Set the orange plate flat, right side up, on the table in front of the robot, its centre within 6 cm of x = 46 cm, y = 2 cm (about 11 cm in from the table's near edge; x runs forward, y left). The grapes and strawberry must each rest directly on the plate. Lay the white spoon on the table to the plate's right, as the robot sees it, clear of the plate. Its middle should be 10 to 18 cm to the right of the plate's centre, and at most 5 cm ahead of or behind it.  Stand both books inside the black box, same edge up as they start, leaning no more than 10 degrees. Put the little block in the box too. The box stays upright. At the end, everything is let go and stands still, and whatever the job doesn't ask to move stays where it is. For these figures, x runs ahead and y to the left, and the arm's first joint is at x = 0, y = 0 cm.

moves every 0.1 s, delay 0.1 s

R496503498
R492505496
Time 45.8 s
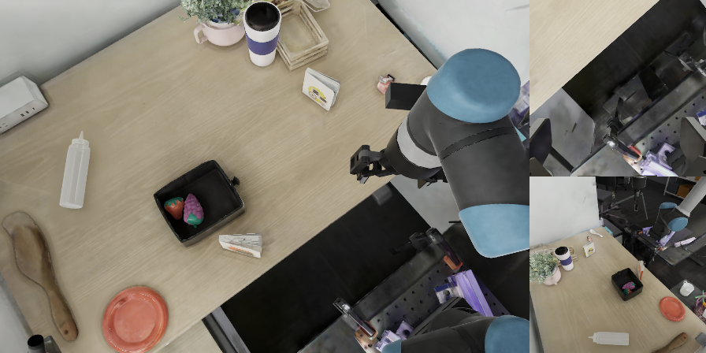C571 R548661305500600498600500491085

R483512491
R475518487500500501500
R459530478
R446539471500500503500
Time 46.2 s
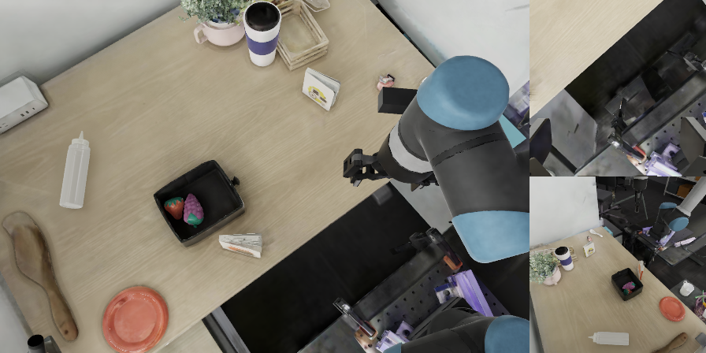C571 R544663304499600499600501491085

R433549464500500503500
R423556459500500504500
R417560455500500504500
R413563452500500504500
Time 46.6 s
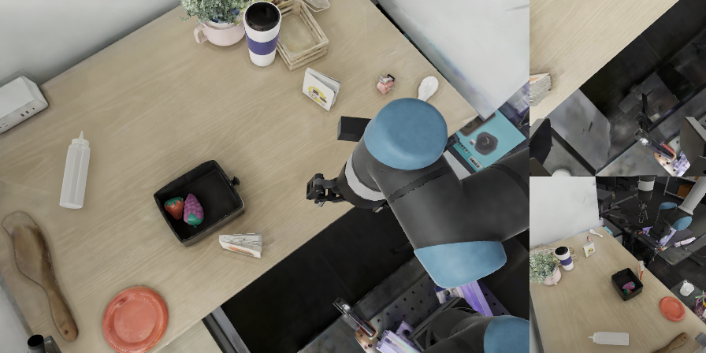C571 R527674296496600500600504491085

R411564450500500503500
R410565449500500503500
R410565449499500503500
R411566449499500503500
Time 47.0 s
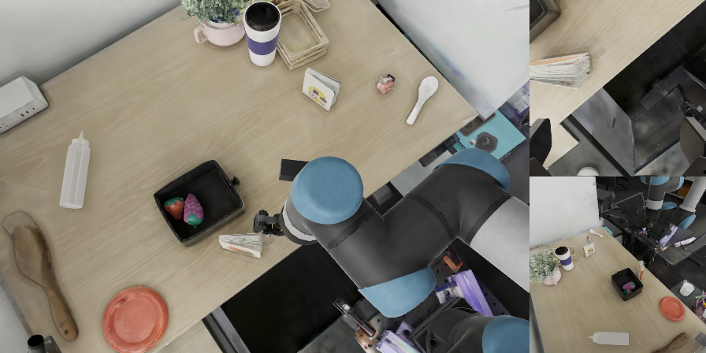C571 R506689285493600501599507491085

R411566449500500504500
R411566449500500504500
R410565449500500504500
R410565449500500504500
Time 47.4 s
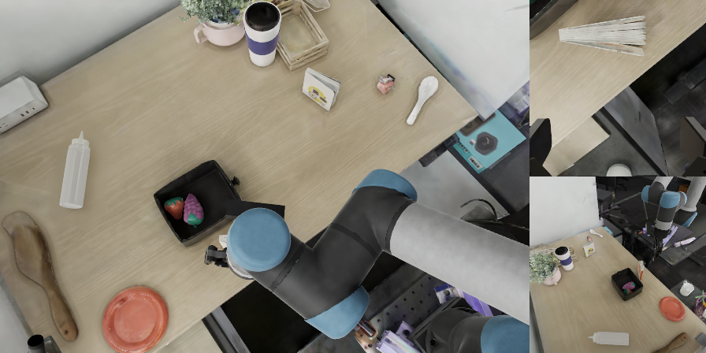C571 R484704274490600501599510491085

R411564450500500503500
R412563451500500503500
R419559455500500503500
R425555458500500503500
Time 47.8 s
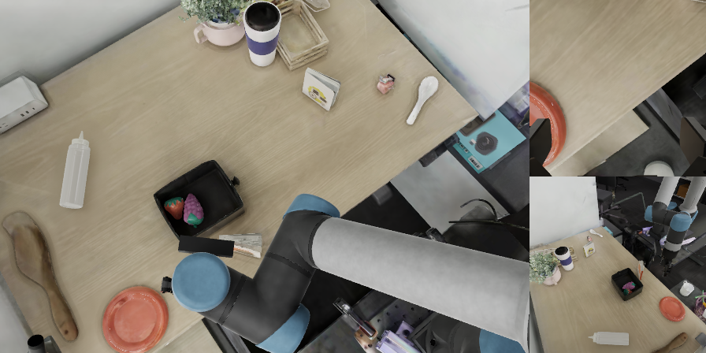C571 R462718263487599501599513491085

R438546465
R449538471
R463529478501500501500
R473522484
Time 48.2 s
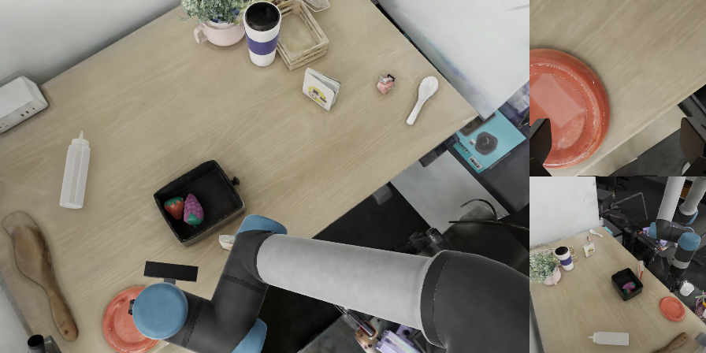C571 R448729255485599501598515491085

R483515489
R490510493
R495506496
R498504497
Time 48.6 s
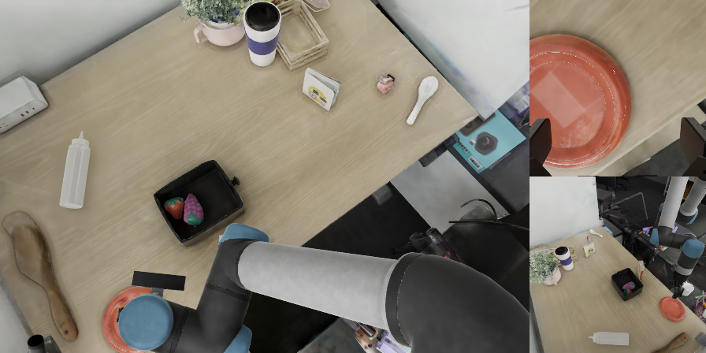C571 R443732253484599502598516491085

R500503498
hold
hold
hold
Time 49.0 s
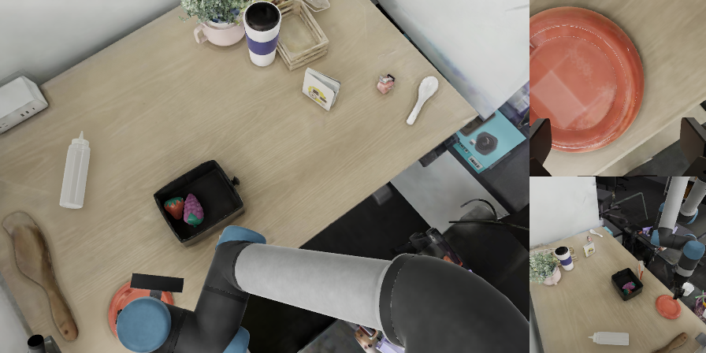C571 R443733252485599502598515491085

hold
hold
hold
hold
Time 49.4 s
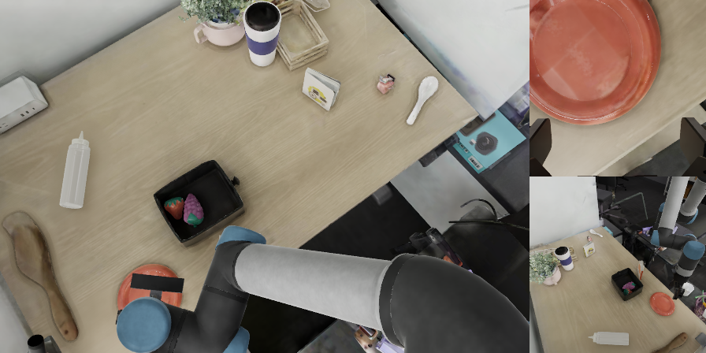C571 R443733252485599502598515491085

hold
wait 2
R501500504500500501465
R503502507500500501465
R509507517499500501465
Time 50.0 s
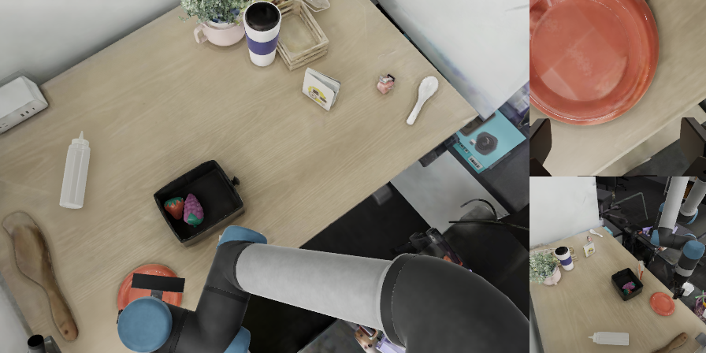C571 R444733253485599502598515491085

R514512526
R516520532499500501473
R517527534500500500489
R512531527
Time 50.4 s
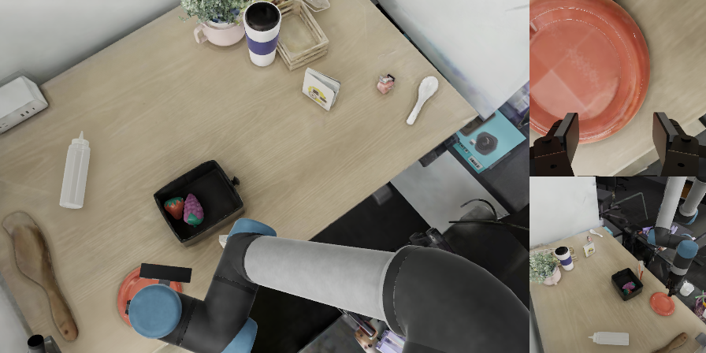C571 R447736259484599501598516491050

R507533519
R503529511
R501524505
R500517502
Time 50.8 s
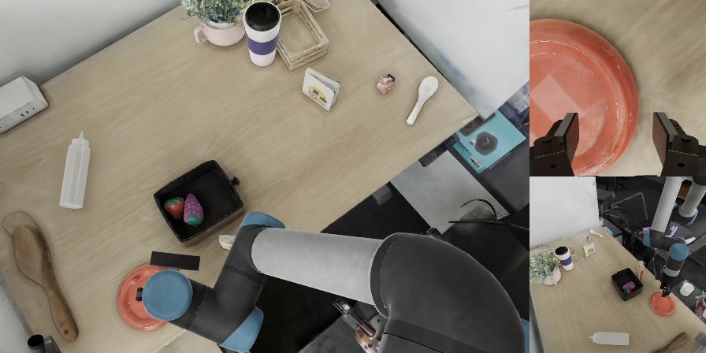C571 R448742263484599502598516491050

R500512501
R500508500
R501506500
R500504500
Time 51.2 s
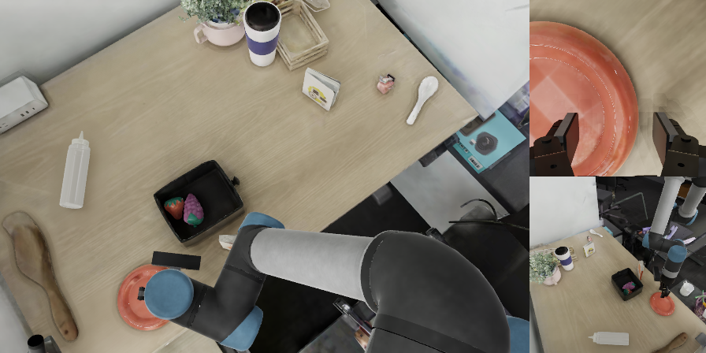C571 R448744263484599501598516491050

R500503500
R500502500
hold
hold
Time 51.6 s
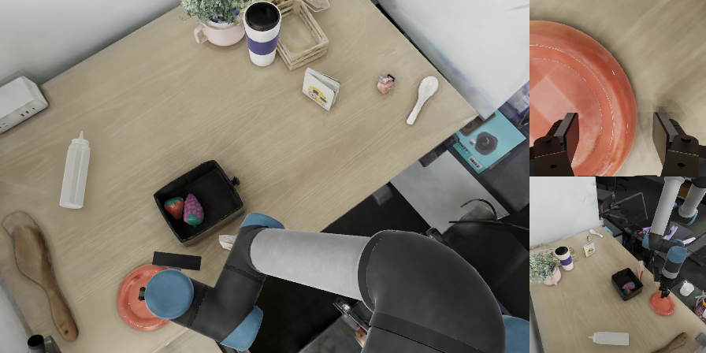C571 R449745263484599501598516491050

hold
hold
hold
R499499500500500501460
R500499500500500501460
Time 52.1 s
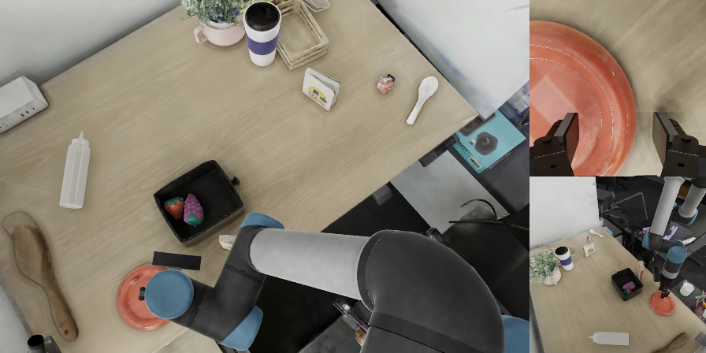C571 R448745263484599501598516491050

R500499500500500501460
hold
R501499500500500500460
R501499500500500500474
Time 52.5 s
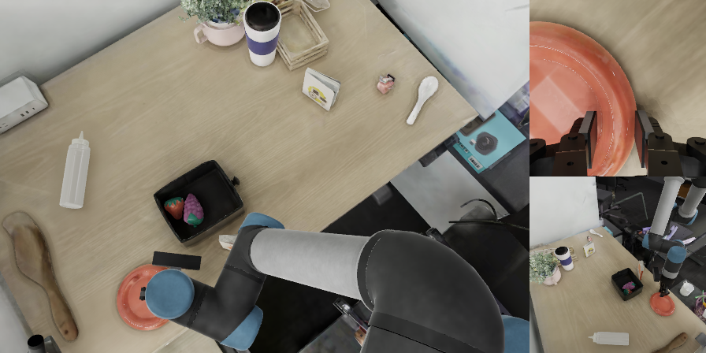C571 R448745263484599501598517491020

R501499500500500500481
R501498500500500500481
R501497500500500500481
R500496500
R500493500
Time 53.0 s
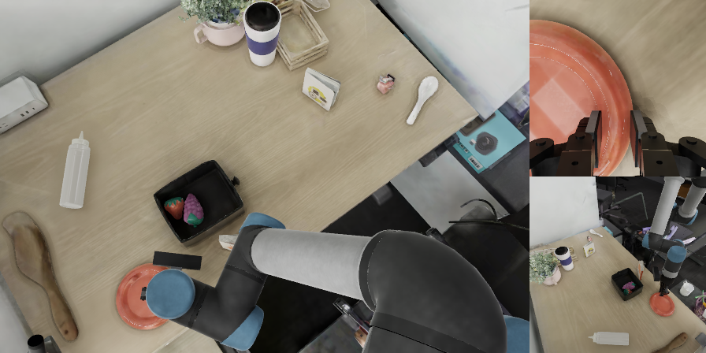C571 R448745264483599502598517491019

R500490500
R500476500
R500463500
R500442500
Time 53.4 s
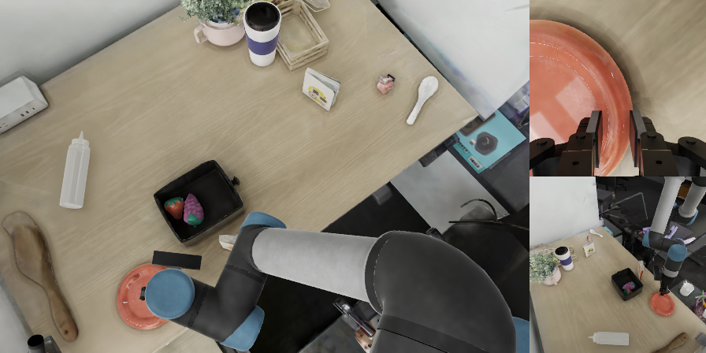C571 R449741263484599501598516491018

R500424501
R511413509
R521407516
R541417529
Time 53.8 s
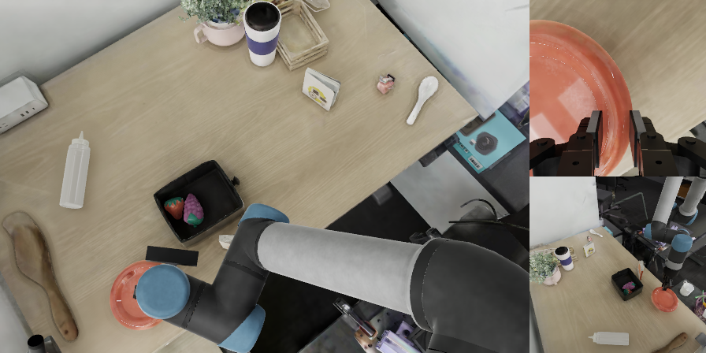C571 R450724264484599501598516491018

R557430540500500502490
R571450549
R581467555500500503490
R587482558
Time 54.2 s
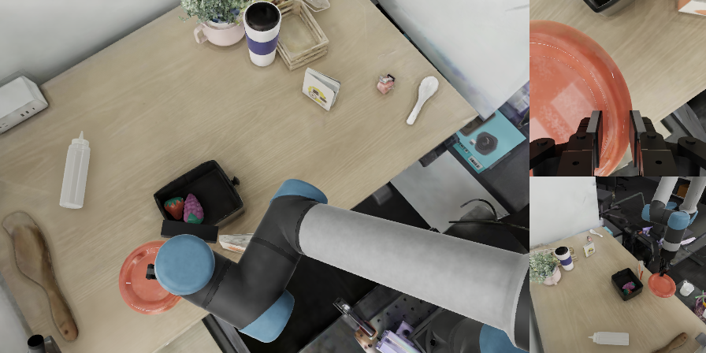C571 R464707274483598501598518491018

R590493560500500503490
R591499560500500503490
R591502561500500503490
R591503561500500503490
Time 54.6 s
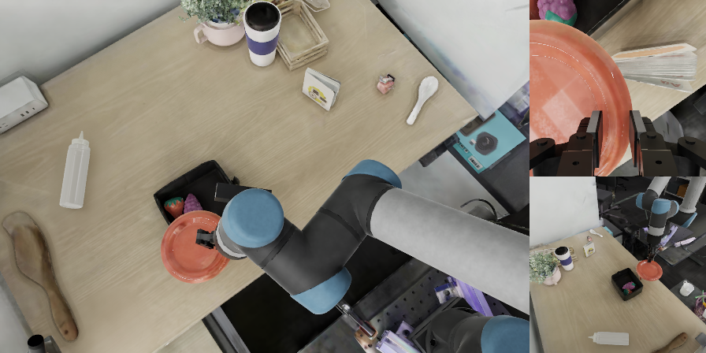C571 R486706289480598501598520491018

R591504561501500503490
R592504561501500503490
R592505561501500503490
R592507560500500503490
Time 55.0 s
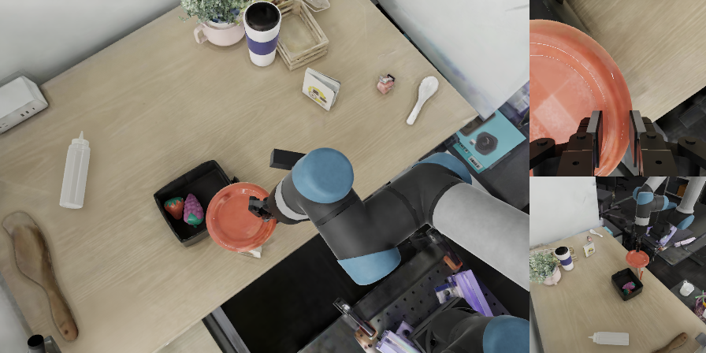C571 R508706304478597502597522491018

R591510560500500503490
R586525556
R580540553500500503490
R563558541
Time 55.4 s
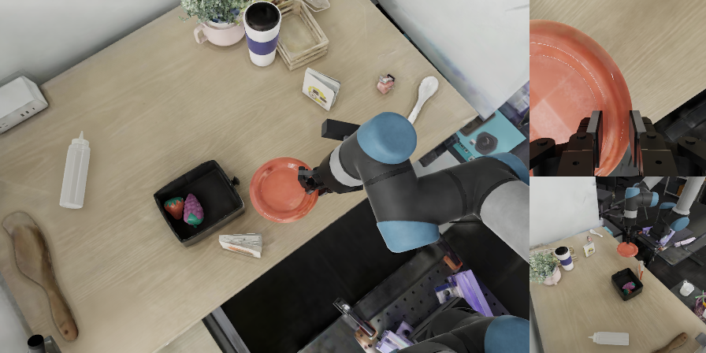C571 R529710319476597502597525491018

R547572531
R530572519
R517567510
R509552504
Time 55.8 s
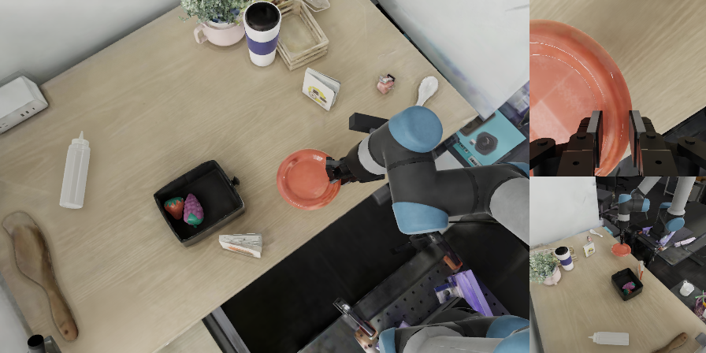C571 R540726326474597502596526491018

R504538501
R502524500
R501514500
R500508500
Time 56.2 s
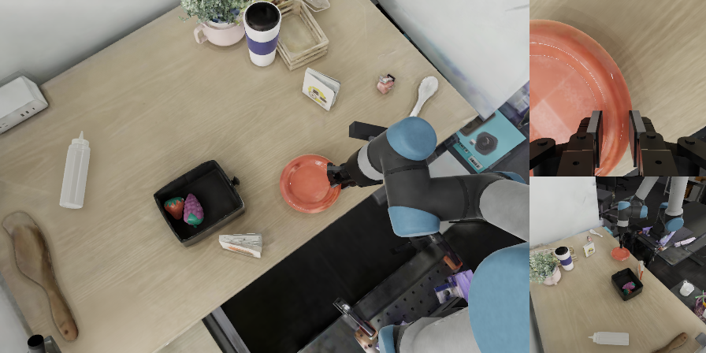C571 R541734326474597502596526491018

R500505500
R500503500
R500502500
hold
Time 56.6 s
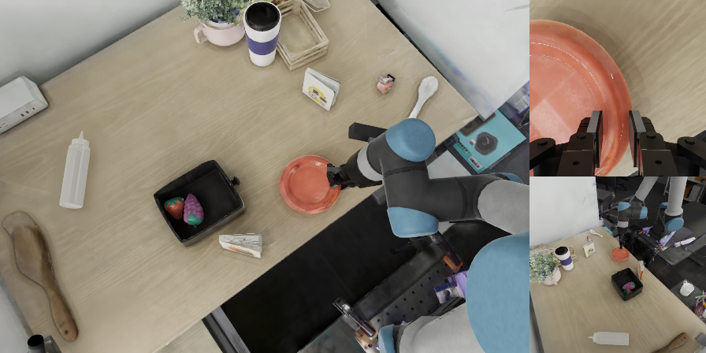C571 R541735326474597502596526491018

hold
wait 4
R500502501
R500505501500500502490
R500512501501500504490
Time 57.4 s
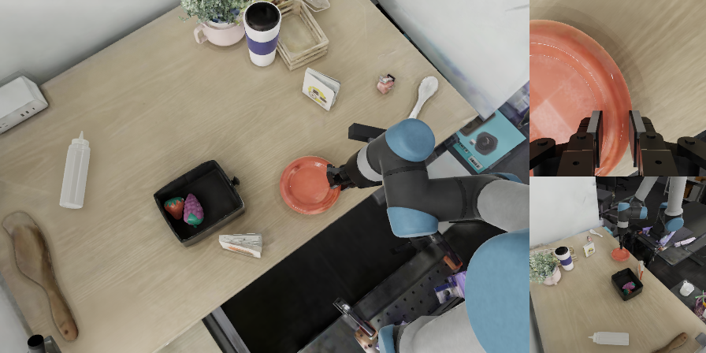C571 R541736326474597502596526491018

R500518500501500506490
R500521500501500506490
R500523499501500505490
R500519499500500504490
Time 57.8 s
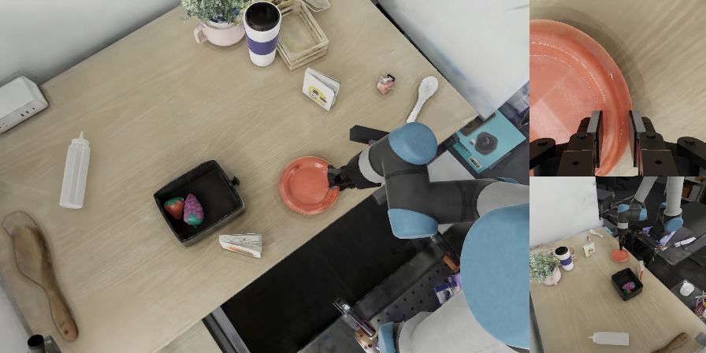C571 R541740327470595503595531492018

R500516498
R500511498
R500507498
R500504499
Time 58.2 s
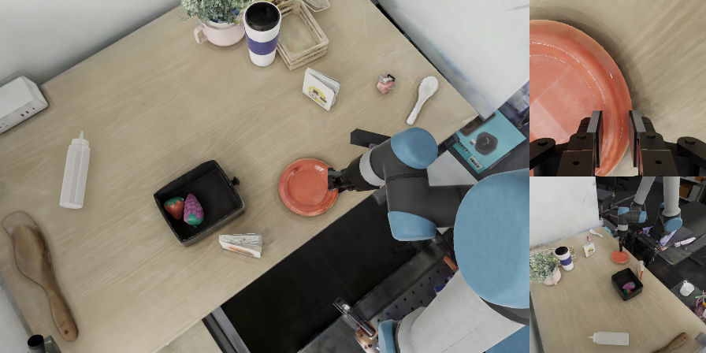C571 R541743327468595503594533492018

R500502499
hold
hold
hold
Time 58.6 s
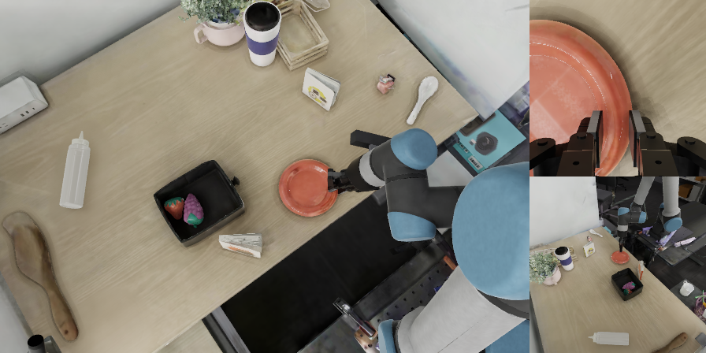C571 R541744326467594502594533491018

hold
R500499500500500499522
R500499500500500499522
R500499500500500499522
R500499500500500500522
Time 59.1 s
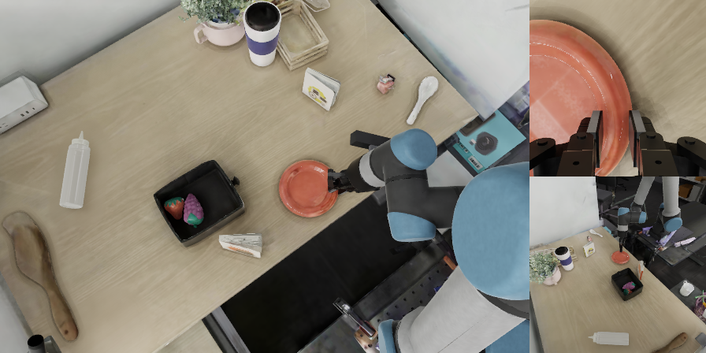C571 R541744326468595502594532491019

R500495501501500500521
R501492501501500500506
R495481500501499500500
R489470498
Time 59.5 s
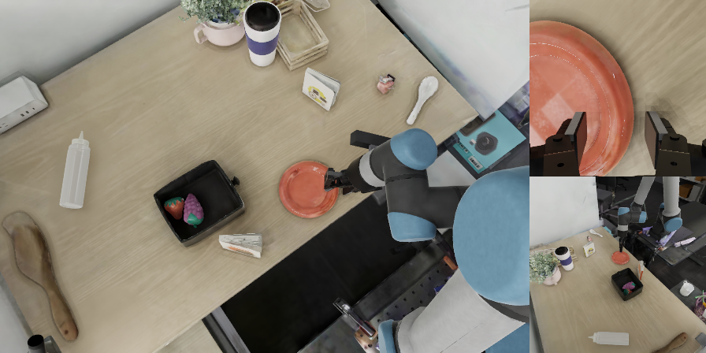C571 R541743326468595503594532492040

R466466493500496500500
R445463490500493500500
R422464485500491499500
R405465482500489499500
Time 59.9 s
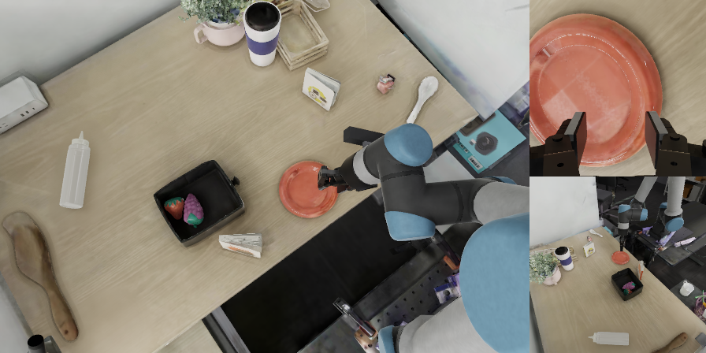C571 R532735325468595501595532495040

R394465480500488499500
R387465478500487499500
R384465478500487499500
R382466477500487499500
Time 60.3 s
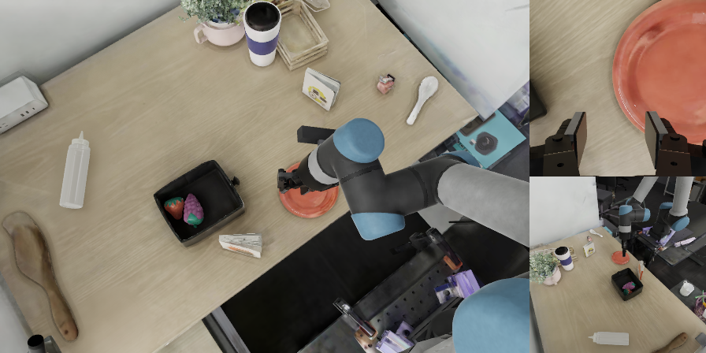C571 R507726320469595498595531505040

R385468477500487499500
R388469477500487499500
R400475479500489499500
R411481481500490499500
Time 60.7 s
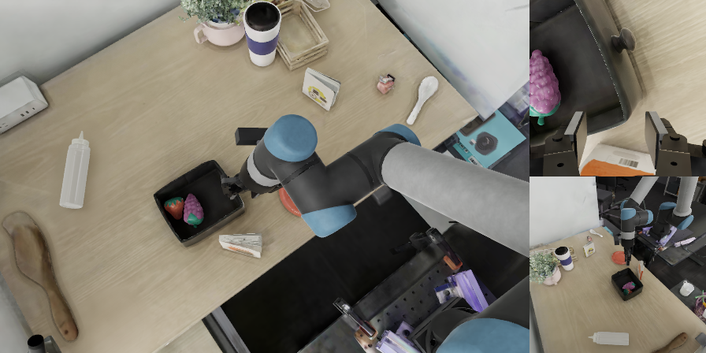C571 R480718315470595495594530515040

R433497486500492499500
R451512490500494500500
R470518494500496500500
R483520496
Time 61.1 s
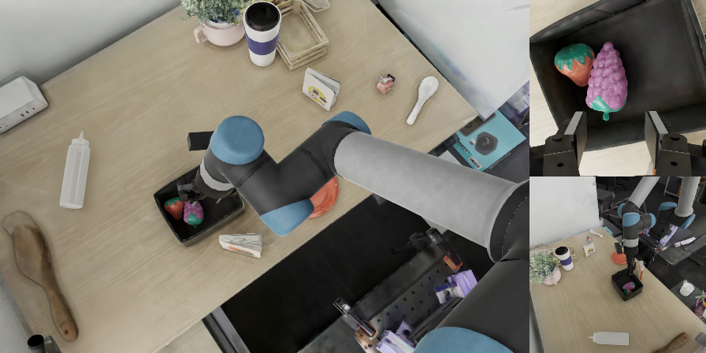C571 R465717312471595493593530521040

R491515498
R495511500
R497507500
R498504501
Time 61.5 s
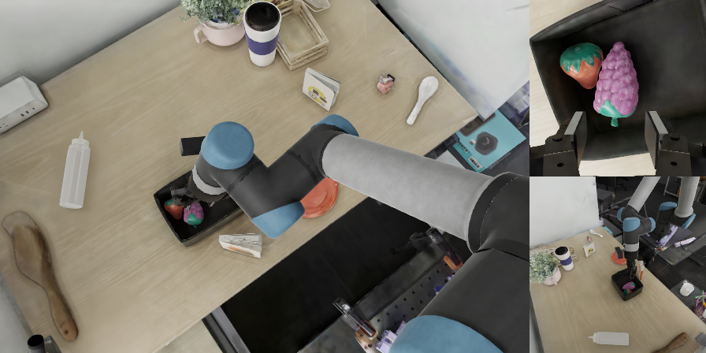C571 R463721311471595493593530522040

R499503501
R499502501
R499502501
hold
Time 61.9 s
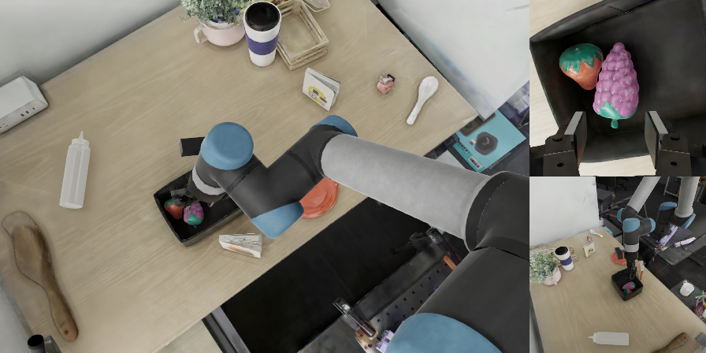C571 R462721311471595493593530522040

hold
hold
hold
hold
R499503499500501500515
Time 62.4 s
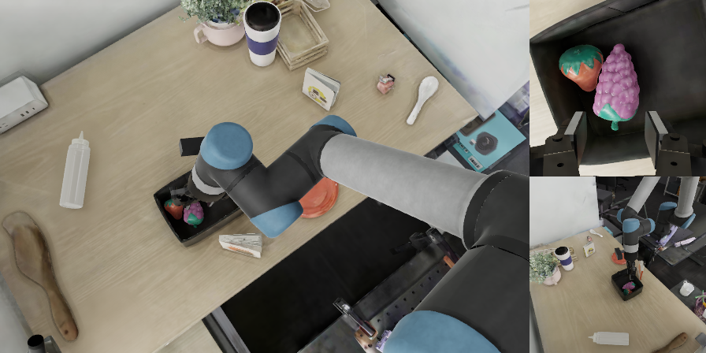C571 R462721312471595493593530522040

R498506498500501500515
R495518496500501500515
R493529494500501500515
R490541491500501499507
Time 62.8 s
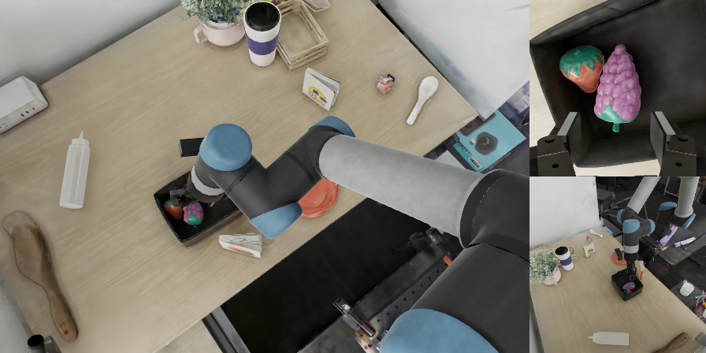C571 R461724311471595494593530521055

R488549489
R489549489
R490546490
R492535493
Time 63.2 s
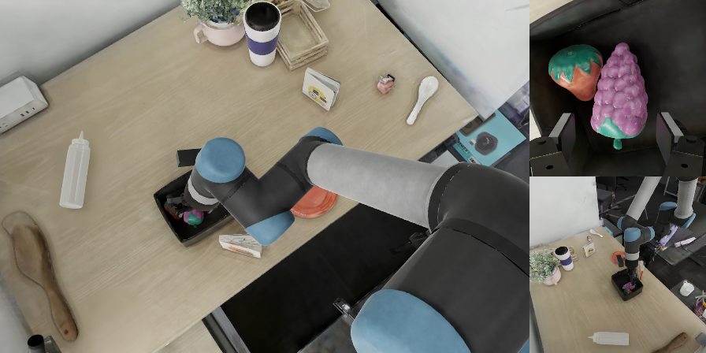C571 R458734309471596494593530521054

R495526495
R497516497
R498510498
R499505499
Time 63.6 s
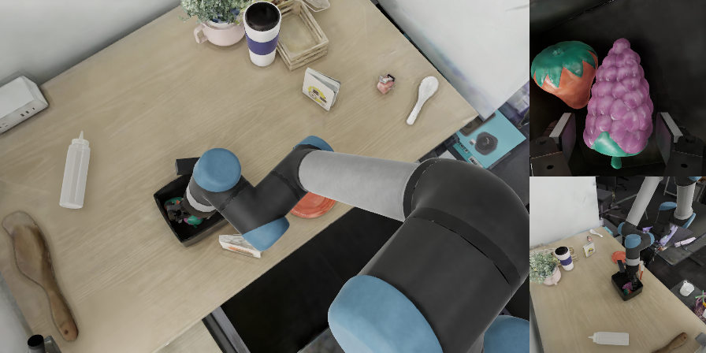C571 R457740308471596494593529521054

R500503499
hold
hold
hold
R500500500500501500460
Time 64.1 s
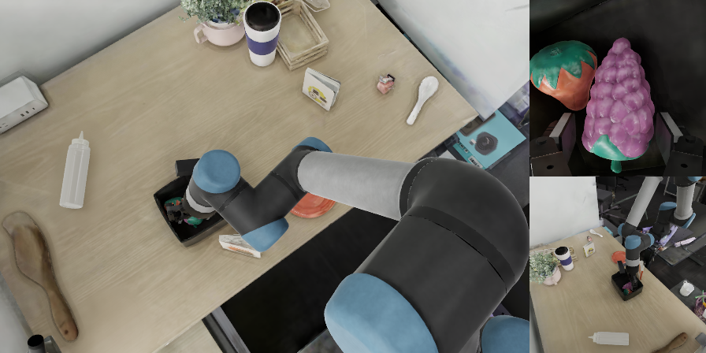C571 R457741308471596494593529521054

R500500500500501500460
R500500499500501500460
hold
R501500499500500500460
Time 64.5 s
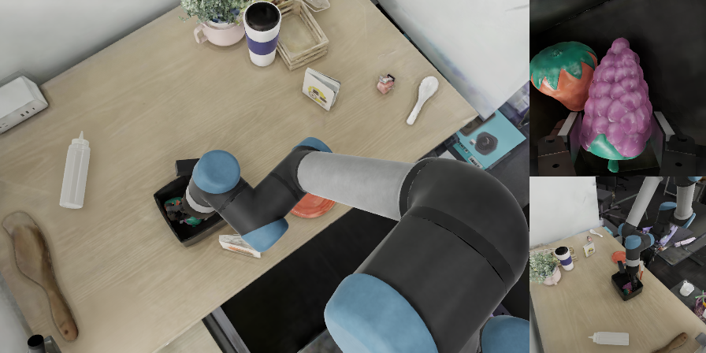C571 R457741308471596494593529520044

R501500499500500500460
R501497500500499500460
R502493500499499500460
R505478501
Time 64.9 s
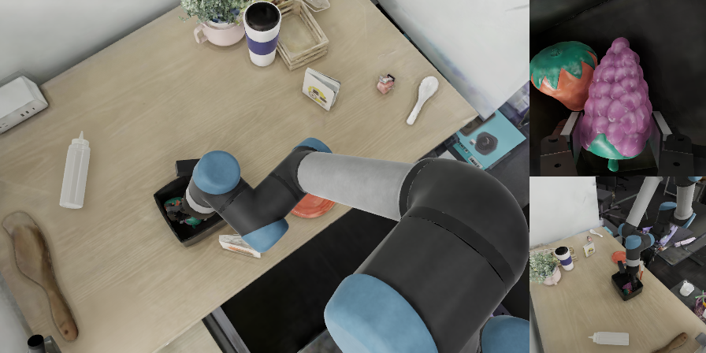C571 R457741308471596494593529520044

R508464502
R525447506
R540436510
R566441515
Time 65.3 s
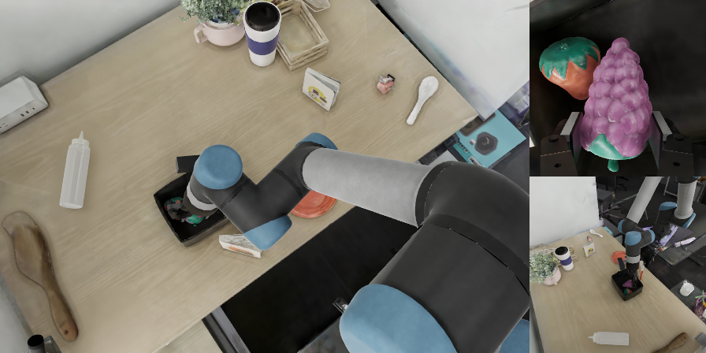C571 R460732308472596493593529520044

R586449519
R602466522
R612479524
R616490524
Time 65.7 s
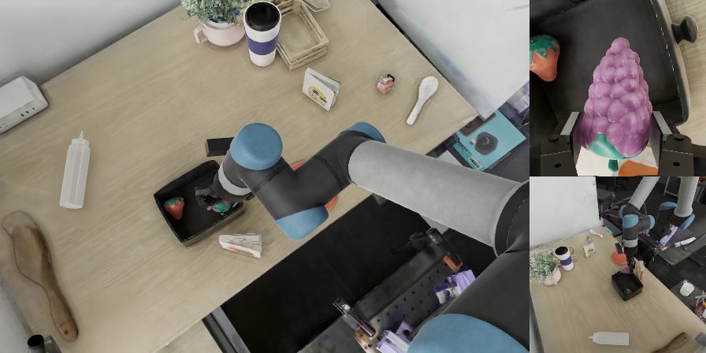C571 R481721313472596493593529520044

R616496524
R605505521
R594512519
R569522514
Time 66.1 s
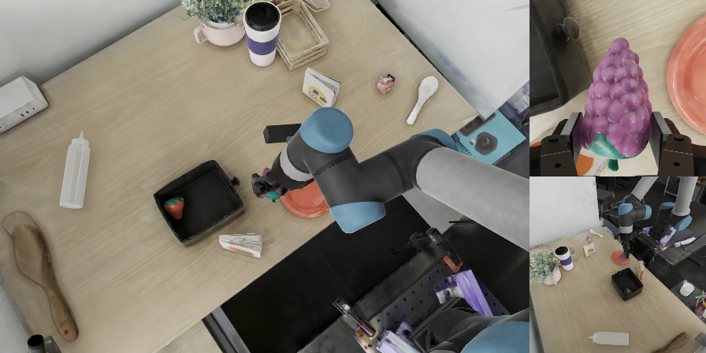C571 R508722319472596493593529520044

R548531510
R529529506
R516525504
R508516503
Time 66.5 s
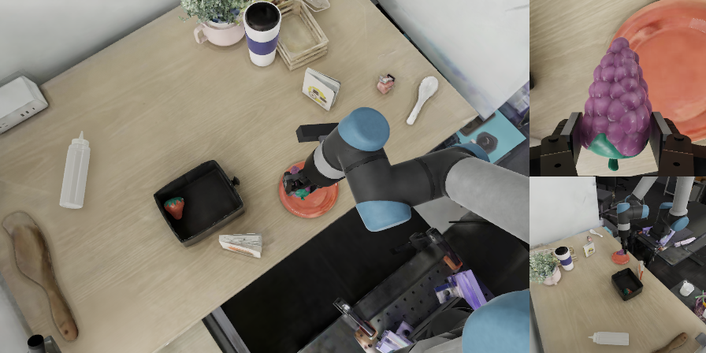C571 R519728321471596493593529520044

R504510502
R502505502
R501502501
hold
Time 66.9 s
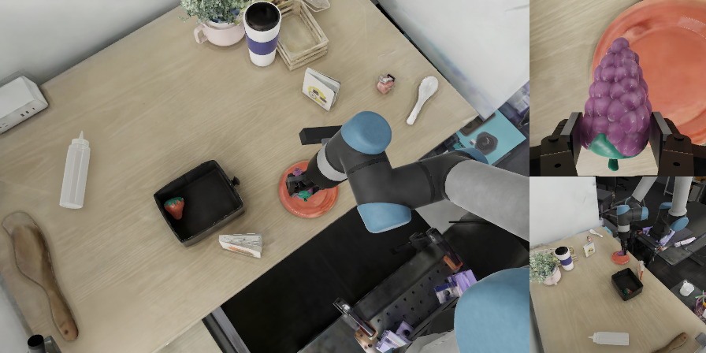C571 R520731321471596493593529520044

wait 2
R500503501
R500507501
R500517501
R501527501
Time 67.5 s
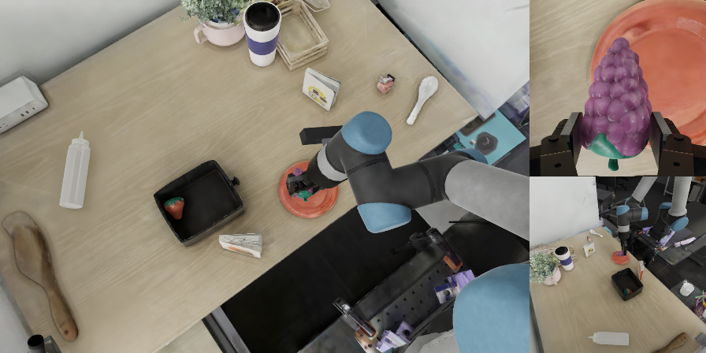C571 R520732321471595493593530520044

R501530501501501500490
R501531501
R500525501
R500520500
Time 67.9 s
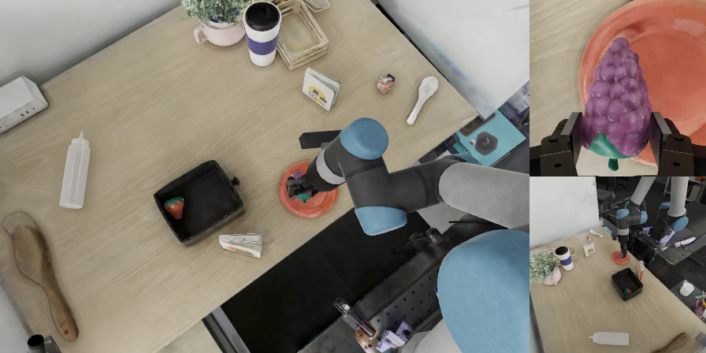C571 R520739322471595494593530520044

R500513500
R500508500
R500504500
hold
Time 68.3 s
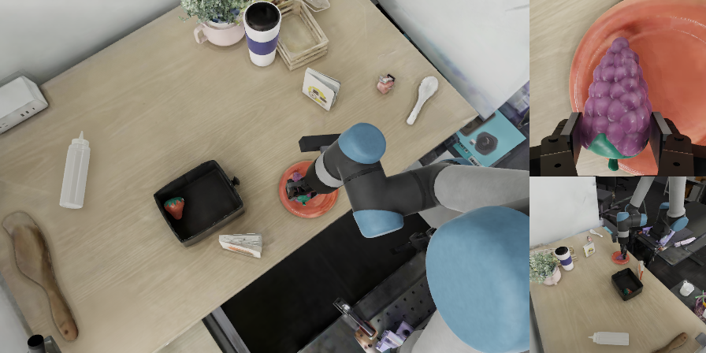C571 R520742322471595494593530520044

hold
hold
hold
hold
R500499499500499500514
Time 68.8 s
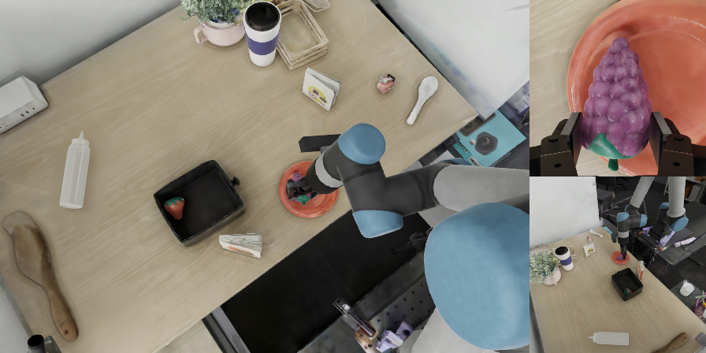C571 R520742322471596494594529520044

R500499499500499500511
R500499500500499500511
R500498500500500500511
R500495500500500500511
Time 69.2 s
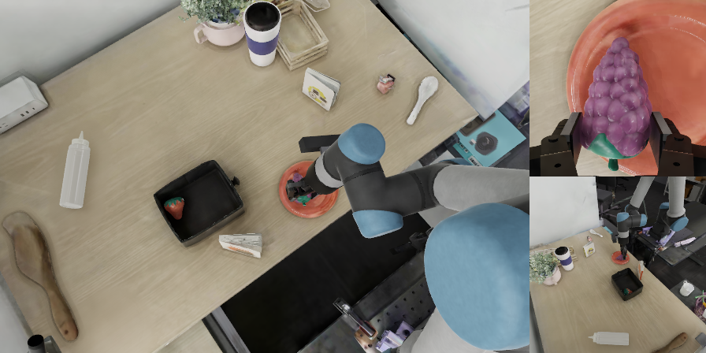C571 R520742321471596494593529520055

R500492501
R501479501
R502466502
R491450501499506500500
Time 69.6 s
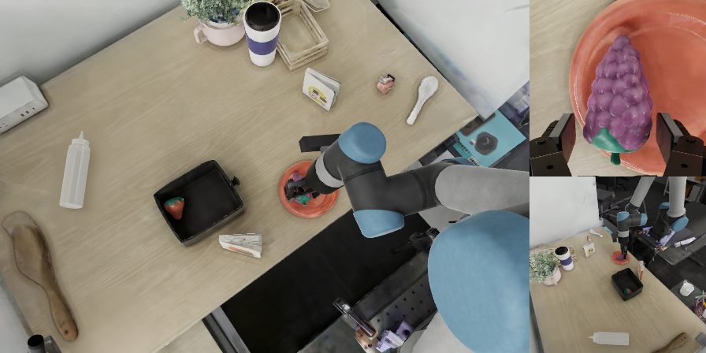C571 R520739321471596493593529520054

R481437500499512500500
R456439496497524500500
R434445492495534500500
R413460488493543501500
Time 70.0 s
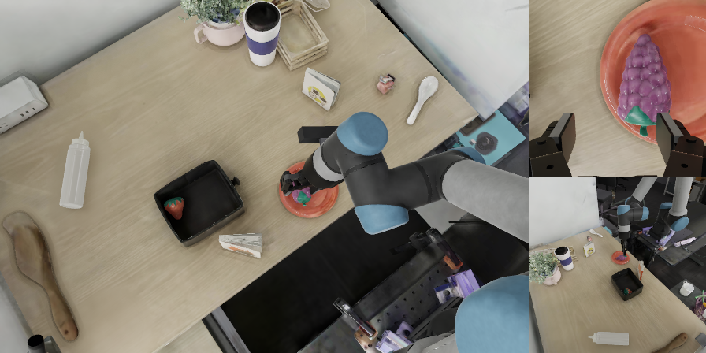C571 R514726321471596495595529508054

R398472486492549502500
R388483484491553503500
R383490483491555504500
R384494483492554505500
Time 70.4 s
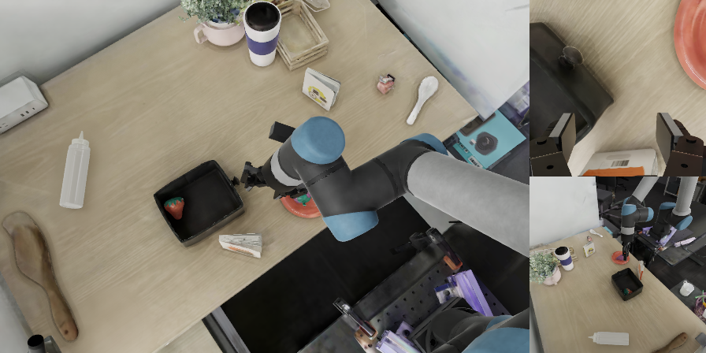C571 R490719317469595501590529468054

R386496483492553505500
R398500485494548506500
R409504487495543505500
R432515490496532505500
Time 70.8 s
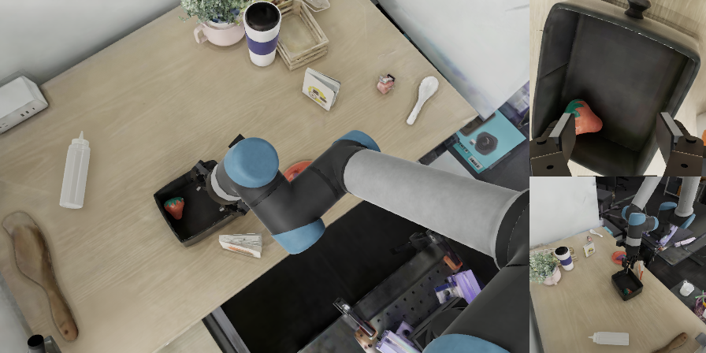C571 R464718313468594509567529432054

R451524493497523504500
R469525496498514502500
R482523498499508501500
R490516500500504501500
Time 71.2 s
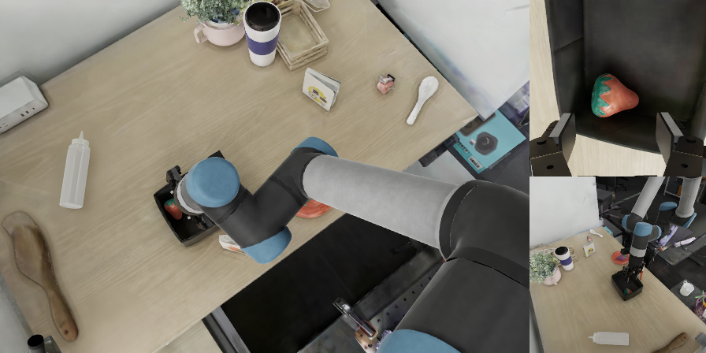C571 R453723312468594513553529421054

R495510501
R497506501
R498504501
R499503501
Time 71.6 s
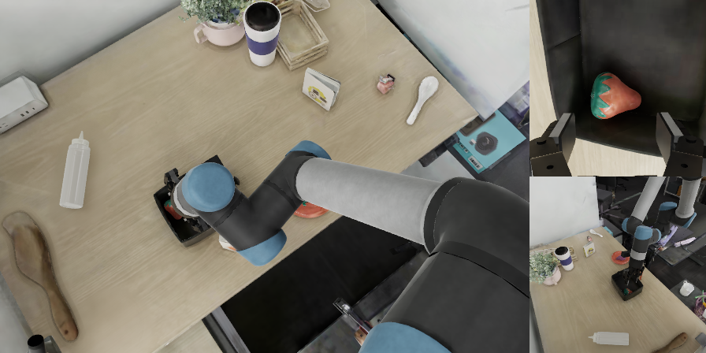C571 R452725312467593513552530420054

R499503501
hold
hold
hold
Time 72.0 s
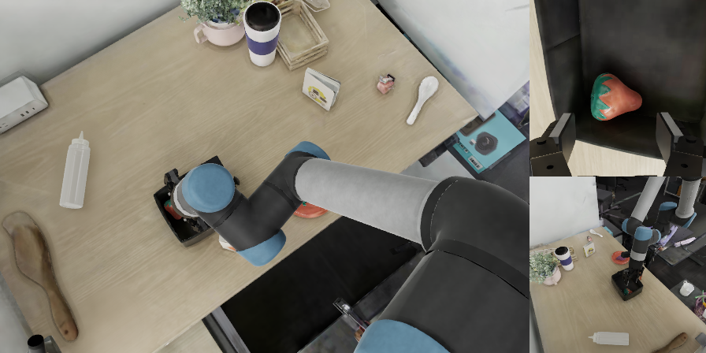C571 R452726312467593514552530420054

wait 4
R500501500
R499504501500500499500
R495514502501501497500
R492523503502501495500
R488533504503502493500
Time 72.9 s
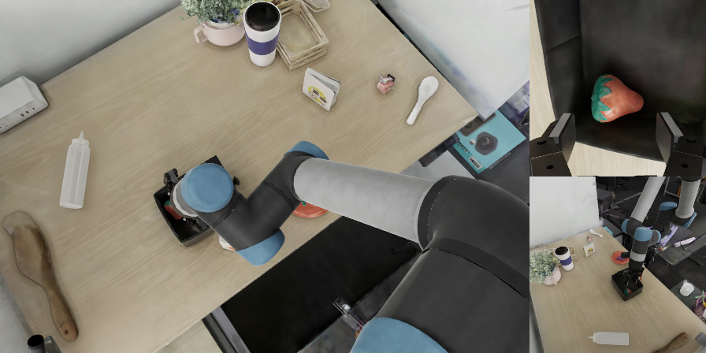C571 R451727312468594514552530420054

R486540505503502492500
R486540505503502493500
R487537504503502494500
R491529503502501496500
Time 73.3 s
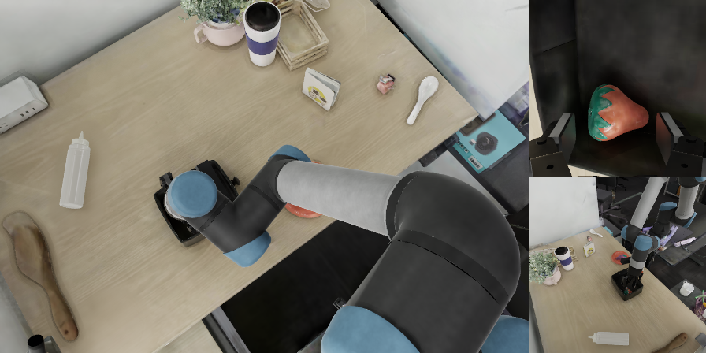C571 R448736314474595517552528420054

R493522502
R496514501
R498508501
R499505500
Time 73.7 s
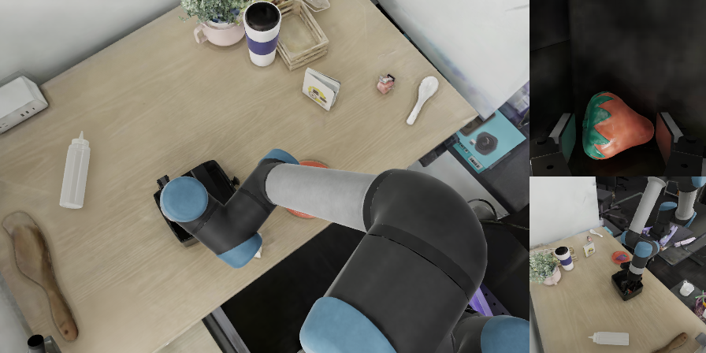C571 R447741314476595518552528420054

R499503500
hold
hold
hold
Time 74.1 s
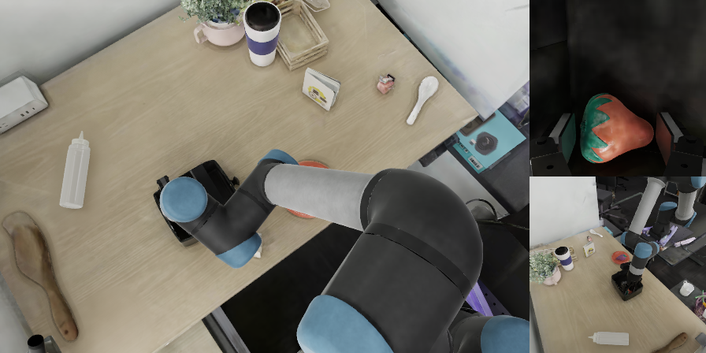C571 R446742314476595518552528420054

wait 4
R501499500500500500460
R501499500500500500460
R501499500500500500460
hold
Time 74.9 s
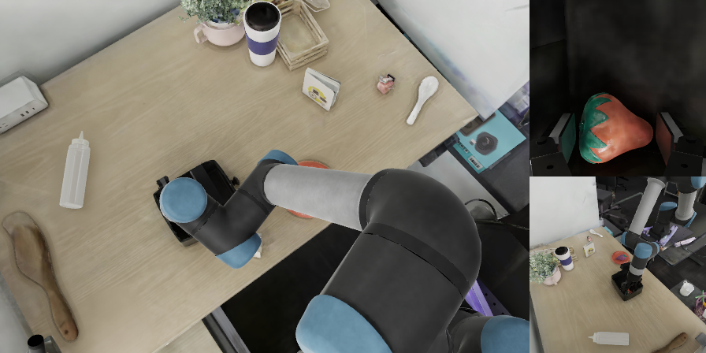C571 R446742314476595518552528420047

R501499500500500500460
R501499500500500500460
R501496499500500500460
R502494499500500500460
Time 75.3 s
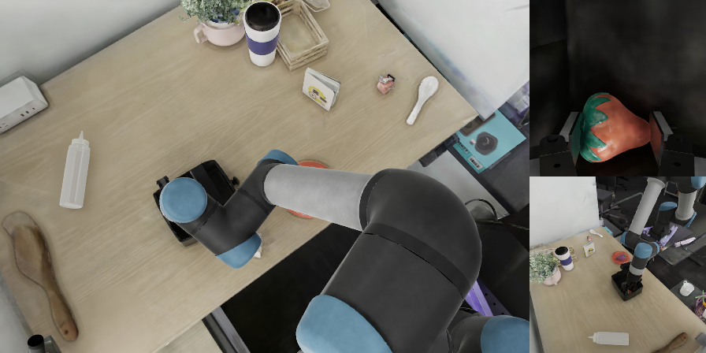C571 R446742314476595518552529420045

R504480498
R506468496
R519452498500501500490
R532440499
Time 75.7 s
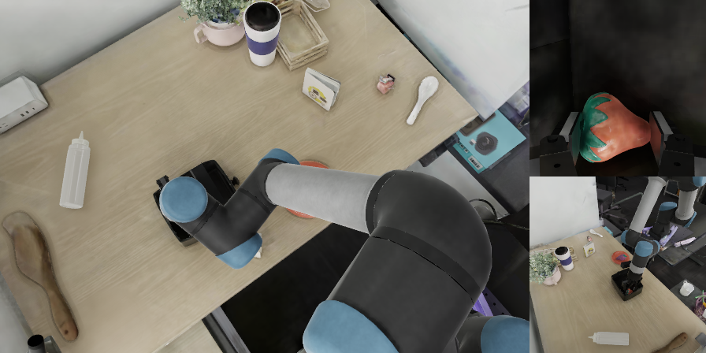C571 R447737313476595518552528420045

R556442506500504500490
R576448512500505500490
R593463518500507500490
R604477523500508500490
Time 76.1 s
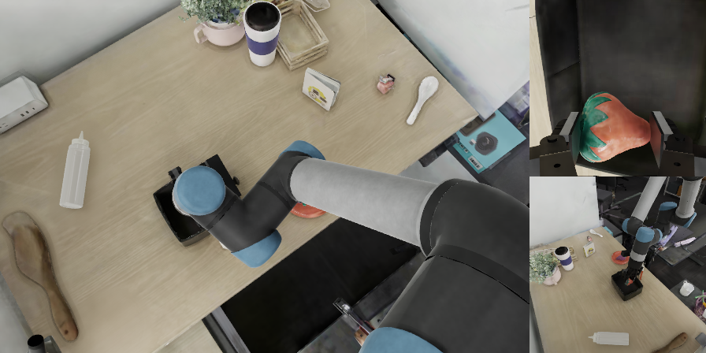C571 R461723315477595519550528418045

R610488526500509500490
R613495528500509500490
R615499528500509500490
R615500528500509500490
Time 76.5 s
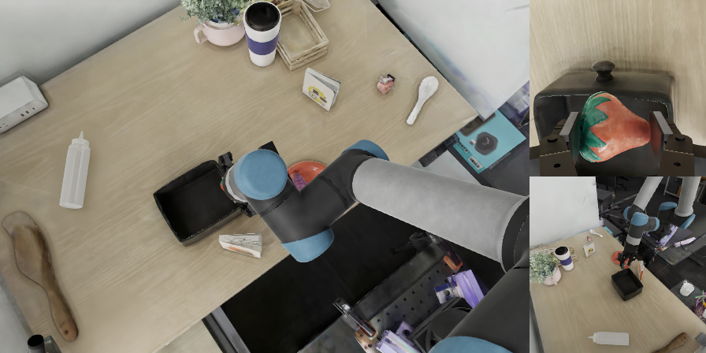C571 R488721322479596520544528415045

R612501528500509501490
R609501527500508501490
R596508524500507501490
R584515521500507500490
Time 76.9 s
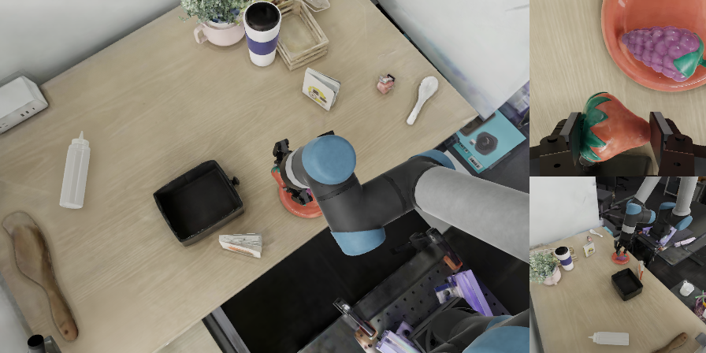C571 R514721329480596522537528412045

R561525515500505500490
R541532510501503500490
R524529506
R513525503
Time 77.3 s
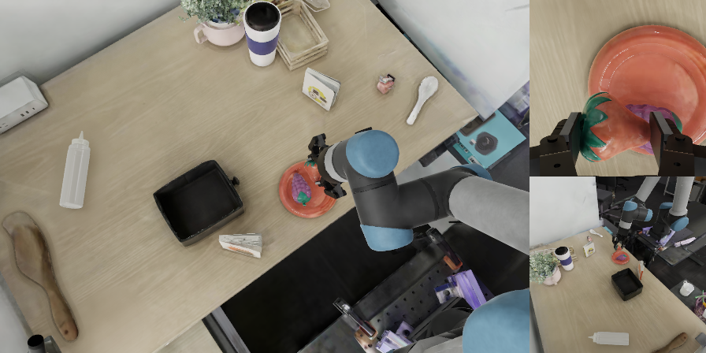C571 R528727332481595523534528410045

R507517501
R503510500
R502506500
R501503500
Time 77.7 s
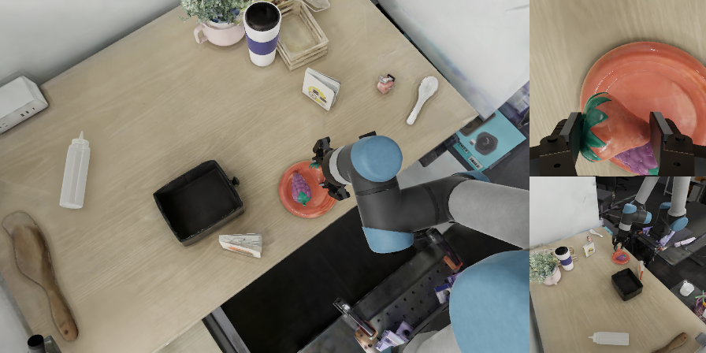C571 R530731332481595523534529410045

R501502500
hold
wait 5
R500504500
R500507500
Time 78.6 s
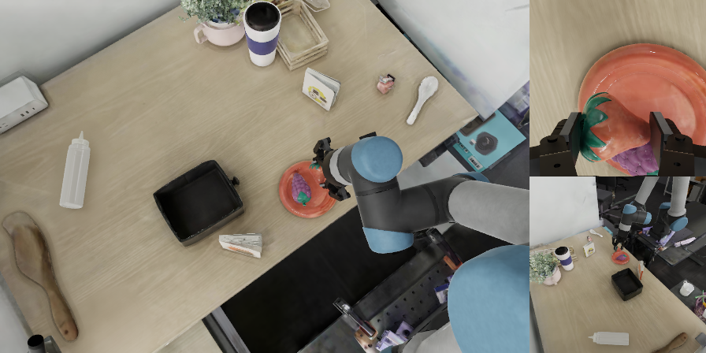C571 R530731332481595523534529410045

R500518500
R501527500
R501531500
R501531500
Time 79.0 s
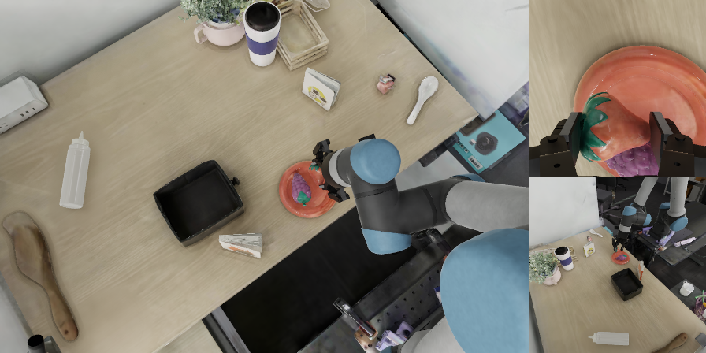C571 R530736332481595523534529410045

R501525500
R501520500
R500513500
R500508500
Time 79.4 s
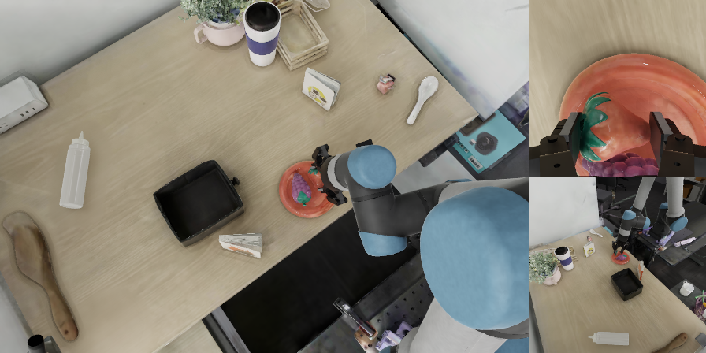C571 R530742332481595523534529410045

R500504500
hold
hold
hold
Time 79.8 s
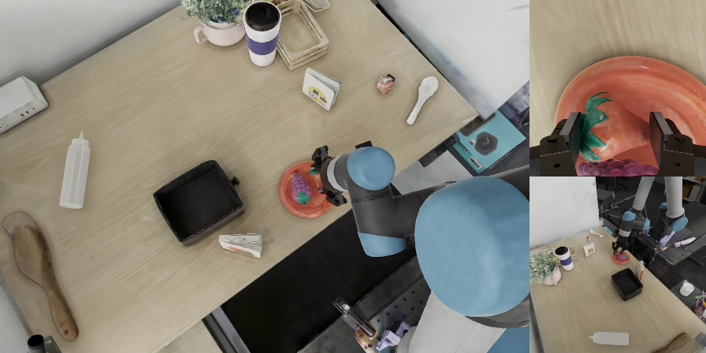C571 R530743332481595523534529410045

hold
R500499500499501500514
R500499500499501500511
R500499500499501500511
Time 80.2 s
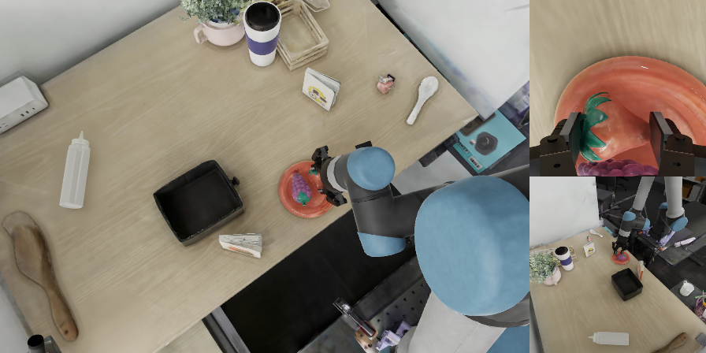C571 R530743332481595523534528410045

R500499500500500500511
R500495500500500500511
R500492501
R507482504501498499500
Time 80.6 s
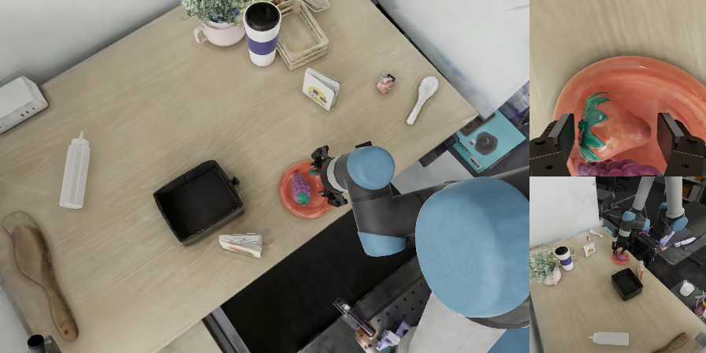C571 R531743332481596522533528410056

R513473507501497497500
R532473520501492492500
R549476531502487488500
R569482545503482483500
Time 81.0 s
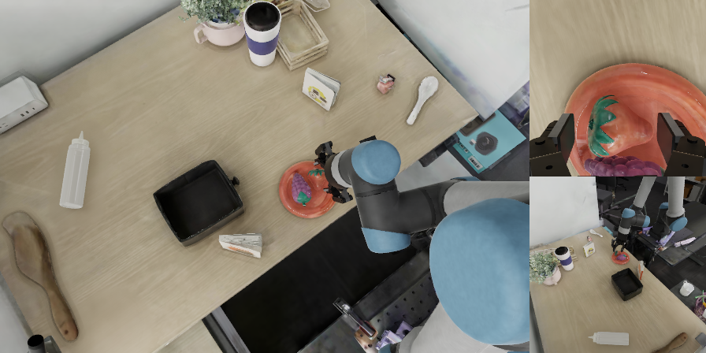C571 R535737334484596522538527411056

R584487556504478479500
R594490563506475477500
R601492567507474475500
R602493568509473475500
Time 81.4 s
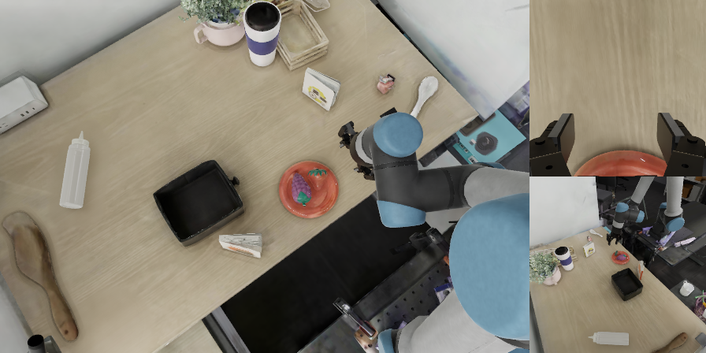C571 R555734348496597524557522421056

R603494568510473476500
R596494564511475478500
R589495559511477480500
R574496549510481484500
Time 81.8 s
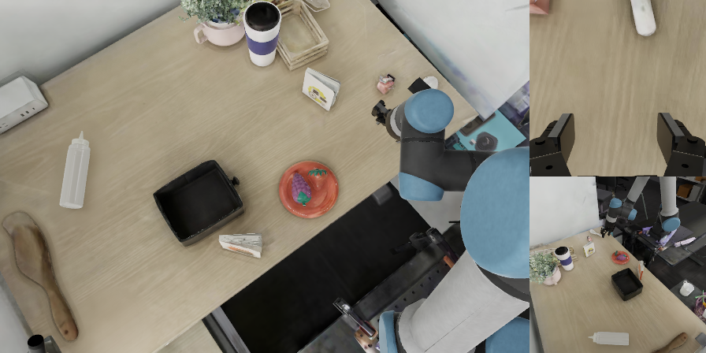C571 R578733364508594532576515437056

R561497540509485487500
R544498529507489490500
R531498521505492493500
R519499514503495496500
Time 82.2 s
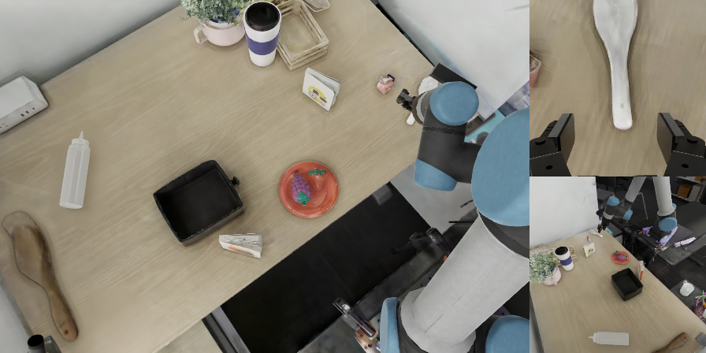C571 R592732372513591540585511448056

R511500509502497497500
R506500505
R503500503
R502500502
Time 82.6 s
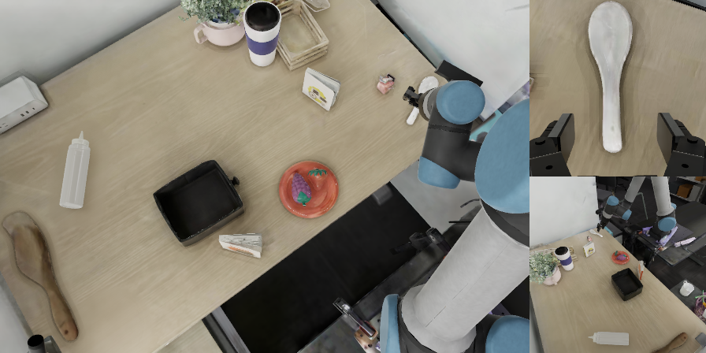C571 R595732374514590542586510450056

R501500502
hold
hold
hold
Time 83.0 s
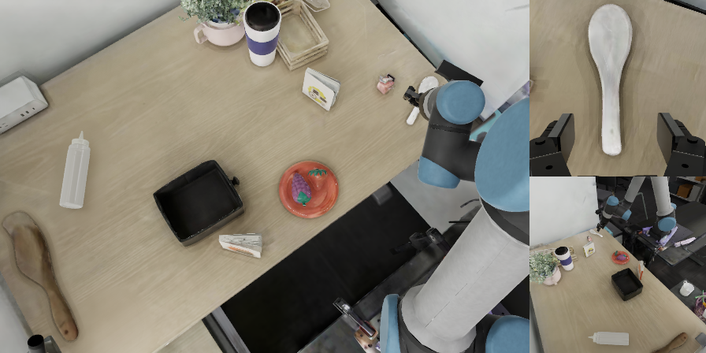C571 R595732375515590542586509450056

hold
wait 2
R500502500500500501485
R500504502500499501485
R501512506500499501485
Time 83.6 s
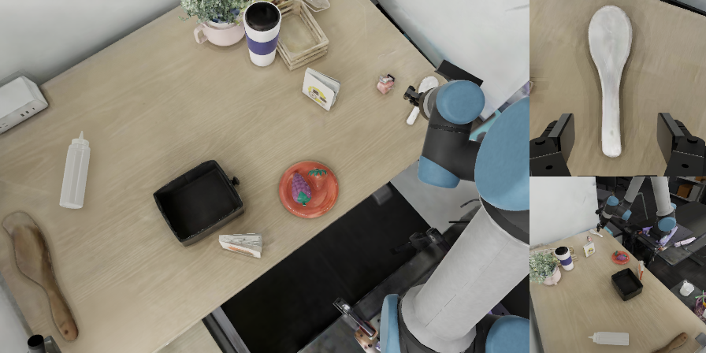C571 R595732375514590542586509450056

R502519511
R502526515500498500491
R502530517
R503528516
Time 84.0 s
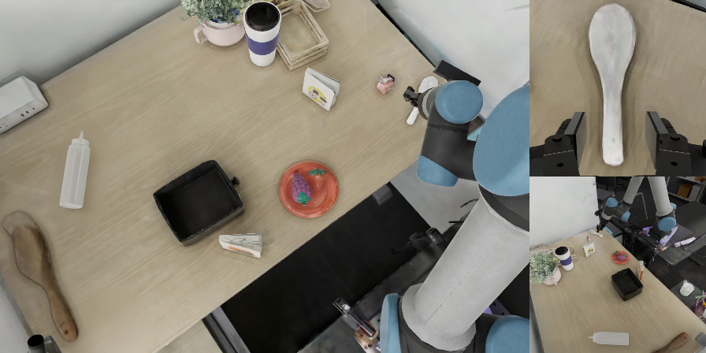C571 R595737378514590542587510451040

R503526514
R502520510
R502515507
R501510505
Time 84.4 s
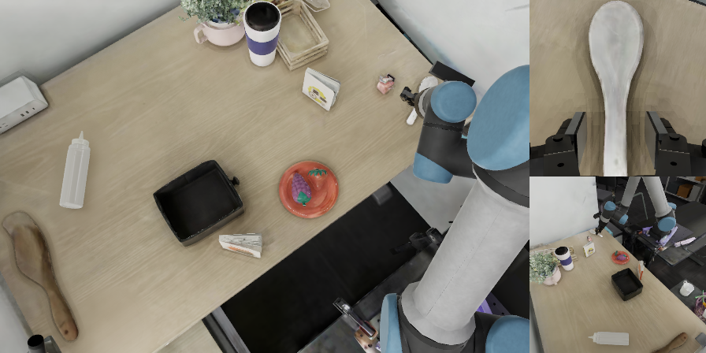C571 R596743381514590542587509452040

R501506503
R500503502
hold
hold
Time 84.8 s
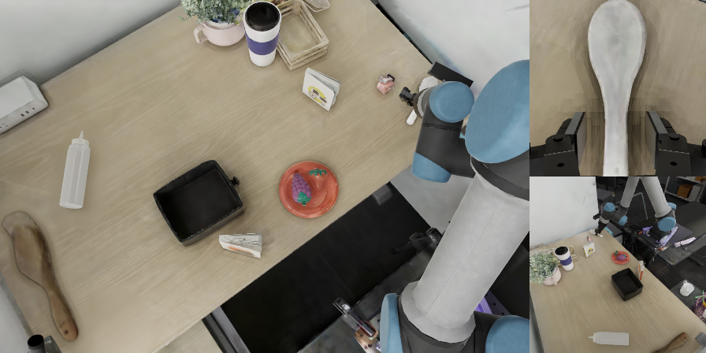C571 R596744381514590542587509452040

hold
hold
R500499499500499500460
R500498499500499500460
R500498499500499500460
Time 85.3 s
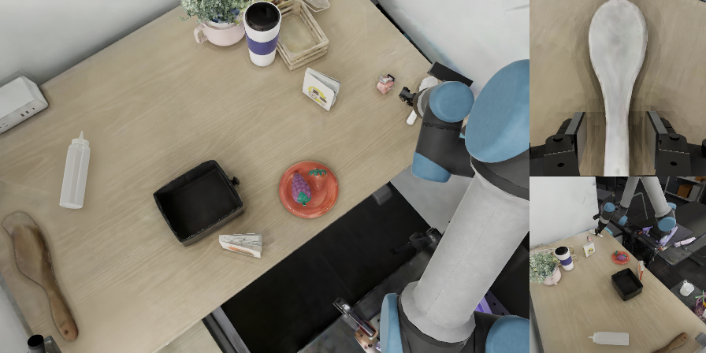C571 R596744382513590542587510452040

hold
R500498499500500500468
R500498499500500500484
R500498499500500500484
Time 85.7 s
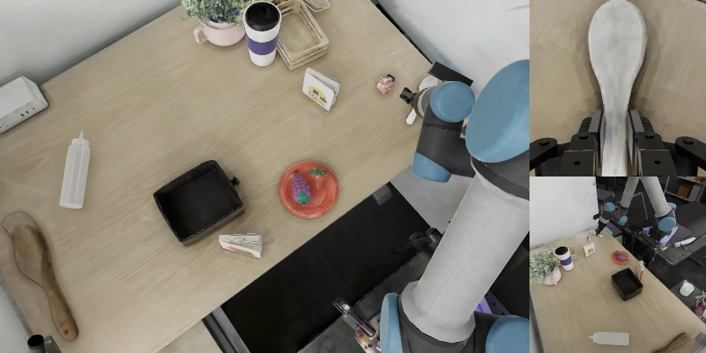C571 R596744382513590543588510453016

R500499499500500500484
R500496499
R500494500
R499479499
R498466498500498500490
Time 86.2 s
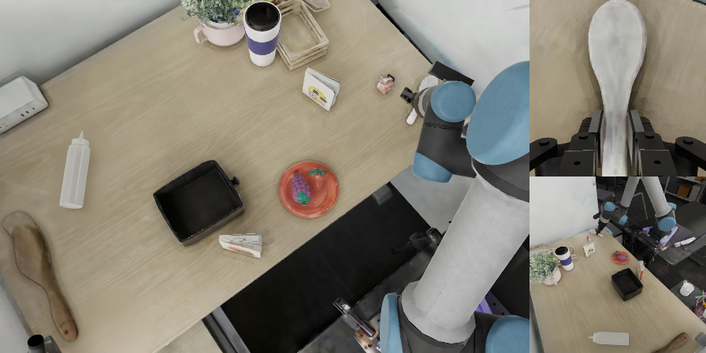C571 R596742381513590543588510453016

R486456487500488500490
R473451476500478500490
R457461461500464500490
R444472449500454500490
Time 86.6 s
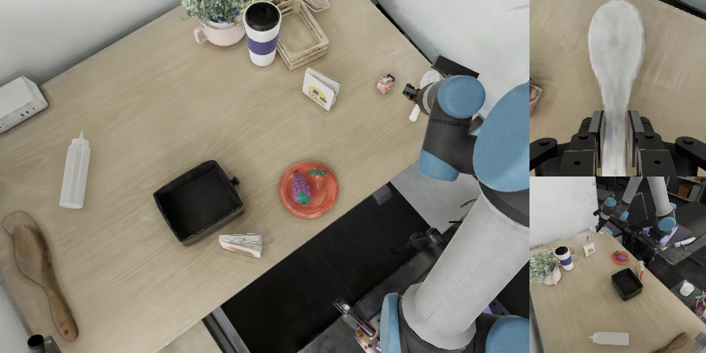C571 R592732378508590544592510463016

R435486440500446500490
R430496434500442500490
R428502432500440500490
R427505431500440501490
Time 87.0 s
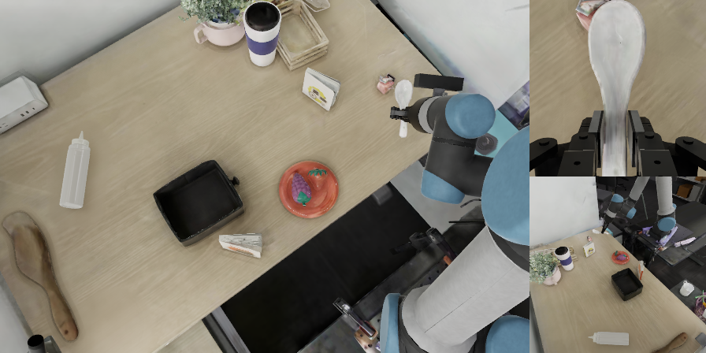C571 R577729363488590542599510507016

R432511436500444501490
R437515441501448501490
R452525455501461501490
R465534468501472501490
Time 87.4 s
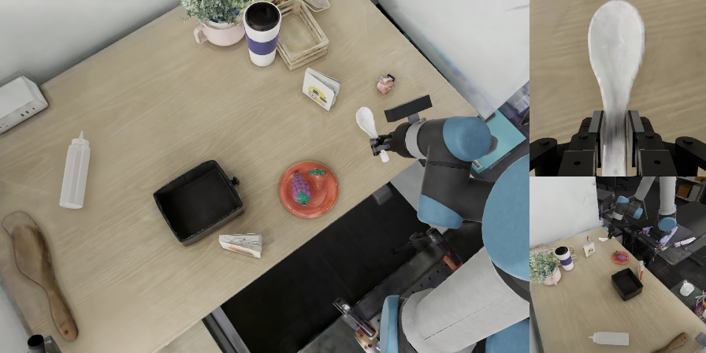C571 R561731349470590533586510550016

R479536480500483500490
R488535489500491500490
R493529494500495500490
R496523496
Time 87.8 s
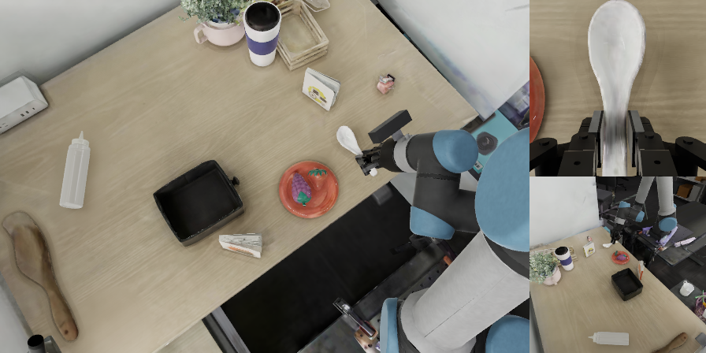C571 R556739344466590529578510561016

R497515498
R498510498
R498506499
R498504499
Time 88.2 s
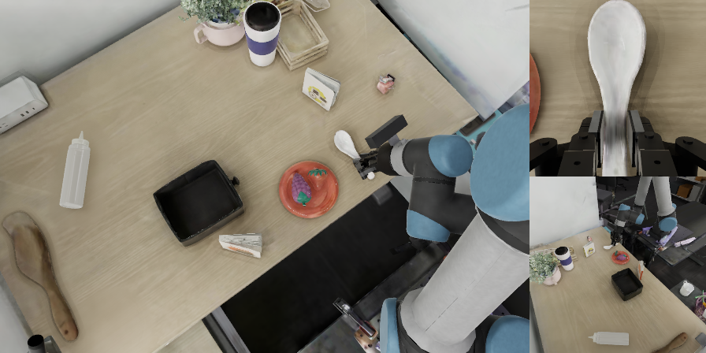C571 R556742344466589529578510562016

R498503499
R498502499
R499502499
hold
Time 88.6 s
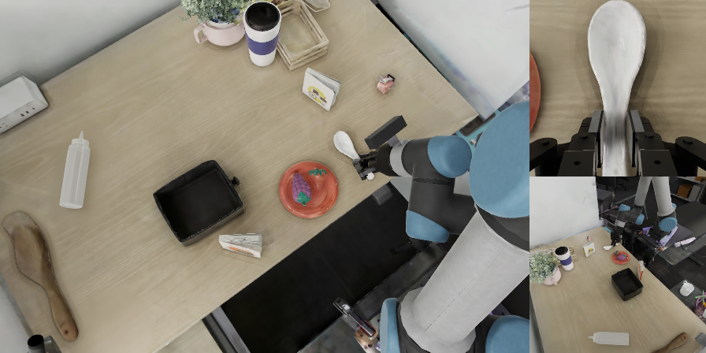C571 R556743343466589529578510562016

hold
hold
hold
hold
R500499501500500500518
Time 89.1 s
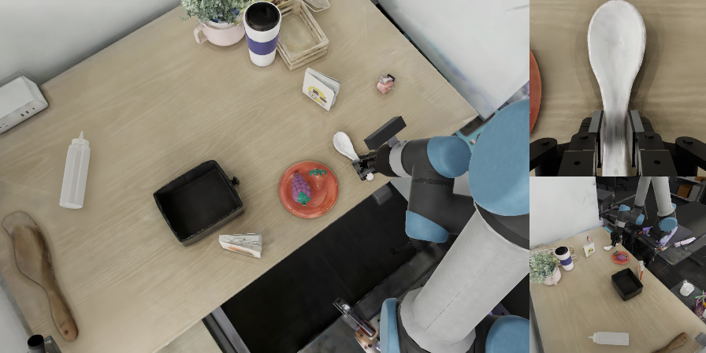C571 R556743343465589528577510562016

R500499501500500500518
R500499501500500500518
R500499501500500500518
R501496501500500500516
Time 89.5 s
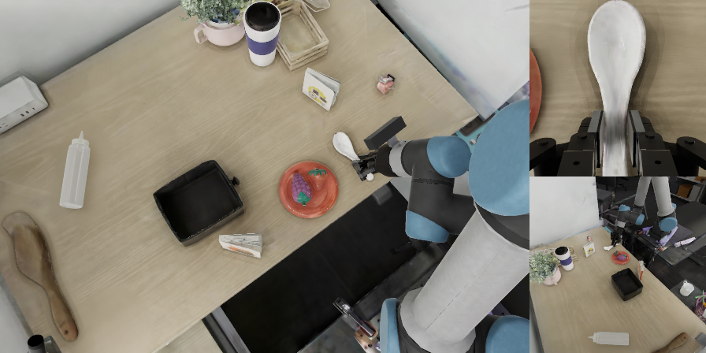C571 R556743343465590528577510562032

R501493501
R503479500
R504467499
R510447506499500498500
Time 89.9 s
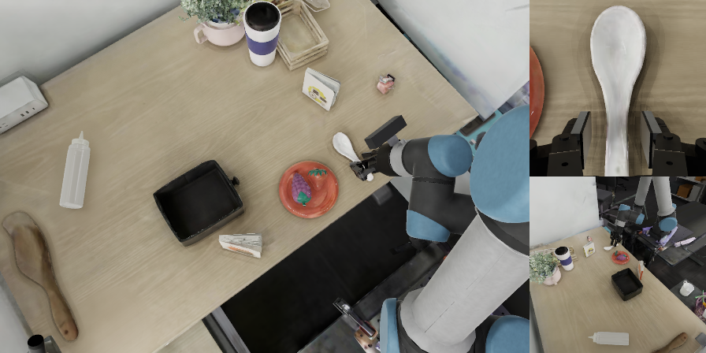C571 R556740343465590528577510563034

R515431513497500496500
R523423533494499492500
R529419550491498489500
R534424568489497486500
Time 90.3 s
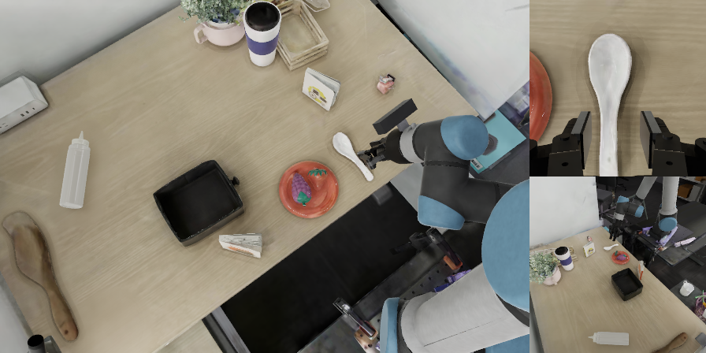C571 R560725348469592525577509563034

R536429580487496483500
R537436588486496482500
R537442592486495481500
R536459591486496481500
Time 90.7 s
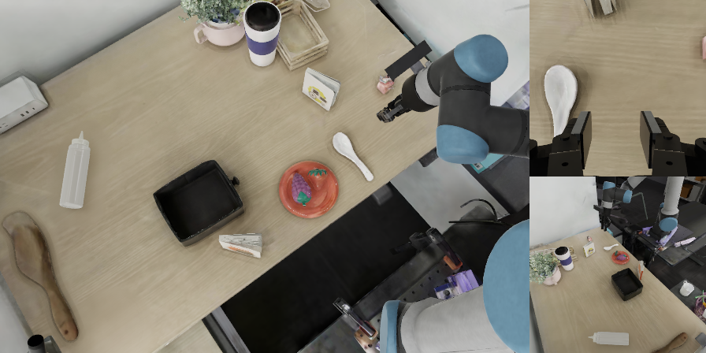C571 R568709368481597514576506564034

R534474588487496482500
R529506574489496485500
R524534561491497487500
R516558542494498491500
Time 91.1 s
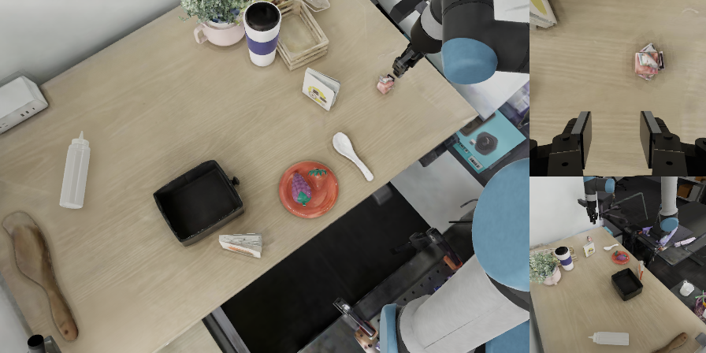C571 R576704387495600503575502566034

R510573527496499494500
R506572515498499497500
R503566507
R502551503
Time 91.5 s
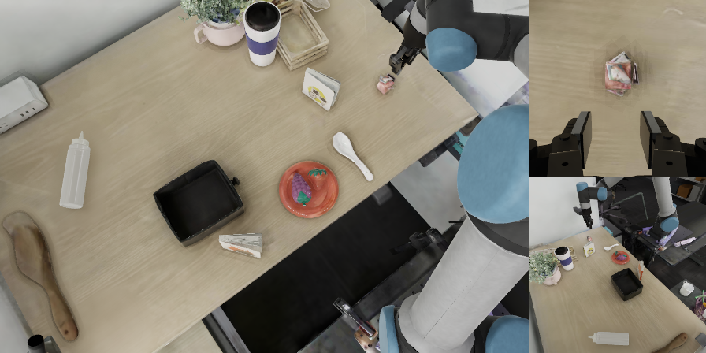C571 R578720394499600500574500567034

R501538500
R501525499
R501515499
R501510499
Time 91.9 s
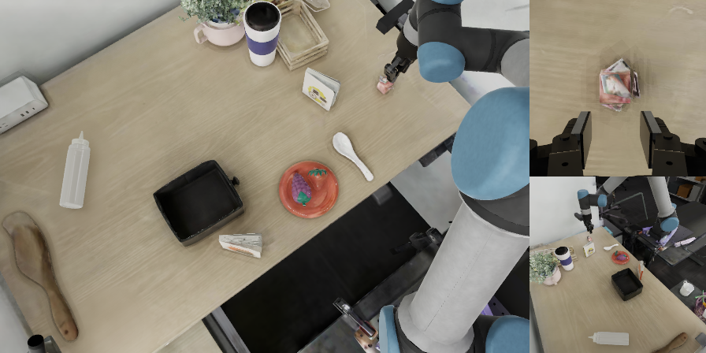C571 R579728394500600500574500567034

R501506499
R501505499
R501504499
R501504499
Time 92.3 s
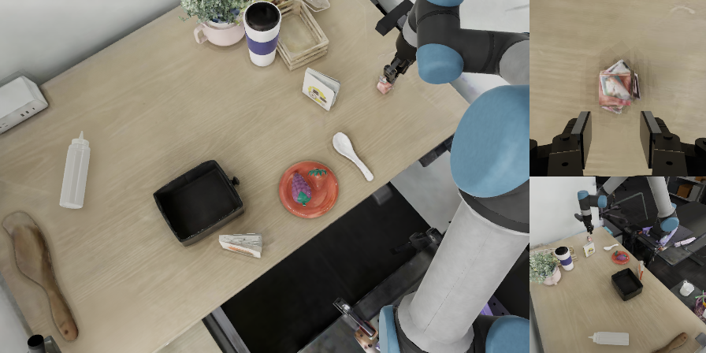C571 R579729394500600500574500567034

R501503499
hold
hold
hold
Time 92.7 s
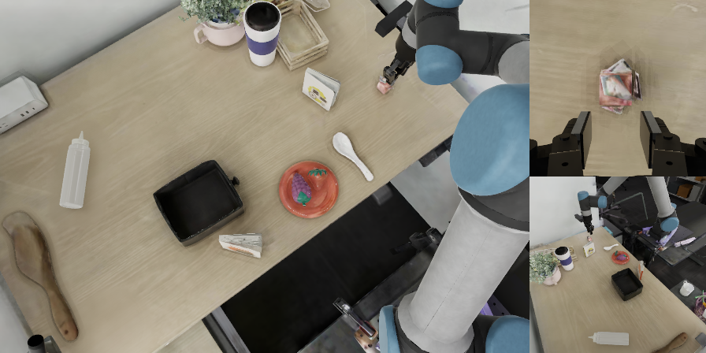C571 R579730394500600500574500567034

hold
hold
R500501501500500500520
R499504501500500500520
R498513503500500500520
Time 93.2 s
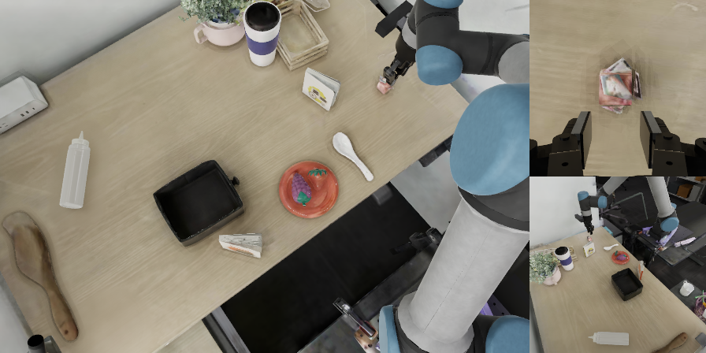C571 R579730394500600500574500567034

R496522506500500500520
R495531508500500500513
R493538510
R494536509
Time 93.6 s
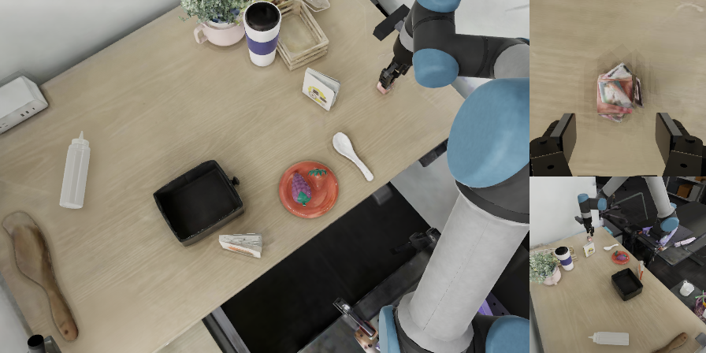C571 R578736395500600499574501567054

R494533508
R495525506
R496518505
R497511504
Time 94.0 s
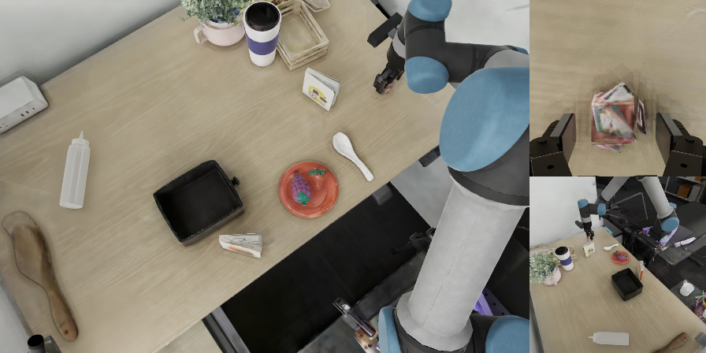C571 R577743396500600499574501567054

R498505503
R498502503
R498500503
R498499502
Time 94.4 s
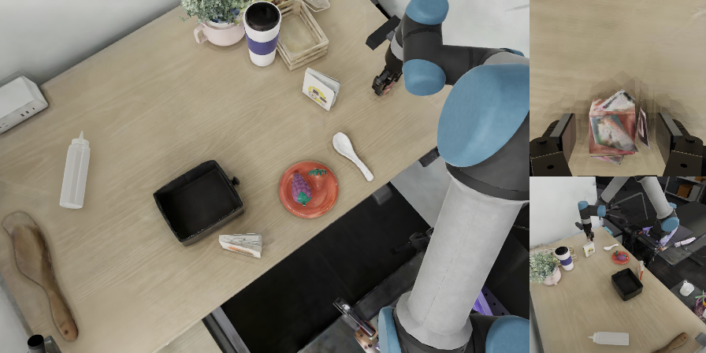C571 R577745397500600499574501567054

R498499502
hold
hold
hold
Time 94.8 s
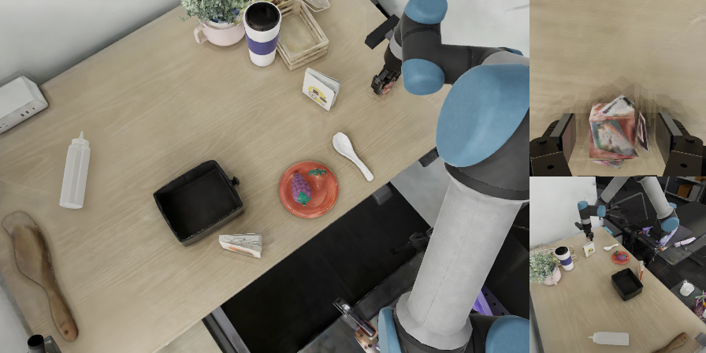C571 R577745397500600500574500567054

hold
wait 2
R501500499500500500460
R501500499500500500460
R501500499500500500460
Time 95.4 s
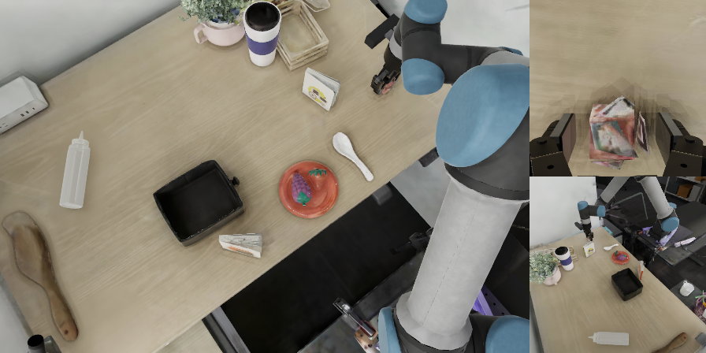C571 R577745397500600500574500567054

hold
R501500499500500500460
R501499500500500500470
R501496500500500500473
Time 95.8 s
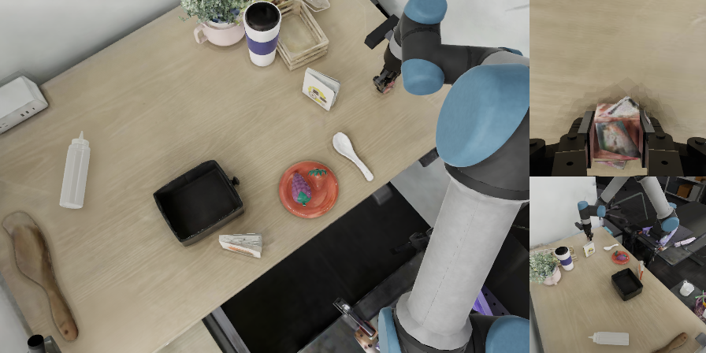C571 R577745397500600500574500567027

R501493500500500500473
R500478500500500500473
R500465500
R499442500
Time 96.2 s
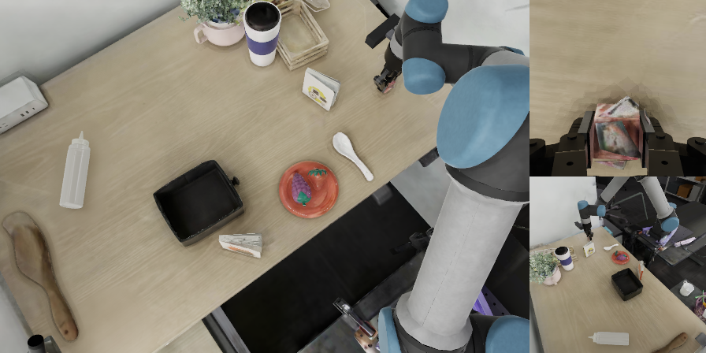C571 R577742397500600499574501567027

R499422501
R487411493
R476406485
R454419470
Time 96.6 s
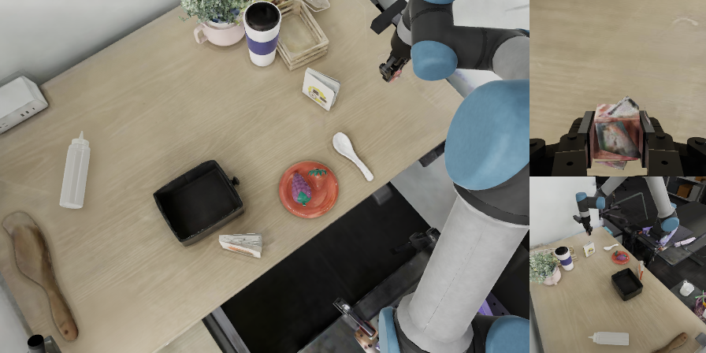C571 R576725396500600499574501567027

R436434458
R420457447
R410476439
R404492434
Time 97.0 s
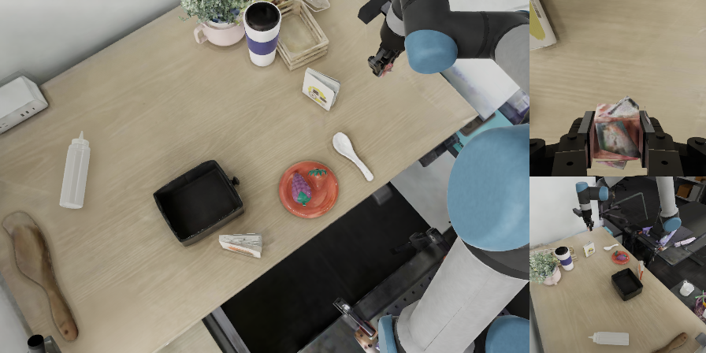C571 R560711386500600500574500567027

R401502431
R400508430
R400512430
R400513430
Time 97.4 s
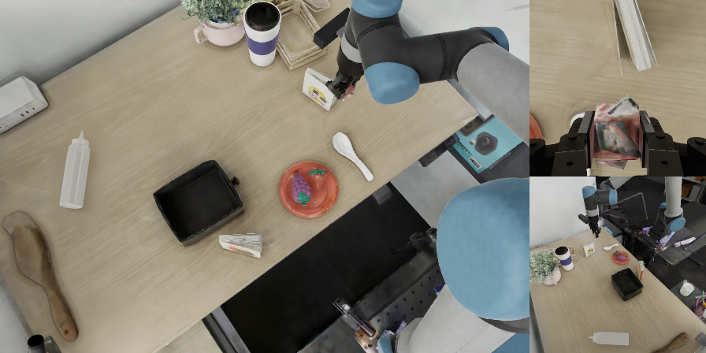C571 R537711370500600499574501567027

R400514430
R400514429
R400514429
R400515429
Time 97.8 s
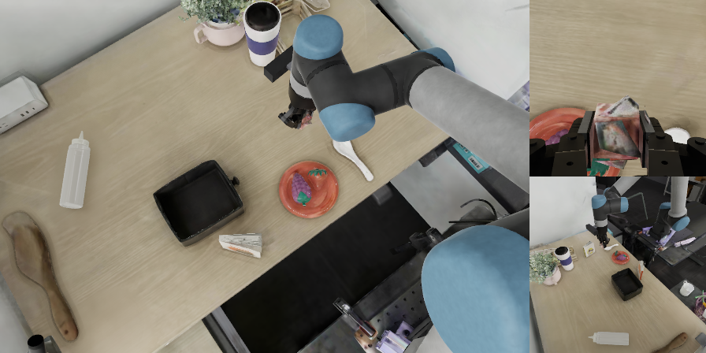C571 R513715353500600500574500567027

R400516429
R400516430
R400516431
R406515435
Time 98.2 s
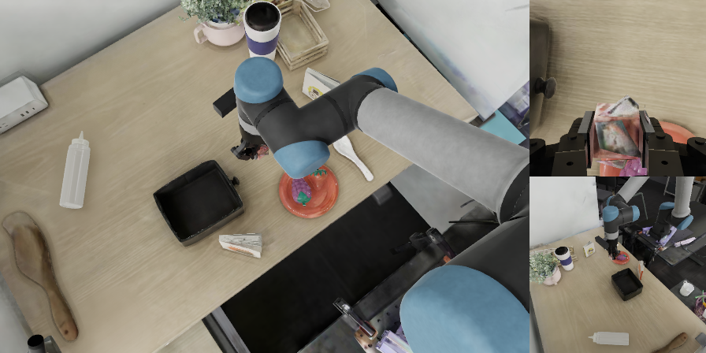C571 R489718337500600500574500567027

R412514439
R426511449
R439509458
R454507468
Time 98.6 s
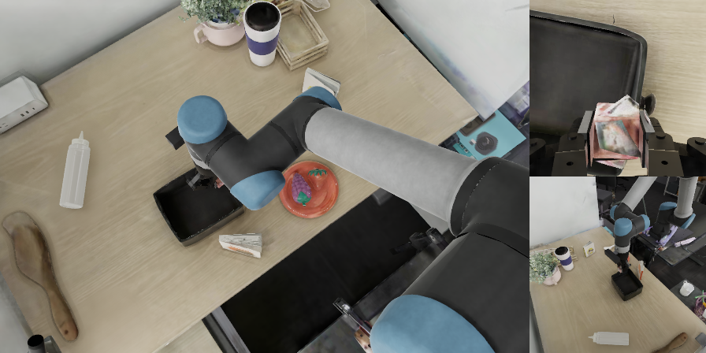C571 R470721323500600500574500567027

R466505477
R478504485
R486502491
R492502495
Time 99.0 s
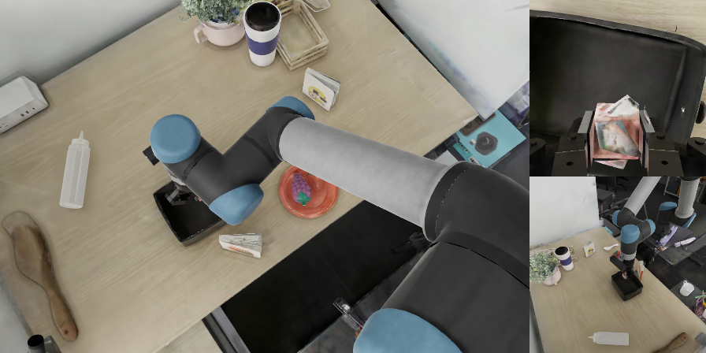C571 R462722318500600500574500567027

R495501497
R497501498
R497501499
R498500499
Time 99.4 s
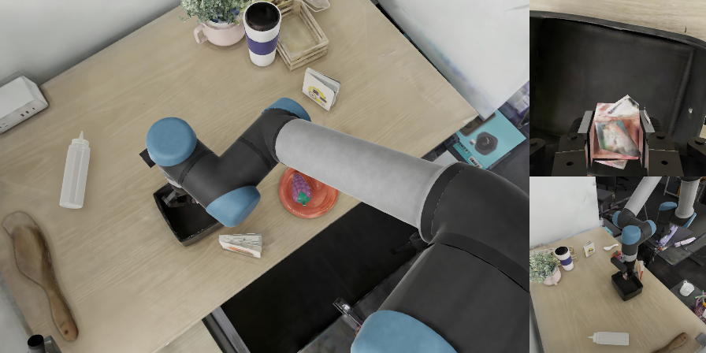C571 R462723317500600500574500567027

hold
hold
hold
hold
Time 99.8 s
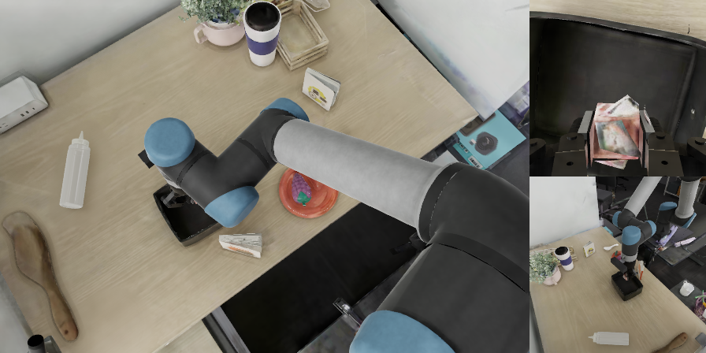C571 R461723317500600500574500567027

hold
R500504500
R499507500
R498520500
R498533500
R499544499
R500551499
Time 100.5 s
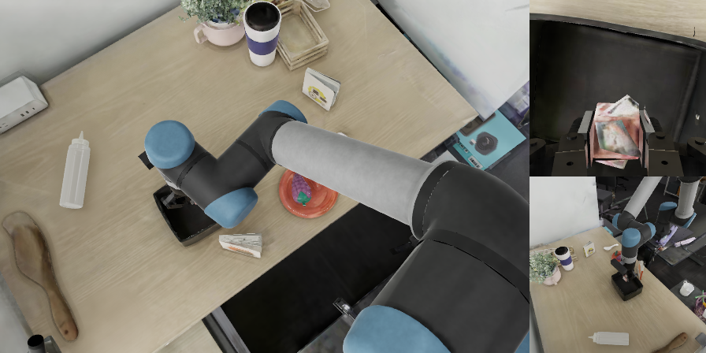C571 R460728317500600500574500567027

R501548499
R501542499
R501532498
R501524498
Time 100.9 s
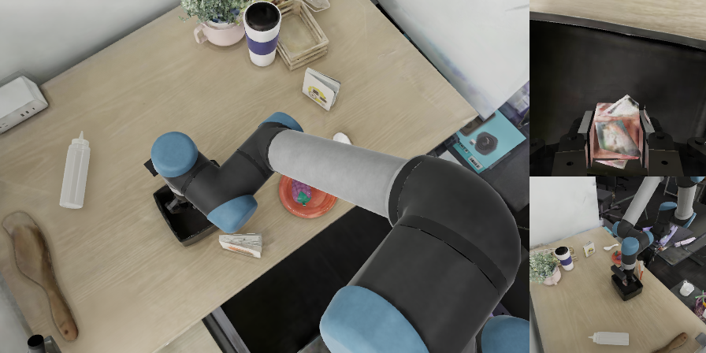C571 R460738317500600500574500567027

R501515498
R502510499
R502506499
R502504499
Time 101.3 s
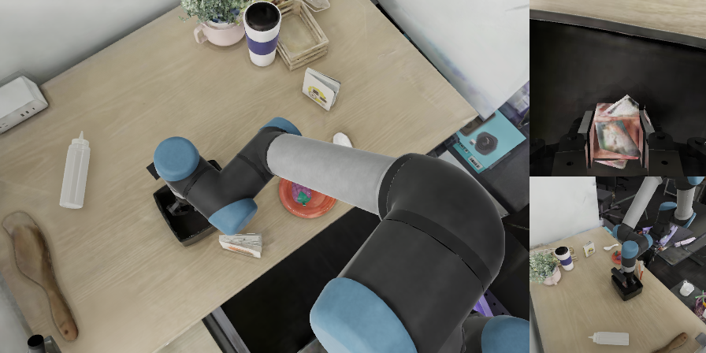C571 R460742317500600500574500567027

R502502499
R502502499
R501501499
hold
hold
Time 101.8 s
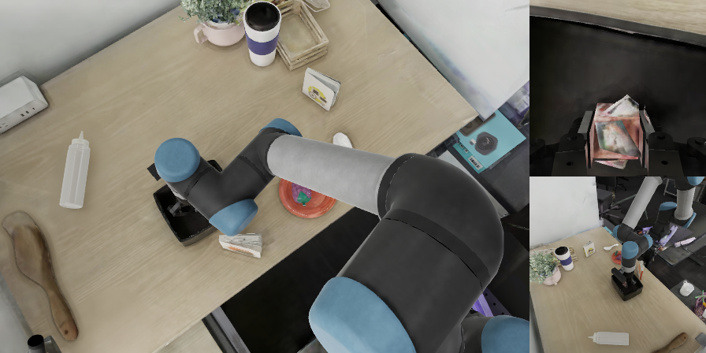C571 R461742317500600500574500567027

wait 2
R500500500500500499516
R500500500500500499516
R500500500500500500516
R499499500500500500516
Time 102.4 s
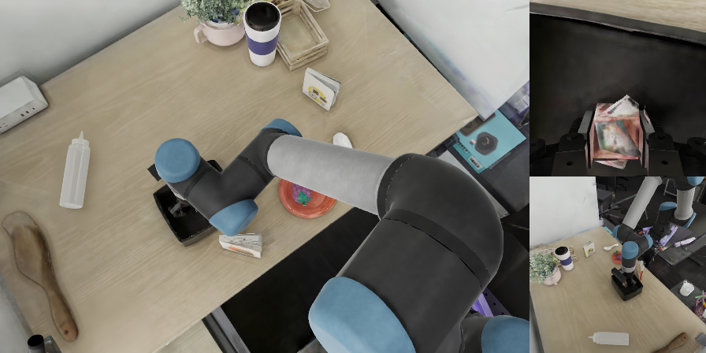C571 R461742317501600500574500567027

R499495501500500500516
R499492501
R499477501
R500462502
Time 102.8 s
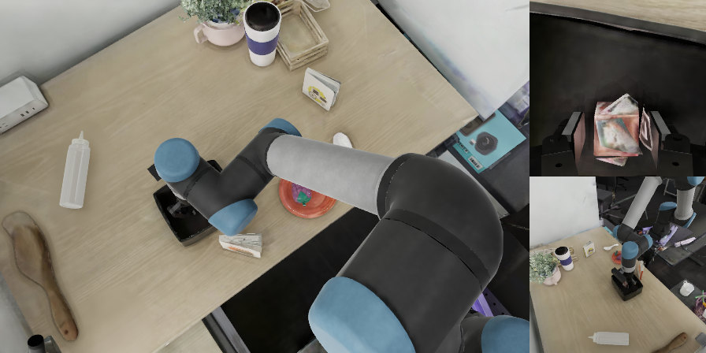C571 R461742317501600499574500567042

R510443513
R519430523500498501500
R538433543501496501500
R554439560501495501500
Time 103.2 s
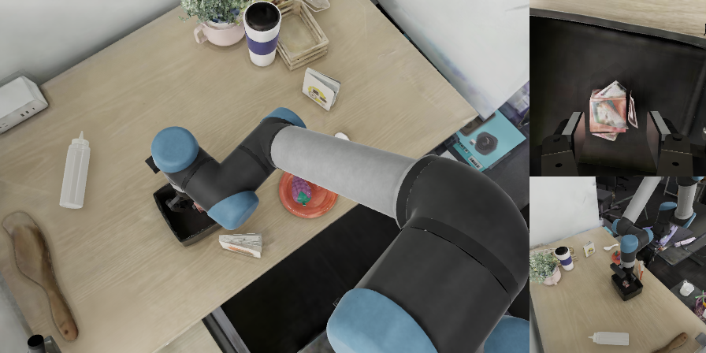C571 R464729320501600499573500568042

R568454574501494501500
R577467583500493501500
R583477588500492500500
R586483590500492500500
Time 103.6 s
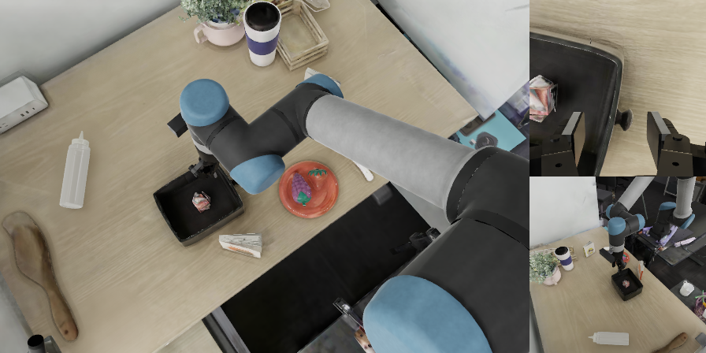C571 R479719338501600500570500572042

R587487591500492500500
R587487592500492500500
R587488592501492501500
R587488592501492501500
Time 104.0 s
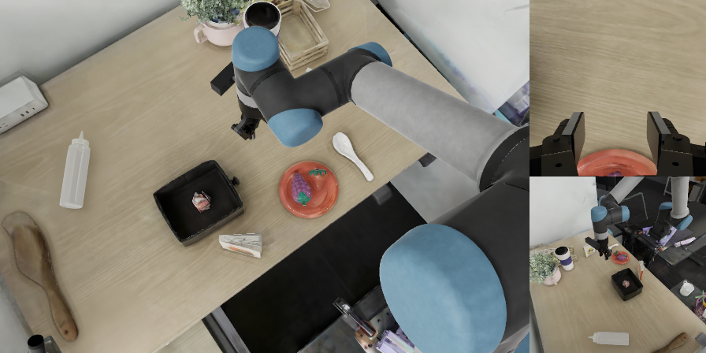C571 R500716360501600499565500576042

R583490587501492501500
R578491582500493500500
R566493569500494500500
R555494557500495500500
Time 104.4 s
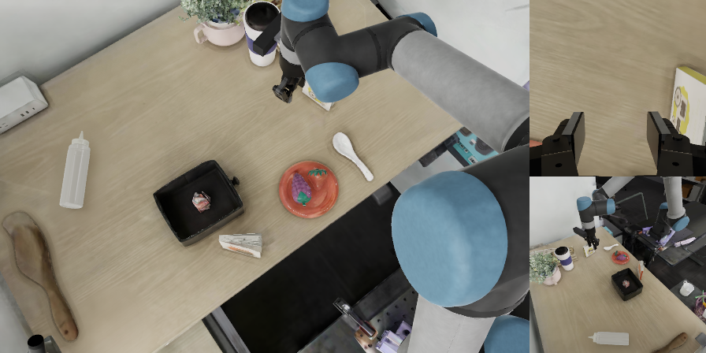C571 R519714380500600500560500580042

R541495542500496500500
R530496530
R519498519
R512499512
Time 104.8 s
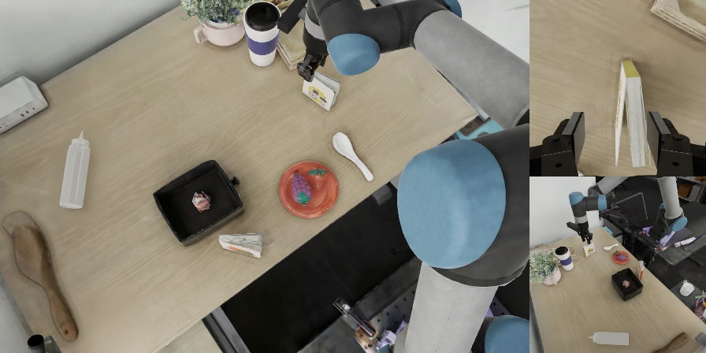C571 R528713389500600500557500582042

R507499507
R504499504
R503499503
R502499502
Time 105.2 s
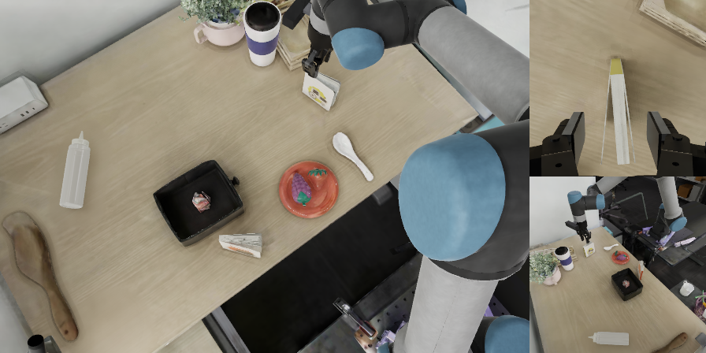C571 R529713391500600500557500582042

hold
hold
hold
hold
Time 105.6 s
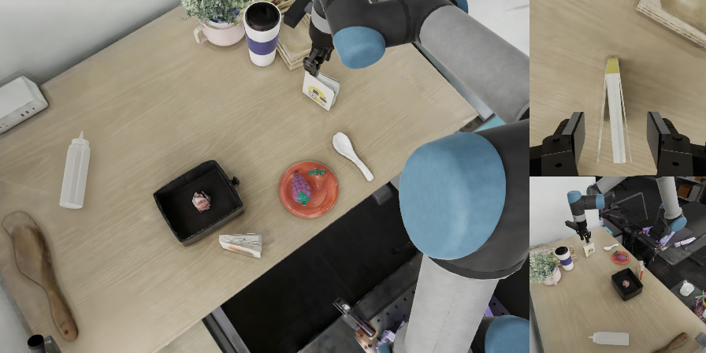C571 R530713391500600500557500582042

hold
R500504499500500500506
R500508499500500500506
R500521498500500500506
R500533497500500500506
R501540496
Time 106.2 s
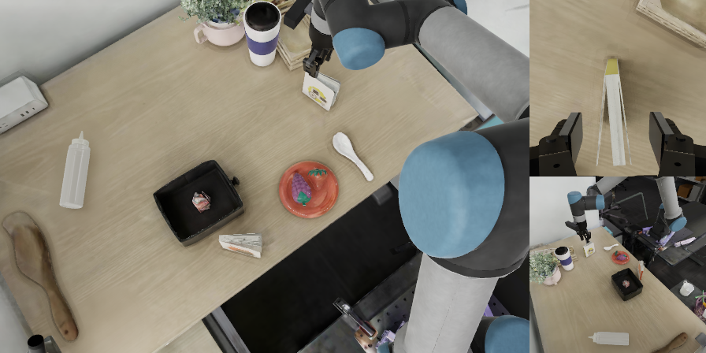C571 R530715391500600500557500582049

R501543496
R501536496
R500528497
R500519497
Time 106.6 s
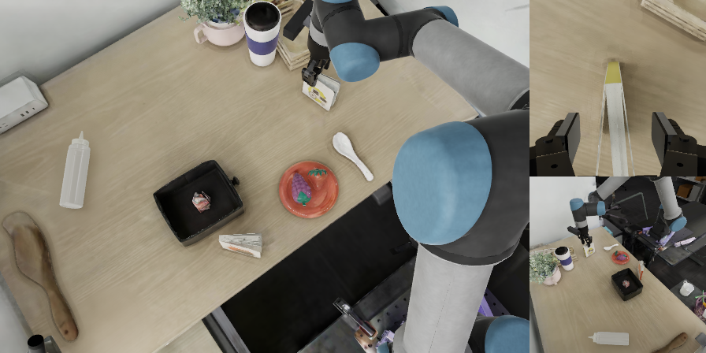C571 R530724391500600500557500582049

R500512498
R500507498
R500504498
R500503498
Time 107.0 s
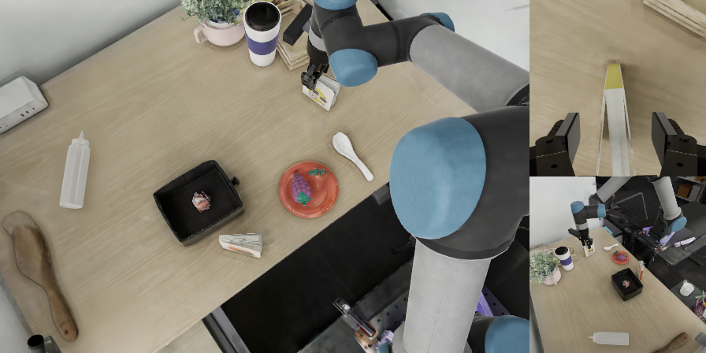C571 R530727391500600500557500582049

R500502498
R500502498
hold
hold
hold
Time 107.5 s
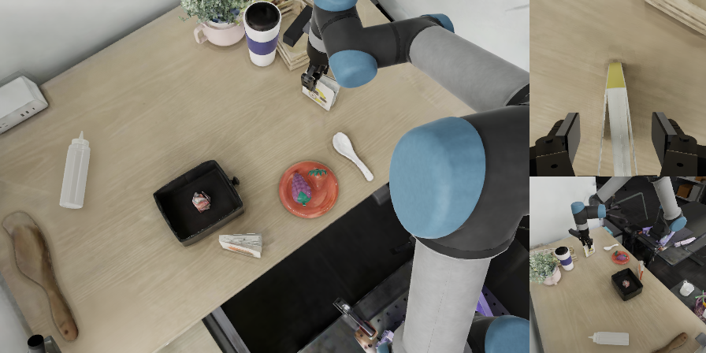C571 R530727390500600500557500582049

hold
hold
R500499501500499500460
R500499501500499500460
R500499501500499500460
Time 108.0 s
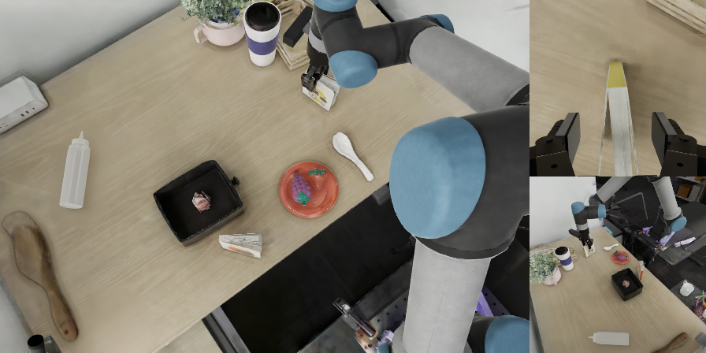C571 R530727390500600500557500582049

hold
R500499501500500500460
R500499501500500500475
R500499501500500500487
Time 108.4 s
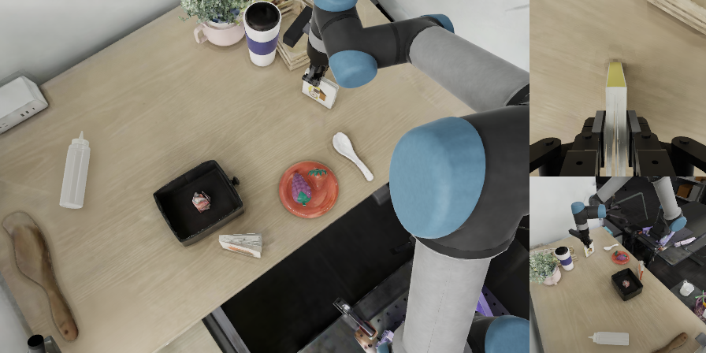C571 R530727390500600500556500583013

R500499500500500500487
R500497500500500500487
R500494500
R498482499
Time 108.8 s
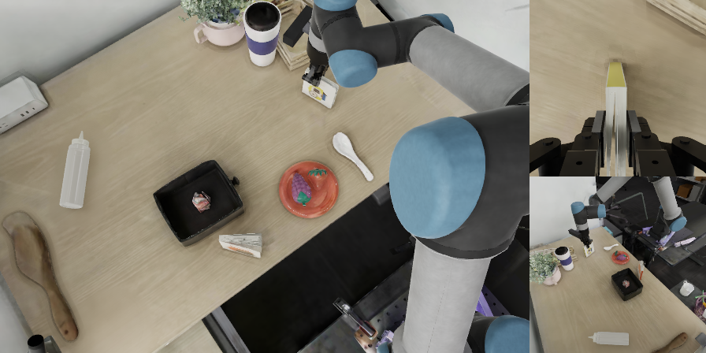C571 R530727390500600499556500583013

R496469497500499500490
R483459486501493500490
R469452475501487501490
R450456459501479501490
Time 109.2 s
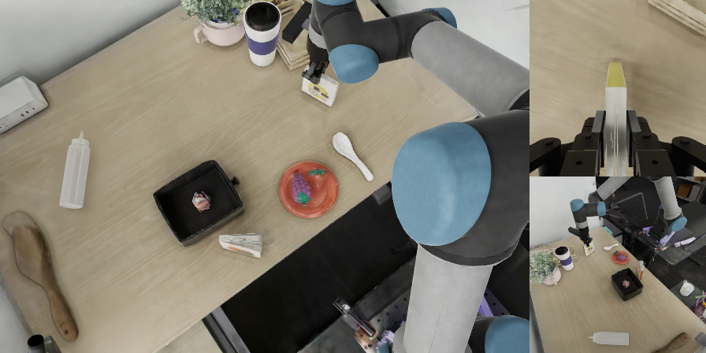C571 R528721389501600499554501584013

R435463446501472501490
R424470436500468500490
R417476429500465500490
R413479425500463500490
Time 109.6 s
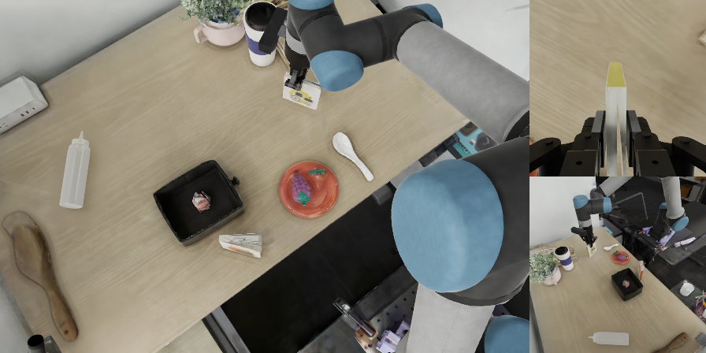C571 R512712376500600499533500594013

R412480423500463500490
R411481422500462500490
R411481422500462500490
R411481423501462500490
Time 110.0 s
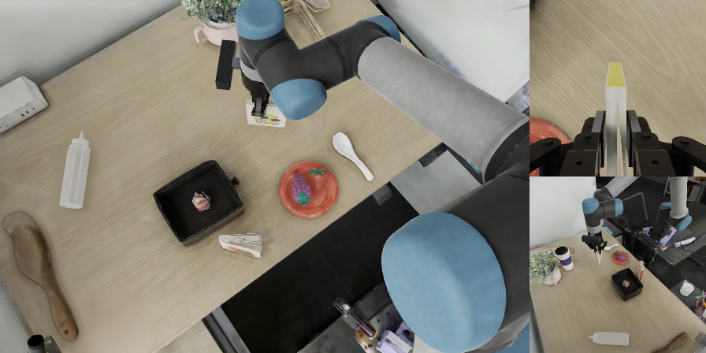C571 R491709358501600499502501600013

R411480423501462501490
R414480426501464501490
R417482428500465501490
R426485436500469500490
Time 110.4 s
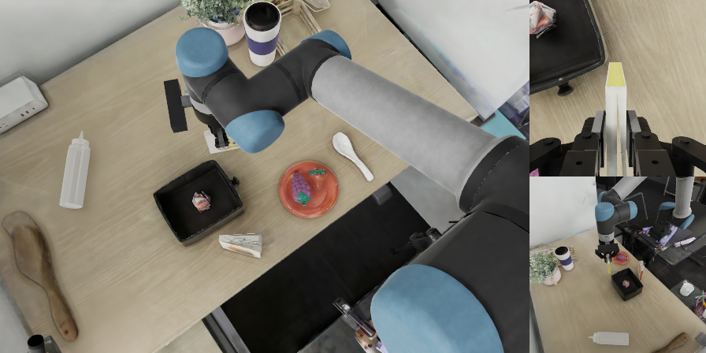C571 R470704341500600500472500596013

R434488443500472500490
R449498456500478500490
R462508466500484500490
R476512478500490500490
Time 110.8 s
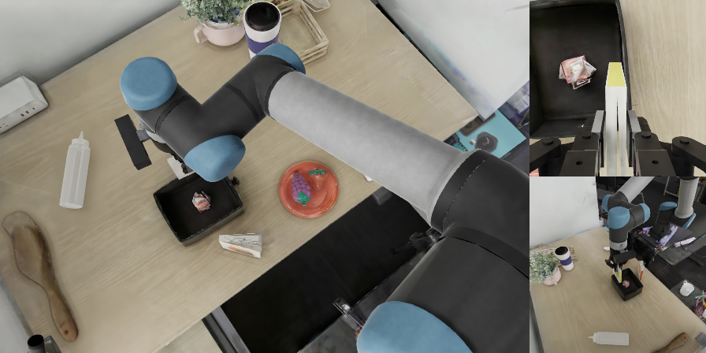C571 R455702328500600500452500587013

R486514487500494500490
R492510493500497500490
R496506496
R498504498
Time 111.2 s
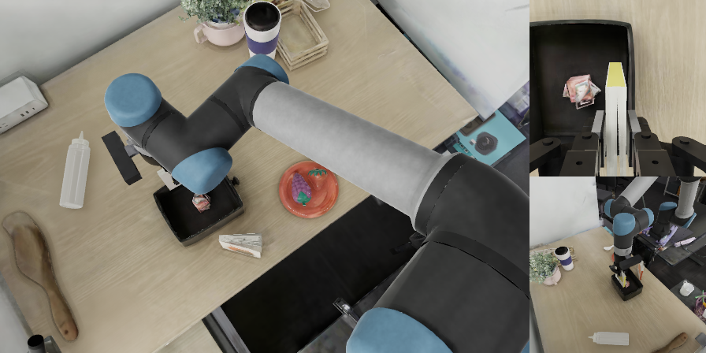C571 R452705325501600500447501585013

R499502499
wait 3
R499504498
R499507498500499500490
R499521497
R499533497
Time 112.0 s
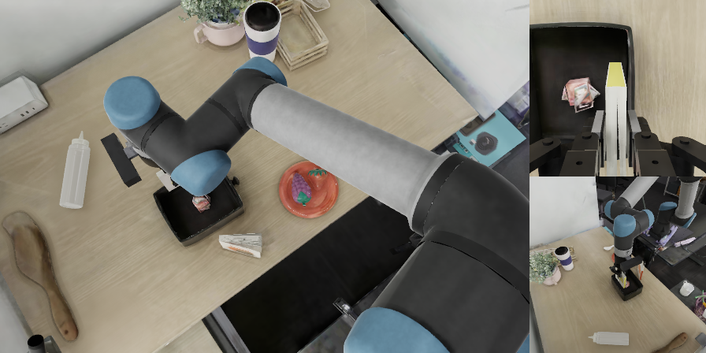C571 R451706325500600500447500585013

R500544498
R500551498
R501547499
R501541499
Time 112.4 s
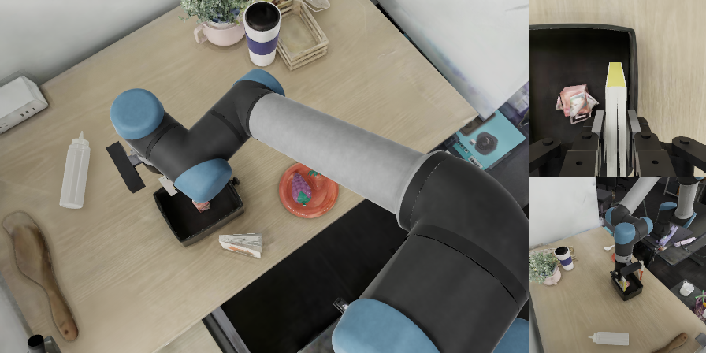C571 R451716324500600500446500584013

R501531499
R501523499
R501514499
R501509499
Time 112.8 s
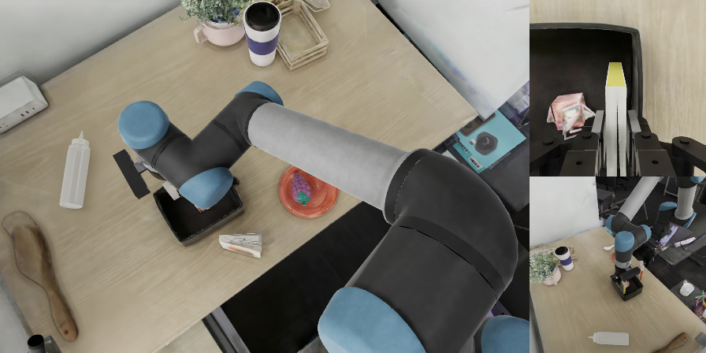C571 R451723324500600500446500584013

R501505500
R501503500
R501502500
hold
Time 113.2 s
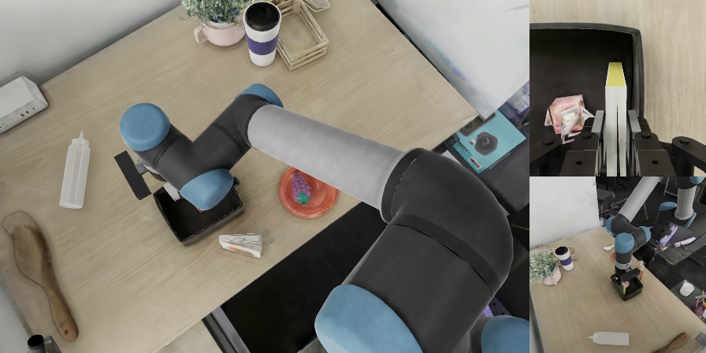C571 R451725324500600500446500584013

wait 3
R501500500500500500527
R501499500500500500527
R500499500500500501527
R500499500500500501527
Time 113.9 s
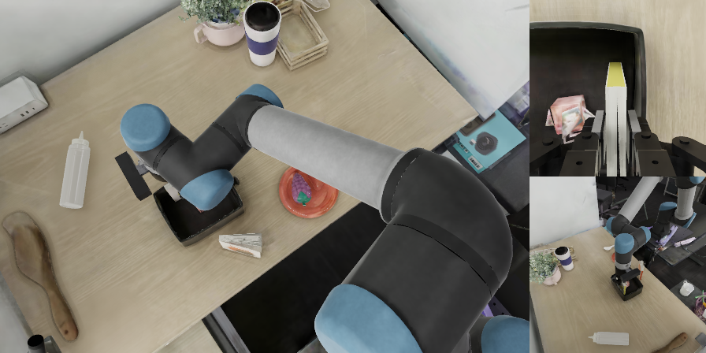C571 R451725324501600500446501584016

R500496501500500501524
R500492501500500500509
R500479501
R500467500
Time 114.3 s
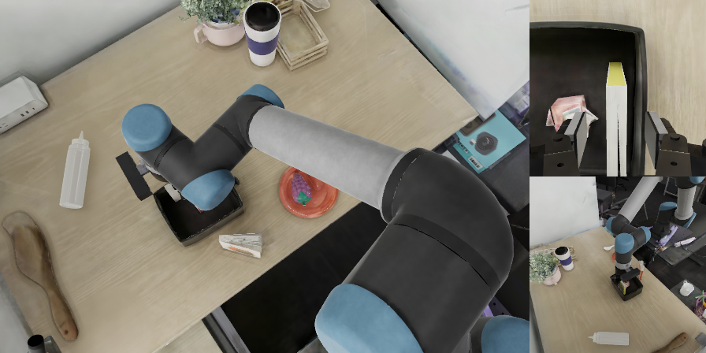C571 R451725324500600499446501584040

R506452494501505500500
R513442487501509501500
R528448471501519501500
R542458456501528501500
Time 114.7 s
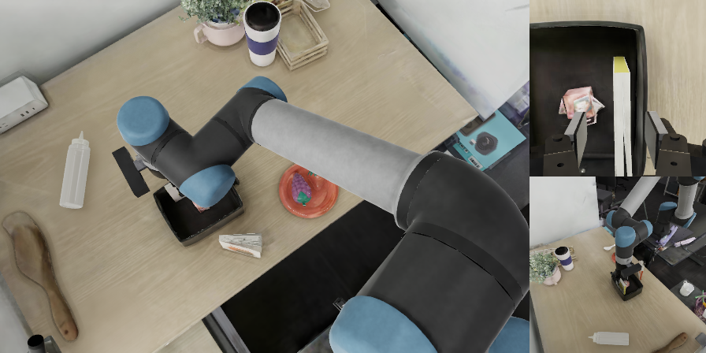C571 R454714322500600500450500587040

R554477442500536500500
R562494433500542500500
R561505434500541500500
R558512437500540500500
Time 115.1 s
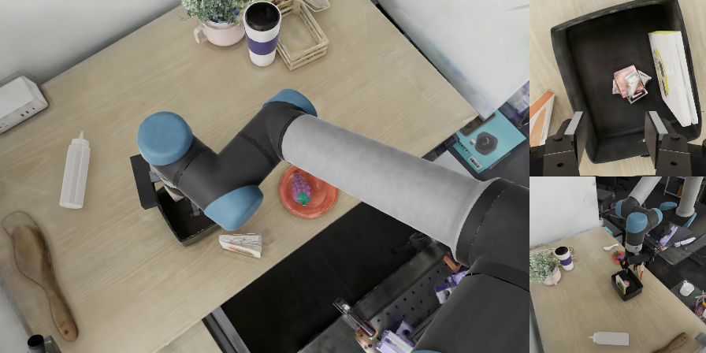C571 R467709309500600500478500598040

R549513447500533500500
R540512456500527500500
R529508468500520500500
R520505477501514500500
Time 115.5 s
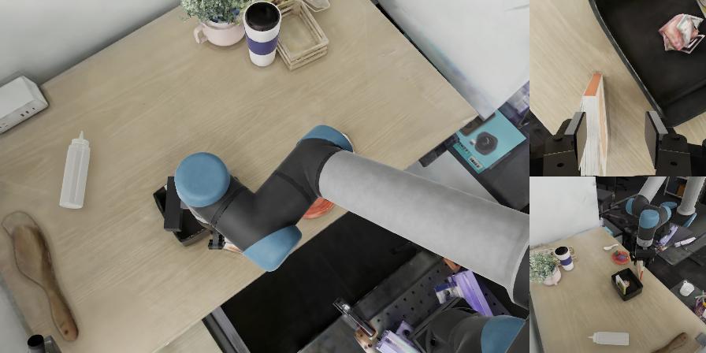C571 R478713297500600499505501600040

R511502486501508501500
R506500491501504501500
R502499495
R501499497
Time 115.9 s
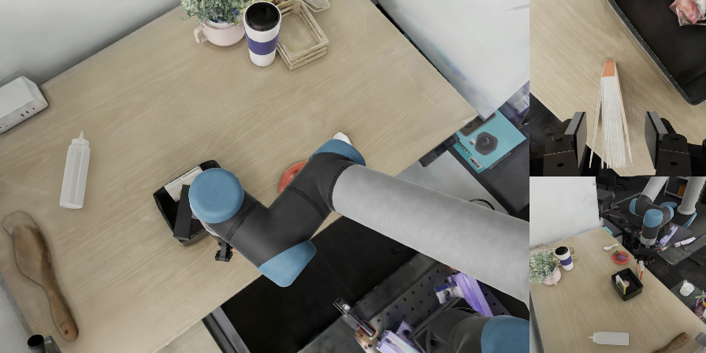C571 R481714293500600500512500599040

R500498498
R499498499
R499498499
hold
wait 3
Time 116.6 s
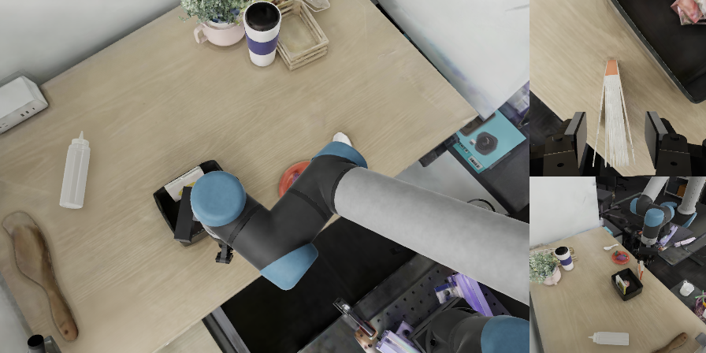C571 R481713293500600500512500599040

hold
R500504500500500499509
R500508500499500499509
R501521499499500499509
R501532499499499499509
R502539498500499500505
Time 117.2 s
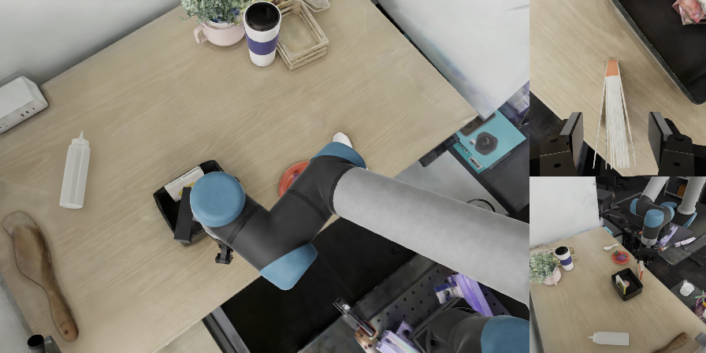C571 R481716293500600500512500599049

R502543497
R502536498
R502529498
R502520498
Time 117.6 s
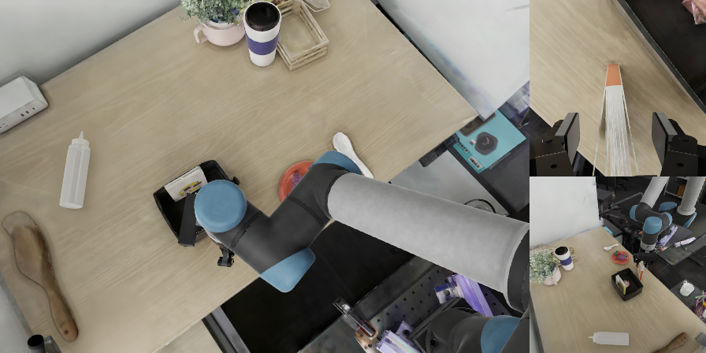C571 R481724293499600500511500599049

R502513499
R502509499
R502506499
R501505499
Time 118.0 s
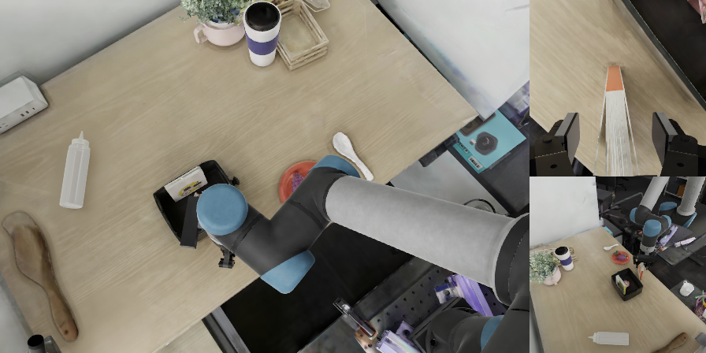C571 R481727292499600500511500599049

R501504499
R501503499
R501502499
hold
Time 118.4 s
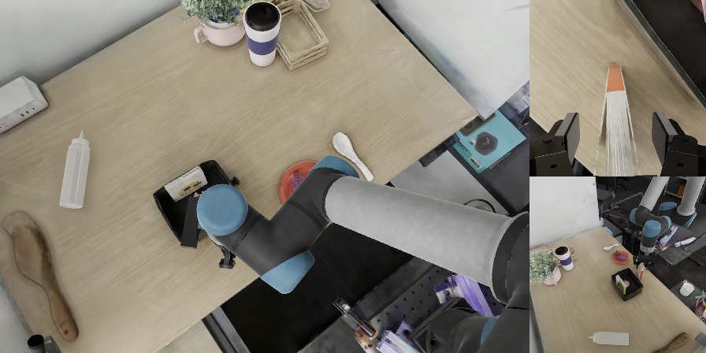C571 R482727292500600500511500599049

hold
hold
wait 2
R500499501500500500460
R500499501500500500460
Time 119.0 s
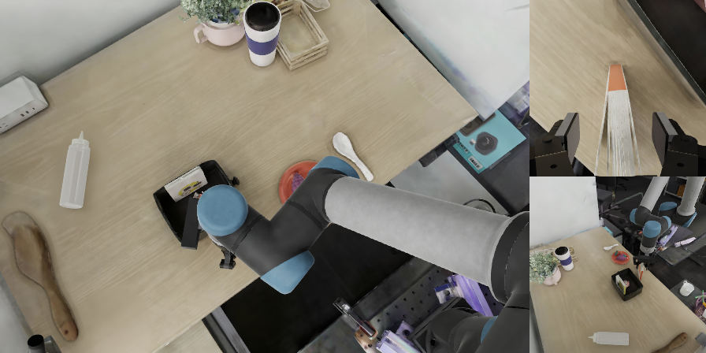C571 R482728292500600500511500599049

R500499501500500500460
hold
R500499501500500500460
R500499501500500500475
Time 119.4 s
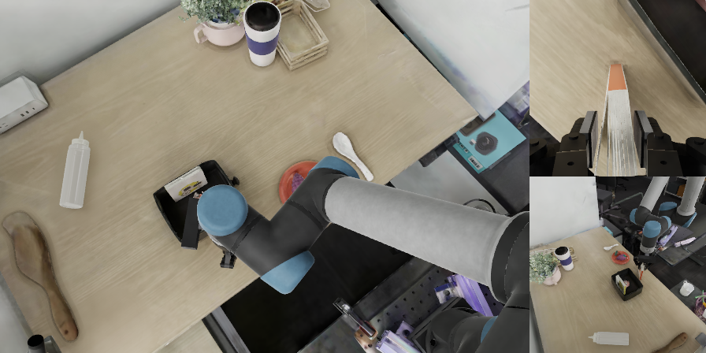C571 R482728292500600500511500599013

R499499501500500500487
R499499501500500500487
R499496501500500500487
R499494501
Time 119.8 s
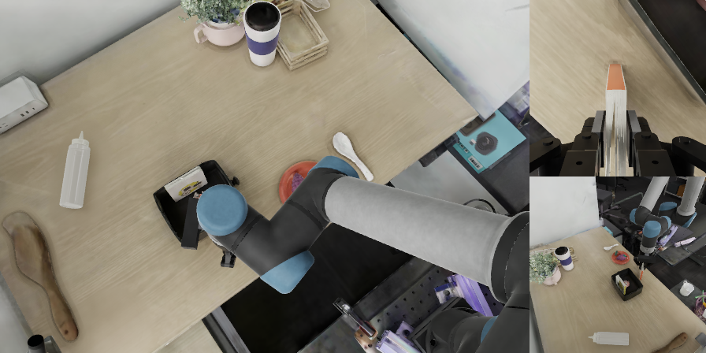C571 R482728292500600500511500599013

R500481501
R500469501
R497447502500498500490
R494430504500495500490
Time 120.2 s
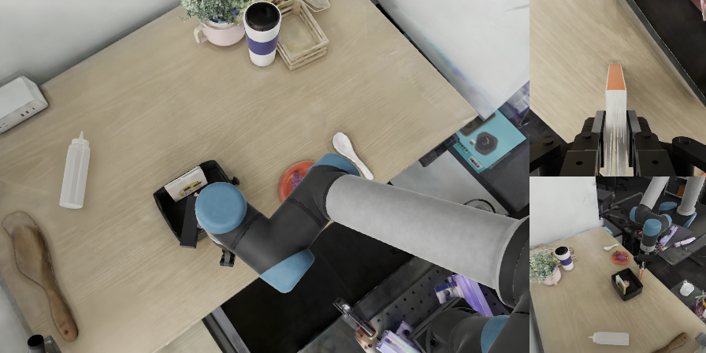C571 R482723292501600500511500599013

R484422512500484500490
R475420518500473500490
R464435526500462501490
R456450531500454501490
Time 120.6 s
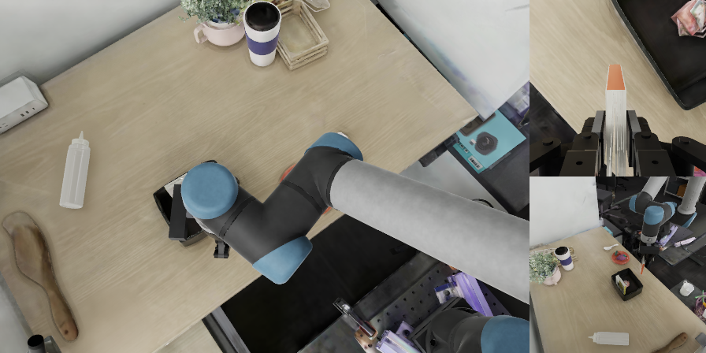C571 R478705296501600499496501600013

R455473531500452501490
R455492530500453500490
R465511523500464500490
R475525516500474500490
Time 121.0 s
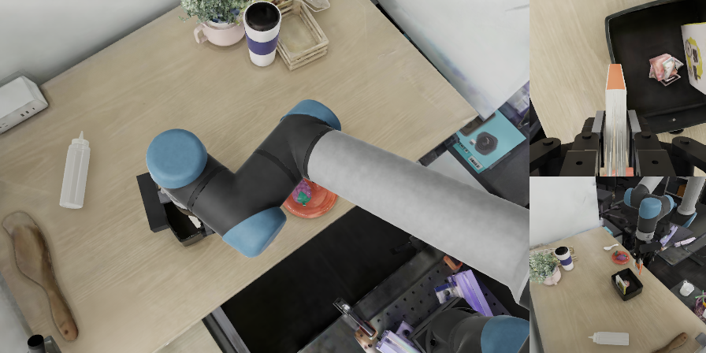C571 R467698303500600500459500591013

R484526509500484500490
R491524504500491500490
R495517501500495500490
R497511500
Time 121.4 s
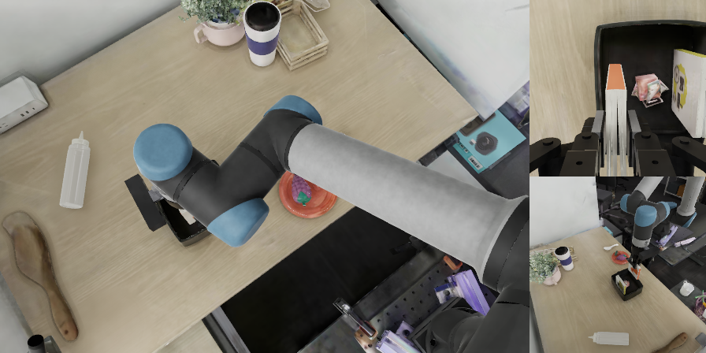C571 R464704306500600500447500585013

R499507499
R499505498
R500505498
R500504498
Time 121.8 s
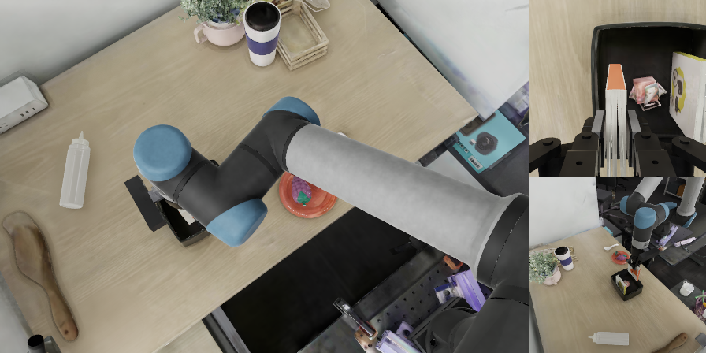C571 R463705306500600500446500584013

R500504498
R500503498
R500502499
hold
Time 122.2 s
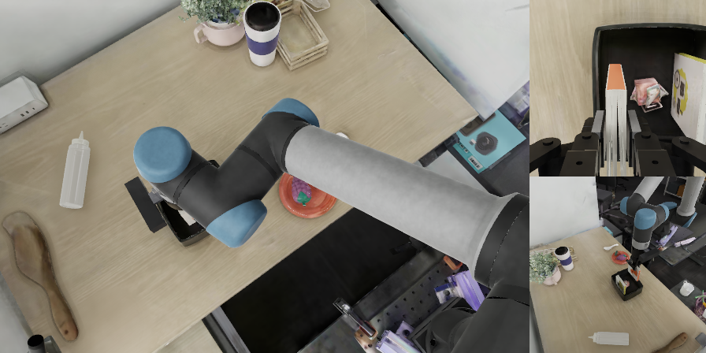C571 R463706305500600500446500584013

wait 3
R500502500
R500506500
R500519500
R501531500
R501542500
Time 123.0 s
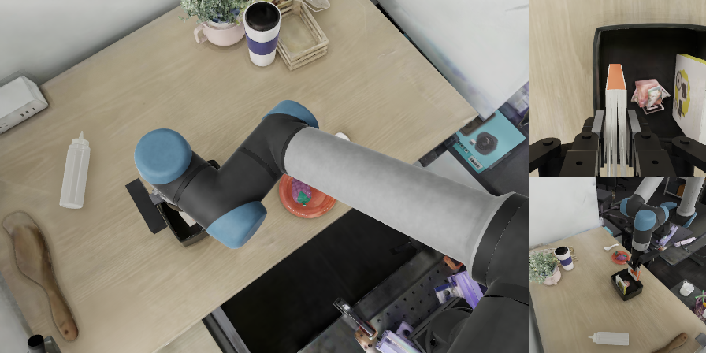C571 R463708305500600500446500584013

R501548500
R501545500
R501539500
R501529500
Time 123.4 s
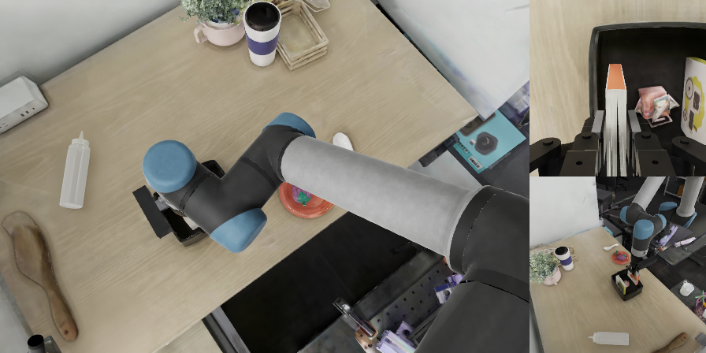C571 R464719305500600500446500584013

R501521500
R500513500
R500508500
R500504500
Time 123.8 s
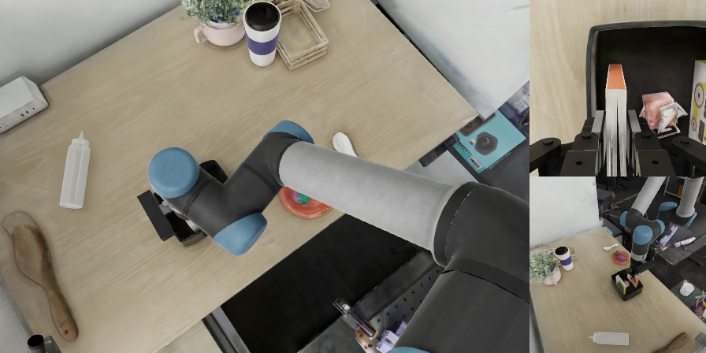C571 R464724305500600500446500584013

R500502500
hold
hold
hold
R500500500500501500540
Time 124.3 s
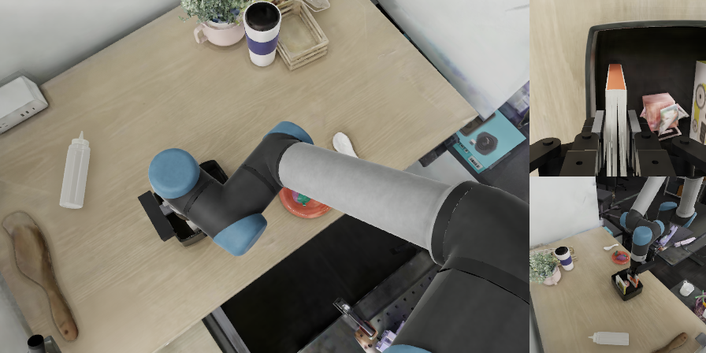C571 R464724305500600500446500584013

R500500500500501500540
R500500500500501500540
R500500500500500500540
R500496500500500500540
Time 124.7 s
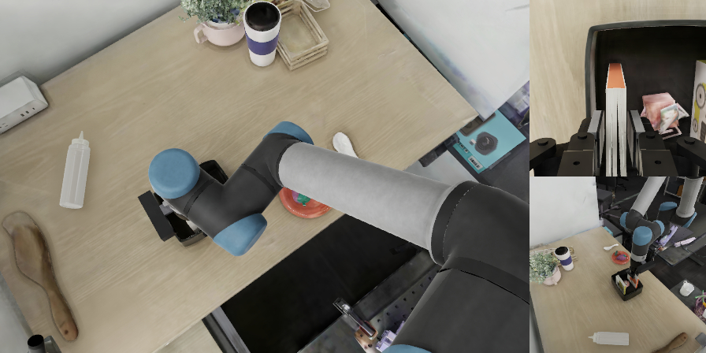C571 R464724305500600500447500585033

R500493500500500500540
R500476500500500500537
R500460500500500500532
R505441494500500500530
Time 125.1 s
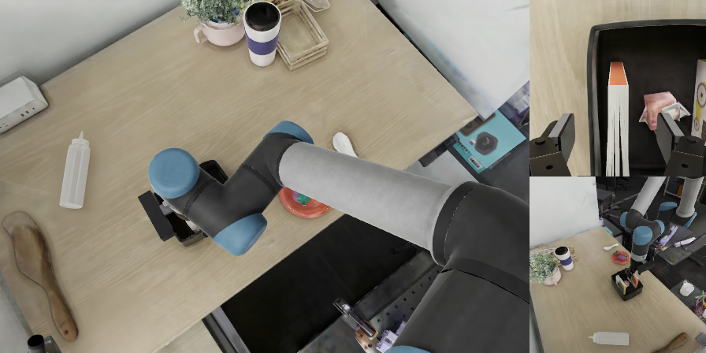C571 R464722305501600499447501585064

R510427487500500501521
R514429481501500501506
R518434476
R515450479
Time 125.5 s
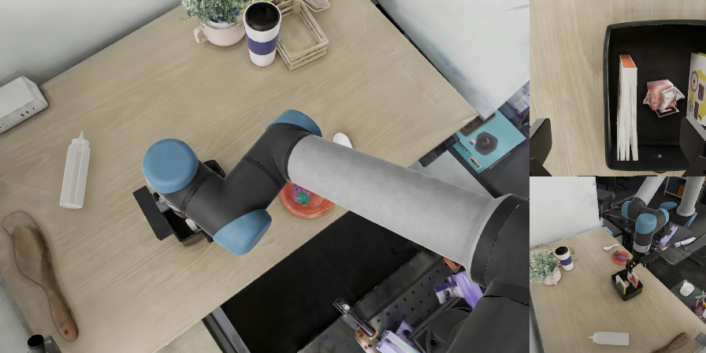C571 R466707302501600499447501585085

R513464482
R509477488
R506486493
R503492496
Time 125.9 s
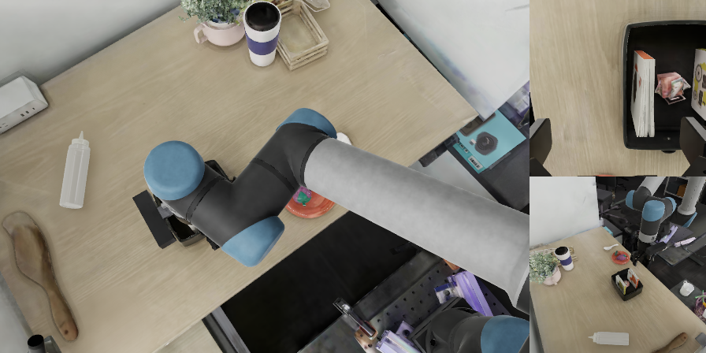C571 R469699298500600500447500585085

R502495498
R501497499
hold
hold
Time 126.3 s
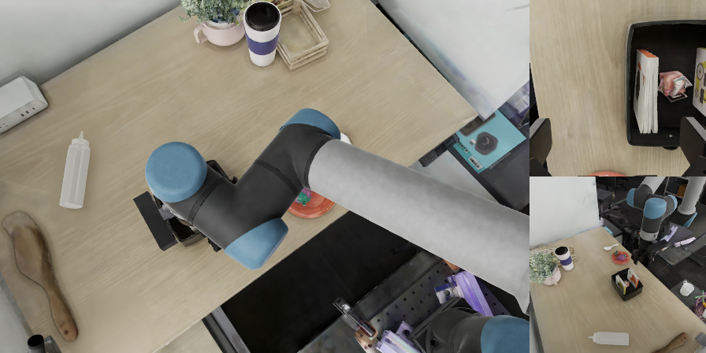C571 R470698297500600500447500585085

hold
hold
hold
hold
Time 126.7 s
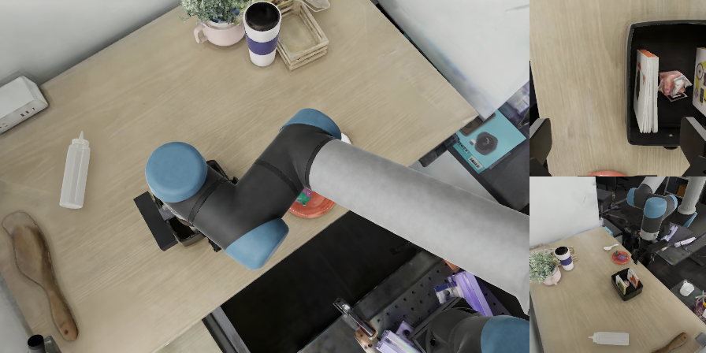C571 R470698297500600500447500585085

hold
hold
hold
hold
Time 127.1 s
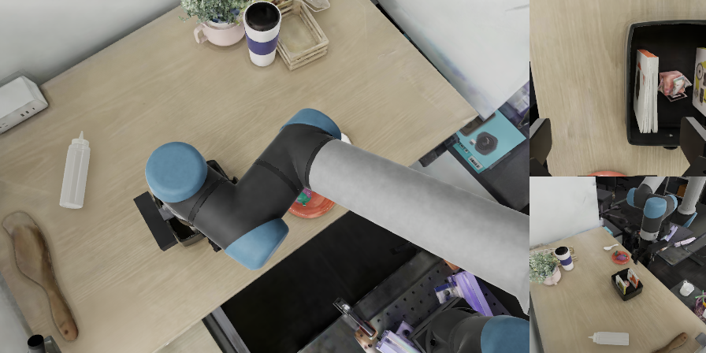C571 R470698297500600500447500585085

hold
hold
hold
hold
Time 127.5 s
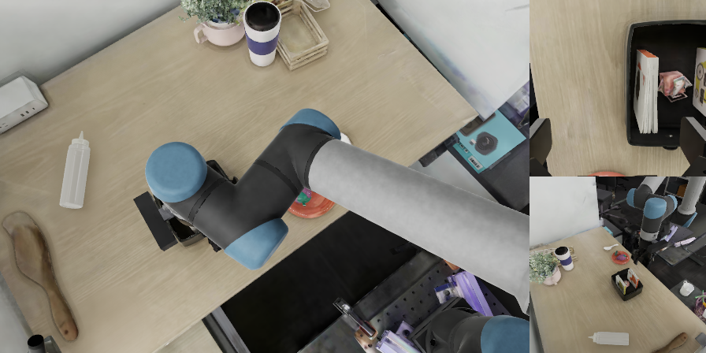C571 R470698297500600500447500585085

done
